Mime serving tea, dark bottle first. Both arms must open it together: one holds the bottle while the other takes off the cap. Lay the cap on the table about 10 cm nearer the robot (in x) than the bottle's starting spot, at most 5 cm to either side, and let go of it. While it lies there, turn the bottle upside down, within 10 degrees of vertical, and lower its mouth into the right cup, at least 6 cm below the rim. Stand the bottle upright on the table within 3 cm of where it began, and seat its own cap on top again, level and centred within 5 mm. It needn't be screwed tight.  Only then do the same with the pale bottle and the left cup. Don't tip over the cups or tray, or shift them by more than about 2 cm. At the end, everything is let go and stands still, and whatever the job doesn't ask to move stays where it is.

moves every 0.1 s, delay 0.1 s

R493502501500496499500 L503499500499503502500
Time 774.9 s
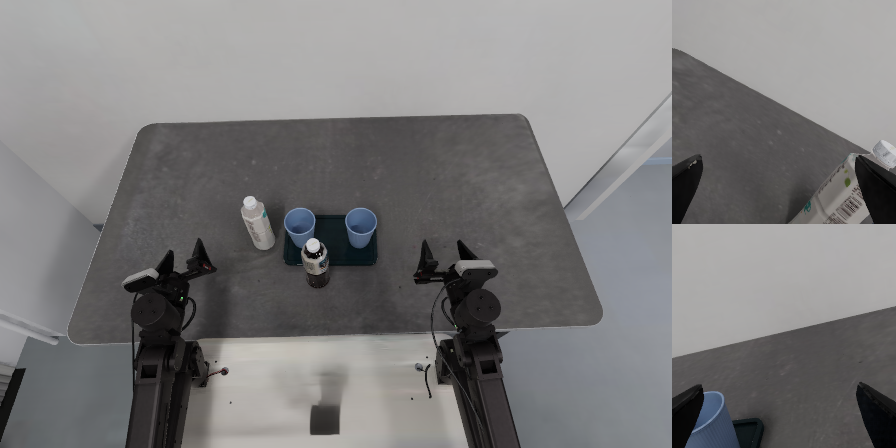C560 R555682347485502599595529513089 L412685345496510599589454508090

R487504502500492498500 L507497500497507503500
R471510503500482495500 L516493499494515508500
R459513504500474493500 L523490499493522512500
R450514504502468492500 L529490498492527515500
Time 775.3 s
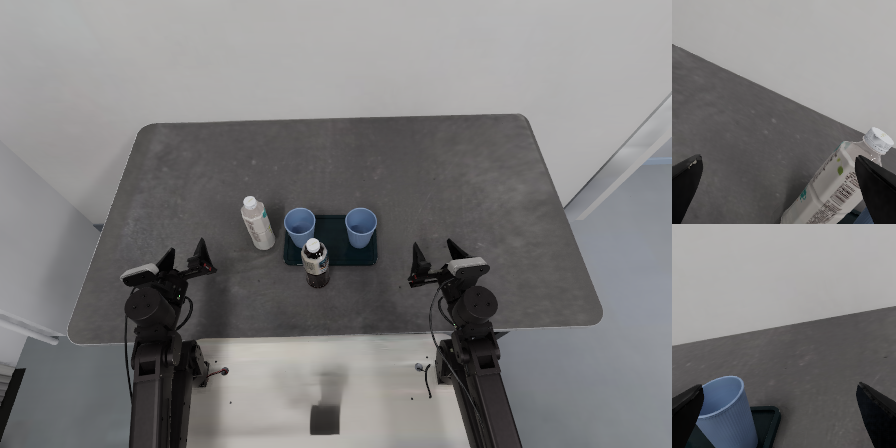C560 R548686348471505595593526527089 L414684345506516599592460501090

R446512503505465491500 L532490497492530516500
R445512500508464492500 L532489497494532517500
R445511497511464494500 L531489496495532518500
R446511493513464496500 L530490496497532519500
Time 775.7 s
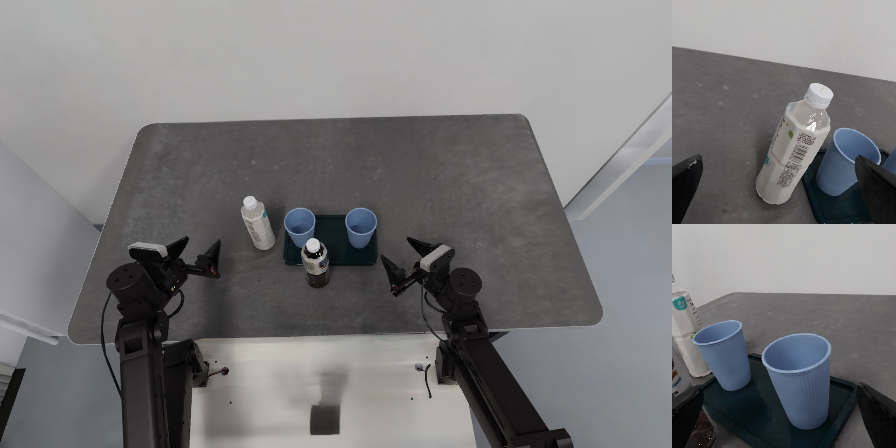C560 R527695348433510573573519565089 L425679346536531588593476471090

R447511489515464498500 L529490495499532519500
R450510489516467500500 L528491495500531517500
R454509489515469501500 L526491495500530516500
R467506491512477501500 L519494495501523512500
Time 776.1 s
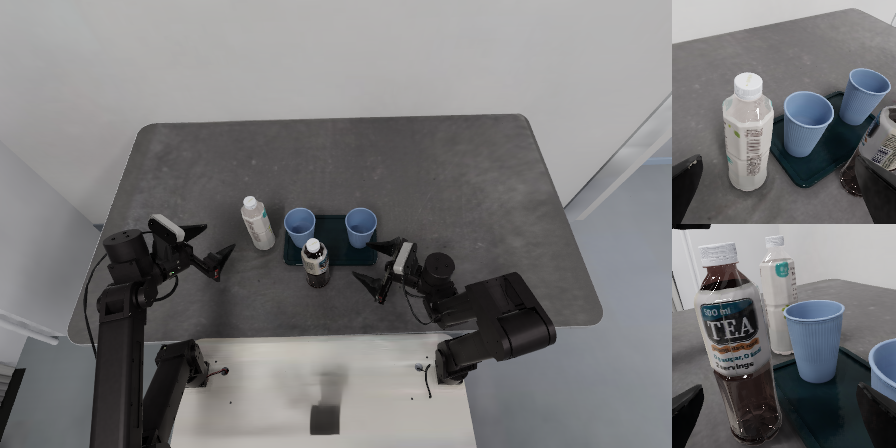C560 R507703344407505537537509592089 L435675346558545568578494437090

R478506493508484501500 L513497495501517508500
R490504496504492501500 L508499496501509504500
R497502498502497500500 L505499497501504501500
L502499498
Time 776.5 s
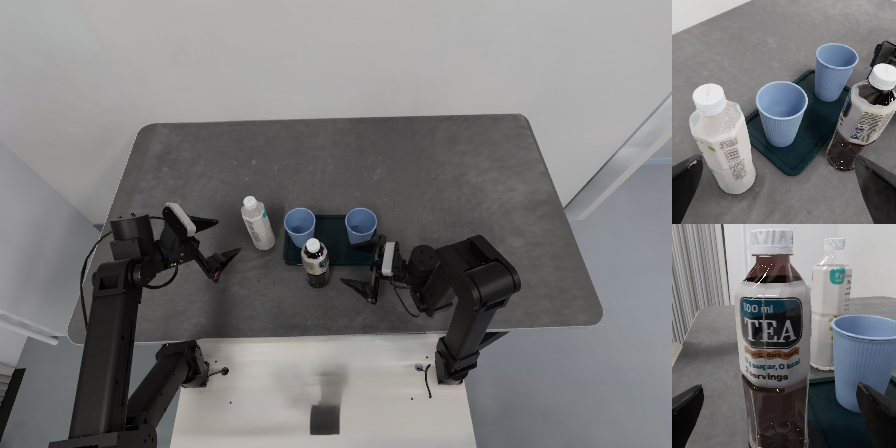C560 R499704342402501520520501598089 L439674345565551557565501424090

R500502499
R500503499
R500503499
R500503499
R500502499
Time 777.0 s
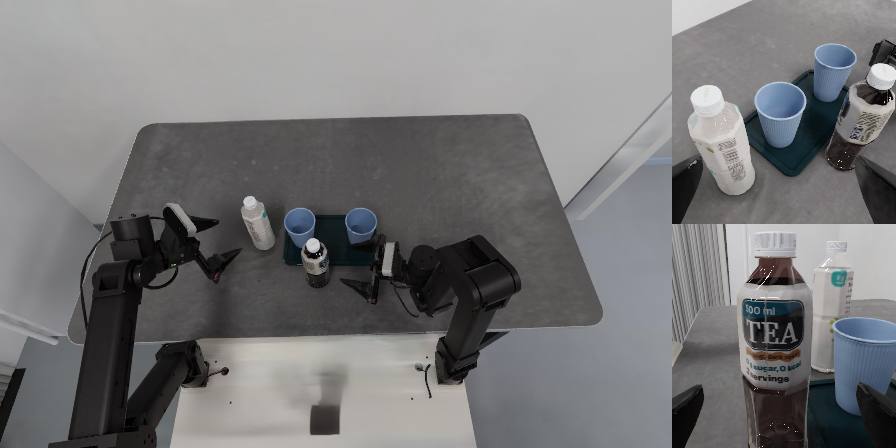C560 R499704342402501519519500598089 L440674345565551557565502424090

hold
hold
hold
R493500501499501500500 L509500500498505502500
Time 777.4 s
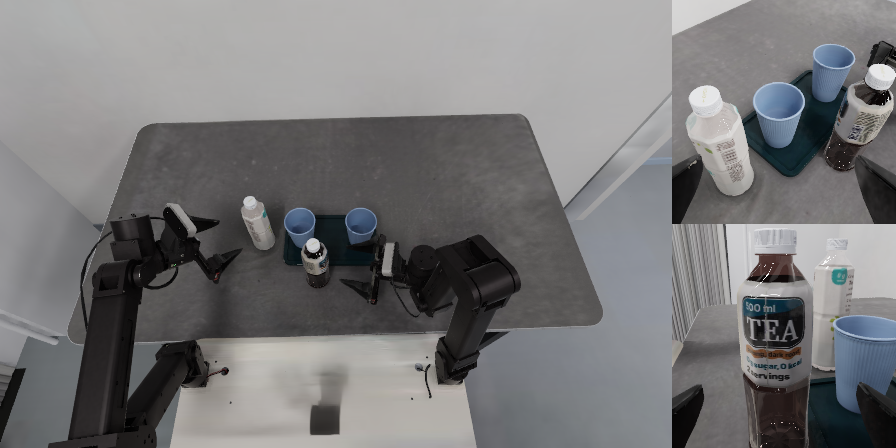C560 R499704341402501519519500598089 L440674344565550557565502424090

R486501502500502500500 L517501500497509504500
R472502507500505500500 L534503501495517509488
R461501510500507501500 L547505501493524514488
R459500512500507501500 L555507500494528517483
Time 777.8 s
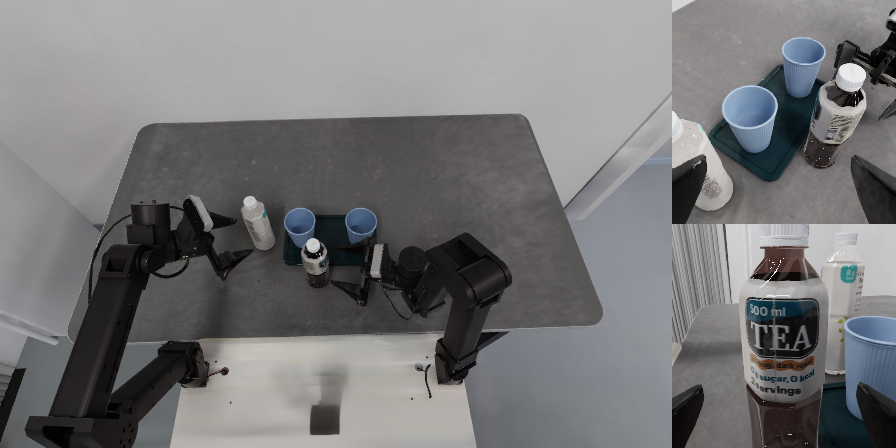C560 R491706341402502520520501598089 L450673344571558541549501413082

R462501513500506501500 L557509500495530519489
R474501511500504500488 L556509500497529519485
R484501509499503500488 L553509499498528519490
R493500506499502500460 L537507499499521515491
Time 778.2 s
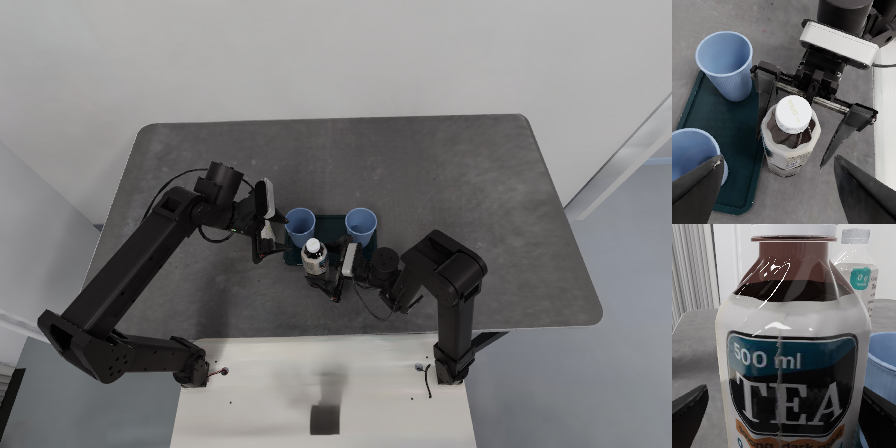C560 R477706344403502524524500597078 L477675345564577505506502400061

R498501503500502500460 L523507499500515511495
R500501501500501500474 L509505499500507507500
R499500499500500500482 L502504499500503503500
R499500499499500500482 L498503501
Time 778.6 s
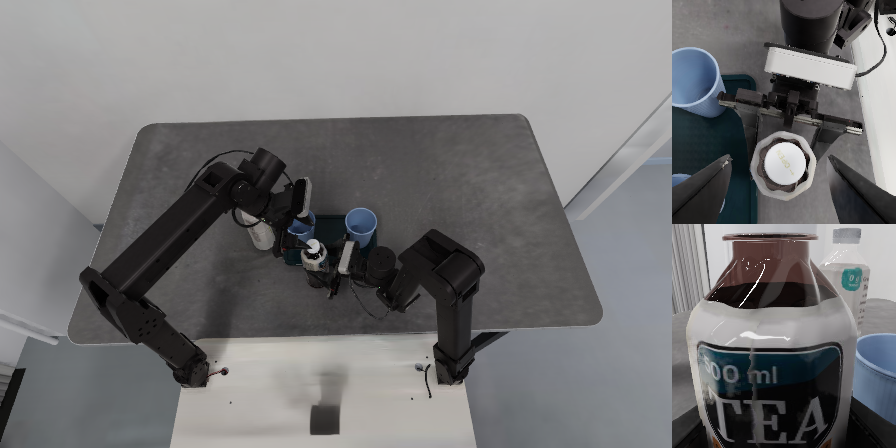C560 R477706346404502526526500596056 L483676345558582497492501400056

R500501499499500500483 L499503501
L500503501
L500502501
L500502501
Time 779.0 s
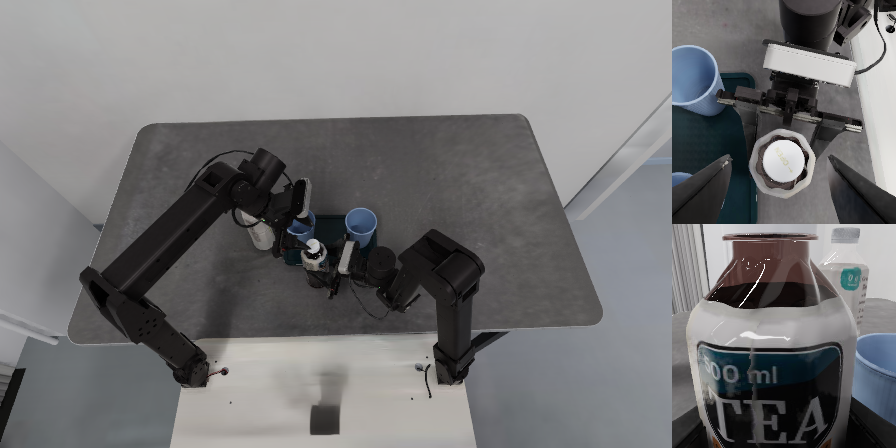C560 R477706346404502527527500596056 L483677345557582497492501400056

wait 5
R500501500 L502504500
R500502500 L503507499
R500502499 L506513499
R499502499 L508517499
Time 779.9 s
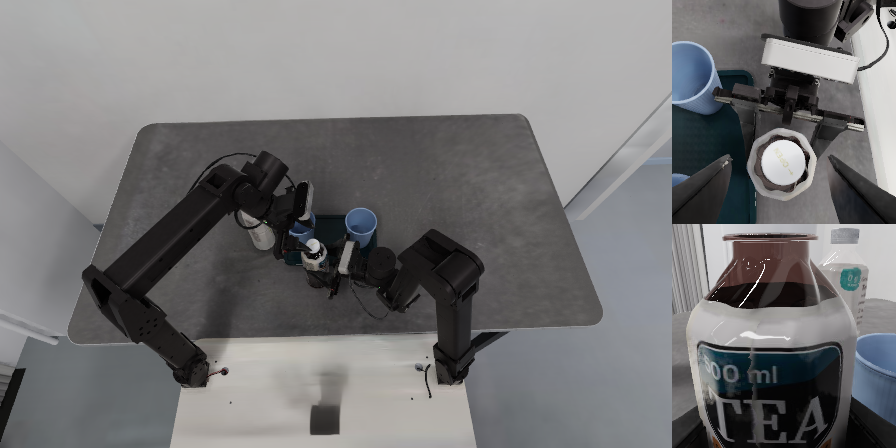C560 R477706346404501527527500596056 L484680345556583496491501400056

R499502500 L506515499
R500502500 L504511500
R500502500 L502505501501499499484
R500502500 L501502501501499499484
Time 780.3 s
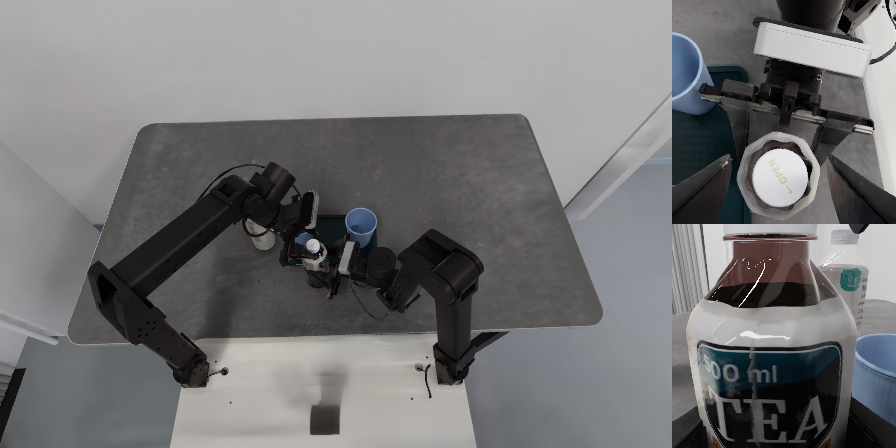C560 R477706346404501527527500596055 L486687344556583496491500400049

L501499501501499499468
L500498501501500499475
L500497500501500499487
L500497500500500499487
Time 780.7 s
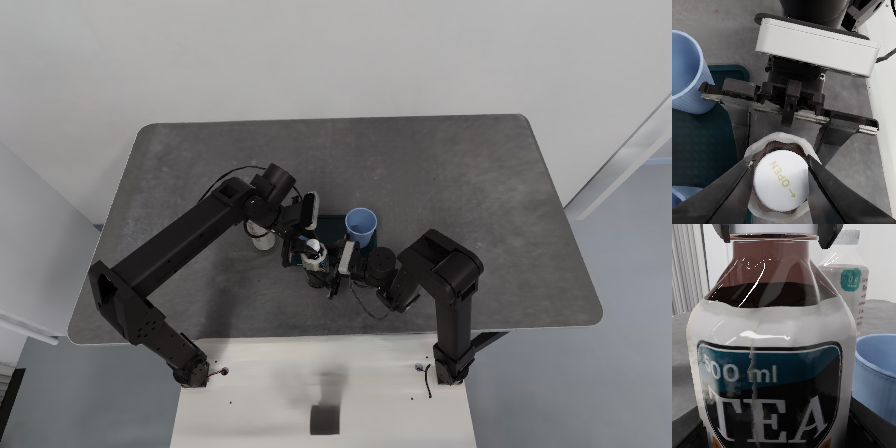C560 R477706346404501527527500596055 L486687344556583496492501400030

L500497500500500499487
L500497500
L501497500
L501497500
L501497500
L501497500
L501497500
L501497500
L501498500
L502498500
L502498500
L501498500
L501498500
L502498500
L502498499
L501498500500494499490
L501498501501488499490
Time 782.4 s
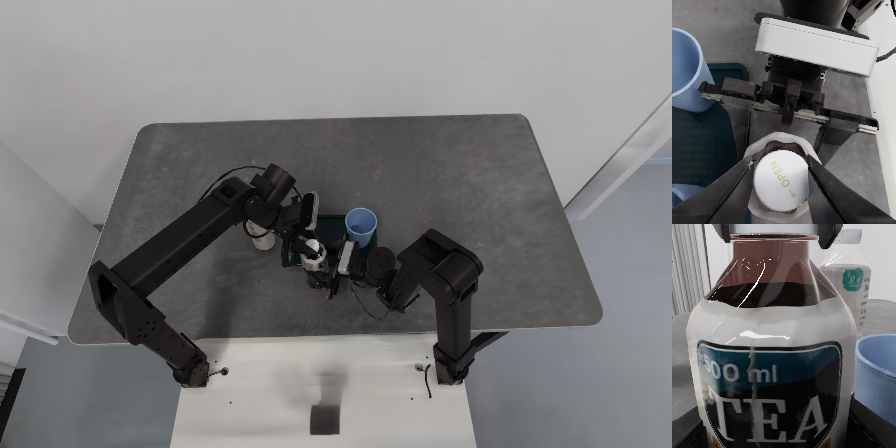C560 R477706345403501526526500597055 L485687344556583496493500400030

L501498503501474499490
R501500504 L501498506501462500490
R501501506500503500490 L501498509501453500490
R502501507500504500490 L500499511501449499490
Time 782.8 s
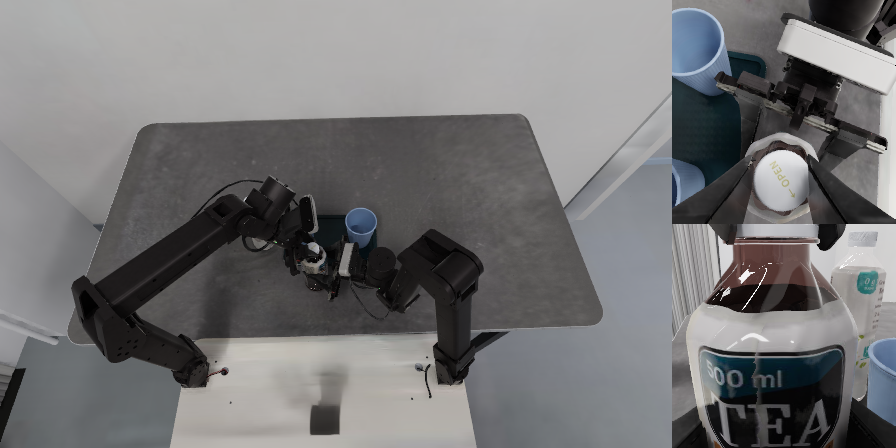C560 R476706343402501522522500598055 L485687343552584517528502404030

R502501507500504500490 L499499511501447498490
R501502507500504499490 L498499510501447498490
R501501505 L497499508501448499490
R501501505 L497499507501449499490
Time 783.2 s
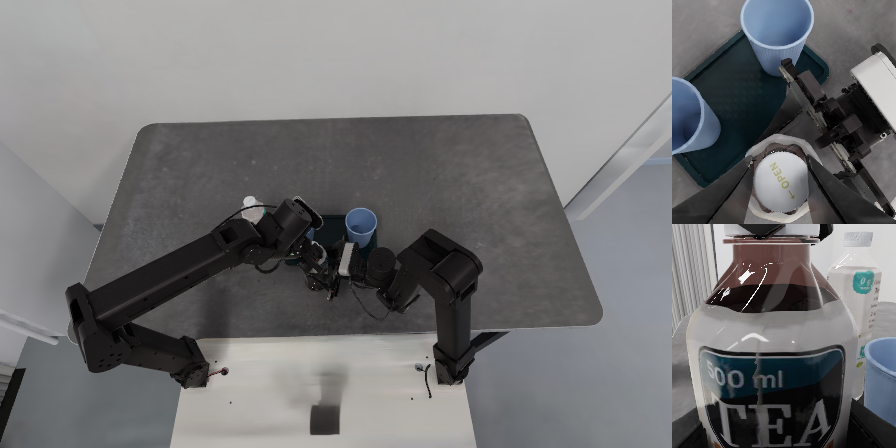C560 R477706344403501524524500597054 L485687344535584542574503432030

R501502503 L497496506502451499490
R501502502 L496494505503453499490
L496489504504462500490
L495489502502471501490
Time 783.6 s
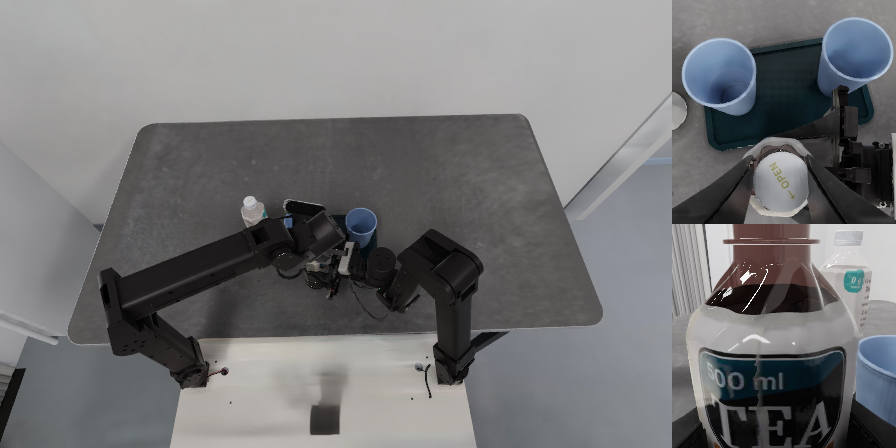C560 R477706345403501526526500597054 L487682344509583554599497487030

L486491504503482506490
L485492505504490508490
L488498505505495508490
L489503506505497508490
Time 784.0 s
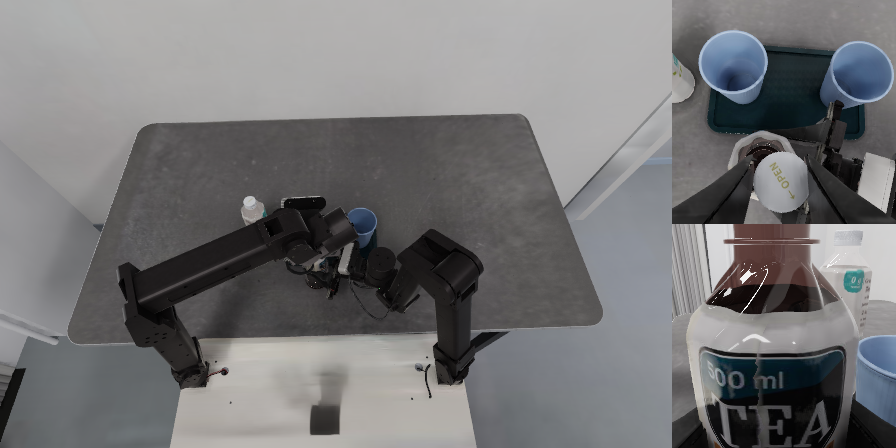C560 R477706345403501526526500597054 L487678344502584554600496502030

L490504506505498508490
L490504506505498508490
L490504506505498508490
L490504506505498508490
L492503505504498506490
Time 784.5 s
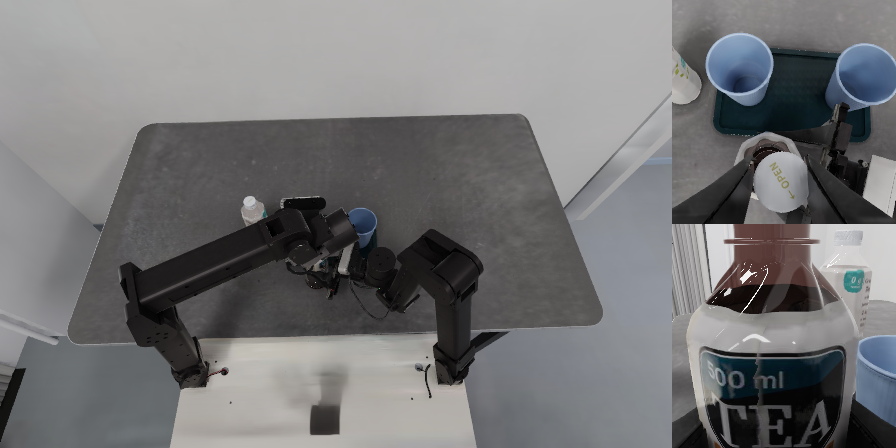C560 R477706345403501526526500597054 L485678344498583555600500503030

L495501504502499503490
L498501502
hold
hold
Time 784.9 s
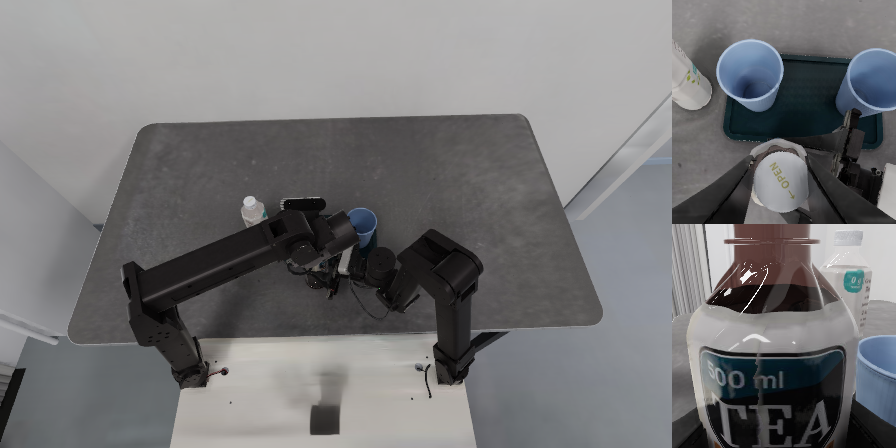C560 R477706345403501526526500597054 L484679345496582557600502504030

hold
hold
L496500491500505500490
L493500482500510500490
L491502465500520499490
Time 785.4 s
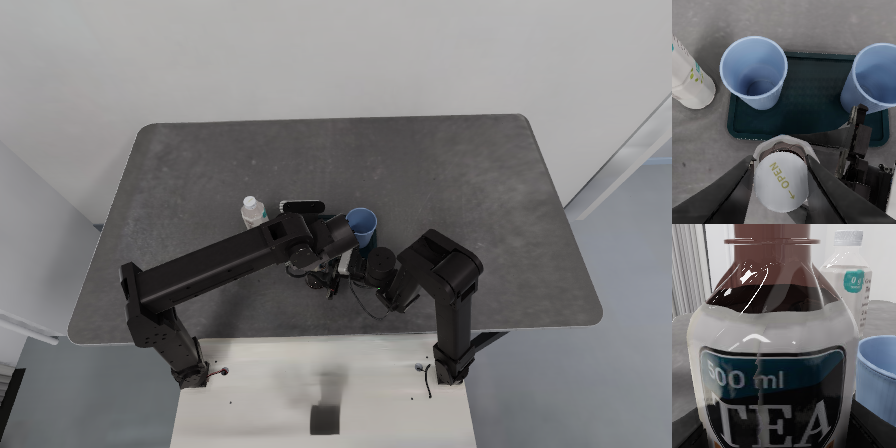C560 R477706345403501526526500597054 L482680342497582557600504499030

L489507453500527498490
L492525453499526498490
L496540460500522498490
R500494499 L502554472499521498490
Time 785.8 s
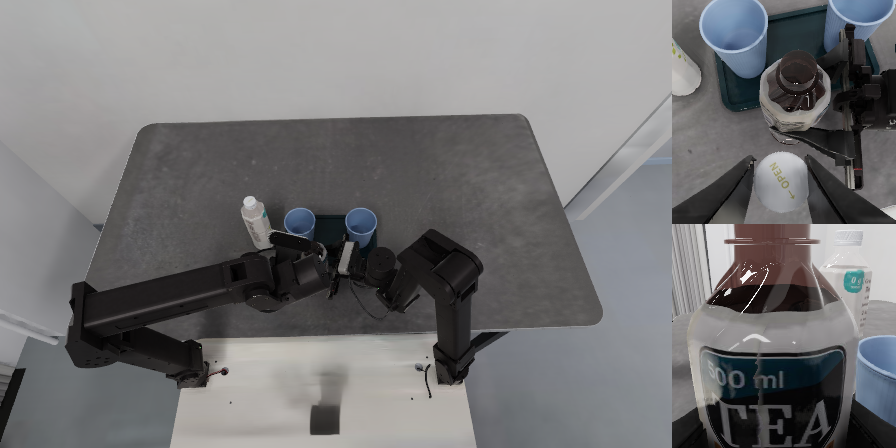C560 R477706345403501526526500597054 L477687327512582556596505472030

R500487499 L505558481499522496490
R500488498 L509561491499525495490
R499489497501498503490 L511561496499528495490
R498489496502497504490 L513555498500527495490
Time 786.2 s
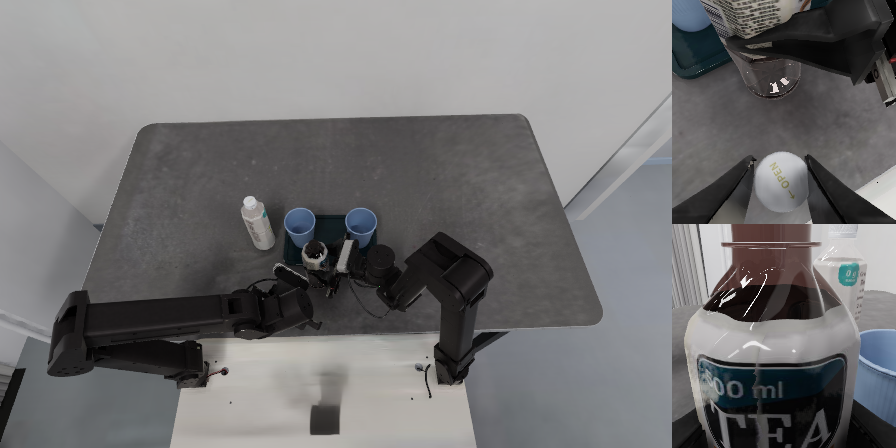C560 R477706346404505528528501596054 L475717321527584547582506443030

R498489496502497504490 L514549498501525494490
R498489496502497504490 L514535499501517494490
R498489496502497504490 L513522499501510495490
R498489496502497504490 L512508500500505495490
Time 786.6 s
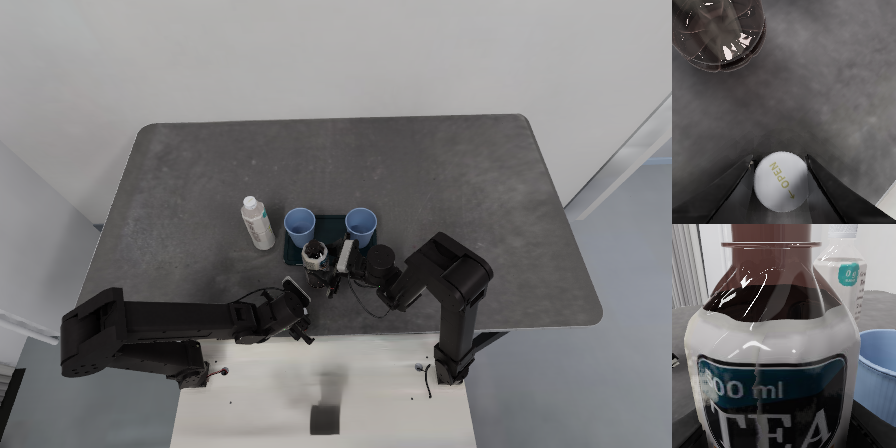C560 R477706346404505528528501596053 L476733320537584540569505428030

R498490497502497503490 L508503499500503496490
R498490496503497503490 L507499499500502496527
R498491496503498503490 L505498498499502497527
R498492497503498502490 L504499498499502498518
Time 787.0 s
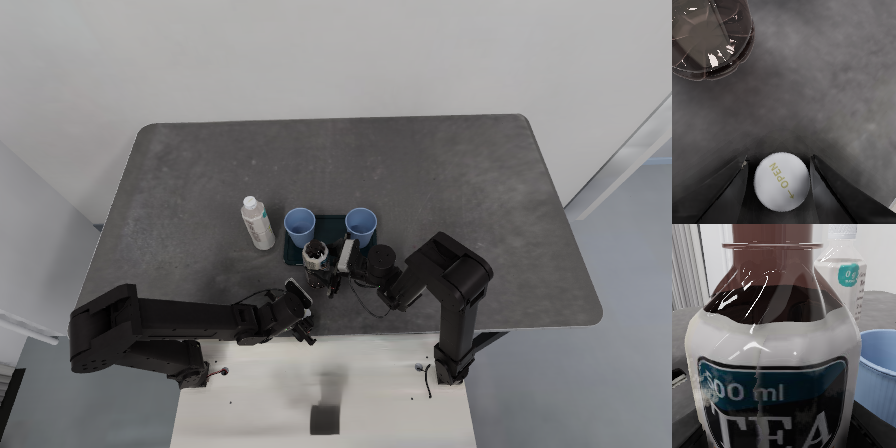C560 R477706346404505527527502596053 L477735321540582540567504426044

R498492499503499502490 L504499497
R499493500 L504499497
R499494501 L503499497
R499495502 L503499498
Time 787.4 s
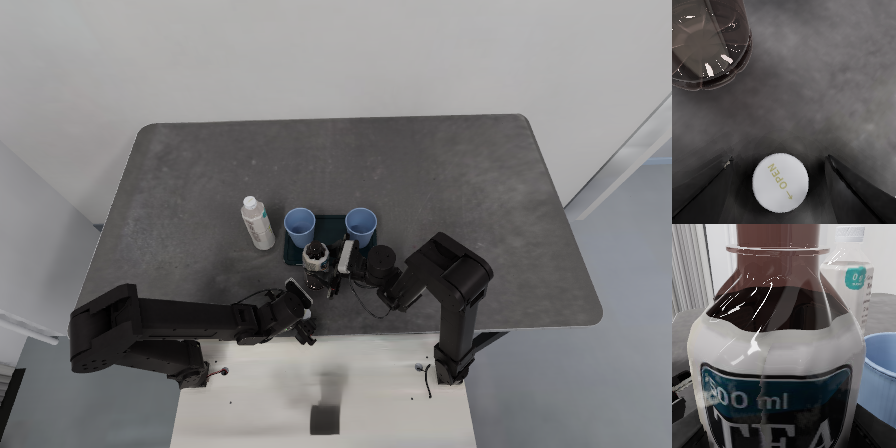C560 R477705345403504526526502597052 L477735321540582540567503426054

R500496502 L502499499
R500497502
hold
hold
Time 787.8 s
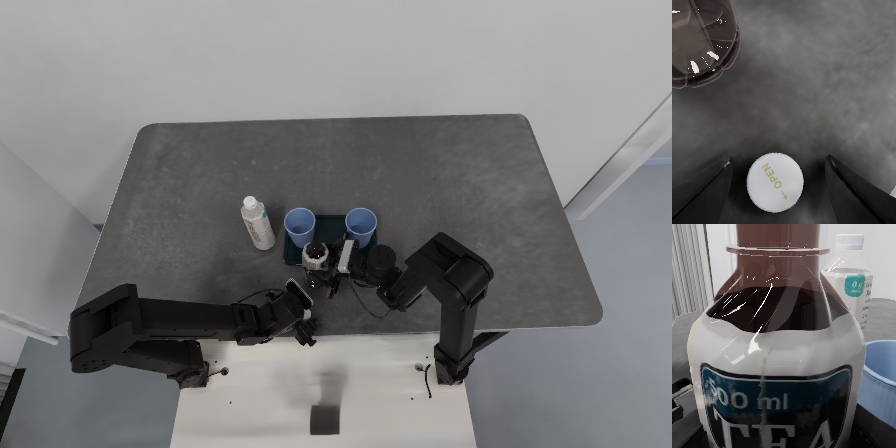C560 R477704345403503526526501597052 L478735320541582539566502425054

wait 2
R501496501499500500490 L500494500
R502492501497501501490 L500489500
R507484506488502503490 L500482500
R511479511479504505490 L499478499
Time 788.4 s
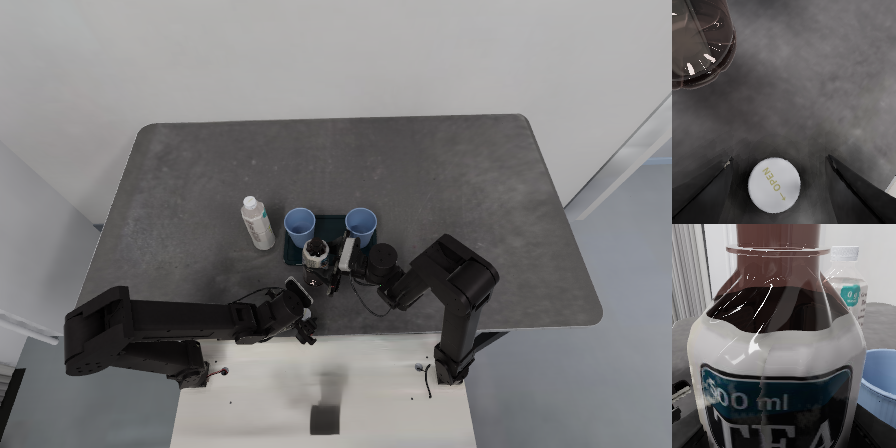C560 R478701346404501527527503596052 L478732321542582539566502425054

R518476519466506509490 L498481499
R523476523457507513490 L496487499
R526478525451508516490 L496494499
R525478524449507518490 L498498500
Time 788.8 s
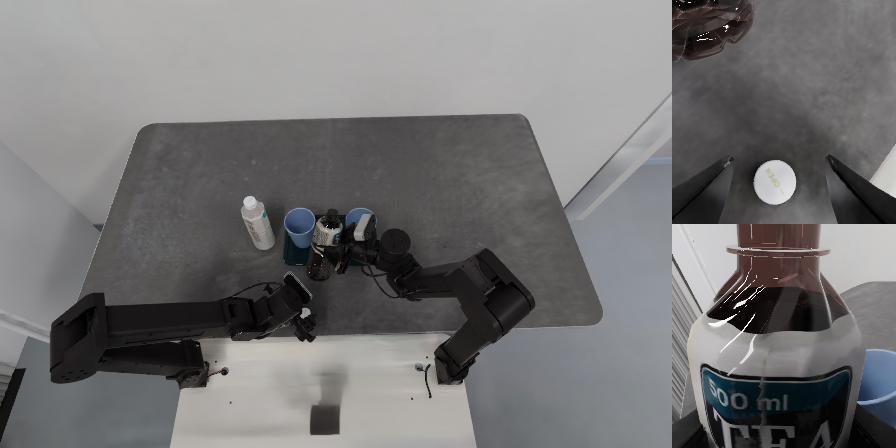C560 R485690354407501536533544584052 L478725320542582539566502424054

R521483520449506521490
R518488517449505522490
R514494513450504523490
R512495512451503524490
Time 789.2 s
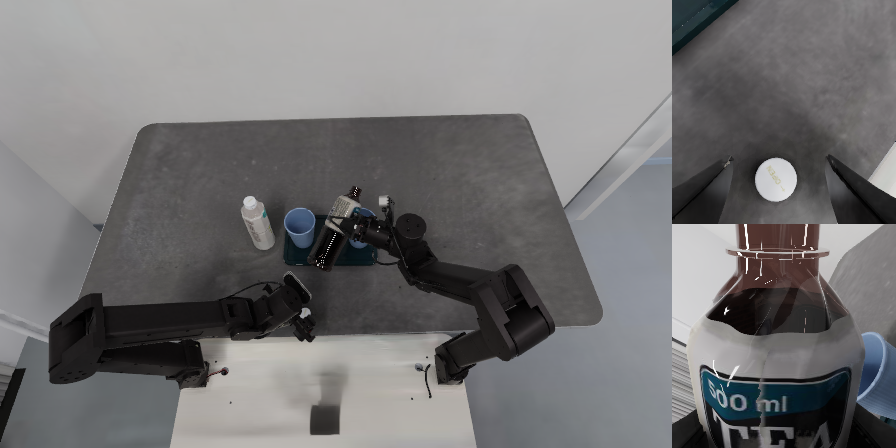C560 R495683364411503545519593531052 L478724320542582539565502424054

R511496511451503526490
R511495512452503527490
R511495512452503527490
R511494512453503528490
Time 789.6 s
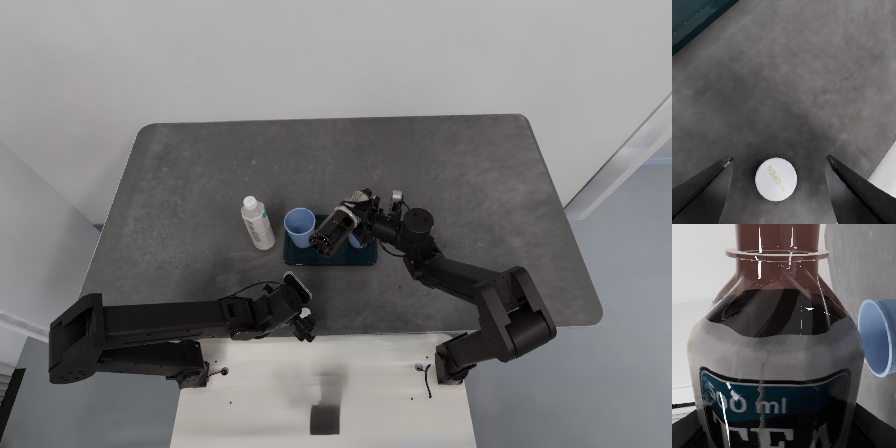C560 R499682369413503549491597479052 L478724320542582539565502424054

R511496511453503528490
R511495511454503529490
R511495512454502530490
R511495512455502530490
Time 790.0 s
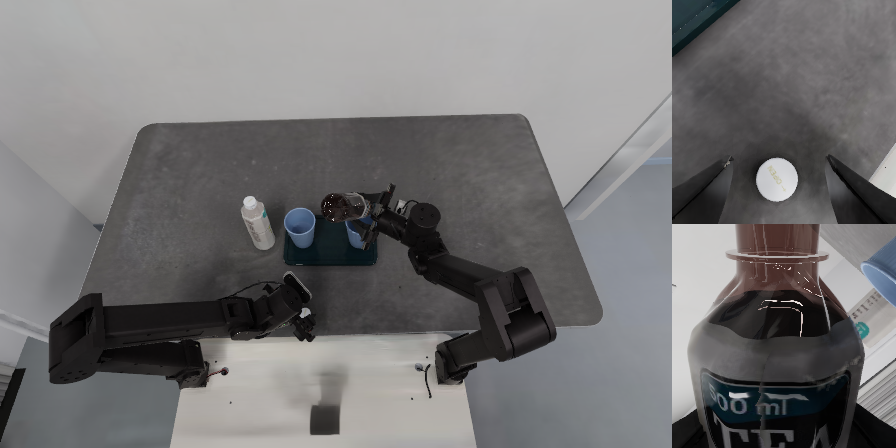C560 R505681374416502553456556429052 L478724320542582539566503425054

R510502510460502526490
R508510508466502523490
R504520505477501516490
R502526503487500510490
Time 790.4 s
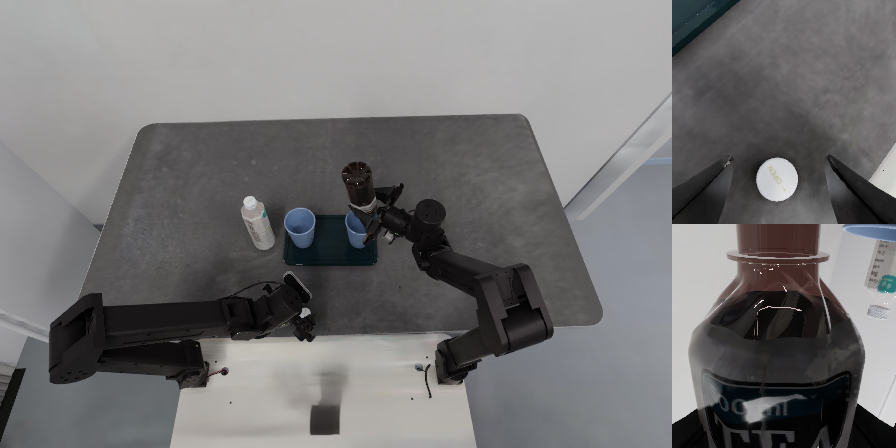C560 R508683377417502556445512418052 L478724320542582539566503425054

R501523501494500504490
R500515500
R499505499
R500502499
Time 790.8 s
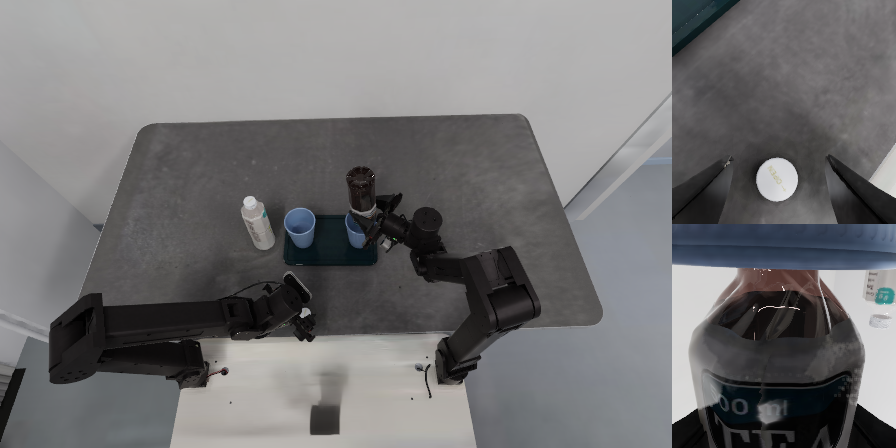C560 R508691377418502557444502417052 L478724320542582539566503425054

hold
R500503500
R500503500
R500503499
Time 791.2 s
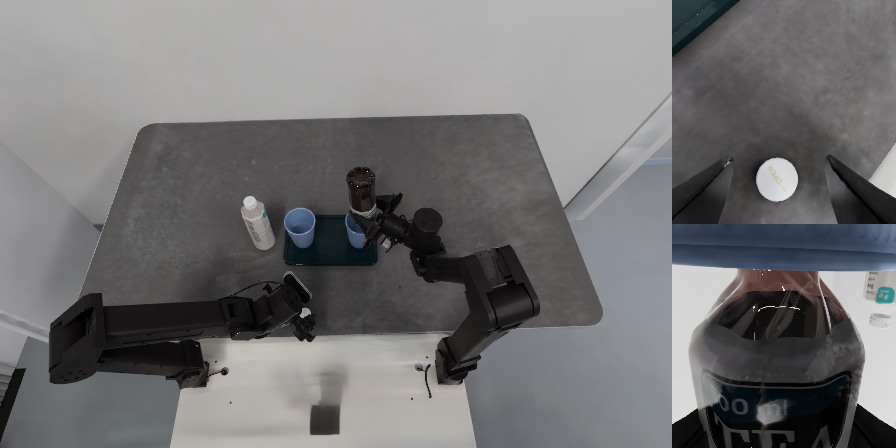C560 R508691377418501557444503418052 L478724320542582539566503425054

R499502499
hold
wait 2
R499502501502499501490
R499504501503499502490
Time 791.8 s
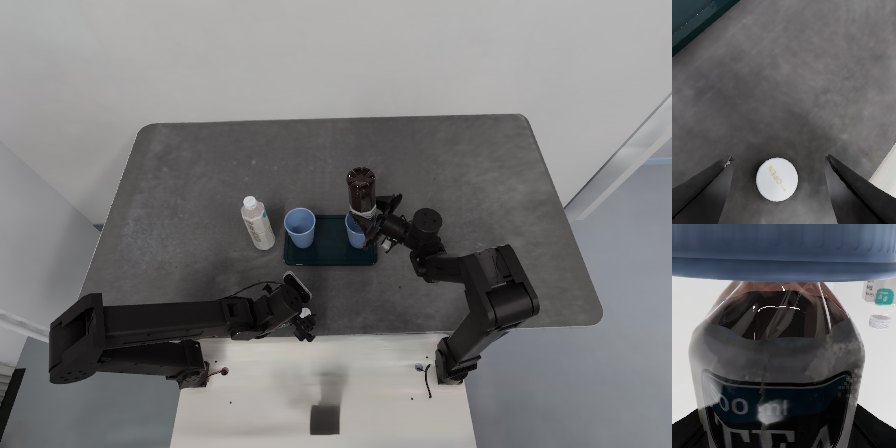C560 R508691377417501556444502417052 L478724320542582539566503425054

R499509502505500502490
R500513502506501503490
R501518501504501502490
R501519501503501501490
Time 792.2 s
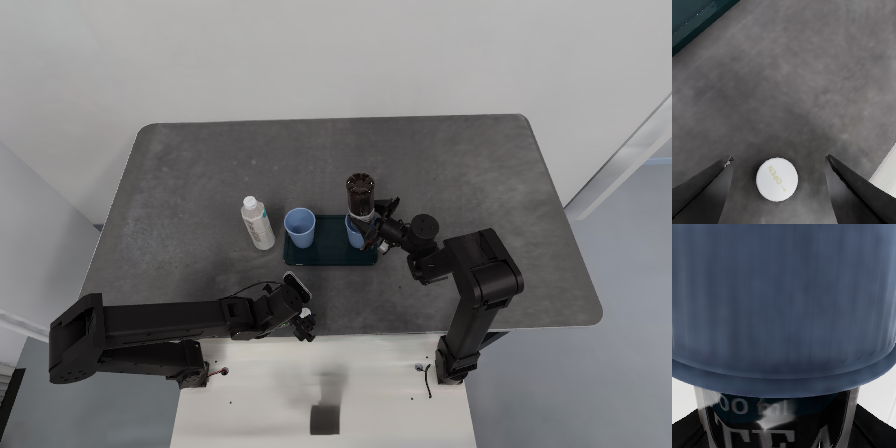C560 R507697378417497555445504417052 L478724320542582539566503425054

R501513501
R502509500
R502503500
hold
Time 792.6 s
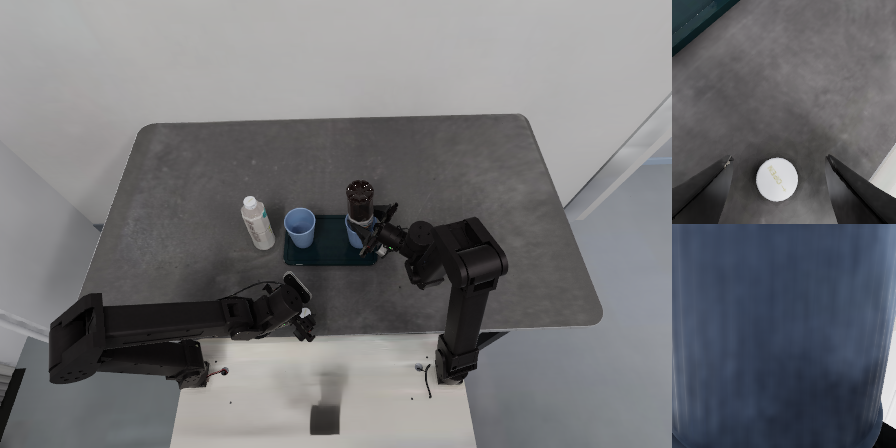C560 R507702378417496555444505417052 L478724320542582539566503425054

hold
hold
hold
R501503500
R501504500
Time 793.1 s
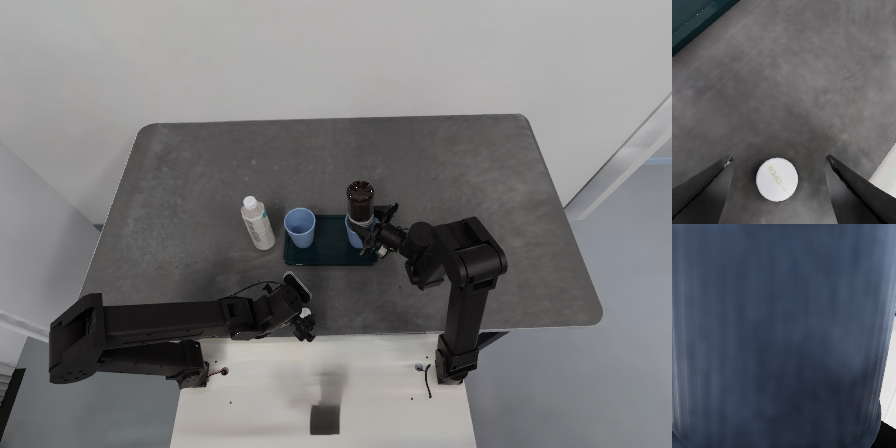C560 R507702378417495555444506417052 L478724320542582539566503425054

R501498500
R501491501
R500479501
R500471501
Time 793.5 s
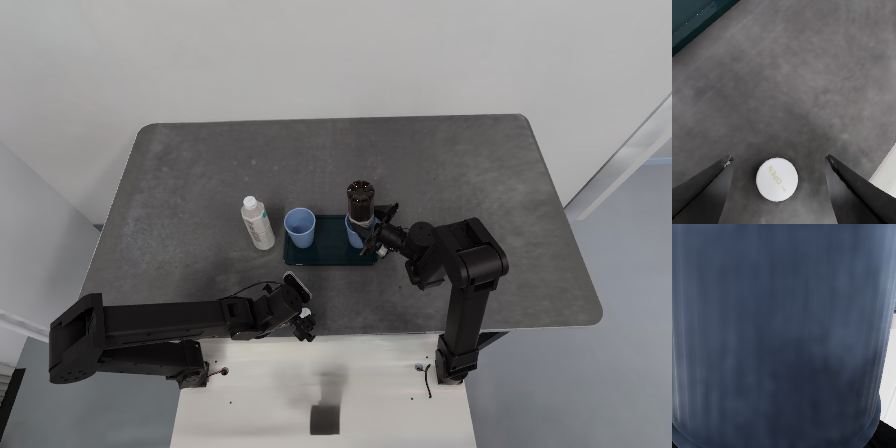C560 R507700378417495555444506417052 L478724320542582539566503425054

R500462500499500498490
R499458499498500496490
R496466496506499489490
R494477494513499483490
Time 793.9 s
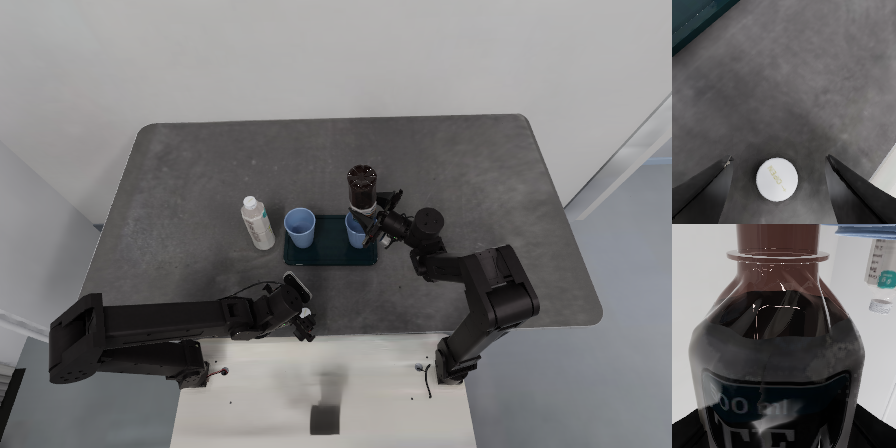C560 R508684377417496555445509417052 L478724320542582539566503425054

R490493491525498476490
R488500489535497472490
R487503489542497470490
R487502489546497471490
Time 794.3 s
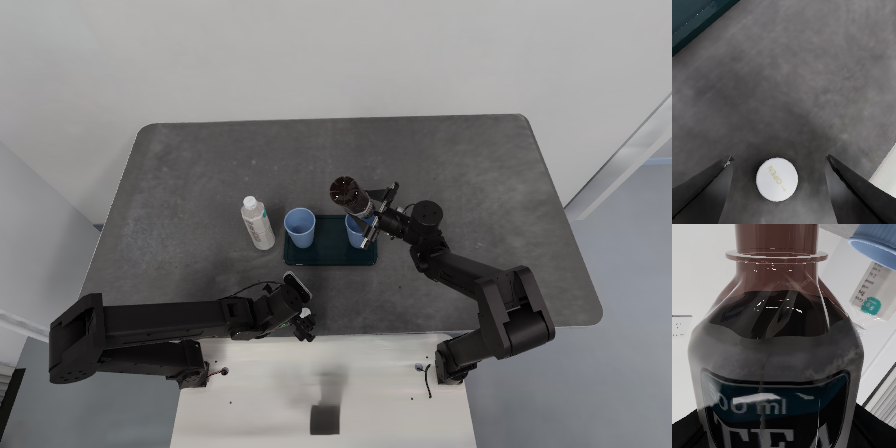C560 R504681373414503551459558429052 L478724320542582539566503425054

R487503489547496471490
R487502489548496472490
R487501489548496473490
R487502488548496473490
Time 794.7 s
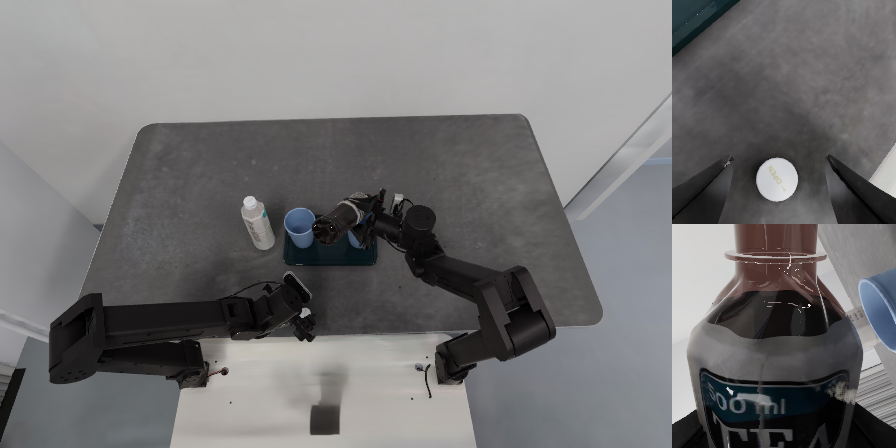C560 R499682369412503548486593467052 L478724320542582539566503425054

R488501489549496474490
R488501489549496475490
R485504486550495476490
R482508484550494476490
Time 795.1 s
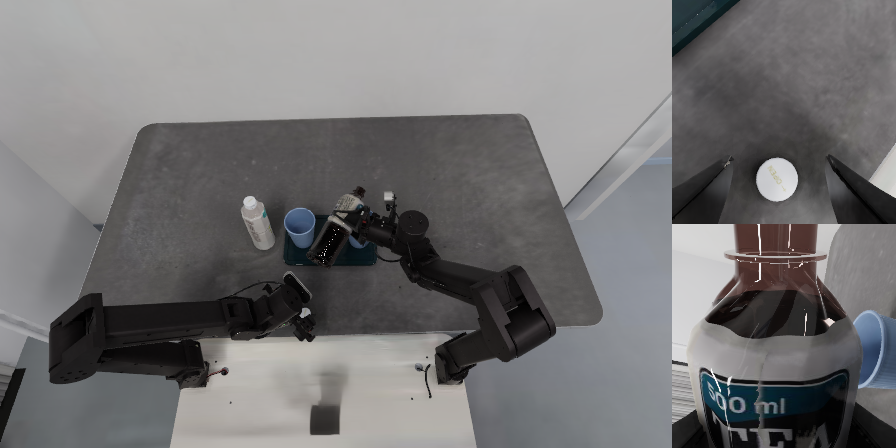C560 R494684363410504543520592533052 L478724320542582539566503425054

R478516480549492476490
R476521478549491476490
R474524475549489478490
R473525475549488480490
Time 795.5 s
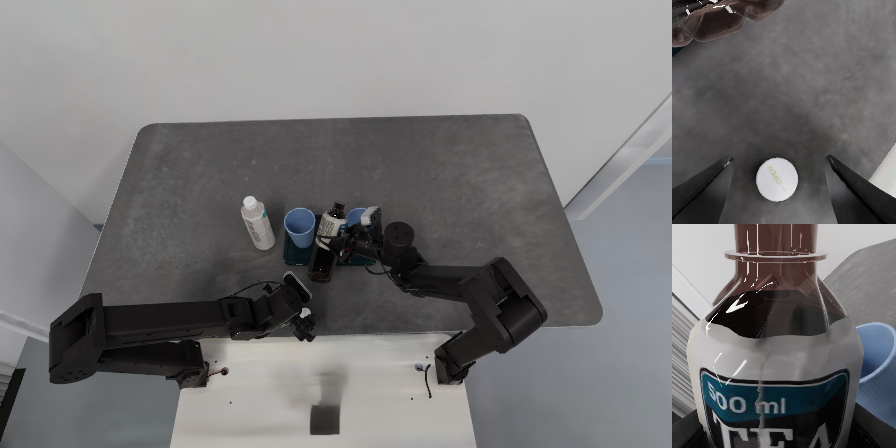C560 R486692354407507535533556576052 L478724320542582539566503425054

R478524479542490484490
R483523484535492488490
R490518492522495494490
R494515496513497498490
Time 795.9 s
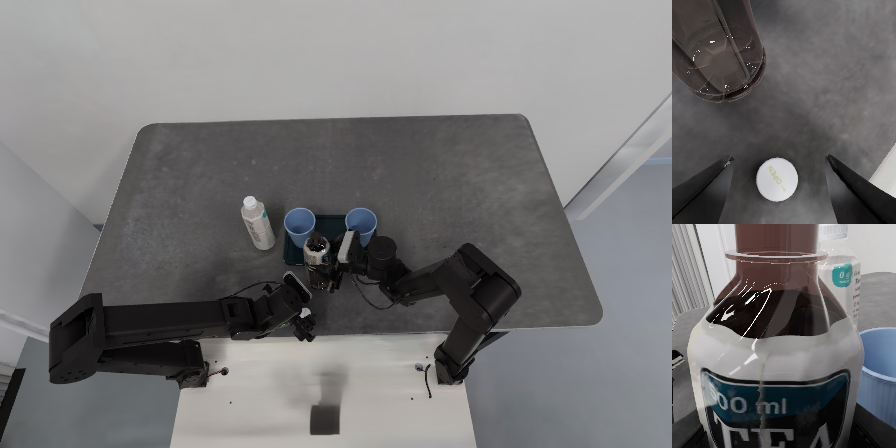C560 R478704346404512526527506596052 L478724320542582539566503425054

R497507499507499500490
R498502499504499501490
R500502499
hold
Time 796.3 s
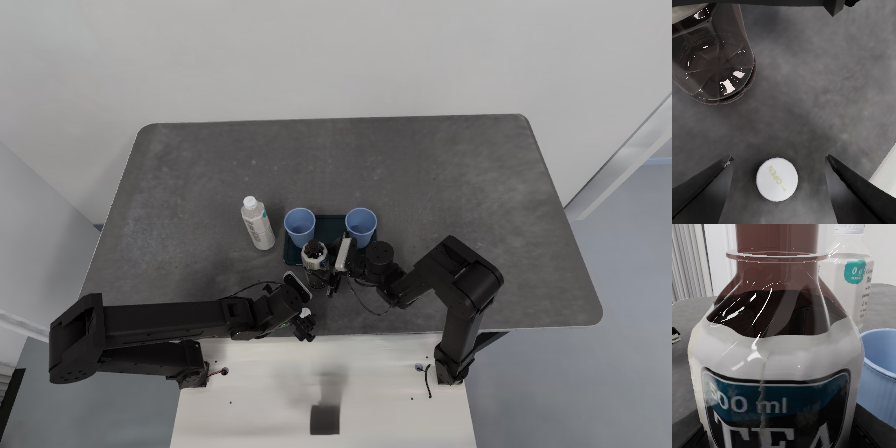C560 R477706345404509526526500597052 L478724320542582539566503425054

R500502499
R500502499
R500502499
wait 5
R500502499 L500504500
R500503499 L499509500
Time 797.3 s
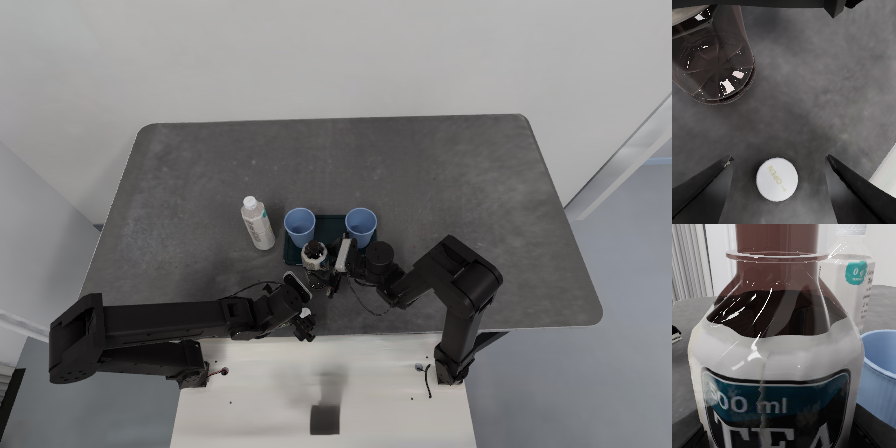C560 R477706345404509526526500597052 L478725320542582539566503425054

R500503500 L498516501
R500503500 L498521501
R500503500 L500520501
R500503500 L502516501
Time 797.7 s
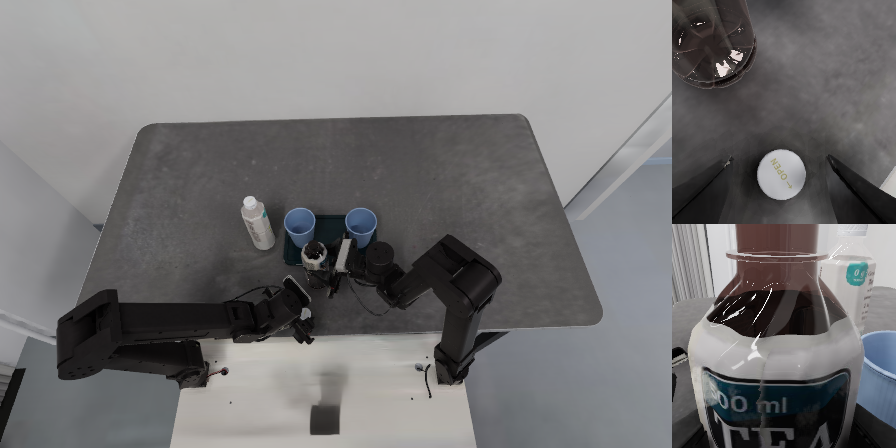C560 R477706345404509525525500597052 L476733320540583539566503425054

R500503500 L503508501500500498486
R500503500 L502504501500500499486
R500503500 L502502500500501499468
R500503500 L501501500500501500474
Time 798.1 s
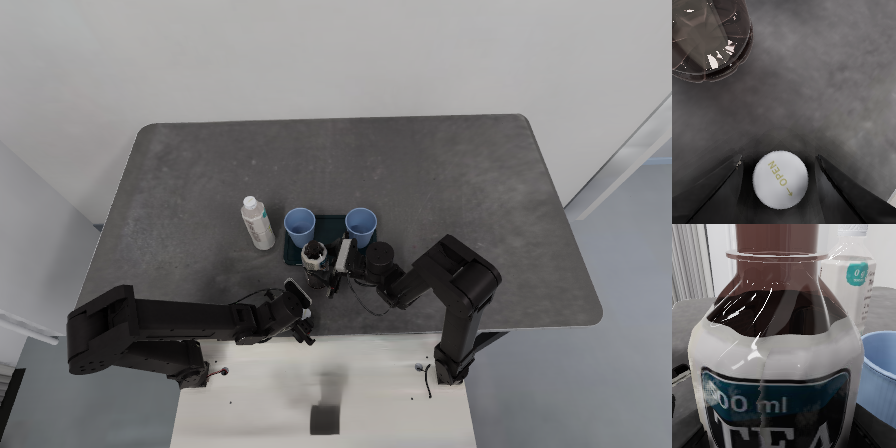C560 R477706345404508525525500597052 L477735321541582539567502425030

R500503500 L500501500500500500487
R500502500 L500500500500500500488
R500502500 L500500500500500500488
R500502500 L500500500500500500488
R500502500
R500502500
R501502500
R501502500
R501502500
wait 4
L500496500
L500491500
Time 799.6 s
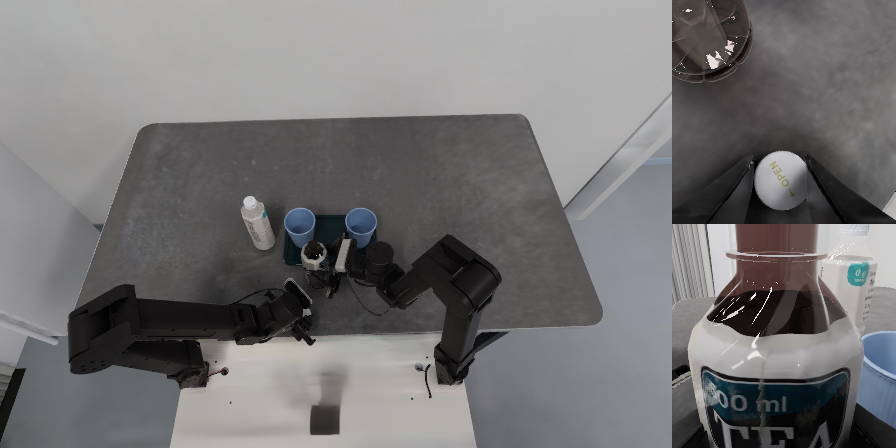C560 R477706345404509525525499597052 L477735321541582539566502425030

L500475500500496500490
L499463500500493500490
L497449500500485500490
L494443500499479502490
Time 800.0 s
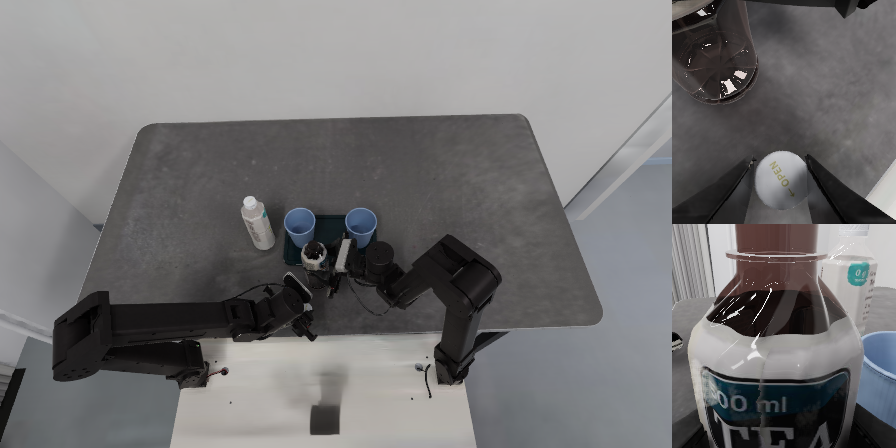C560 R477706345404509525525499597052 L479723321540581542570502429030

L492438502499476502490
L490439503499476503490
L491441511499478503490
L493443518499480503490
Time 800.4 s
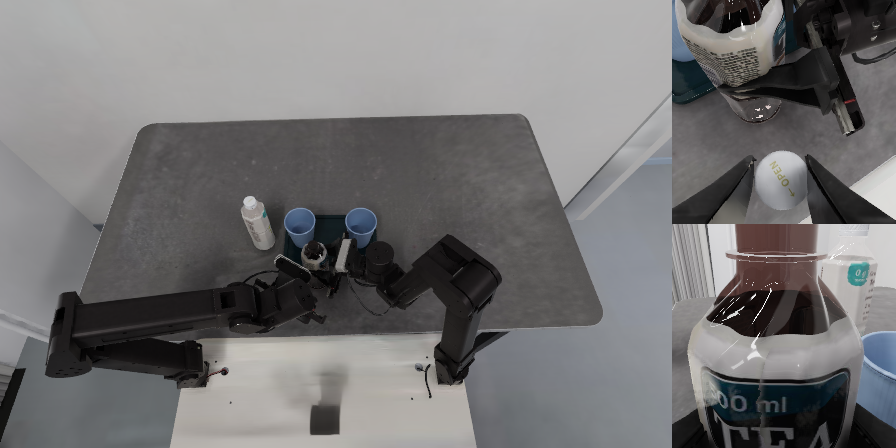C560 R477706345404509525525499597052 L479698322529581551587500450030

L497454528500481503490
L501465535500481503490
L506484540500479503490
L509496542500478502490
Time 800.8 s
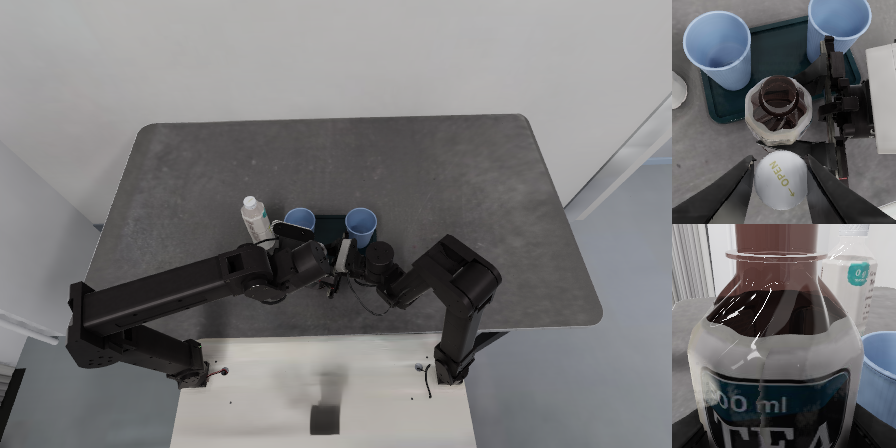C560 R477706345404509525525499597052 L482679336513582556597501477030

L507503533500482502490
L504502523501487502490
L500500511501493502490
L497500504501497502490
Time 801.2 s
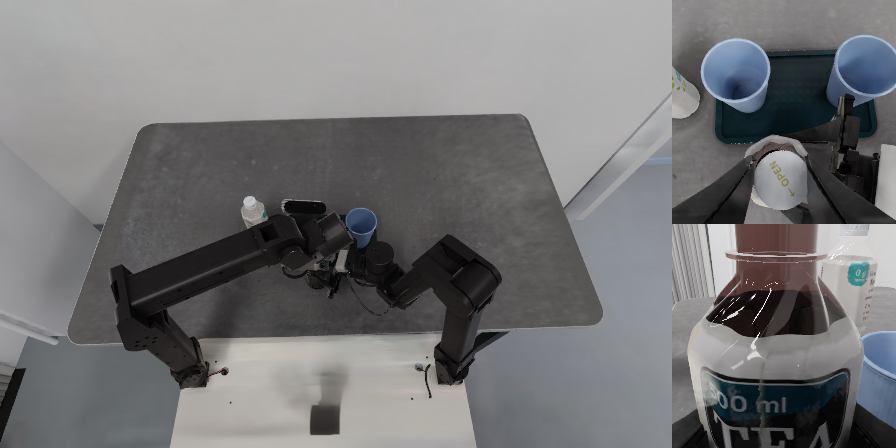C560 R477706345404509525525499597052 L485680345503582557600502493030

L497500501
L497500501
L497500501
L497500501
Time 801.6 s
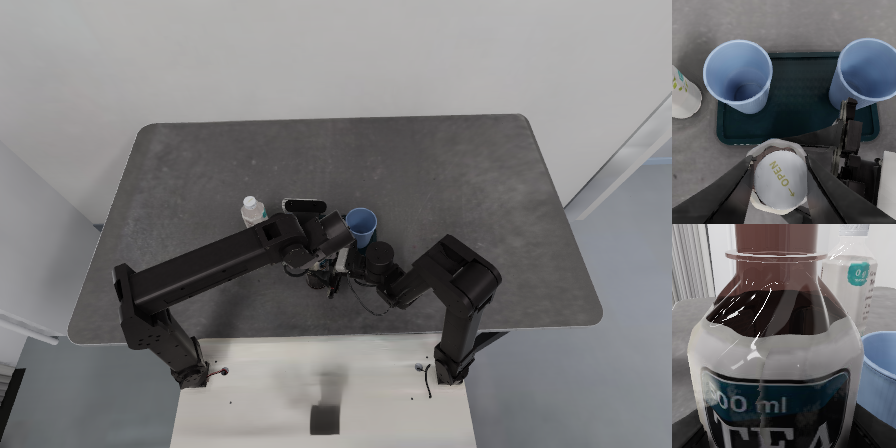C560 R477706345404509525525499597052 L485680345502582557600502494030

L498500501
hold
hold
hold
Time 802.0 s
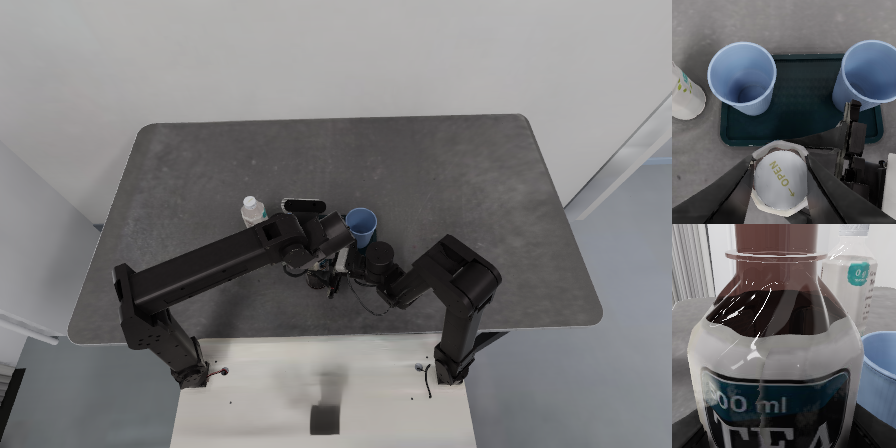C560 R477706345404509525525499597052 L484680346500582557600503495030

hold
L500501500
L500503499
L501506499500502500490
L502508499500505499490
L503506500500512498490
L503505500500517498490
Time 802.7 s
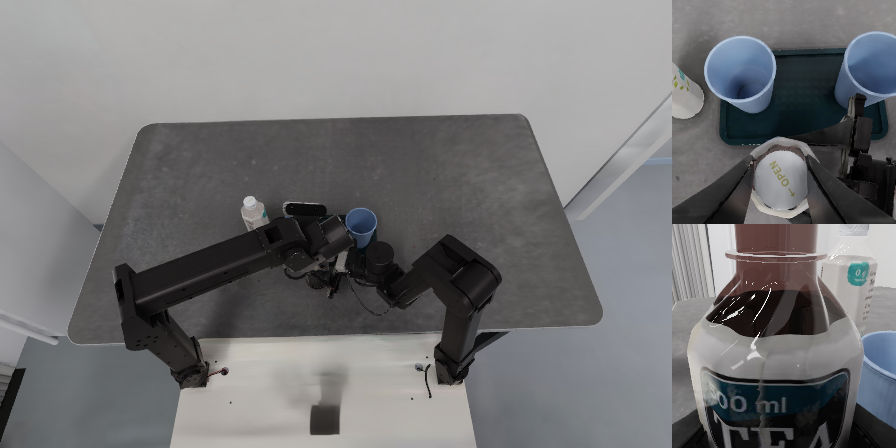C560 R477706345404509525525499597052 L484684345502582557600504491030

L503504499500525499490
L503504499500530500490
L504502499500533500490
L503501499500534500490
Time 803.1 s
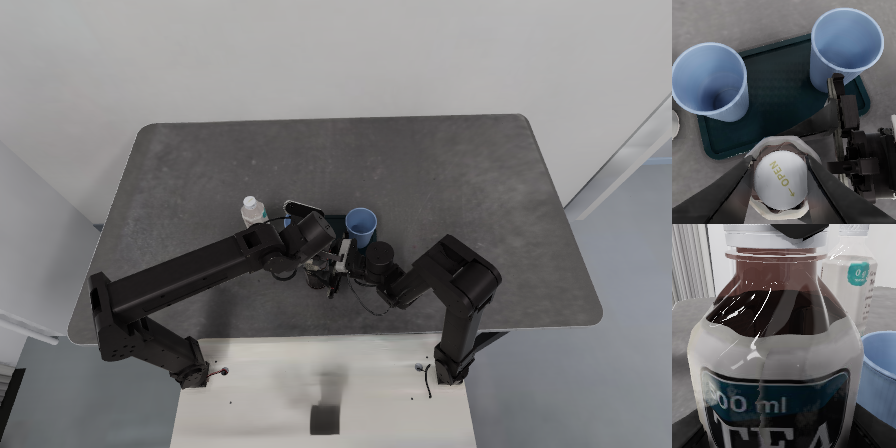C560 R477706345404509525525500597052 L484686345522583552591502458030

R500500500500501500538 L503500499501527500527
R500500500500500500538 L503500498501519500527
R499496499502499501526 L503499498501511500518
R497491498503498502507 L505496498500506498500
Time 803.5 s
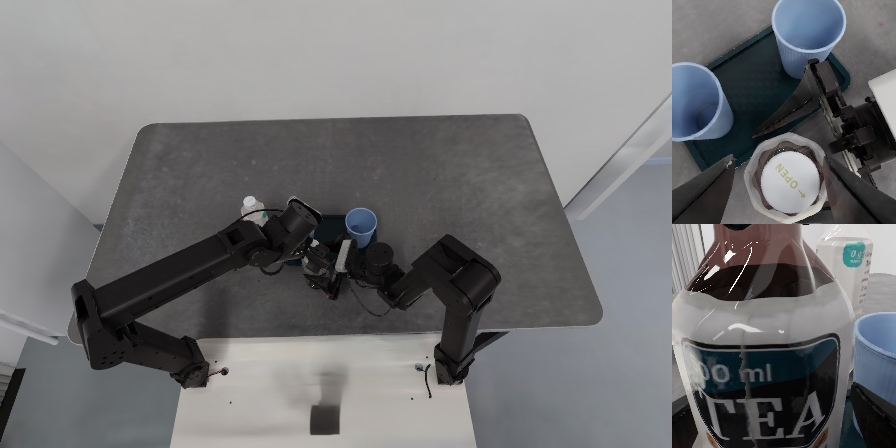C560 R478709346404512527527502596085 L484687346532583545579503438053

R497491499503499502500 L504496499500503497500
R497493498502499502500 L504496499500502497500
R498496499 L504496498500502498500
R499498499 L504496498
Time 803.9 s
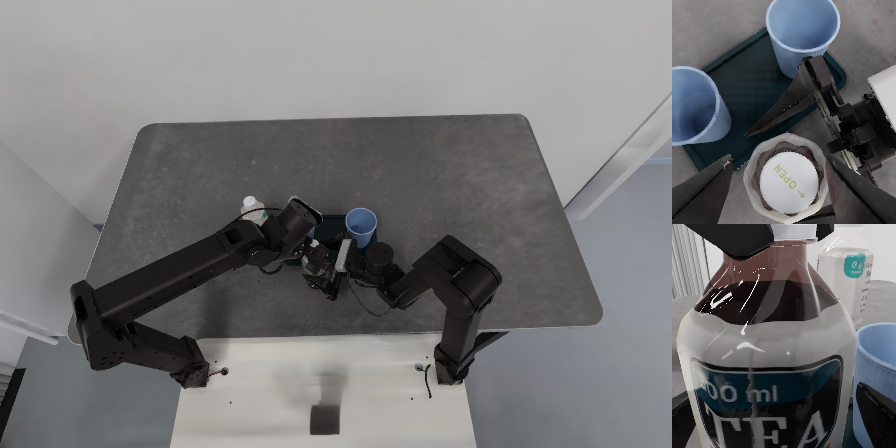C560 R477707345404510526527501596089 L484687346533583544577503436055

L503497499
L502498499
hold
hold
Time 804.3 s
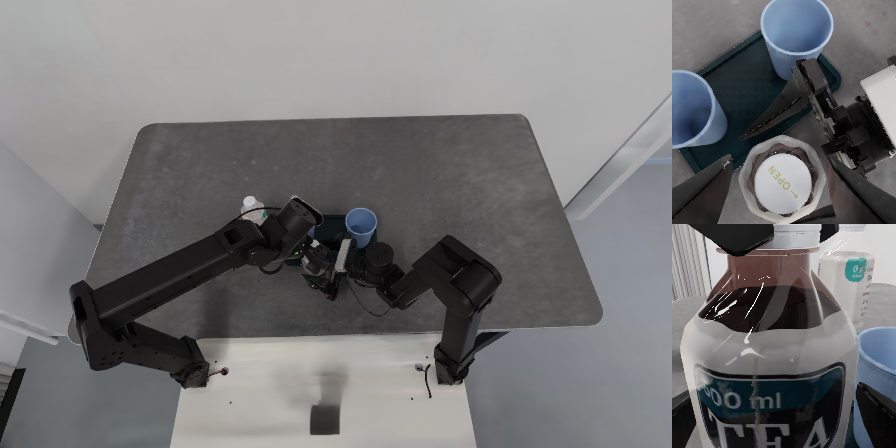C560 R477706345404509526526500596089 L485687345535583544576502435055

hold
R506498498 L500491500
R513495497 L499484500
R525487494 L488478504503501498500
R533483492499501498500 L476477507505501496500
R528469493498506496500 L458483514509502492508
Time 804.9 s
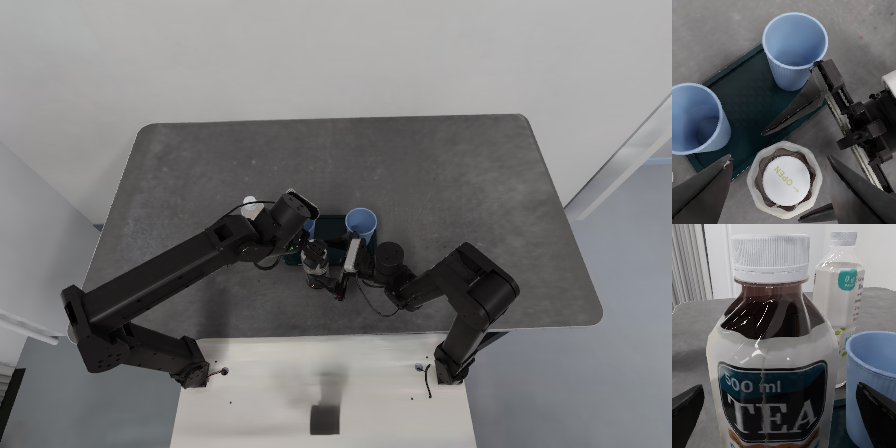C560 R483701344404508527527500596089 L483679346538580546576502435055

R520461494497511493500 L448492518512504490508
R508455500495517490500 L445497520514506488509
R500455506492522488500 L446496521515507487506
R485471517490526487494 L446496521516508486508
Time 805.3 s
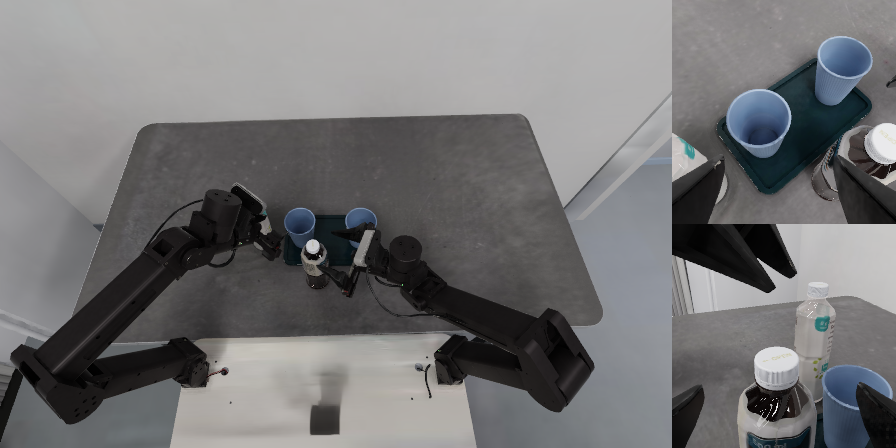C560 R488681342409513539539498592089 L461676353549566557575501434065

R474486526489529486494 L446496520516508485506
R461501534488532486488 L452499517517509485508
R454504538489533488491 L456503515517510485506
R452506540489533490487 L472520510517509484509
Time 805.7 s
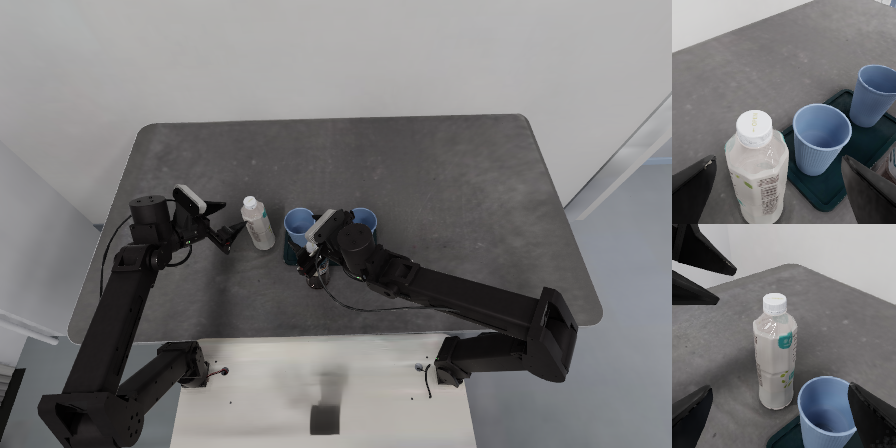C560 R473675351431533564568499574077 L438677362562544565572500431075

R452505539489533491491 L485535506517509483507
R455506536488533493488 L497543503517508484508
R458508533487531493492 L501544503517506484506
R473509524490524494493 L502530501514504488505
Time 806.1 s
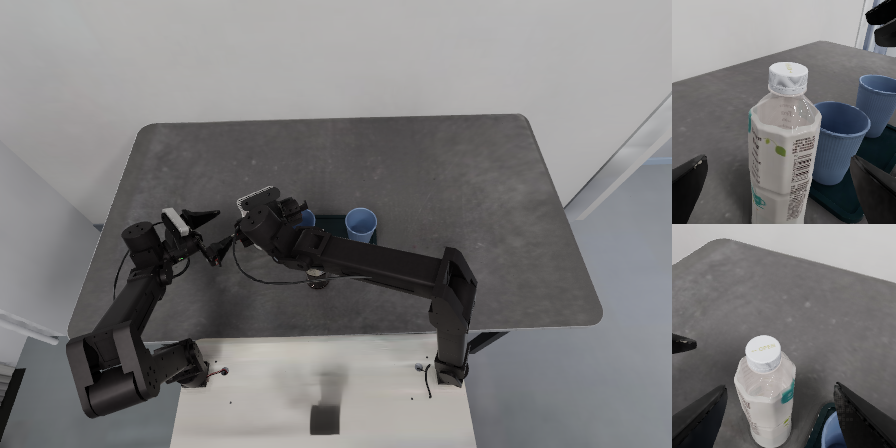C560 R450676367463549579591500542061 L432695364574518564566498425085

R487510515493517495500 L501513500512502493500
R498505507496510496500 L501501500508501497500
R504504502499505497500 L500499499503500498500
R505502501500503497500
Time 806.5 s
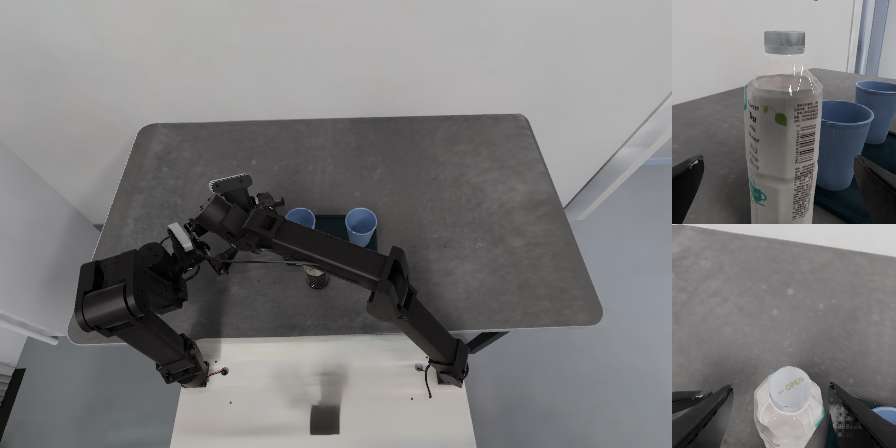C560 R443678372479557580597499526056 L432701365577503564564503423088

R503501502 L500503498
R504501502 L501503498497501499500
R504502502 L501504498497501499500
R502502502 L500503499
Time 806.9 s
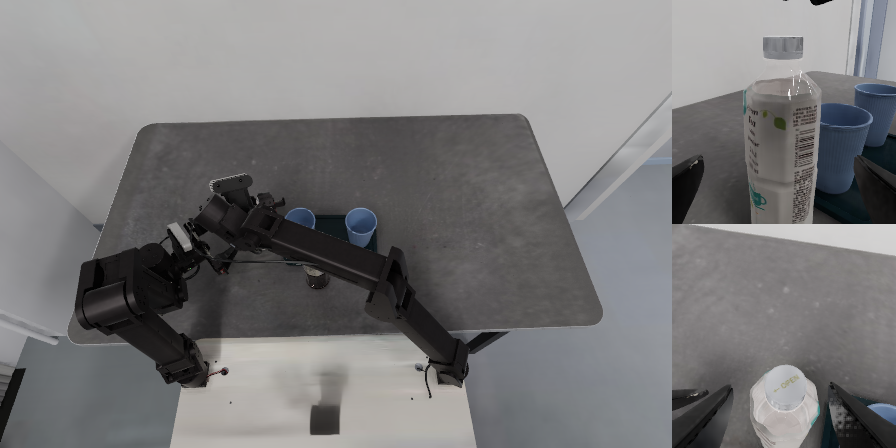C560 R443678372481557580597498524056 L433701365577502564564502423088

R501502501
hold
hold
hold
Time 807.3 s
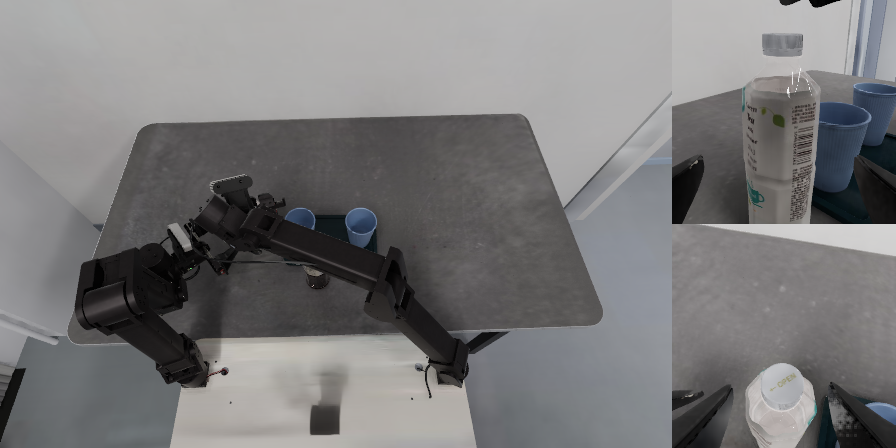C560 R444679372482557580597497524056 L433701364577503563563502423088

hold
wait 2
L505502504
R501500501 L510505508
L520509517
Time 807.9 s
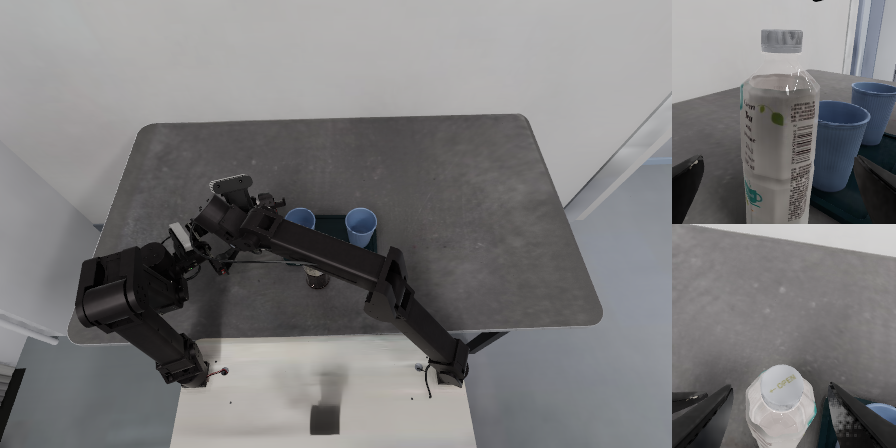C560 R444678372482557580597497524056 L434702365578503562563501422088

L528512524
L529510526
L528508525
L519504519501497500489
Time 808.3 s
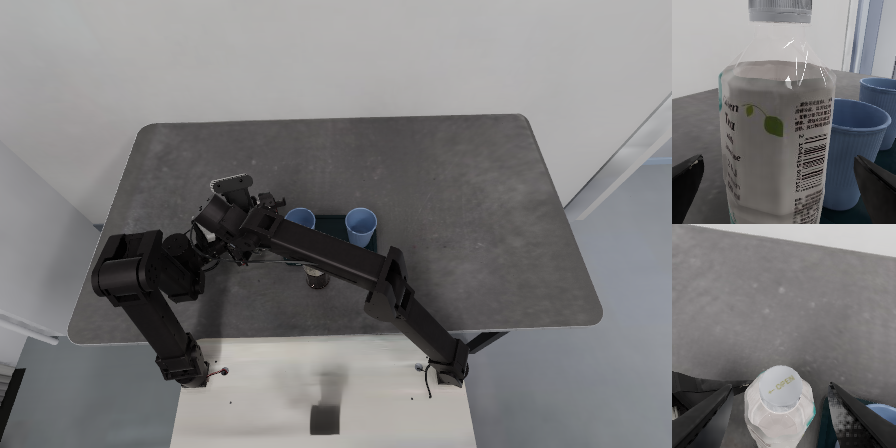C560 R444679372483557580597497523056 L446707375578503562562501421088

L511501512501498500489
L504499506501498500460
L502500502500499500460
L500500501500499500473
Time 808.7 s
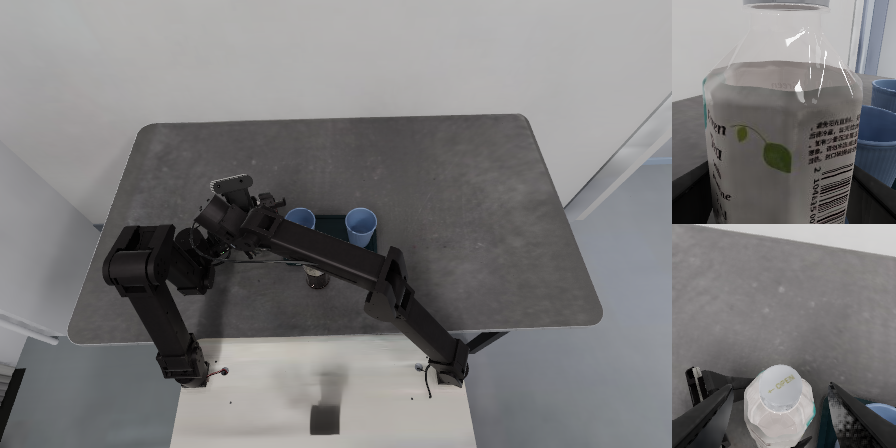C560 R444679372483557580597497523056 L449708377577503563563501423063

L501500501500500500476
L501500500500500500476
L501500500500500500476
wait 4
R499502503 L500501500
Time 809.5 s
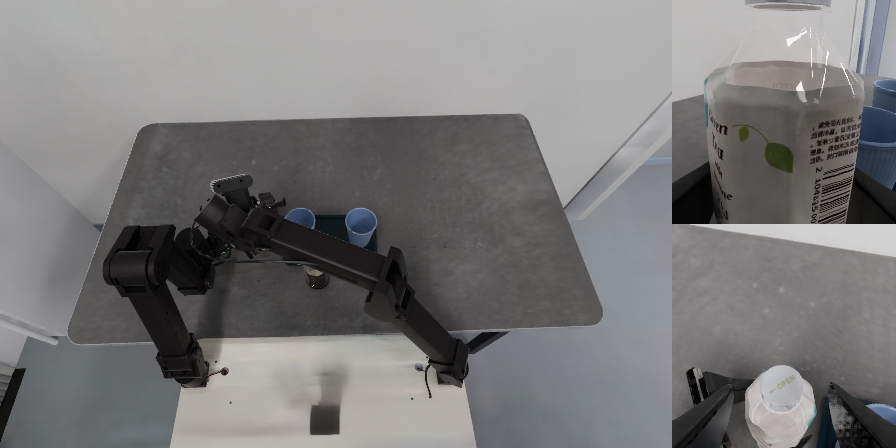C560 R444679372483557580597497523056 L449708378577503563563501423063

R499505506 L500502500
R498511512
R496517516
R495520513
R496519507
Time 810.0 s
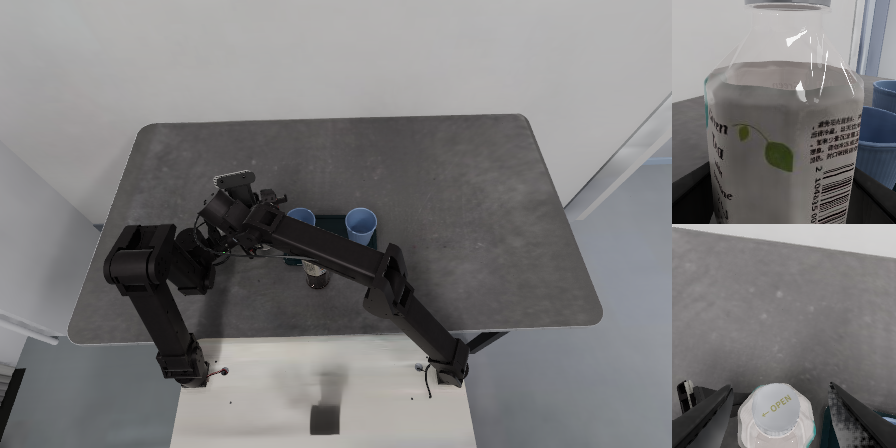C560 R444682378483557581598498522056 L449708378577503563563501423063

R496513502500498500484
R497508500500499500484
R498502500500499500468
R498499500500499500475
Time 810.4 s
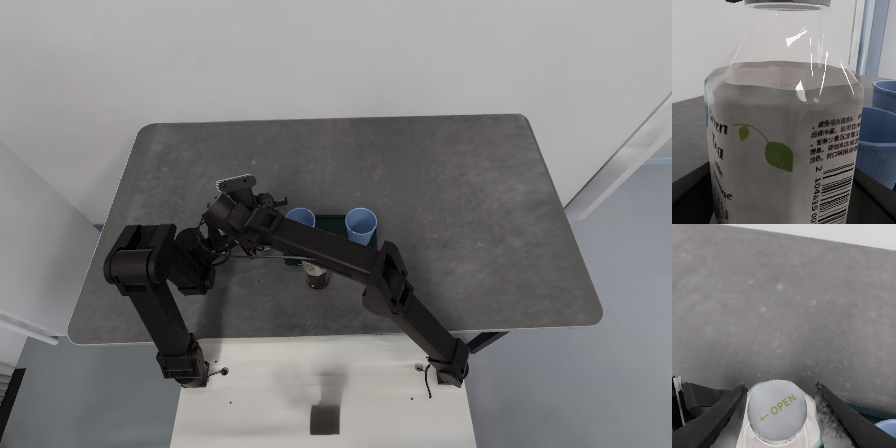C560 R443687378483557580597497523035 L449708378577503563563501423063

R499499500500500500487
R499499499500500500488
R499499500500500500488
hold
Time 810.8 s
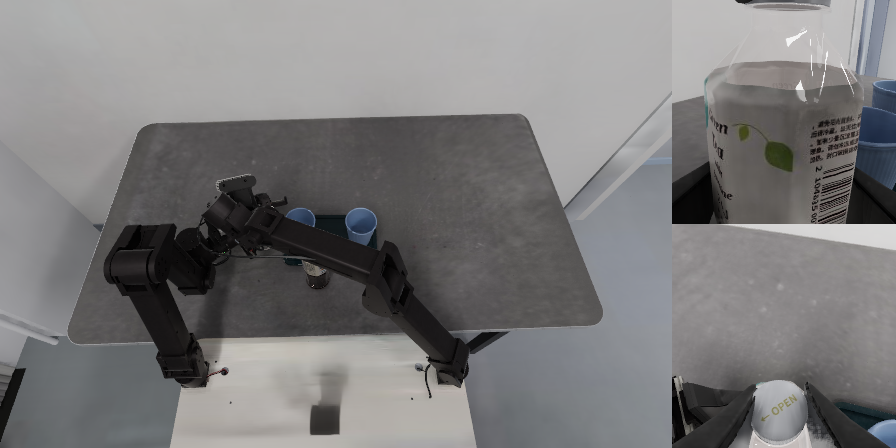C560 R443687378483557580597497523029 L449708378578503563563501422063

hold
hold
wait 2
R499500499500496501490
R499500500500491501490 L500500500500502500490
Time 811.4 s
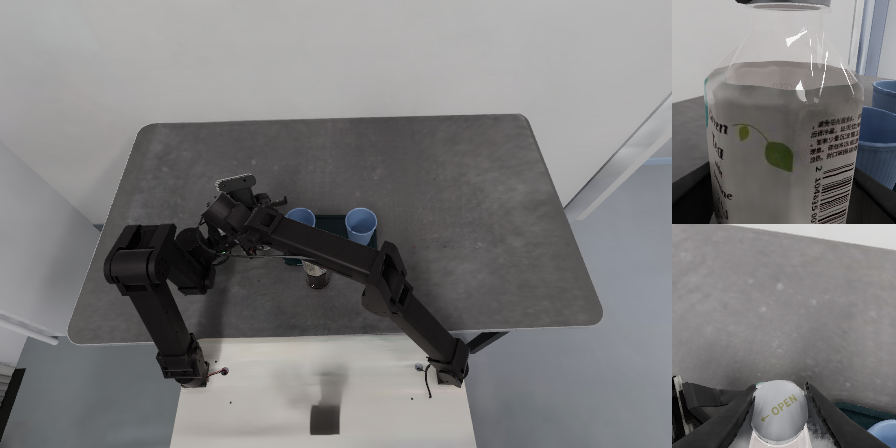C560 R443686378482557580597497524029 L449708378578503563563501422063

R497500499500481500490 L500500500500505500490
R497500499500474500490 L500501499500507500490
R496499498500470500490 L500501498500509500490
R495500498500468499490 L500500498500509500490
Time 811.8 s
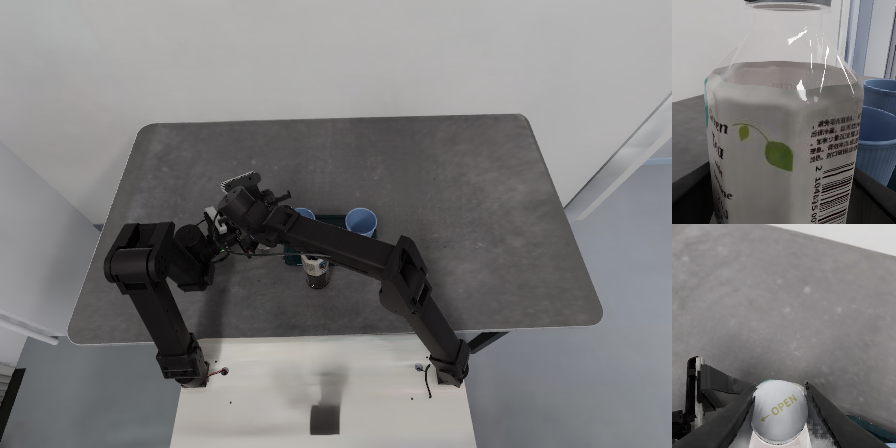C560 R443686378464557574589498545029 L450708378582502557557502418063

R496500497500467499490 L500500498500509500490
R496500496500466500490 L500500498500509500490
R497500496501467500490 L500500497500509500490
R498500496501467500490 L500500497500509500490
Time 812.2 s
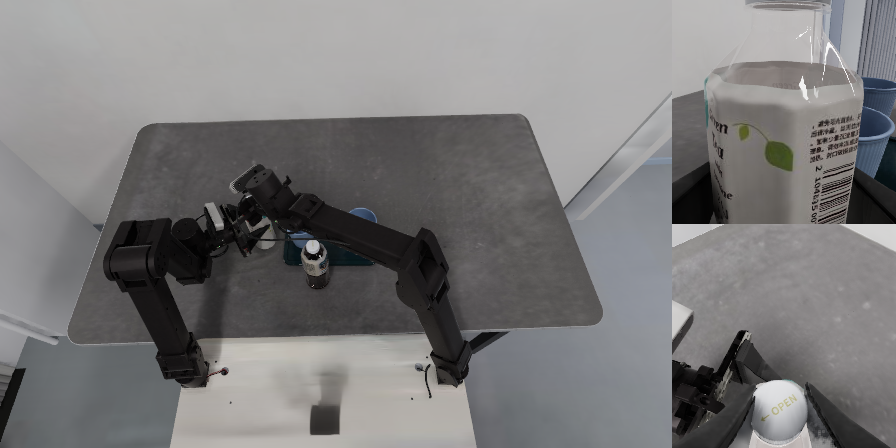C560 R441686377435558549560500580029 L450708378588502547547501412063

R499499495501467500490 L500500497500510500490
R499499495500467500490 L500501497500510500490
R500497495500469500490 L500501496500509500490
R501498495500471499490 L500500496500509500490
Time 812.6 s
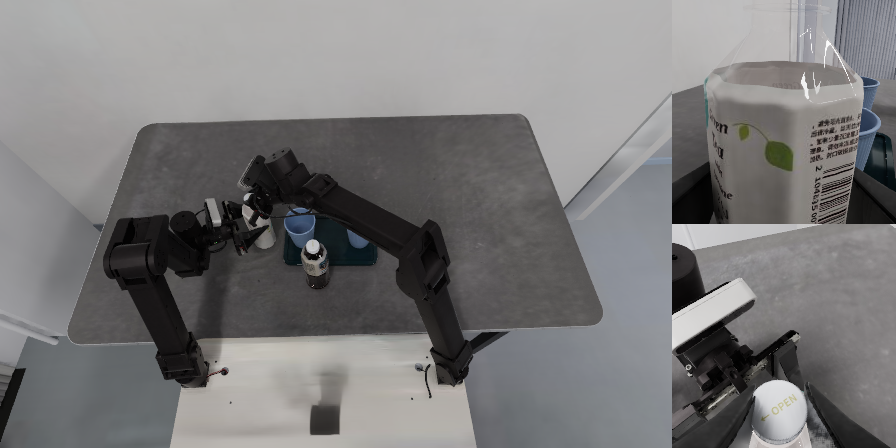C560 R440684376420556520524500597029 L450708377593502537537501407063

R502494495500479499490 L501500496500507500490
R503491494499486498490 L501501496500505500490
R501491492498491499490 L501500497500503500490
R501495492497494499490 L501500497
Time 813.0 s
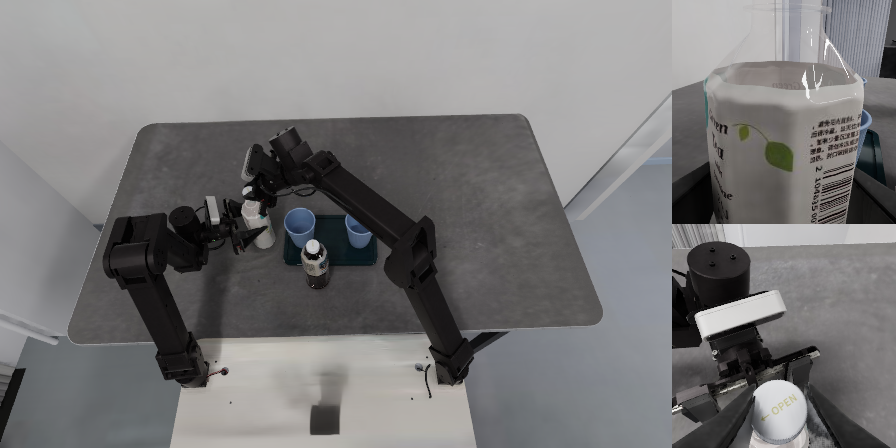C560 R441678376417556506506498600029 L450708377595503532532501405063

R501501494496496499490 L501500497
R501504496497498499490 L501500497
R501505496497498499490 L501500497
R501505497 L501500497
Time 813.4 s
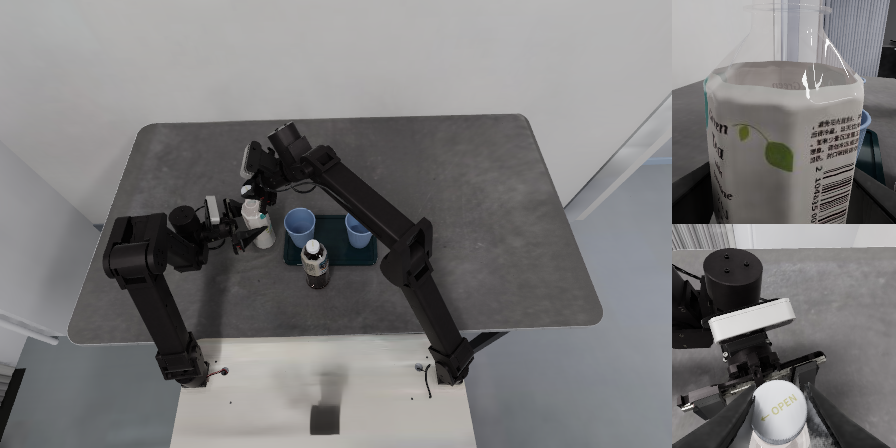C560 R441678375418557504504499600029 L450708377595503532532501405063

R501505497 L501500497
R500504497 L500500497
R500503497 L500500498
R500502498
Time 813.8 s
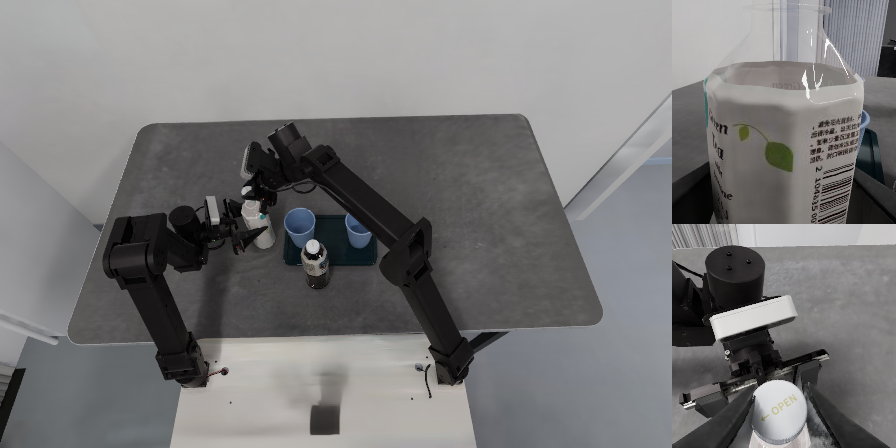C560 R441678375418557503503500600029 L450708377595503531531502405063

hold
hold
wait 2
R501501496500505500490
R502500492500510500490
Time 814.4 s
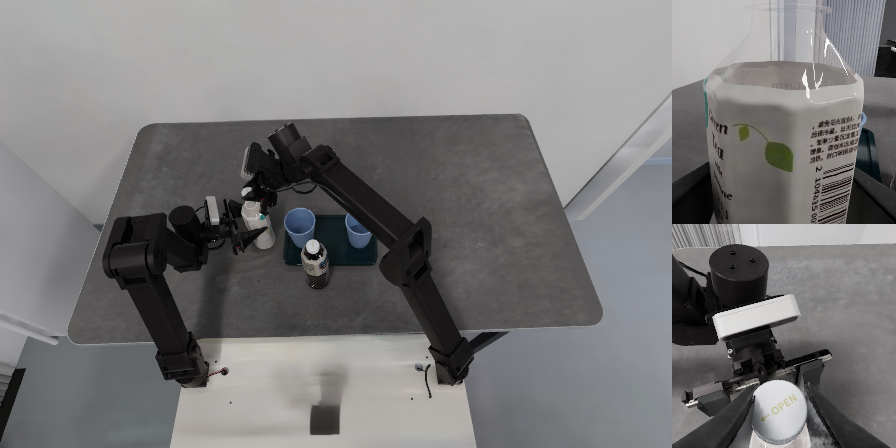C560 R442680374419558502504502600029 L450708377595503530530501405063

R503495485502522501490
R503490477503530502490
R504488474503536503490
R506490476503540503490
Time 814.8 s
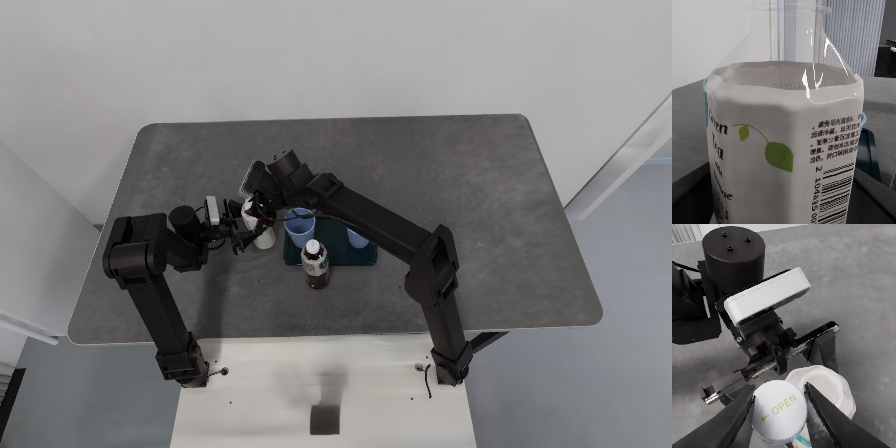C560 R443681365423560523529500596029 L450708377595503530530501405063

R508501480502542503490 L500493500
R509509482502543503490 L500486500
R509521485501543503490 L500488500
R509526486502543503490 L500490503503499500490
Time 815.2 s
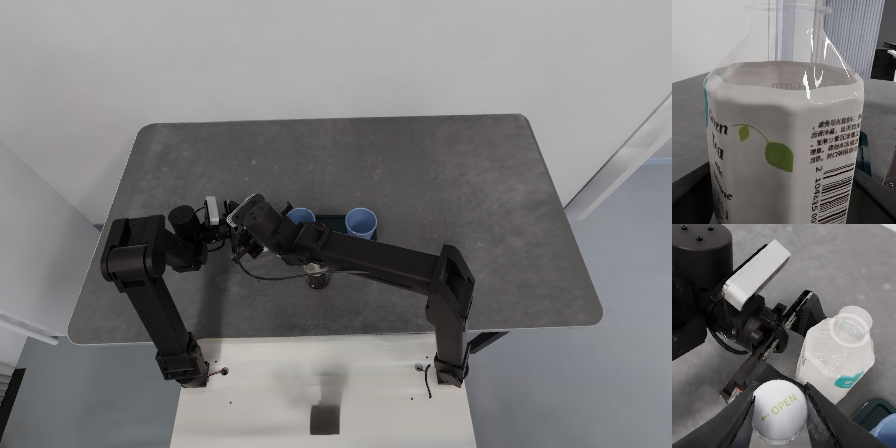C560 R445685355444559557570497572029 L450707375595504529530497405063

R508533488502543503490 L500490505506499501490
R510535487502542502490 L499490505506499501490
R509539492502535502490 L499490505506499501490
R508544496503528502490 L500490505507499501490
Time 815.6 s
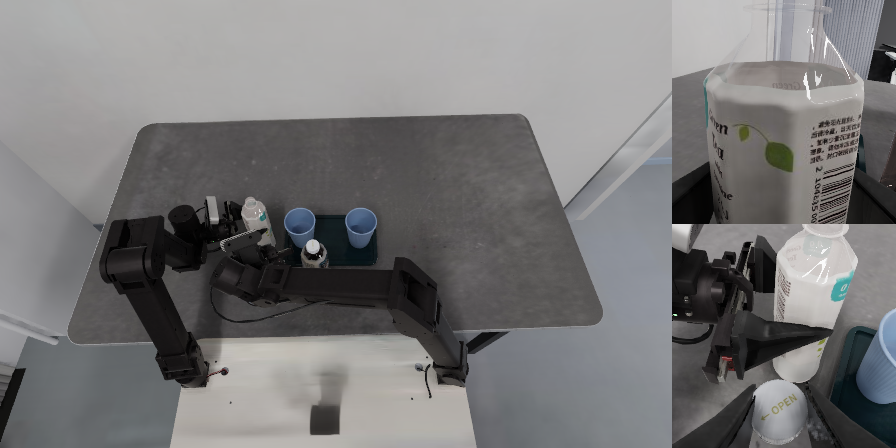C560 R446702348481559579596496526029 L450707375596504529529495405063

R505552502503519501490 L500491505506499500490
R502556505503512501490 L499494504505499500490
R499550508503508502490 L500496503
R499545509504506502490 L500500502
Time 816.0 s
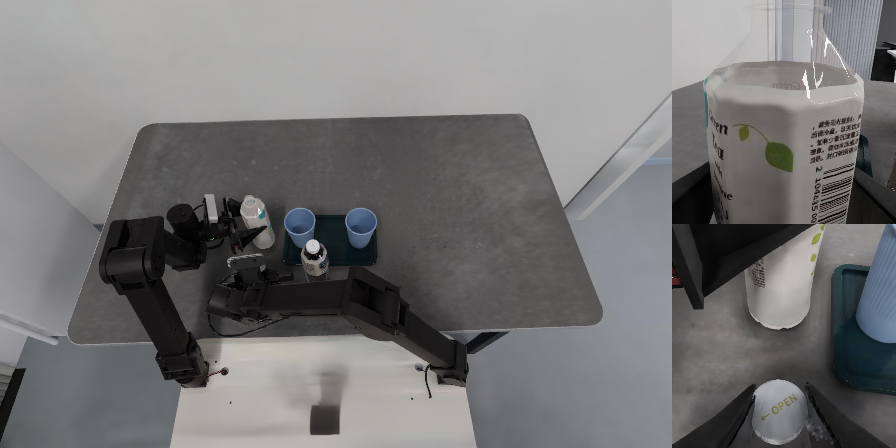C560 R447722348494559580599495511029 L450705376596503530530500404063

R500530509504504502490
R501519507504503501490
R501506506504502501490
R502501504503502500490
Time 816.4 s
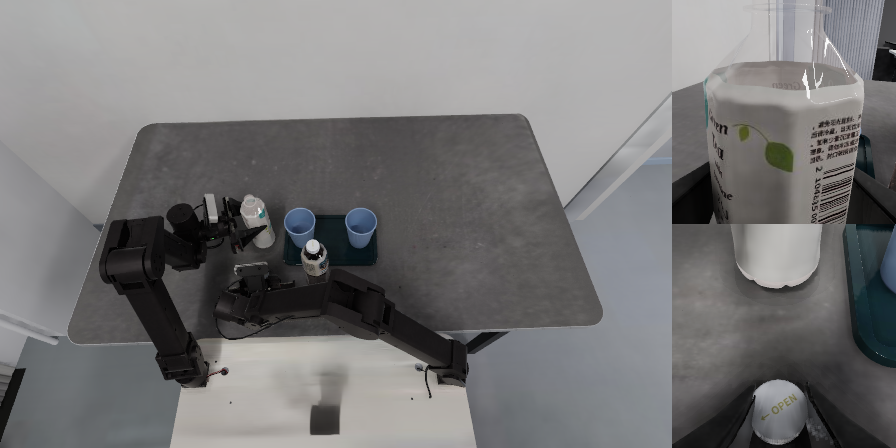C560 R446735350495558581600497507029 L450705376595503530530501405063

R503501502502501499527
R504501502502501499527
R503501502501501499518
R503501501
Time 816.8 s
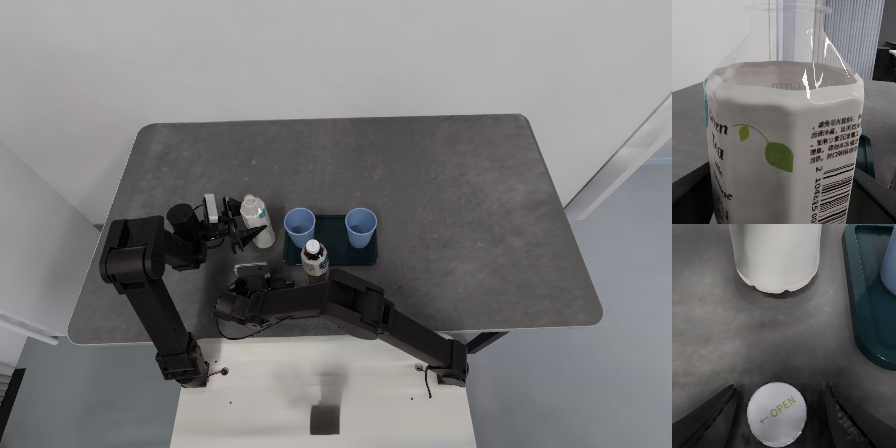C560 R446735351495557582600499507054 L450705376595503530530501405063

R503501500
R503501500
R503501500
R503501500
R502500500
R502500501
hold
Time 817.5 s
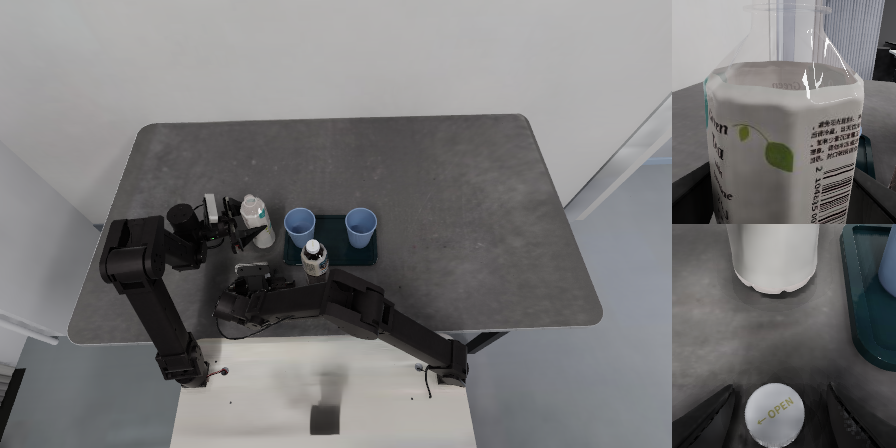C560 R447735351496557582600498506055 L450705376595502530530501405063

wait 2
R501496498 L500497500
R500491496 L500493500
R503483490500498500500 L501484499491500498490
R504474485501497501500 L503476499484499496490
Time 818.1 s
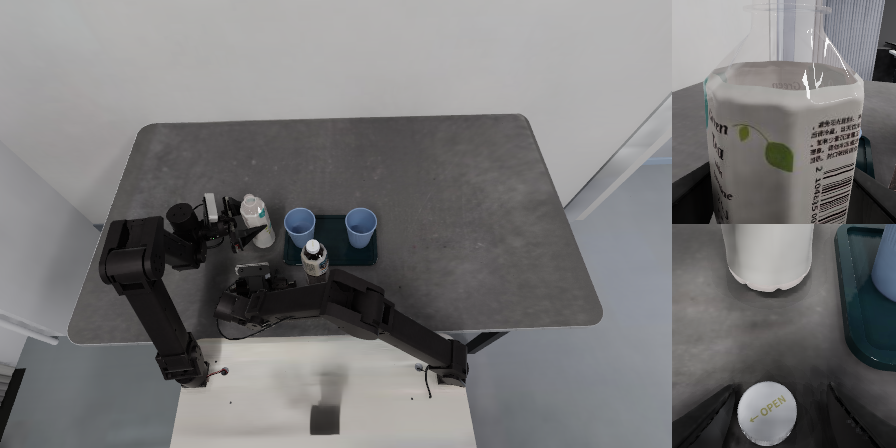C560 R448734350498557582600495506055 L450703376595503530530499405063

R508474483501493503500 L506471498470499492490
R513479481501491503500 L507469498460499489490
R509487486501491503500 L508468497452499487490
R504490491501492504500 L509469497449498486490
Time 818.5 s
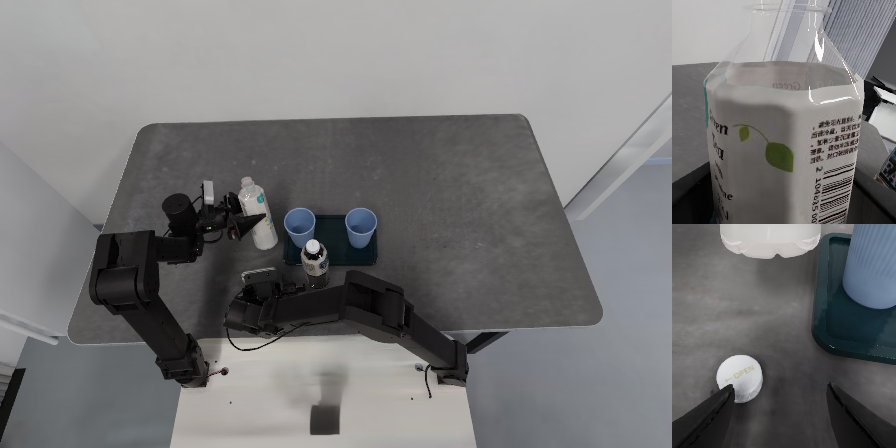C560 R455728343490557582599494516055 L453691375595503530528454416063

R499492496500495504500 L512474498447498485490
R495492499500498504500 L513479499448498485490
R494493500501499503500 L515486500448499484490
R495493500501500503500 L517490500448499484490
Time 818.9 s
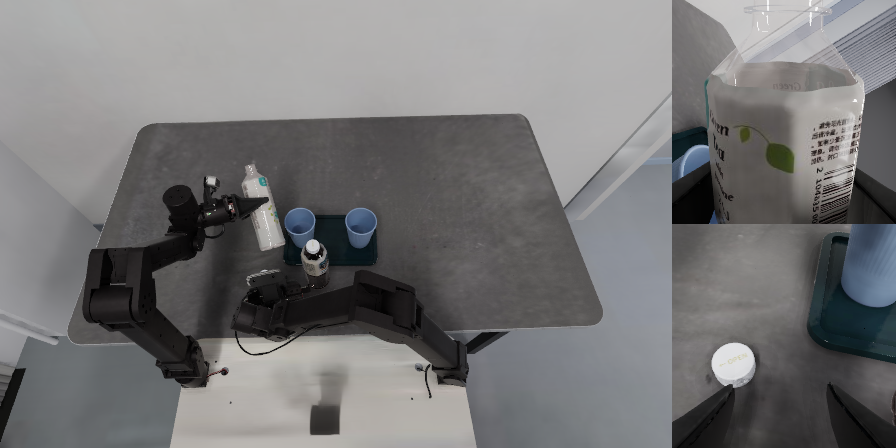C560 R455728342487557581598495520055 L457684374596504529517411457063

R496493500501500503500 L518491500449499484490
R496493500501500503500 L518493501449498485490
R496494500501500503500 L518493502450498485490
R497495500 L518493502450499485490
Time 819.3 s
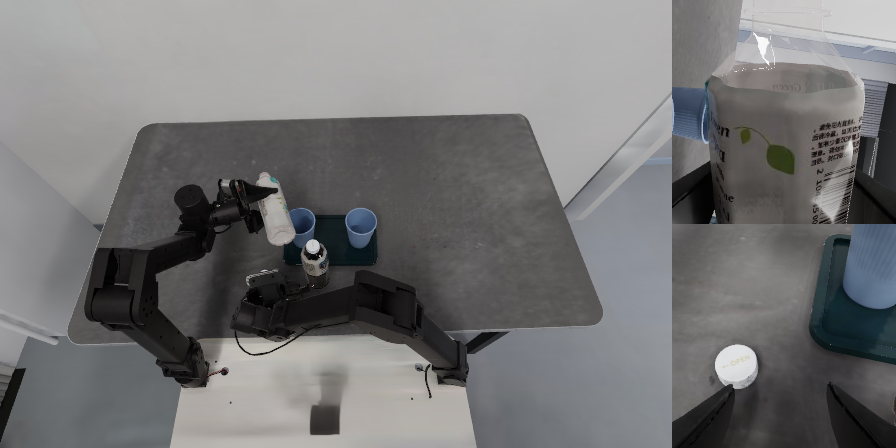C560 R455727342486557581598496520055 L465682374596503528497402521063

R499497500 L518492503450499484490
R500498500 L518492503450499484490
L517492503450499484490
L517492502451499484490
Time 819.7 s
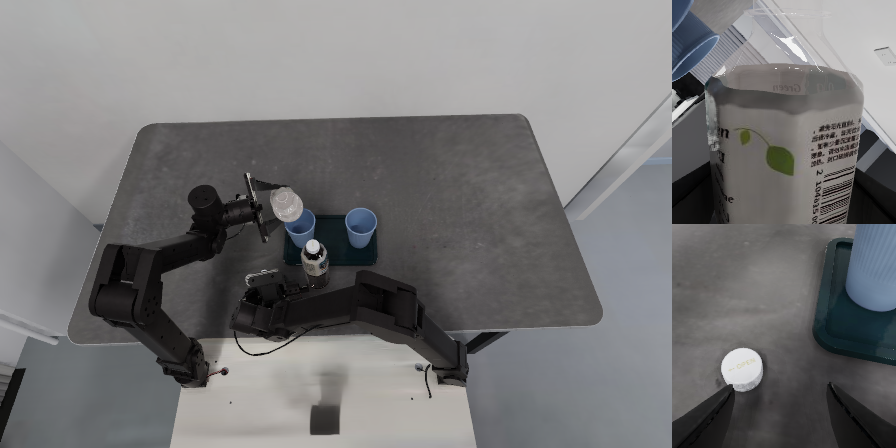C560 R454726342485556581598497520055 L472681373596501527480437575063

L515498503457499486490
L513505503463499488490
L507514503476499492490
L503521502487499495490
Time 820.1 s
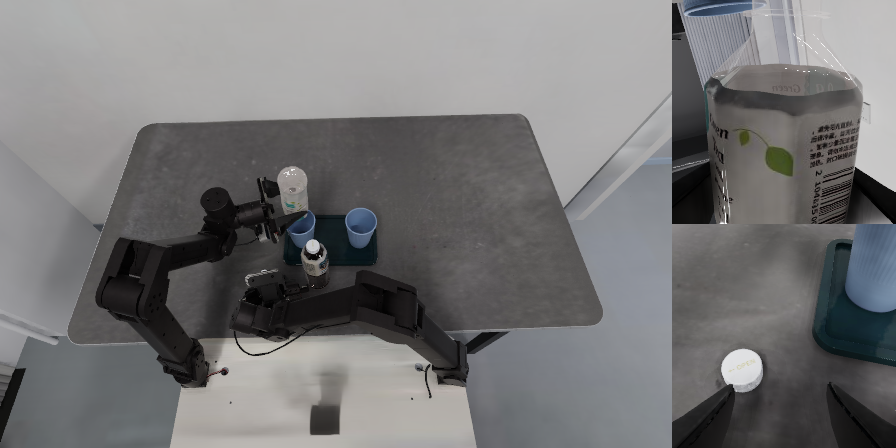C560 R454726342485556581598497520055 L478684374596499527473491596063

L501518502496499497490
L500510501
L500500501503499499490
L500497501
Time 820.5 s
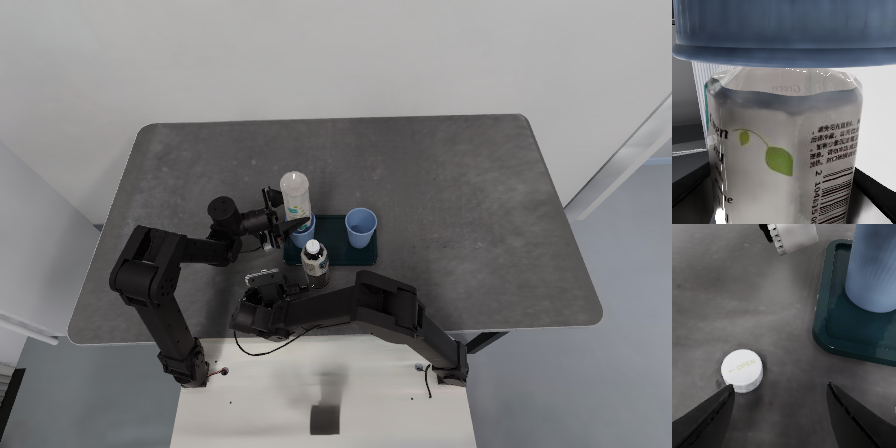C560 R454726342485556581598497520055 L479691374596499527473497596063

L500496502
L499496502
L499496502
L499496502
L499497501
L499497501
hold
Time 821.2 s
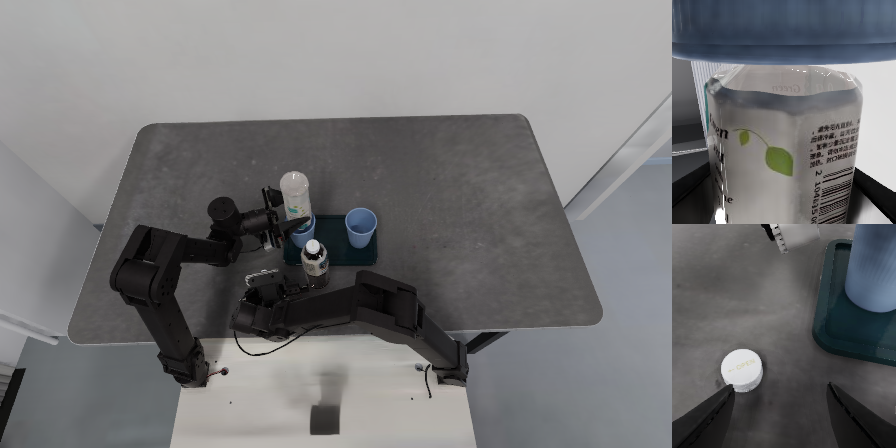C560 R454726342485556581598497520055 L479690374596499528472496596062

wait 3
L500502500
L499505501
L499513501
L499522501
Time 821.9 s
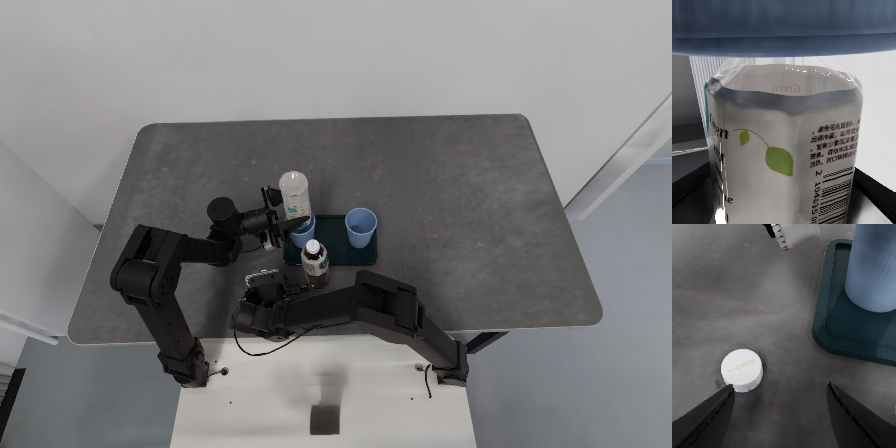C560 R454726342485556581598497520055 L478691374596498528472494596062

L499526500
L500525499
L500519498
L500514498
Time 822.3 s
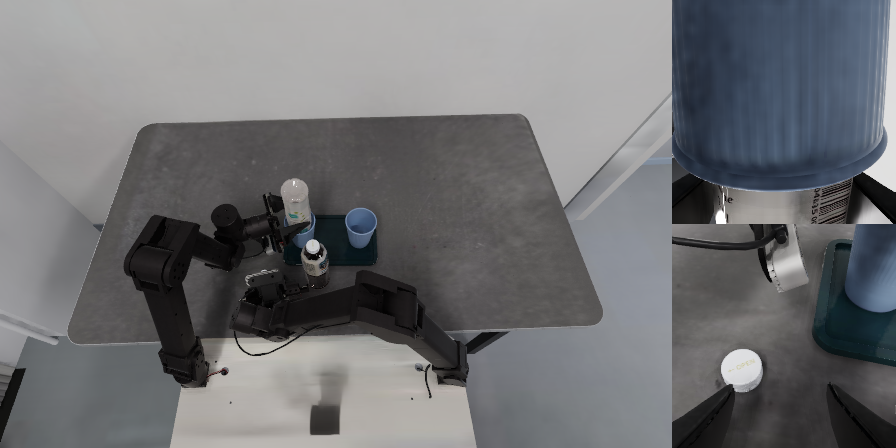C560 R454726342485556581598497520055 L478699375596498529471495596062

L500507498
L500505498
L500504498
L500504498
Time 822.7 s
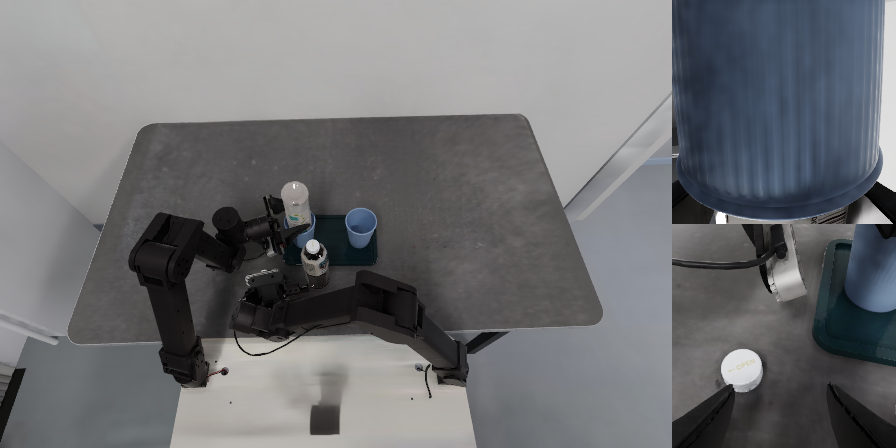C560 R454726342485556581598497520055 L478700375596498529471494596062

L500504498
L501504498
L501504499
L500503499
hold
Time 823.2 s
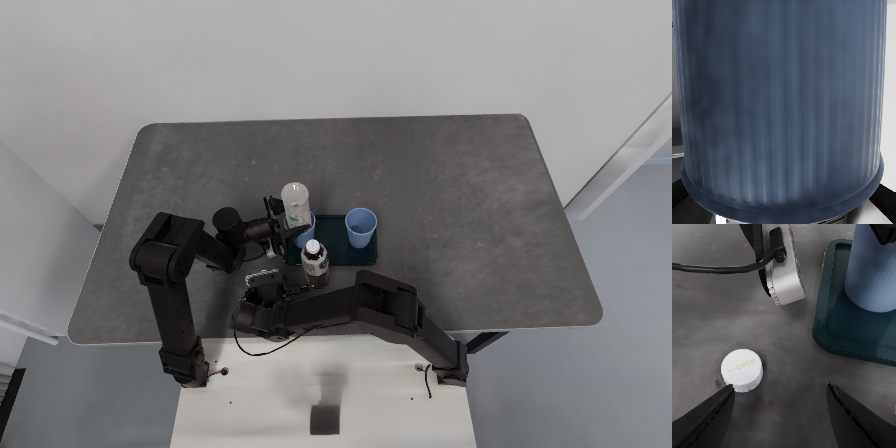C560 R454726342485556581598497520055 L478701375596498528472495596062

hold
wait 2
L500495500
L500491500
L500479500
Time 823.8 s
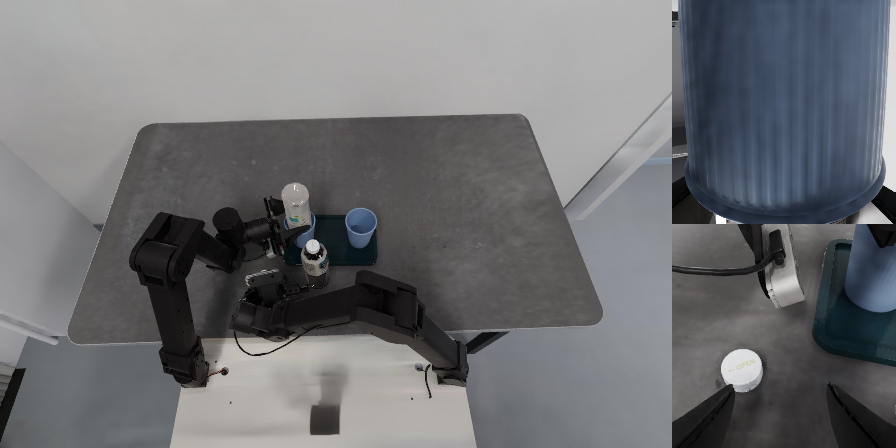C560 R454726342485556581598497520055 L478701374596498528472496596062

L500469500
L500459500502500501490
L500456500503500501490
L497464500513500505490
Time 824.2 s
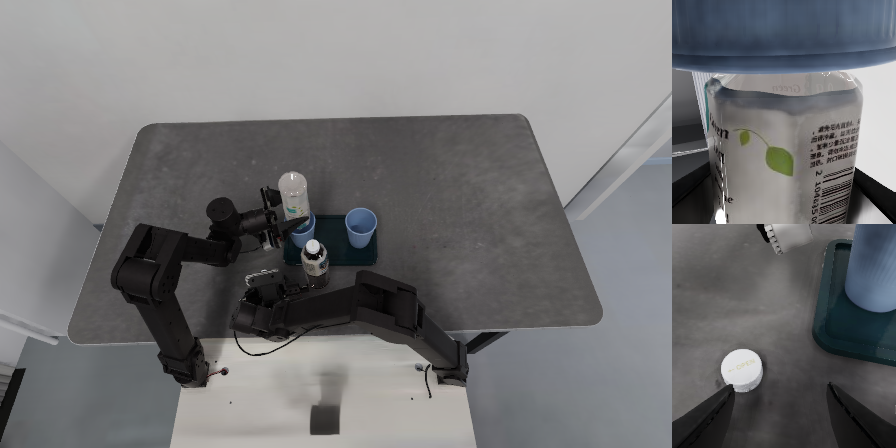C560 R454726342485556581598497520055 L478688374596498528472493596062

L493473499522499508490
L487488499534499511490
L483497500544499514490
L482501501549500515490
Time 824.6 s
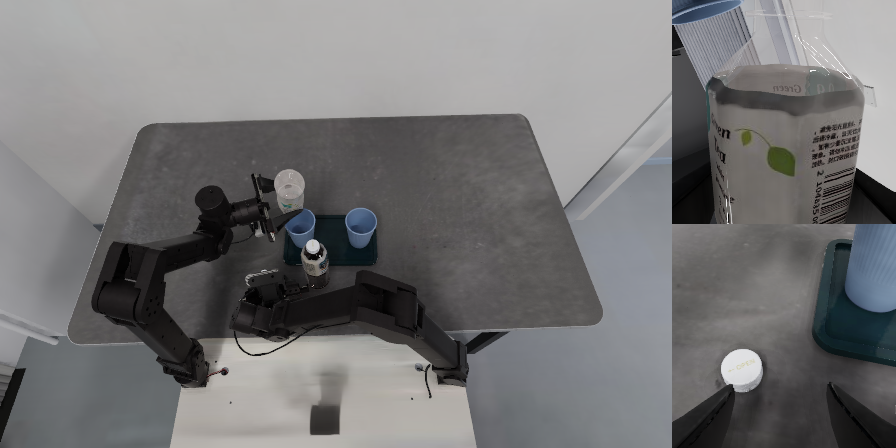C560 R454726342485556581598497520055 L475680374596500528474461588062

L482501499551500516490
L482501498552500516490
L482501498552501516490
L482502499552501516490
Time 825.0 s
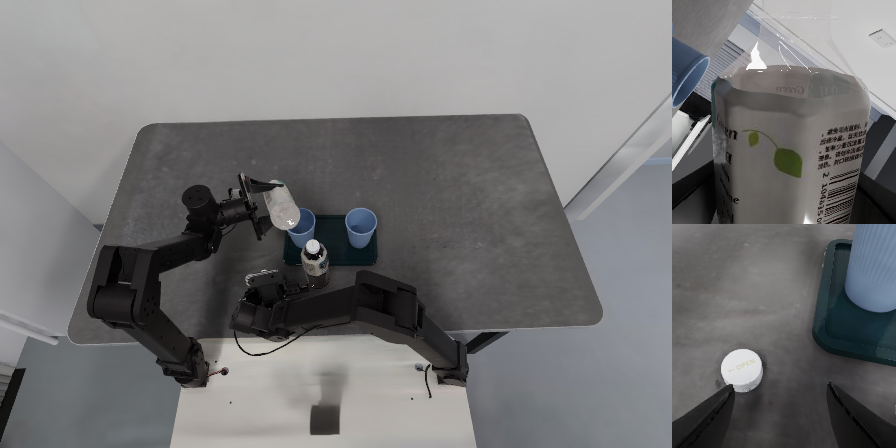C560 R454726342485556581598497520055 L467682374596502529487413547061

L482502499552501516490
L482501499552501516490
L482501498552502516490
L483506498552502516490
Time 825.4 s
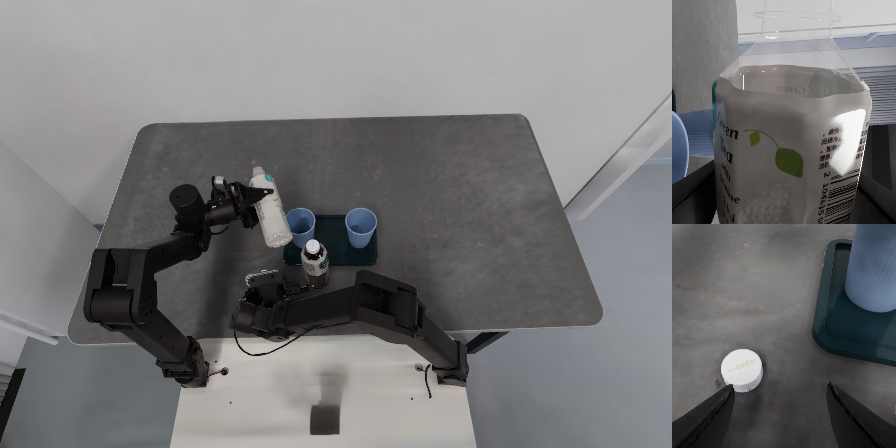C560 R454726342485556581598497520055 L459683375595504530511403478061

L484511499551503516490
L487519500551503515490
L490526501551503515490
L491529501551502514490
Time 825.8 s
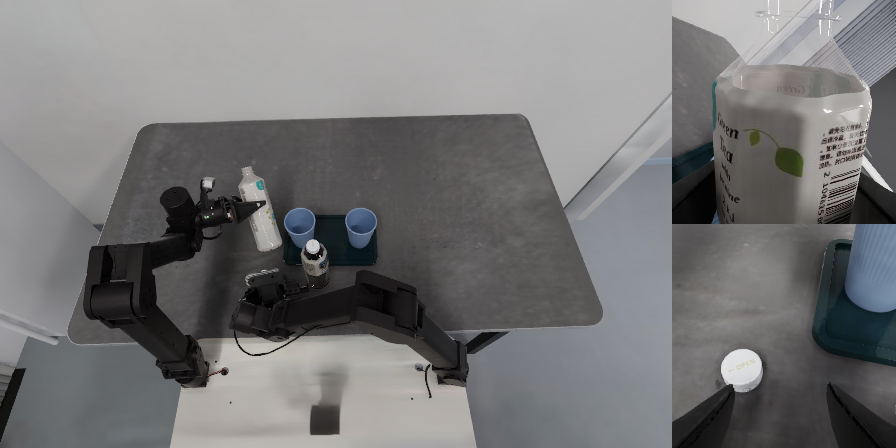C560 R454726342485556581598497520055 L453690376595504531527439426061

L491529501551503514490
R496500503500502500500 L493529500542503512490
R493500505500504500500 L495528500534502510490
R488501509500507500500 L498523499521502506490
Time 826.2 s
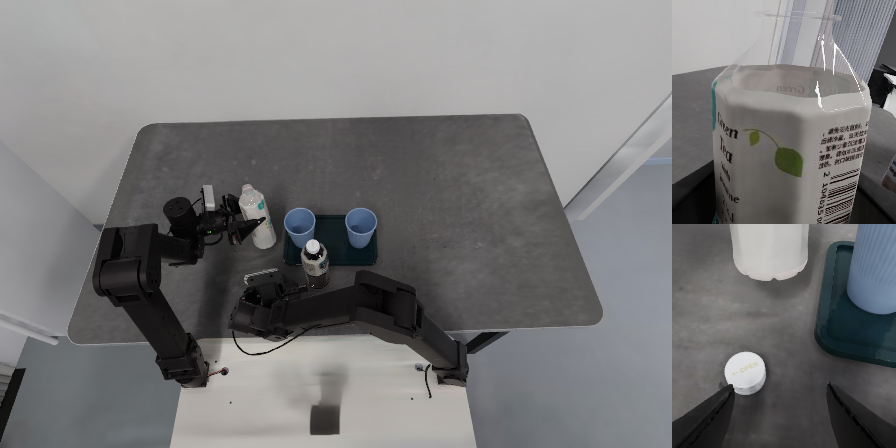C560 R453725342486556582598498519055 L450700377595503531531485406060

R485503512499510499500 L499519498511502503490
R489503511499509498500 L500511497505501501490
R495504508500507498500 L500507497
R499504504500504498500 L500503498
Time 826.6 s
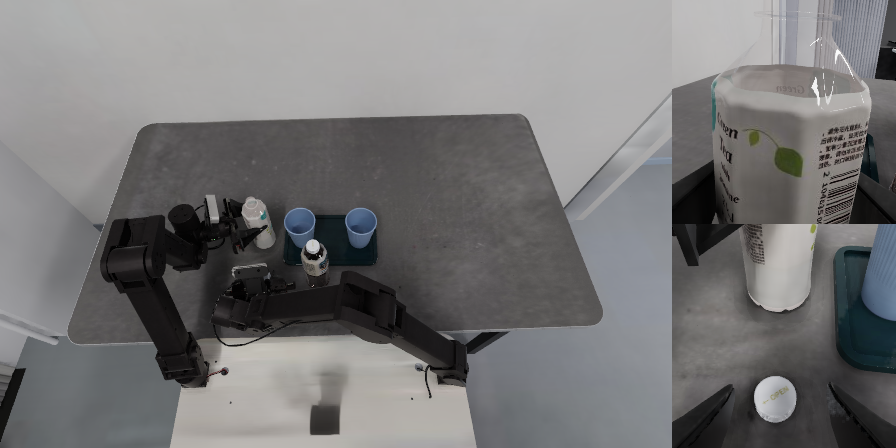C560 R447725347494556583600498508055 L450706376595503531531501405060

R501503502 L500502498
R502502501 L500501498
R501502501 L500501498
R501502502 L500501498
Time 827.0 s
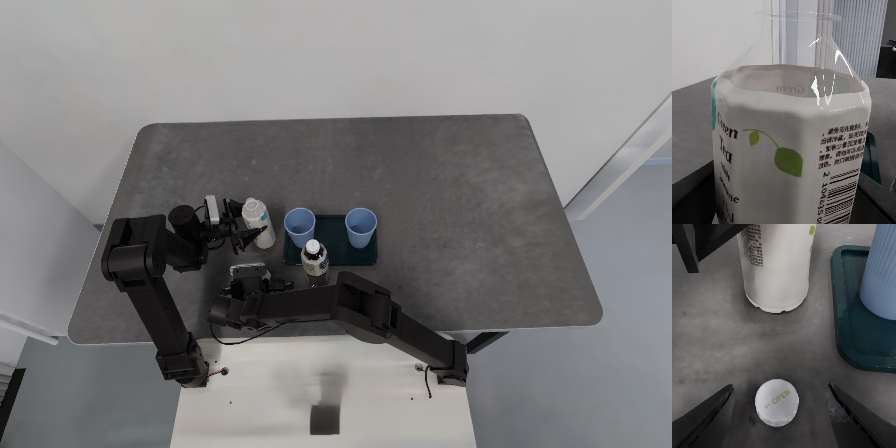C560 R447726347496556583600498507055 L450706376595503531531501405060

R501502501
R501502501
hold
hold
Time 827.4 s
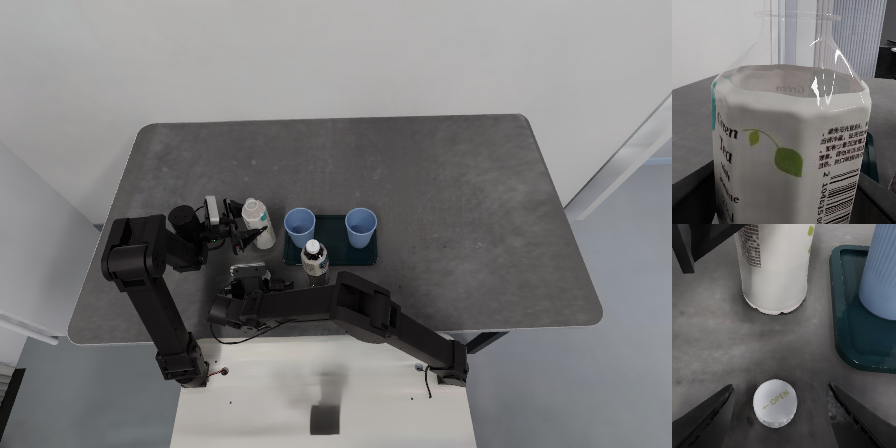C560 R447726347496556583600497506055 L450707376595503531531501405060

hold
hold
R500503503 L500502500
R498504506 L500504500
R497511509 L500504500
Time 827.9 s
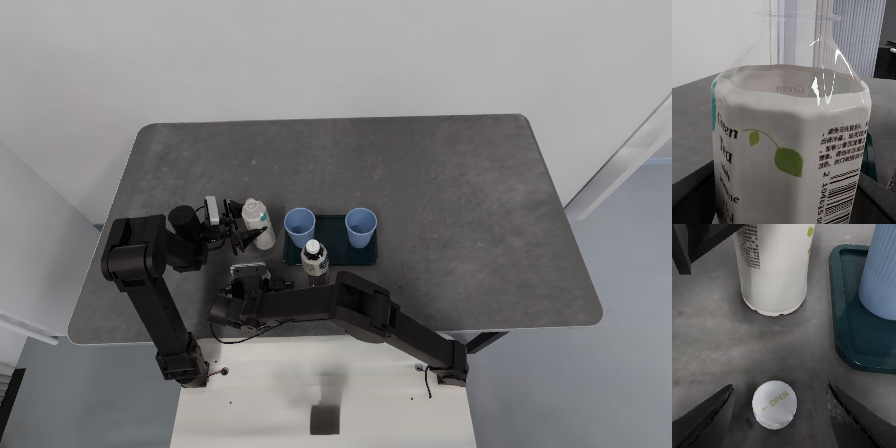C560 R447727348497556583600497506055 L450707376595503530530500405060

R496516509 L500503501
R497518505 L500503502
R497518502 L500503502
R498513499499499500485 L500503502
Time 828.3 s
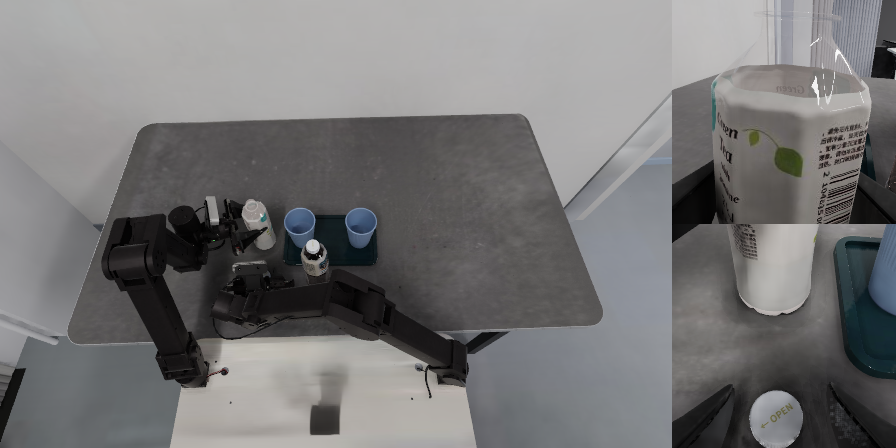C560 R446732351497556583600497505055 L450707376596503529529501404060

R499509499499499500485 L499503502
R499505499499499500468 L499503502
R499503499499499500475 L500503501
R499503498499499500487 L500503501
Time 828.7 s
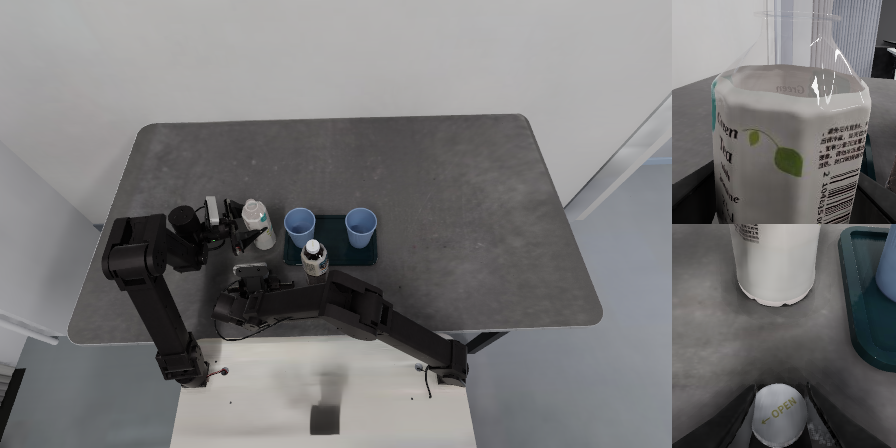C560 R446734351497555583600497505030 L450707376596502529529501404060

R499503498499499500488 L499502501
R499503499499499500488 L499502501
R499502499 L500502501
R499502498 L500502501
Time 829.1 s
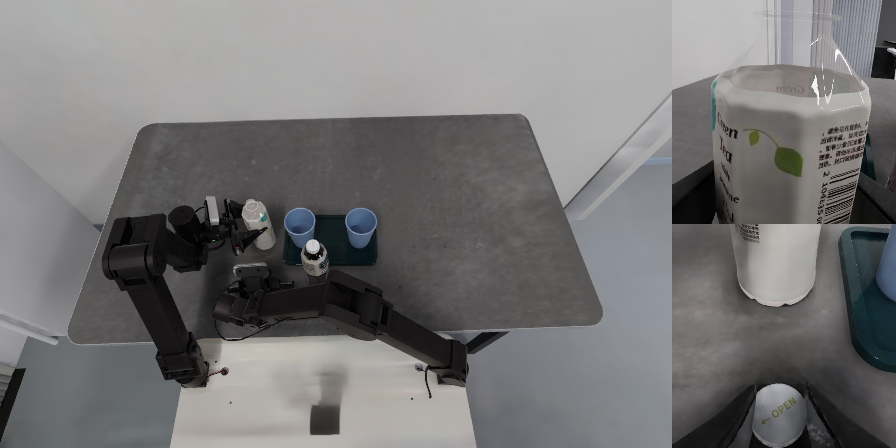C560 R446734351497555583600497506029 L450707376596502529529501404060

R500502499 L500502501
R500502499 L499502501
R499502499 L499502501
R499502498
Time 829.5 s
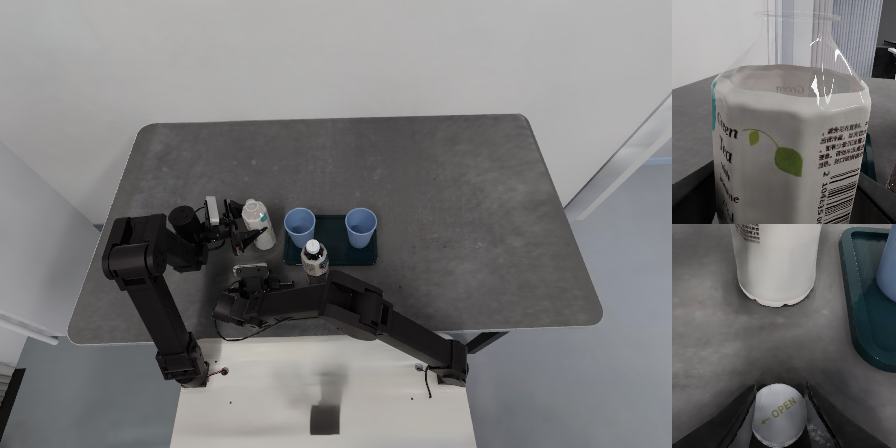C560 R446734351497555583600497506029 L450707376595503530530501404060

R500502499
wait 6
R500497498
R500493497
R500477496
R502461496
R502440497504500501490
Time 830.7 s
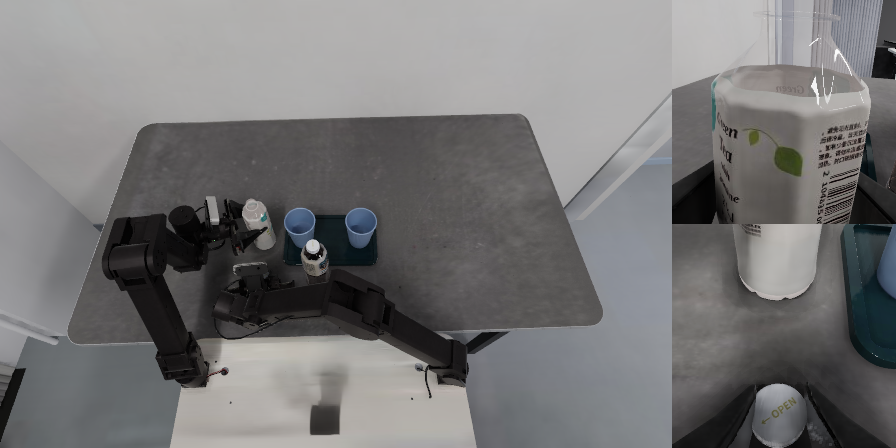C560 R447732349496560580600495508029 L450707376595503530530501404060

R503427500505500502490
R505423501505499501490
R507423501505499500490
R506429501505496499490
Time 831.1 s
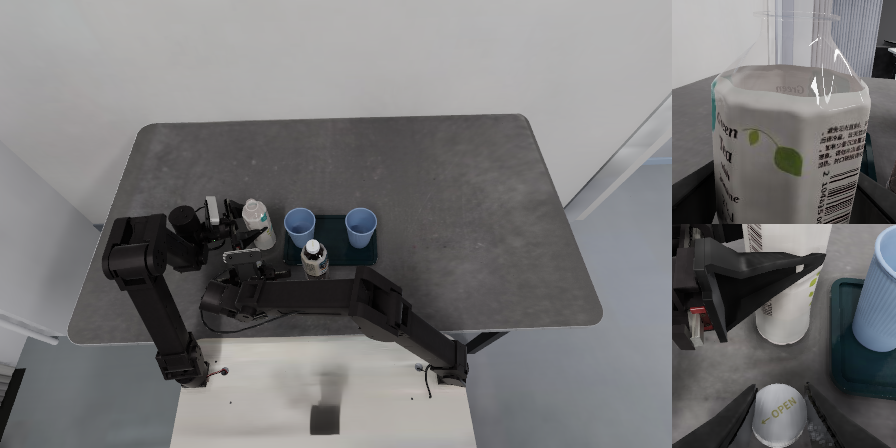C560 R446709347492560580599498511029 L450707376595503530530501404060

R506433503505493499490
R504448507504483500490
R502458511504475501490
R498467516505469502490
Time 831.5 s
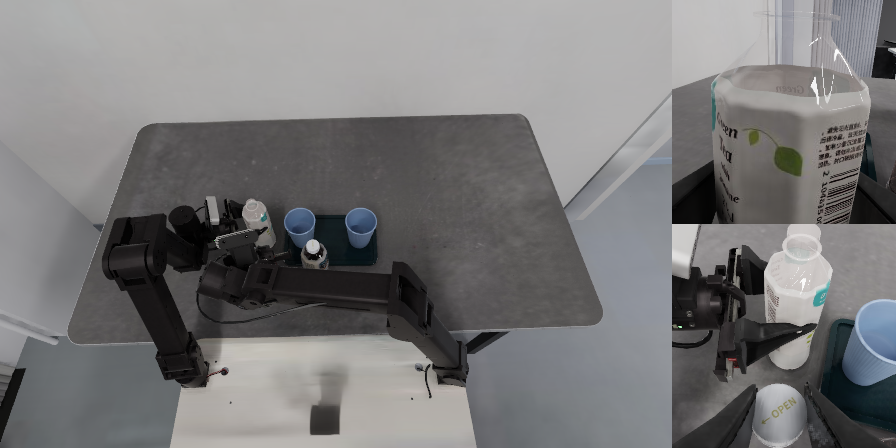C560 R447690347479561577596497529029 L450707376595503530530501404060

R495471516506465502490
R493475521505463502490
R492477526505463503490
R492483535505463503490
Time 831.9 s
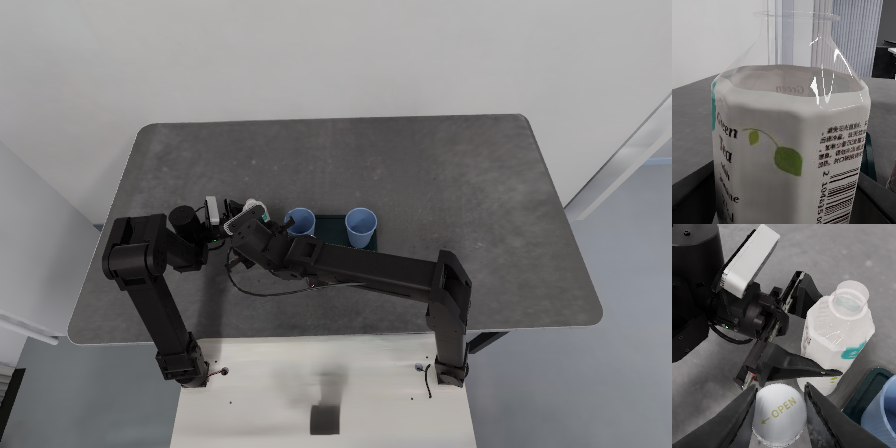C560 R445684352445561557572500569029 L450707376595503530530501404060

R490488541505463503490
R490490545505464503490
R491494543505465502490
R494495530504474501490
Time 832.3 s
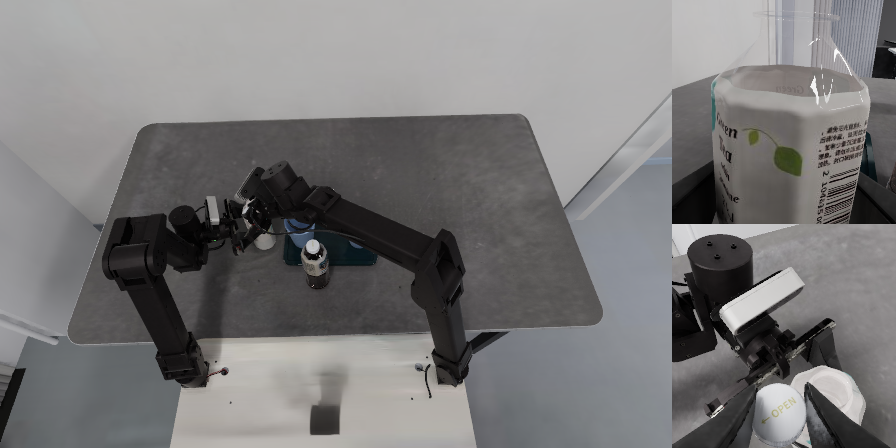C560 R441681367422558524532503595029 L450707376595503530530501405060

R498499520504483499490
R498498508503492499490
R499496503503497500490
R500496503
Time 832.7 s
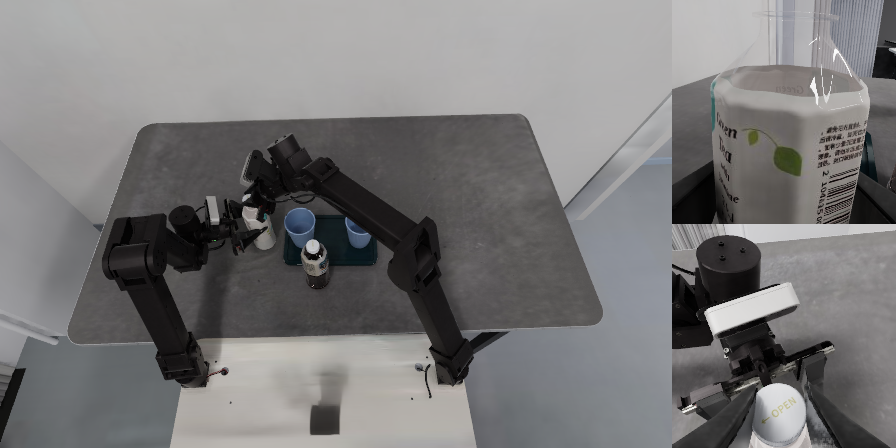C560 R440682373418557507510503599029 L450707376595503530530501405060

R500497504503502500490
R500497505503503499490
R500497505503503499490
R500497504502502500490
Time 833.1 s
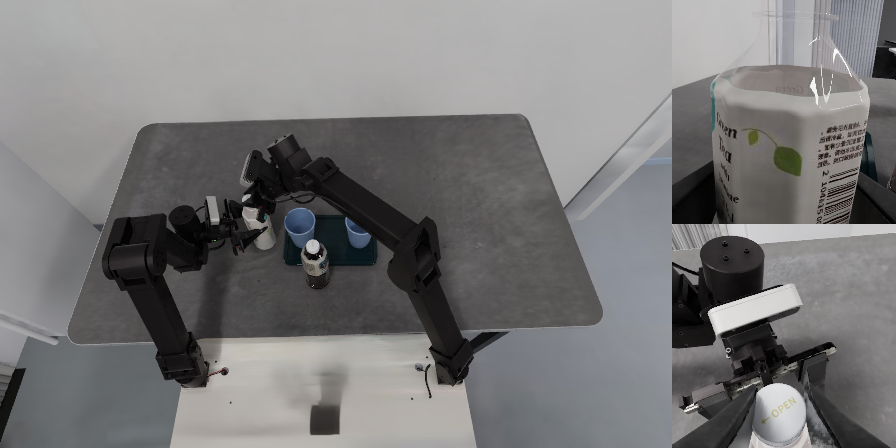C560 R440682373418557507510502599029 L450707376595503530530501405060

R500497504
R500496504
R500497503
R500498502
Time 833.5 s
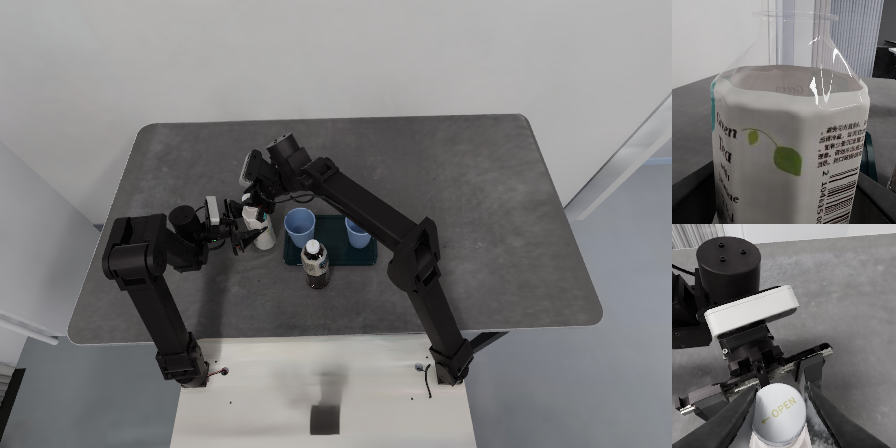C560 R440681373418557509511501599029 L450707376595503530530501405060

hold
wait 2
R501502500500501500490
R501503500
R502506500500507500490
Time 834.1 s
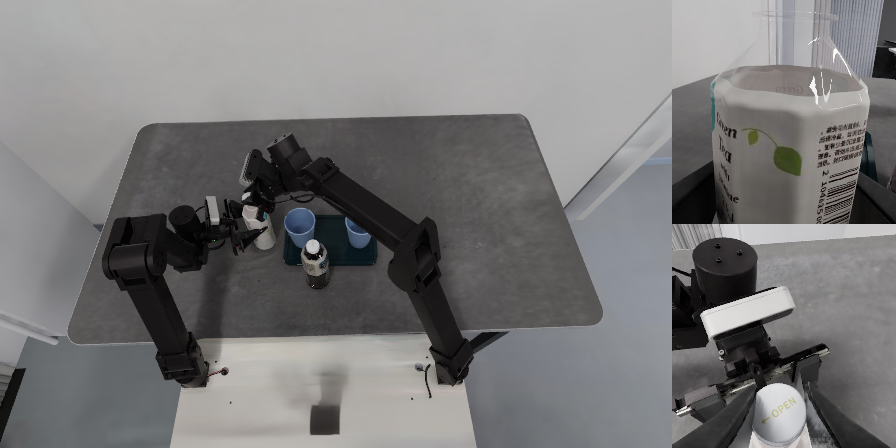C560 R440682374418557509512500599029 L450707376595503530530501405060

R502507501500512500490
R501507503501522500490
R500506504501529500490
R501502505500535500490
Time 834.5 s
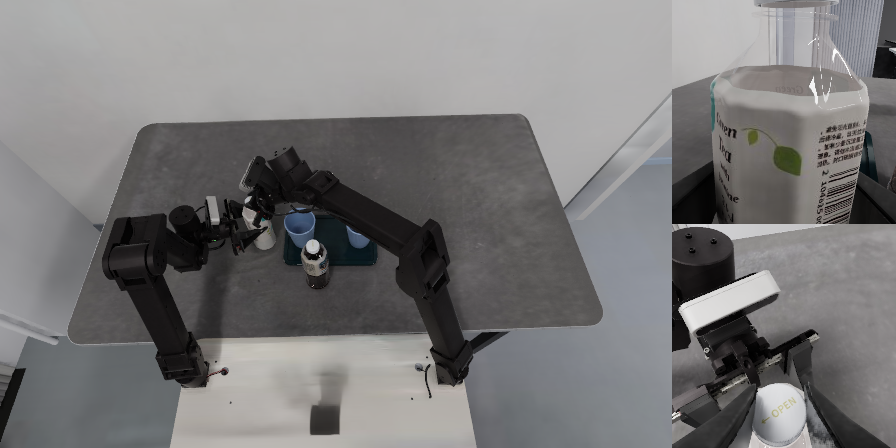C560 R441685375424558529535499594029 L450707376595503530530501405060

R502503505500537501490
R503502504500530501527 L500500500500500500530
R502501503500521501527 L500500500500501500530
R502502502499511501518 L500500499499501499522
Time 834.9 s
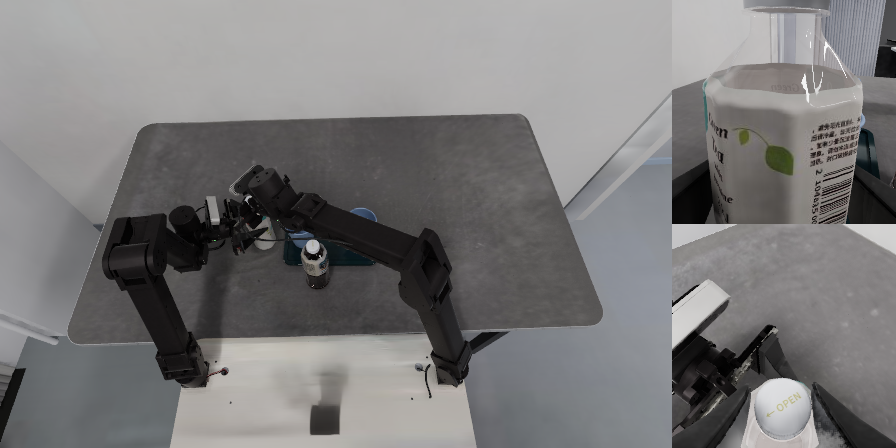C560 R441685376438557554565498576045 L450708377595503532532501405075

R502502503499505500500 L501495496501503499505
L502495496501503499500
L501496497
L501497499
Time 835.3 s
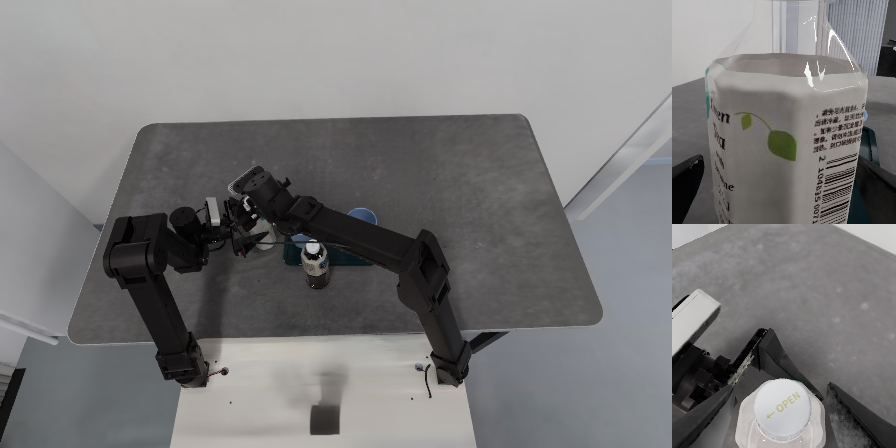C560 R441686376441557557569499572055 L450708376595503531531501405088

L500498499
hold
hold
hold
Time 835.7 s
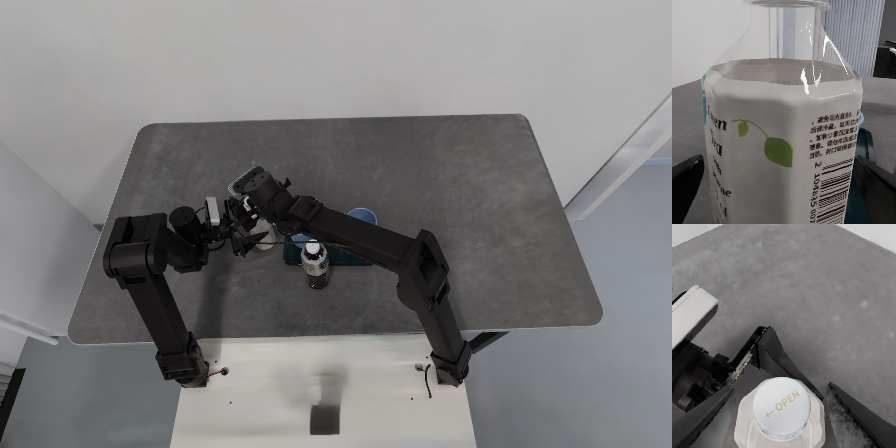C560 R442686376442558557570499572055 L450708376595503530530501405088

hold
R501493499 L496498498500498500500
R502486498 L492496496500496500500
R508476492 L481492492500491500500
R514469485 L473489489500487500500
R514472484 L469487488500485500500
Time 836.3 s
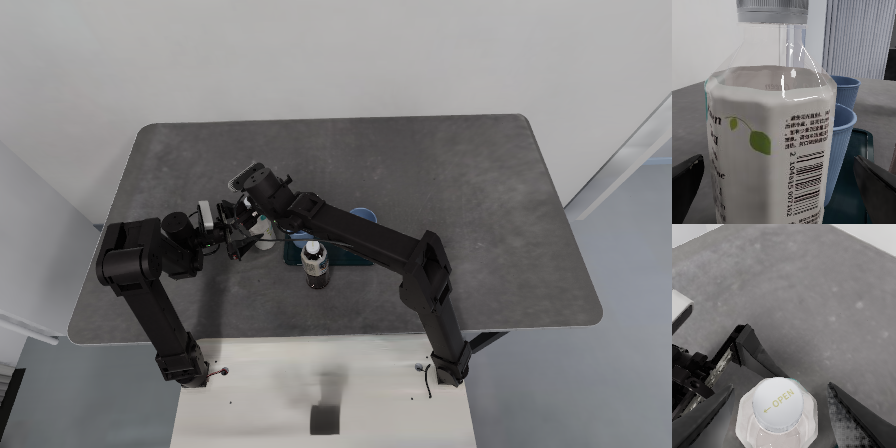C560 R444679374443558557570498572055 L443705372592503539539500408088

R512481486 L470487487500485500500
R507494491 L477491491500489500500
R503501495 L485494494500493500500
R501501497 L493498498500496500500
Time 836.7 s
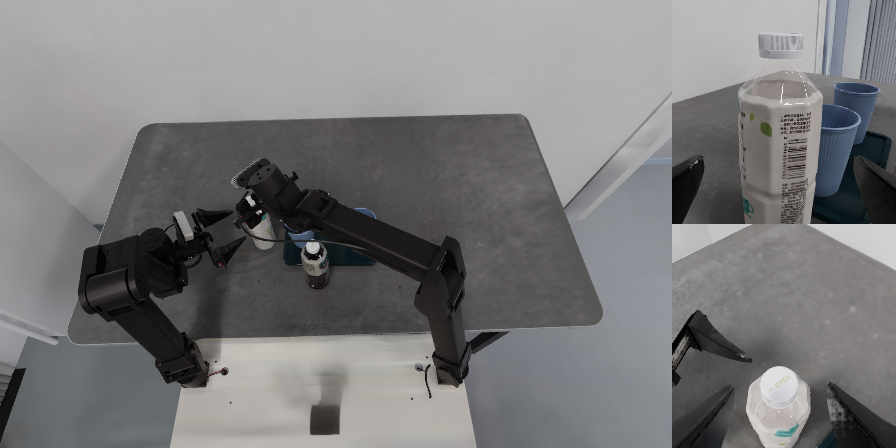C560 R447674371442558558570499572055 L434701368585502552552501415088

R501500498 L498500500
R501500498
R501499498
R500499498
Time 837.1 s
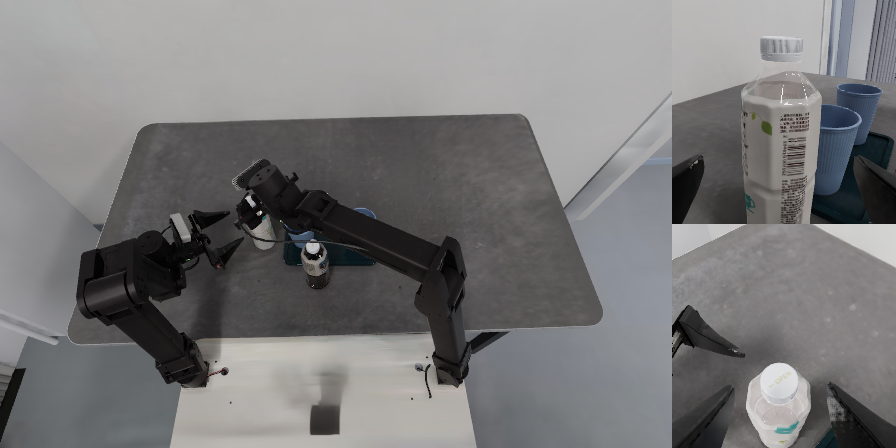C560 R447674371442558557570499572055 L434701367585502553553501415088

hold
hold
hold
hold
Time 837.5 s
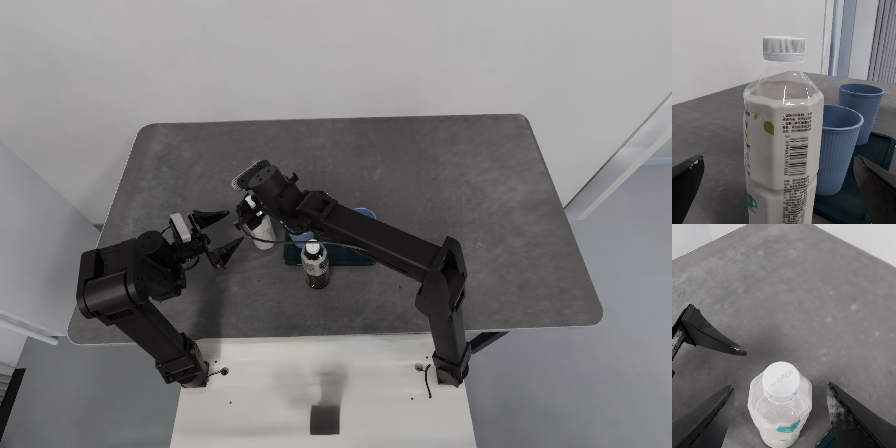C560 R447674370442558557570499572055 L434701368584502554554501416088

hold
hold
hold
hold
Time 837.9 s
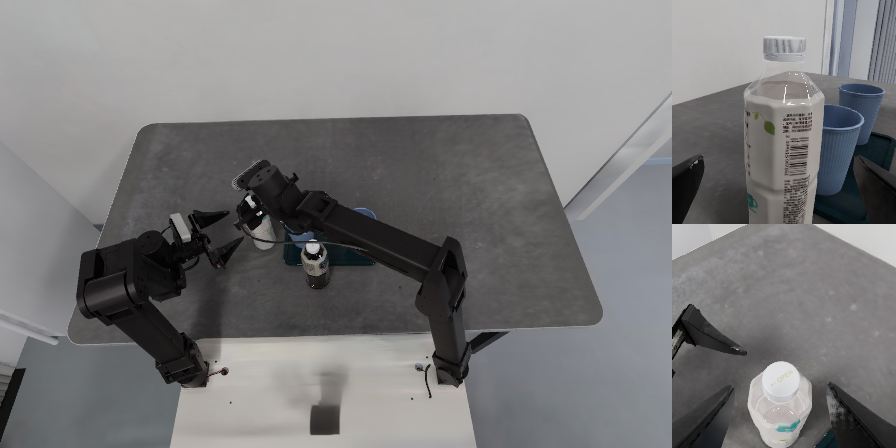C560 R447674370442558557570499572055 L434701368584502554554501416088

hold
hold
hold
hold
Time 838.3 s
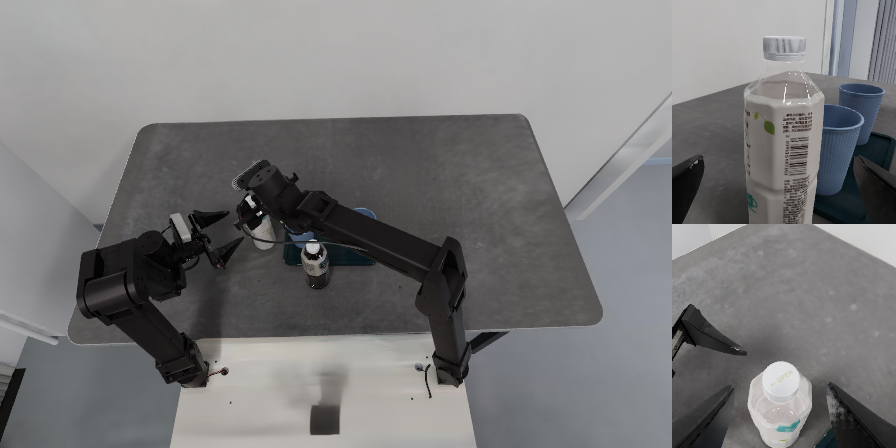C560 R447674370442558557570499572055 L434701368584502554554501416088

hold
hold
hold
hold
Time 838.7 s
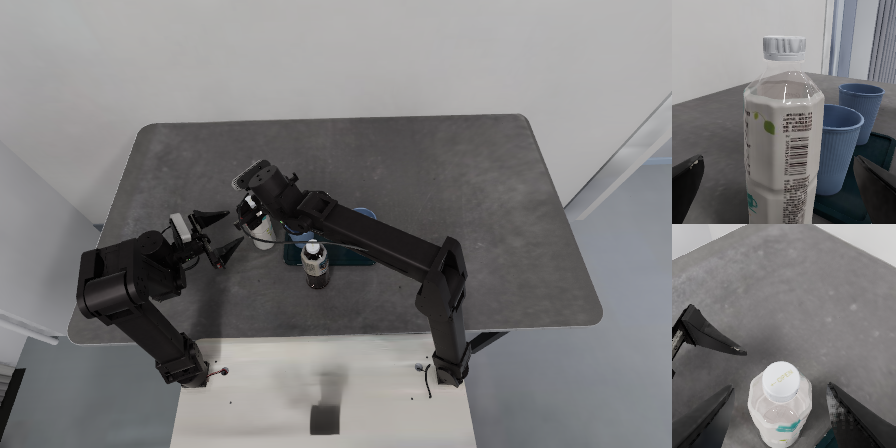C560 R447674370442558557570499572055 L434701368584502554554501416088

done
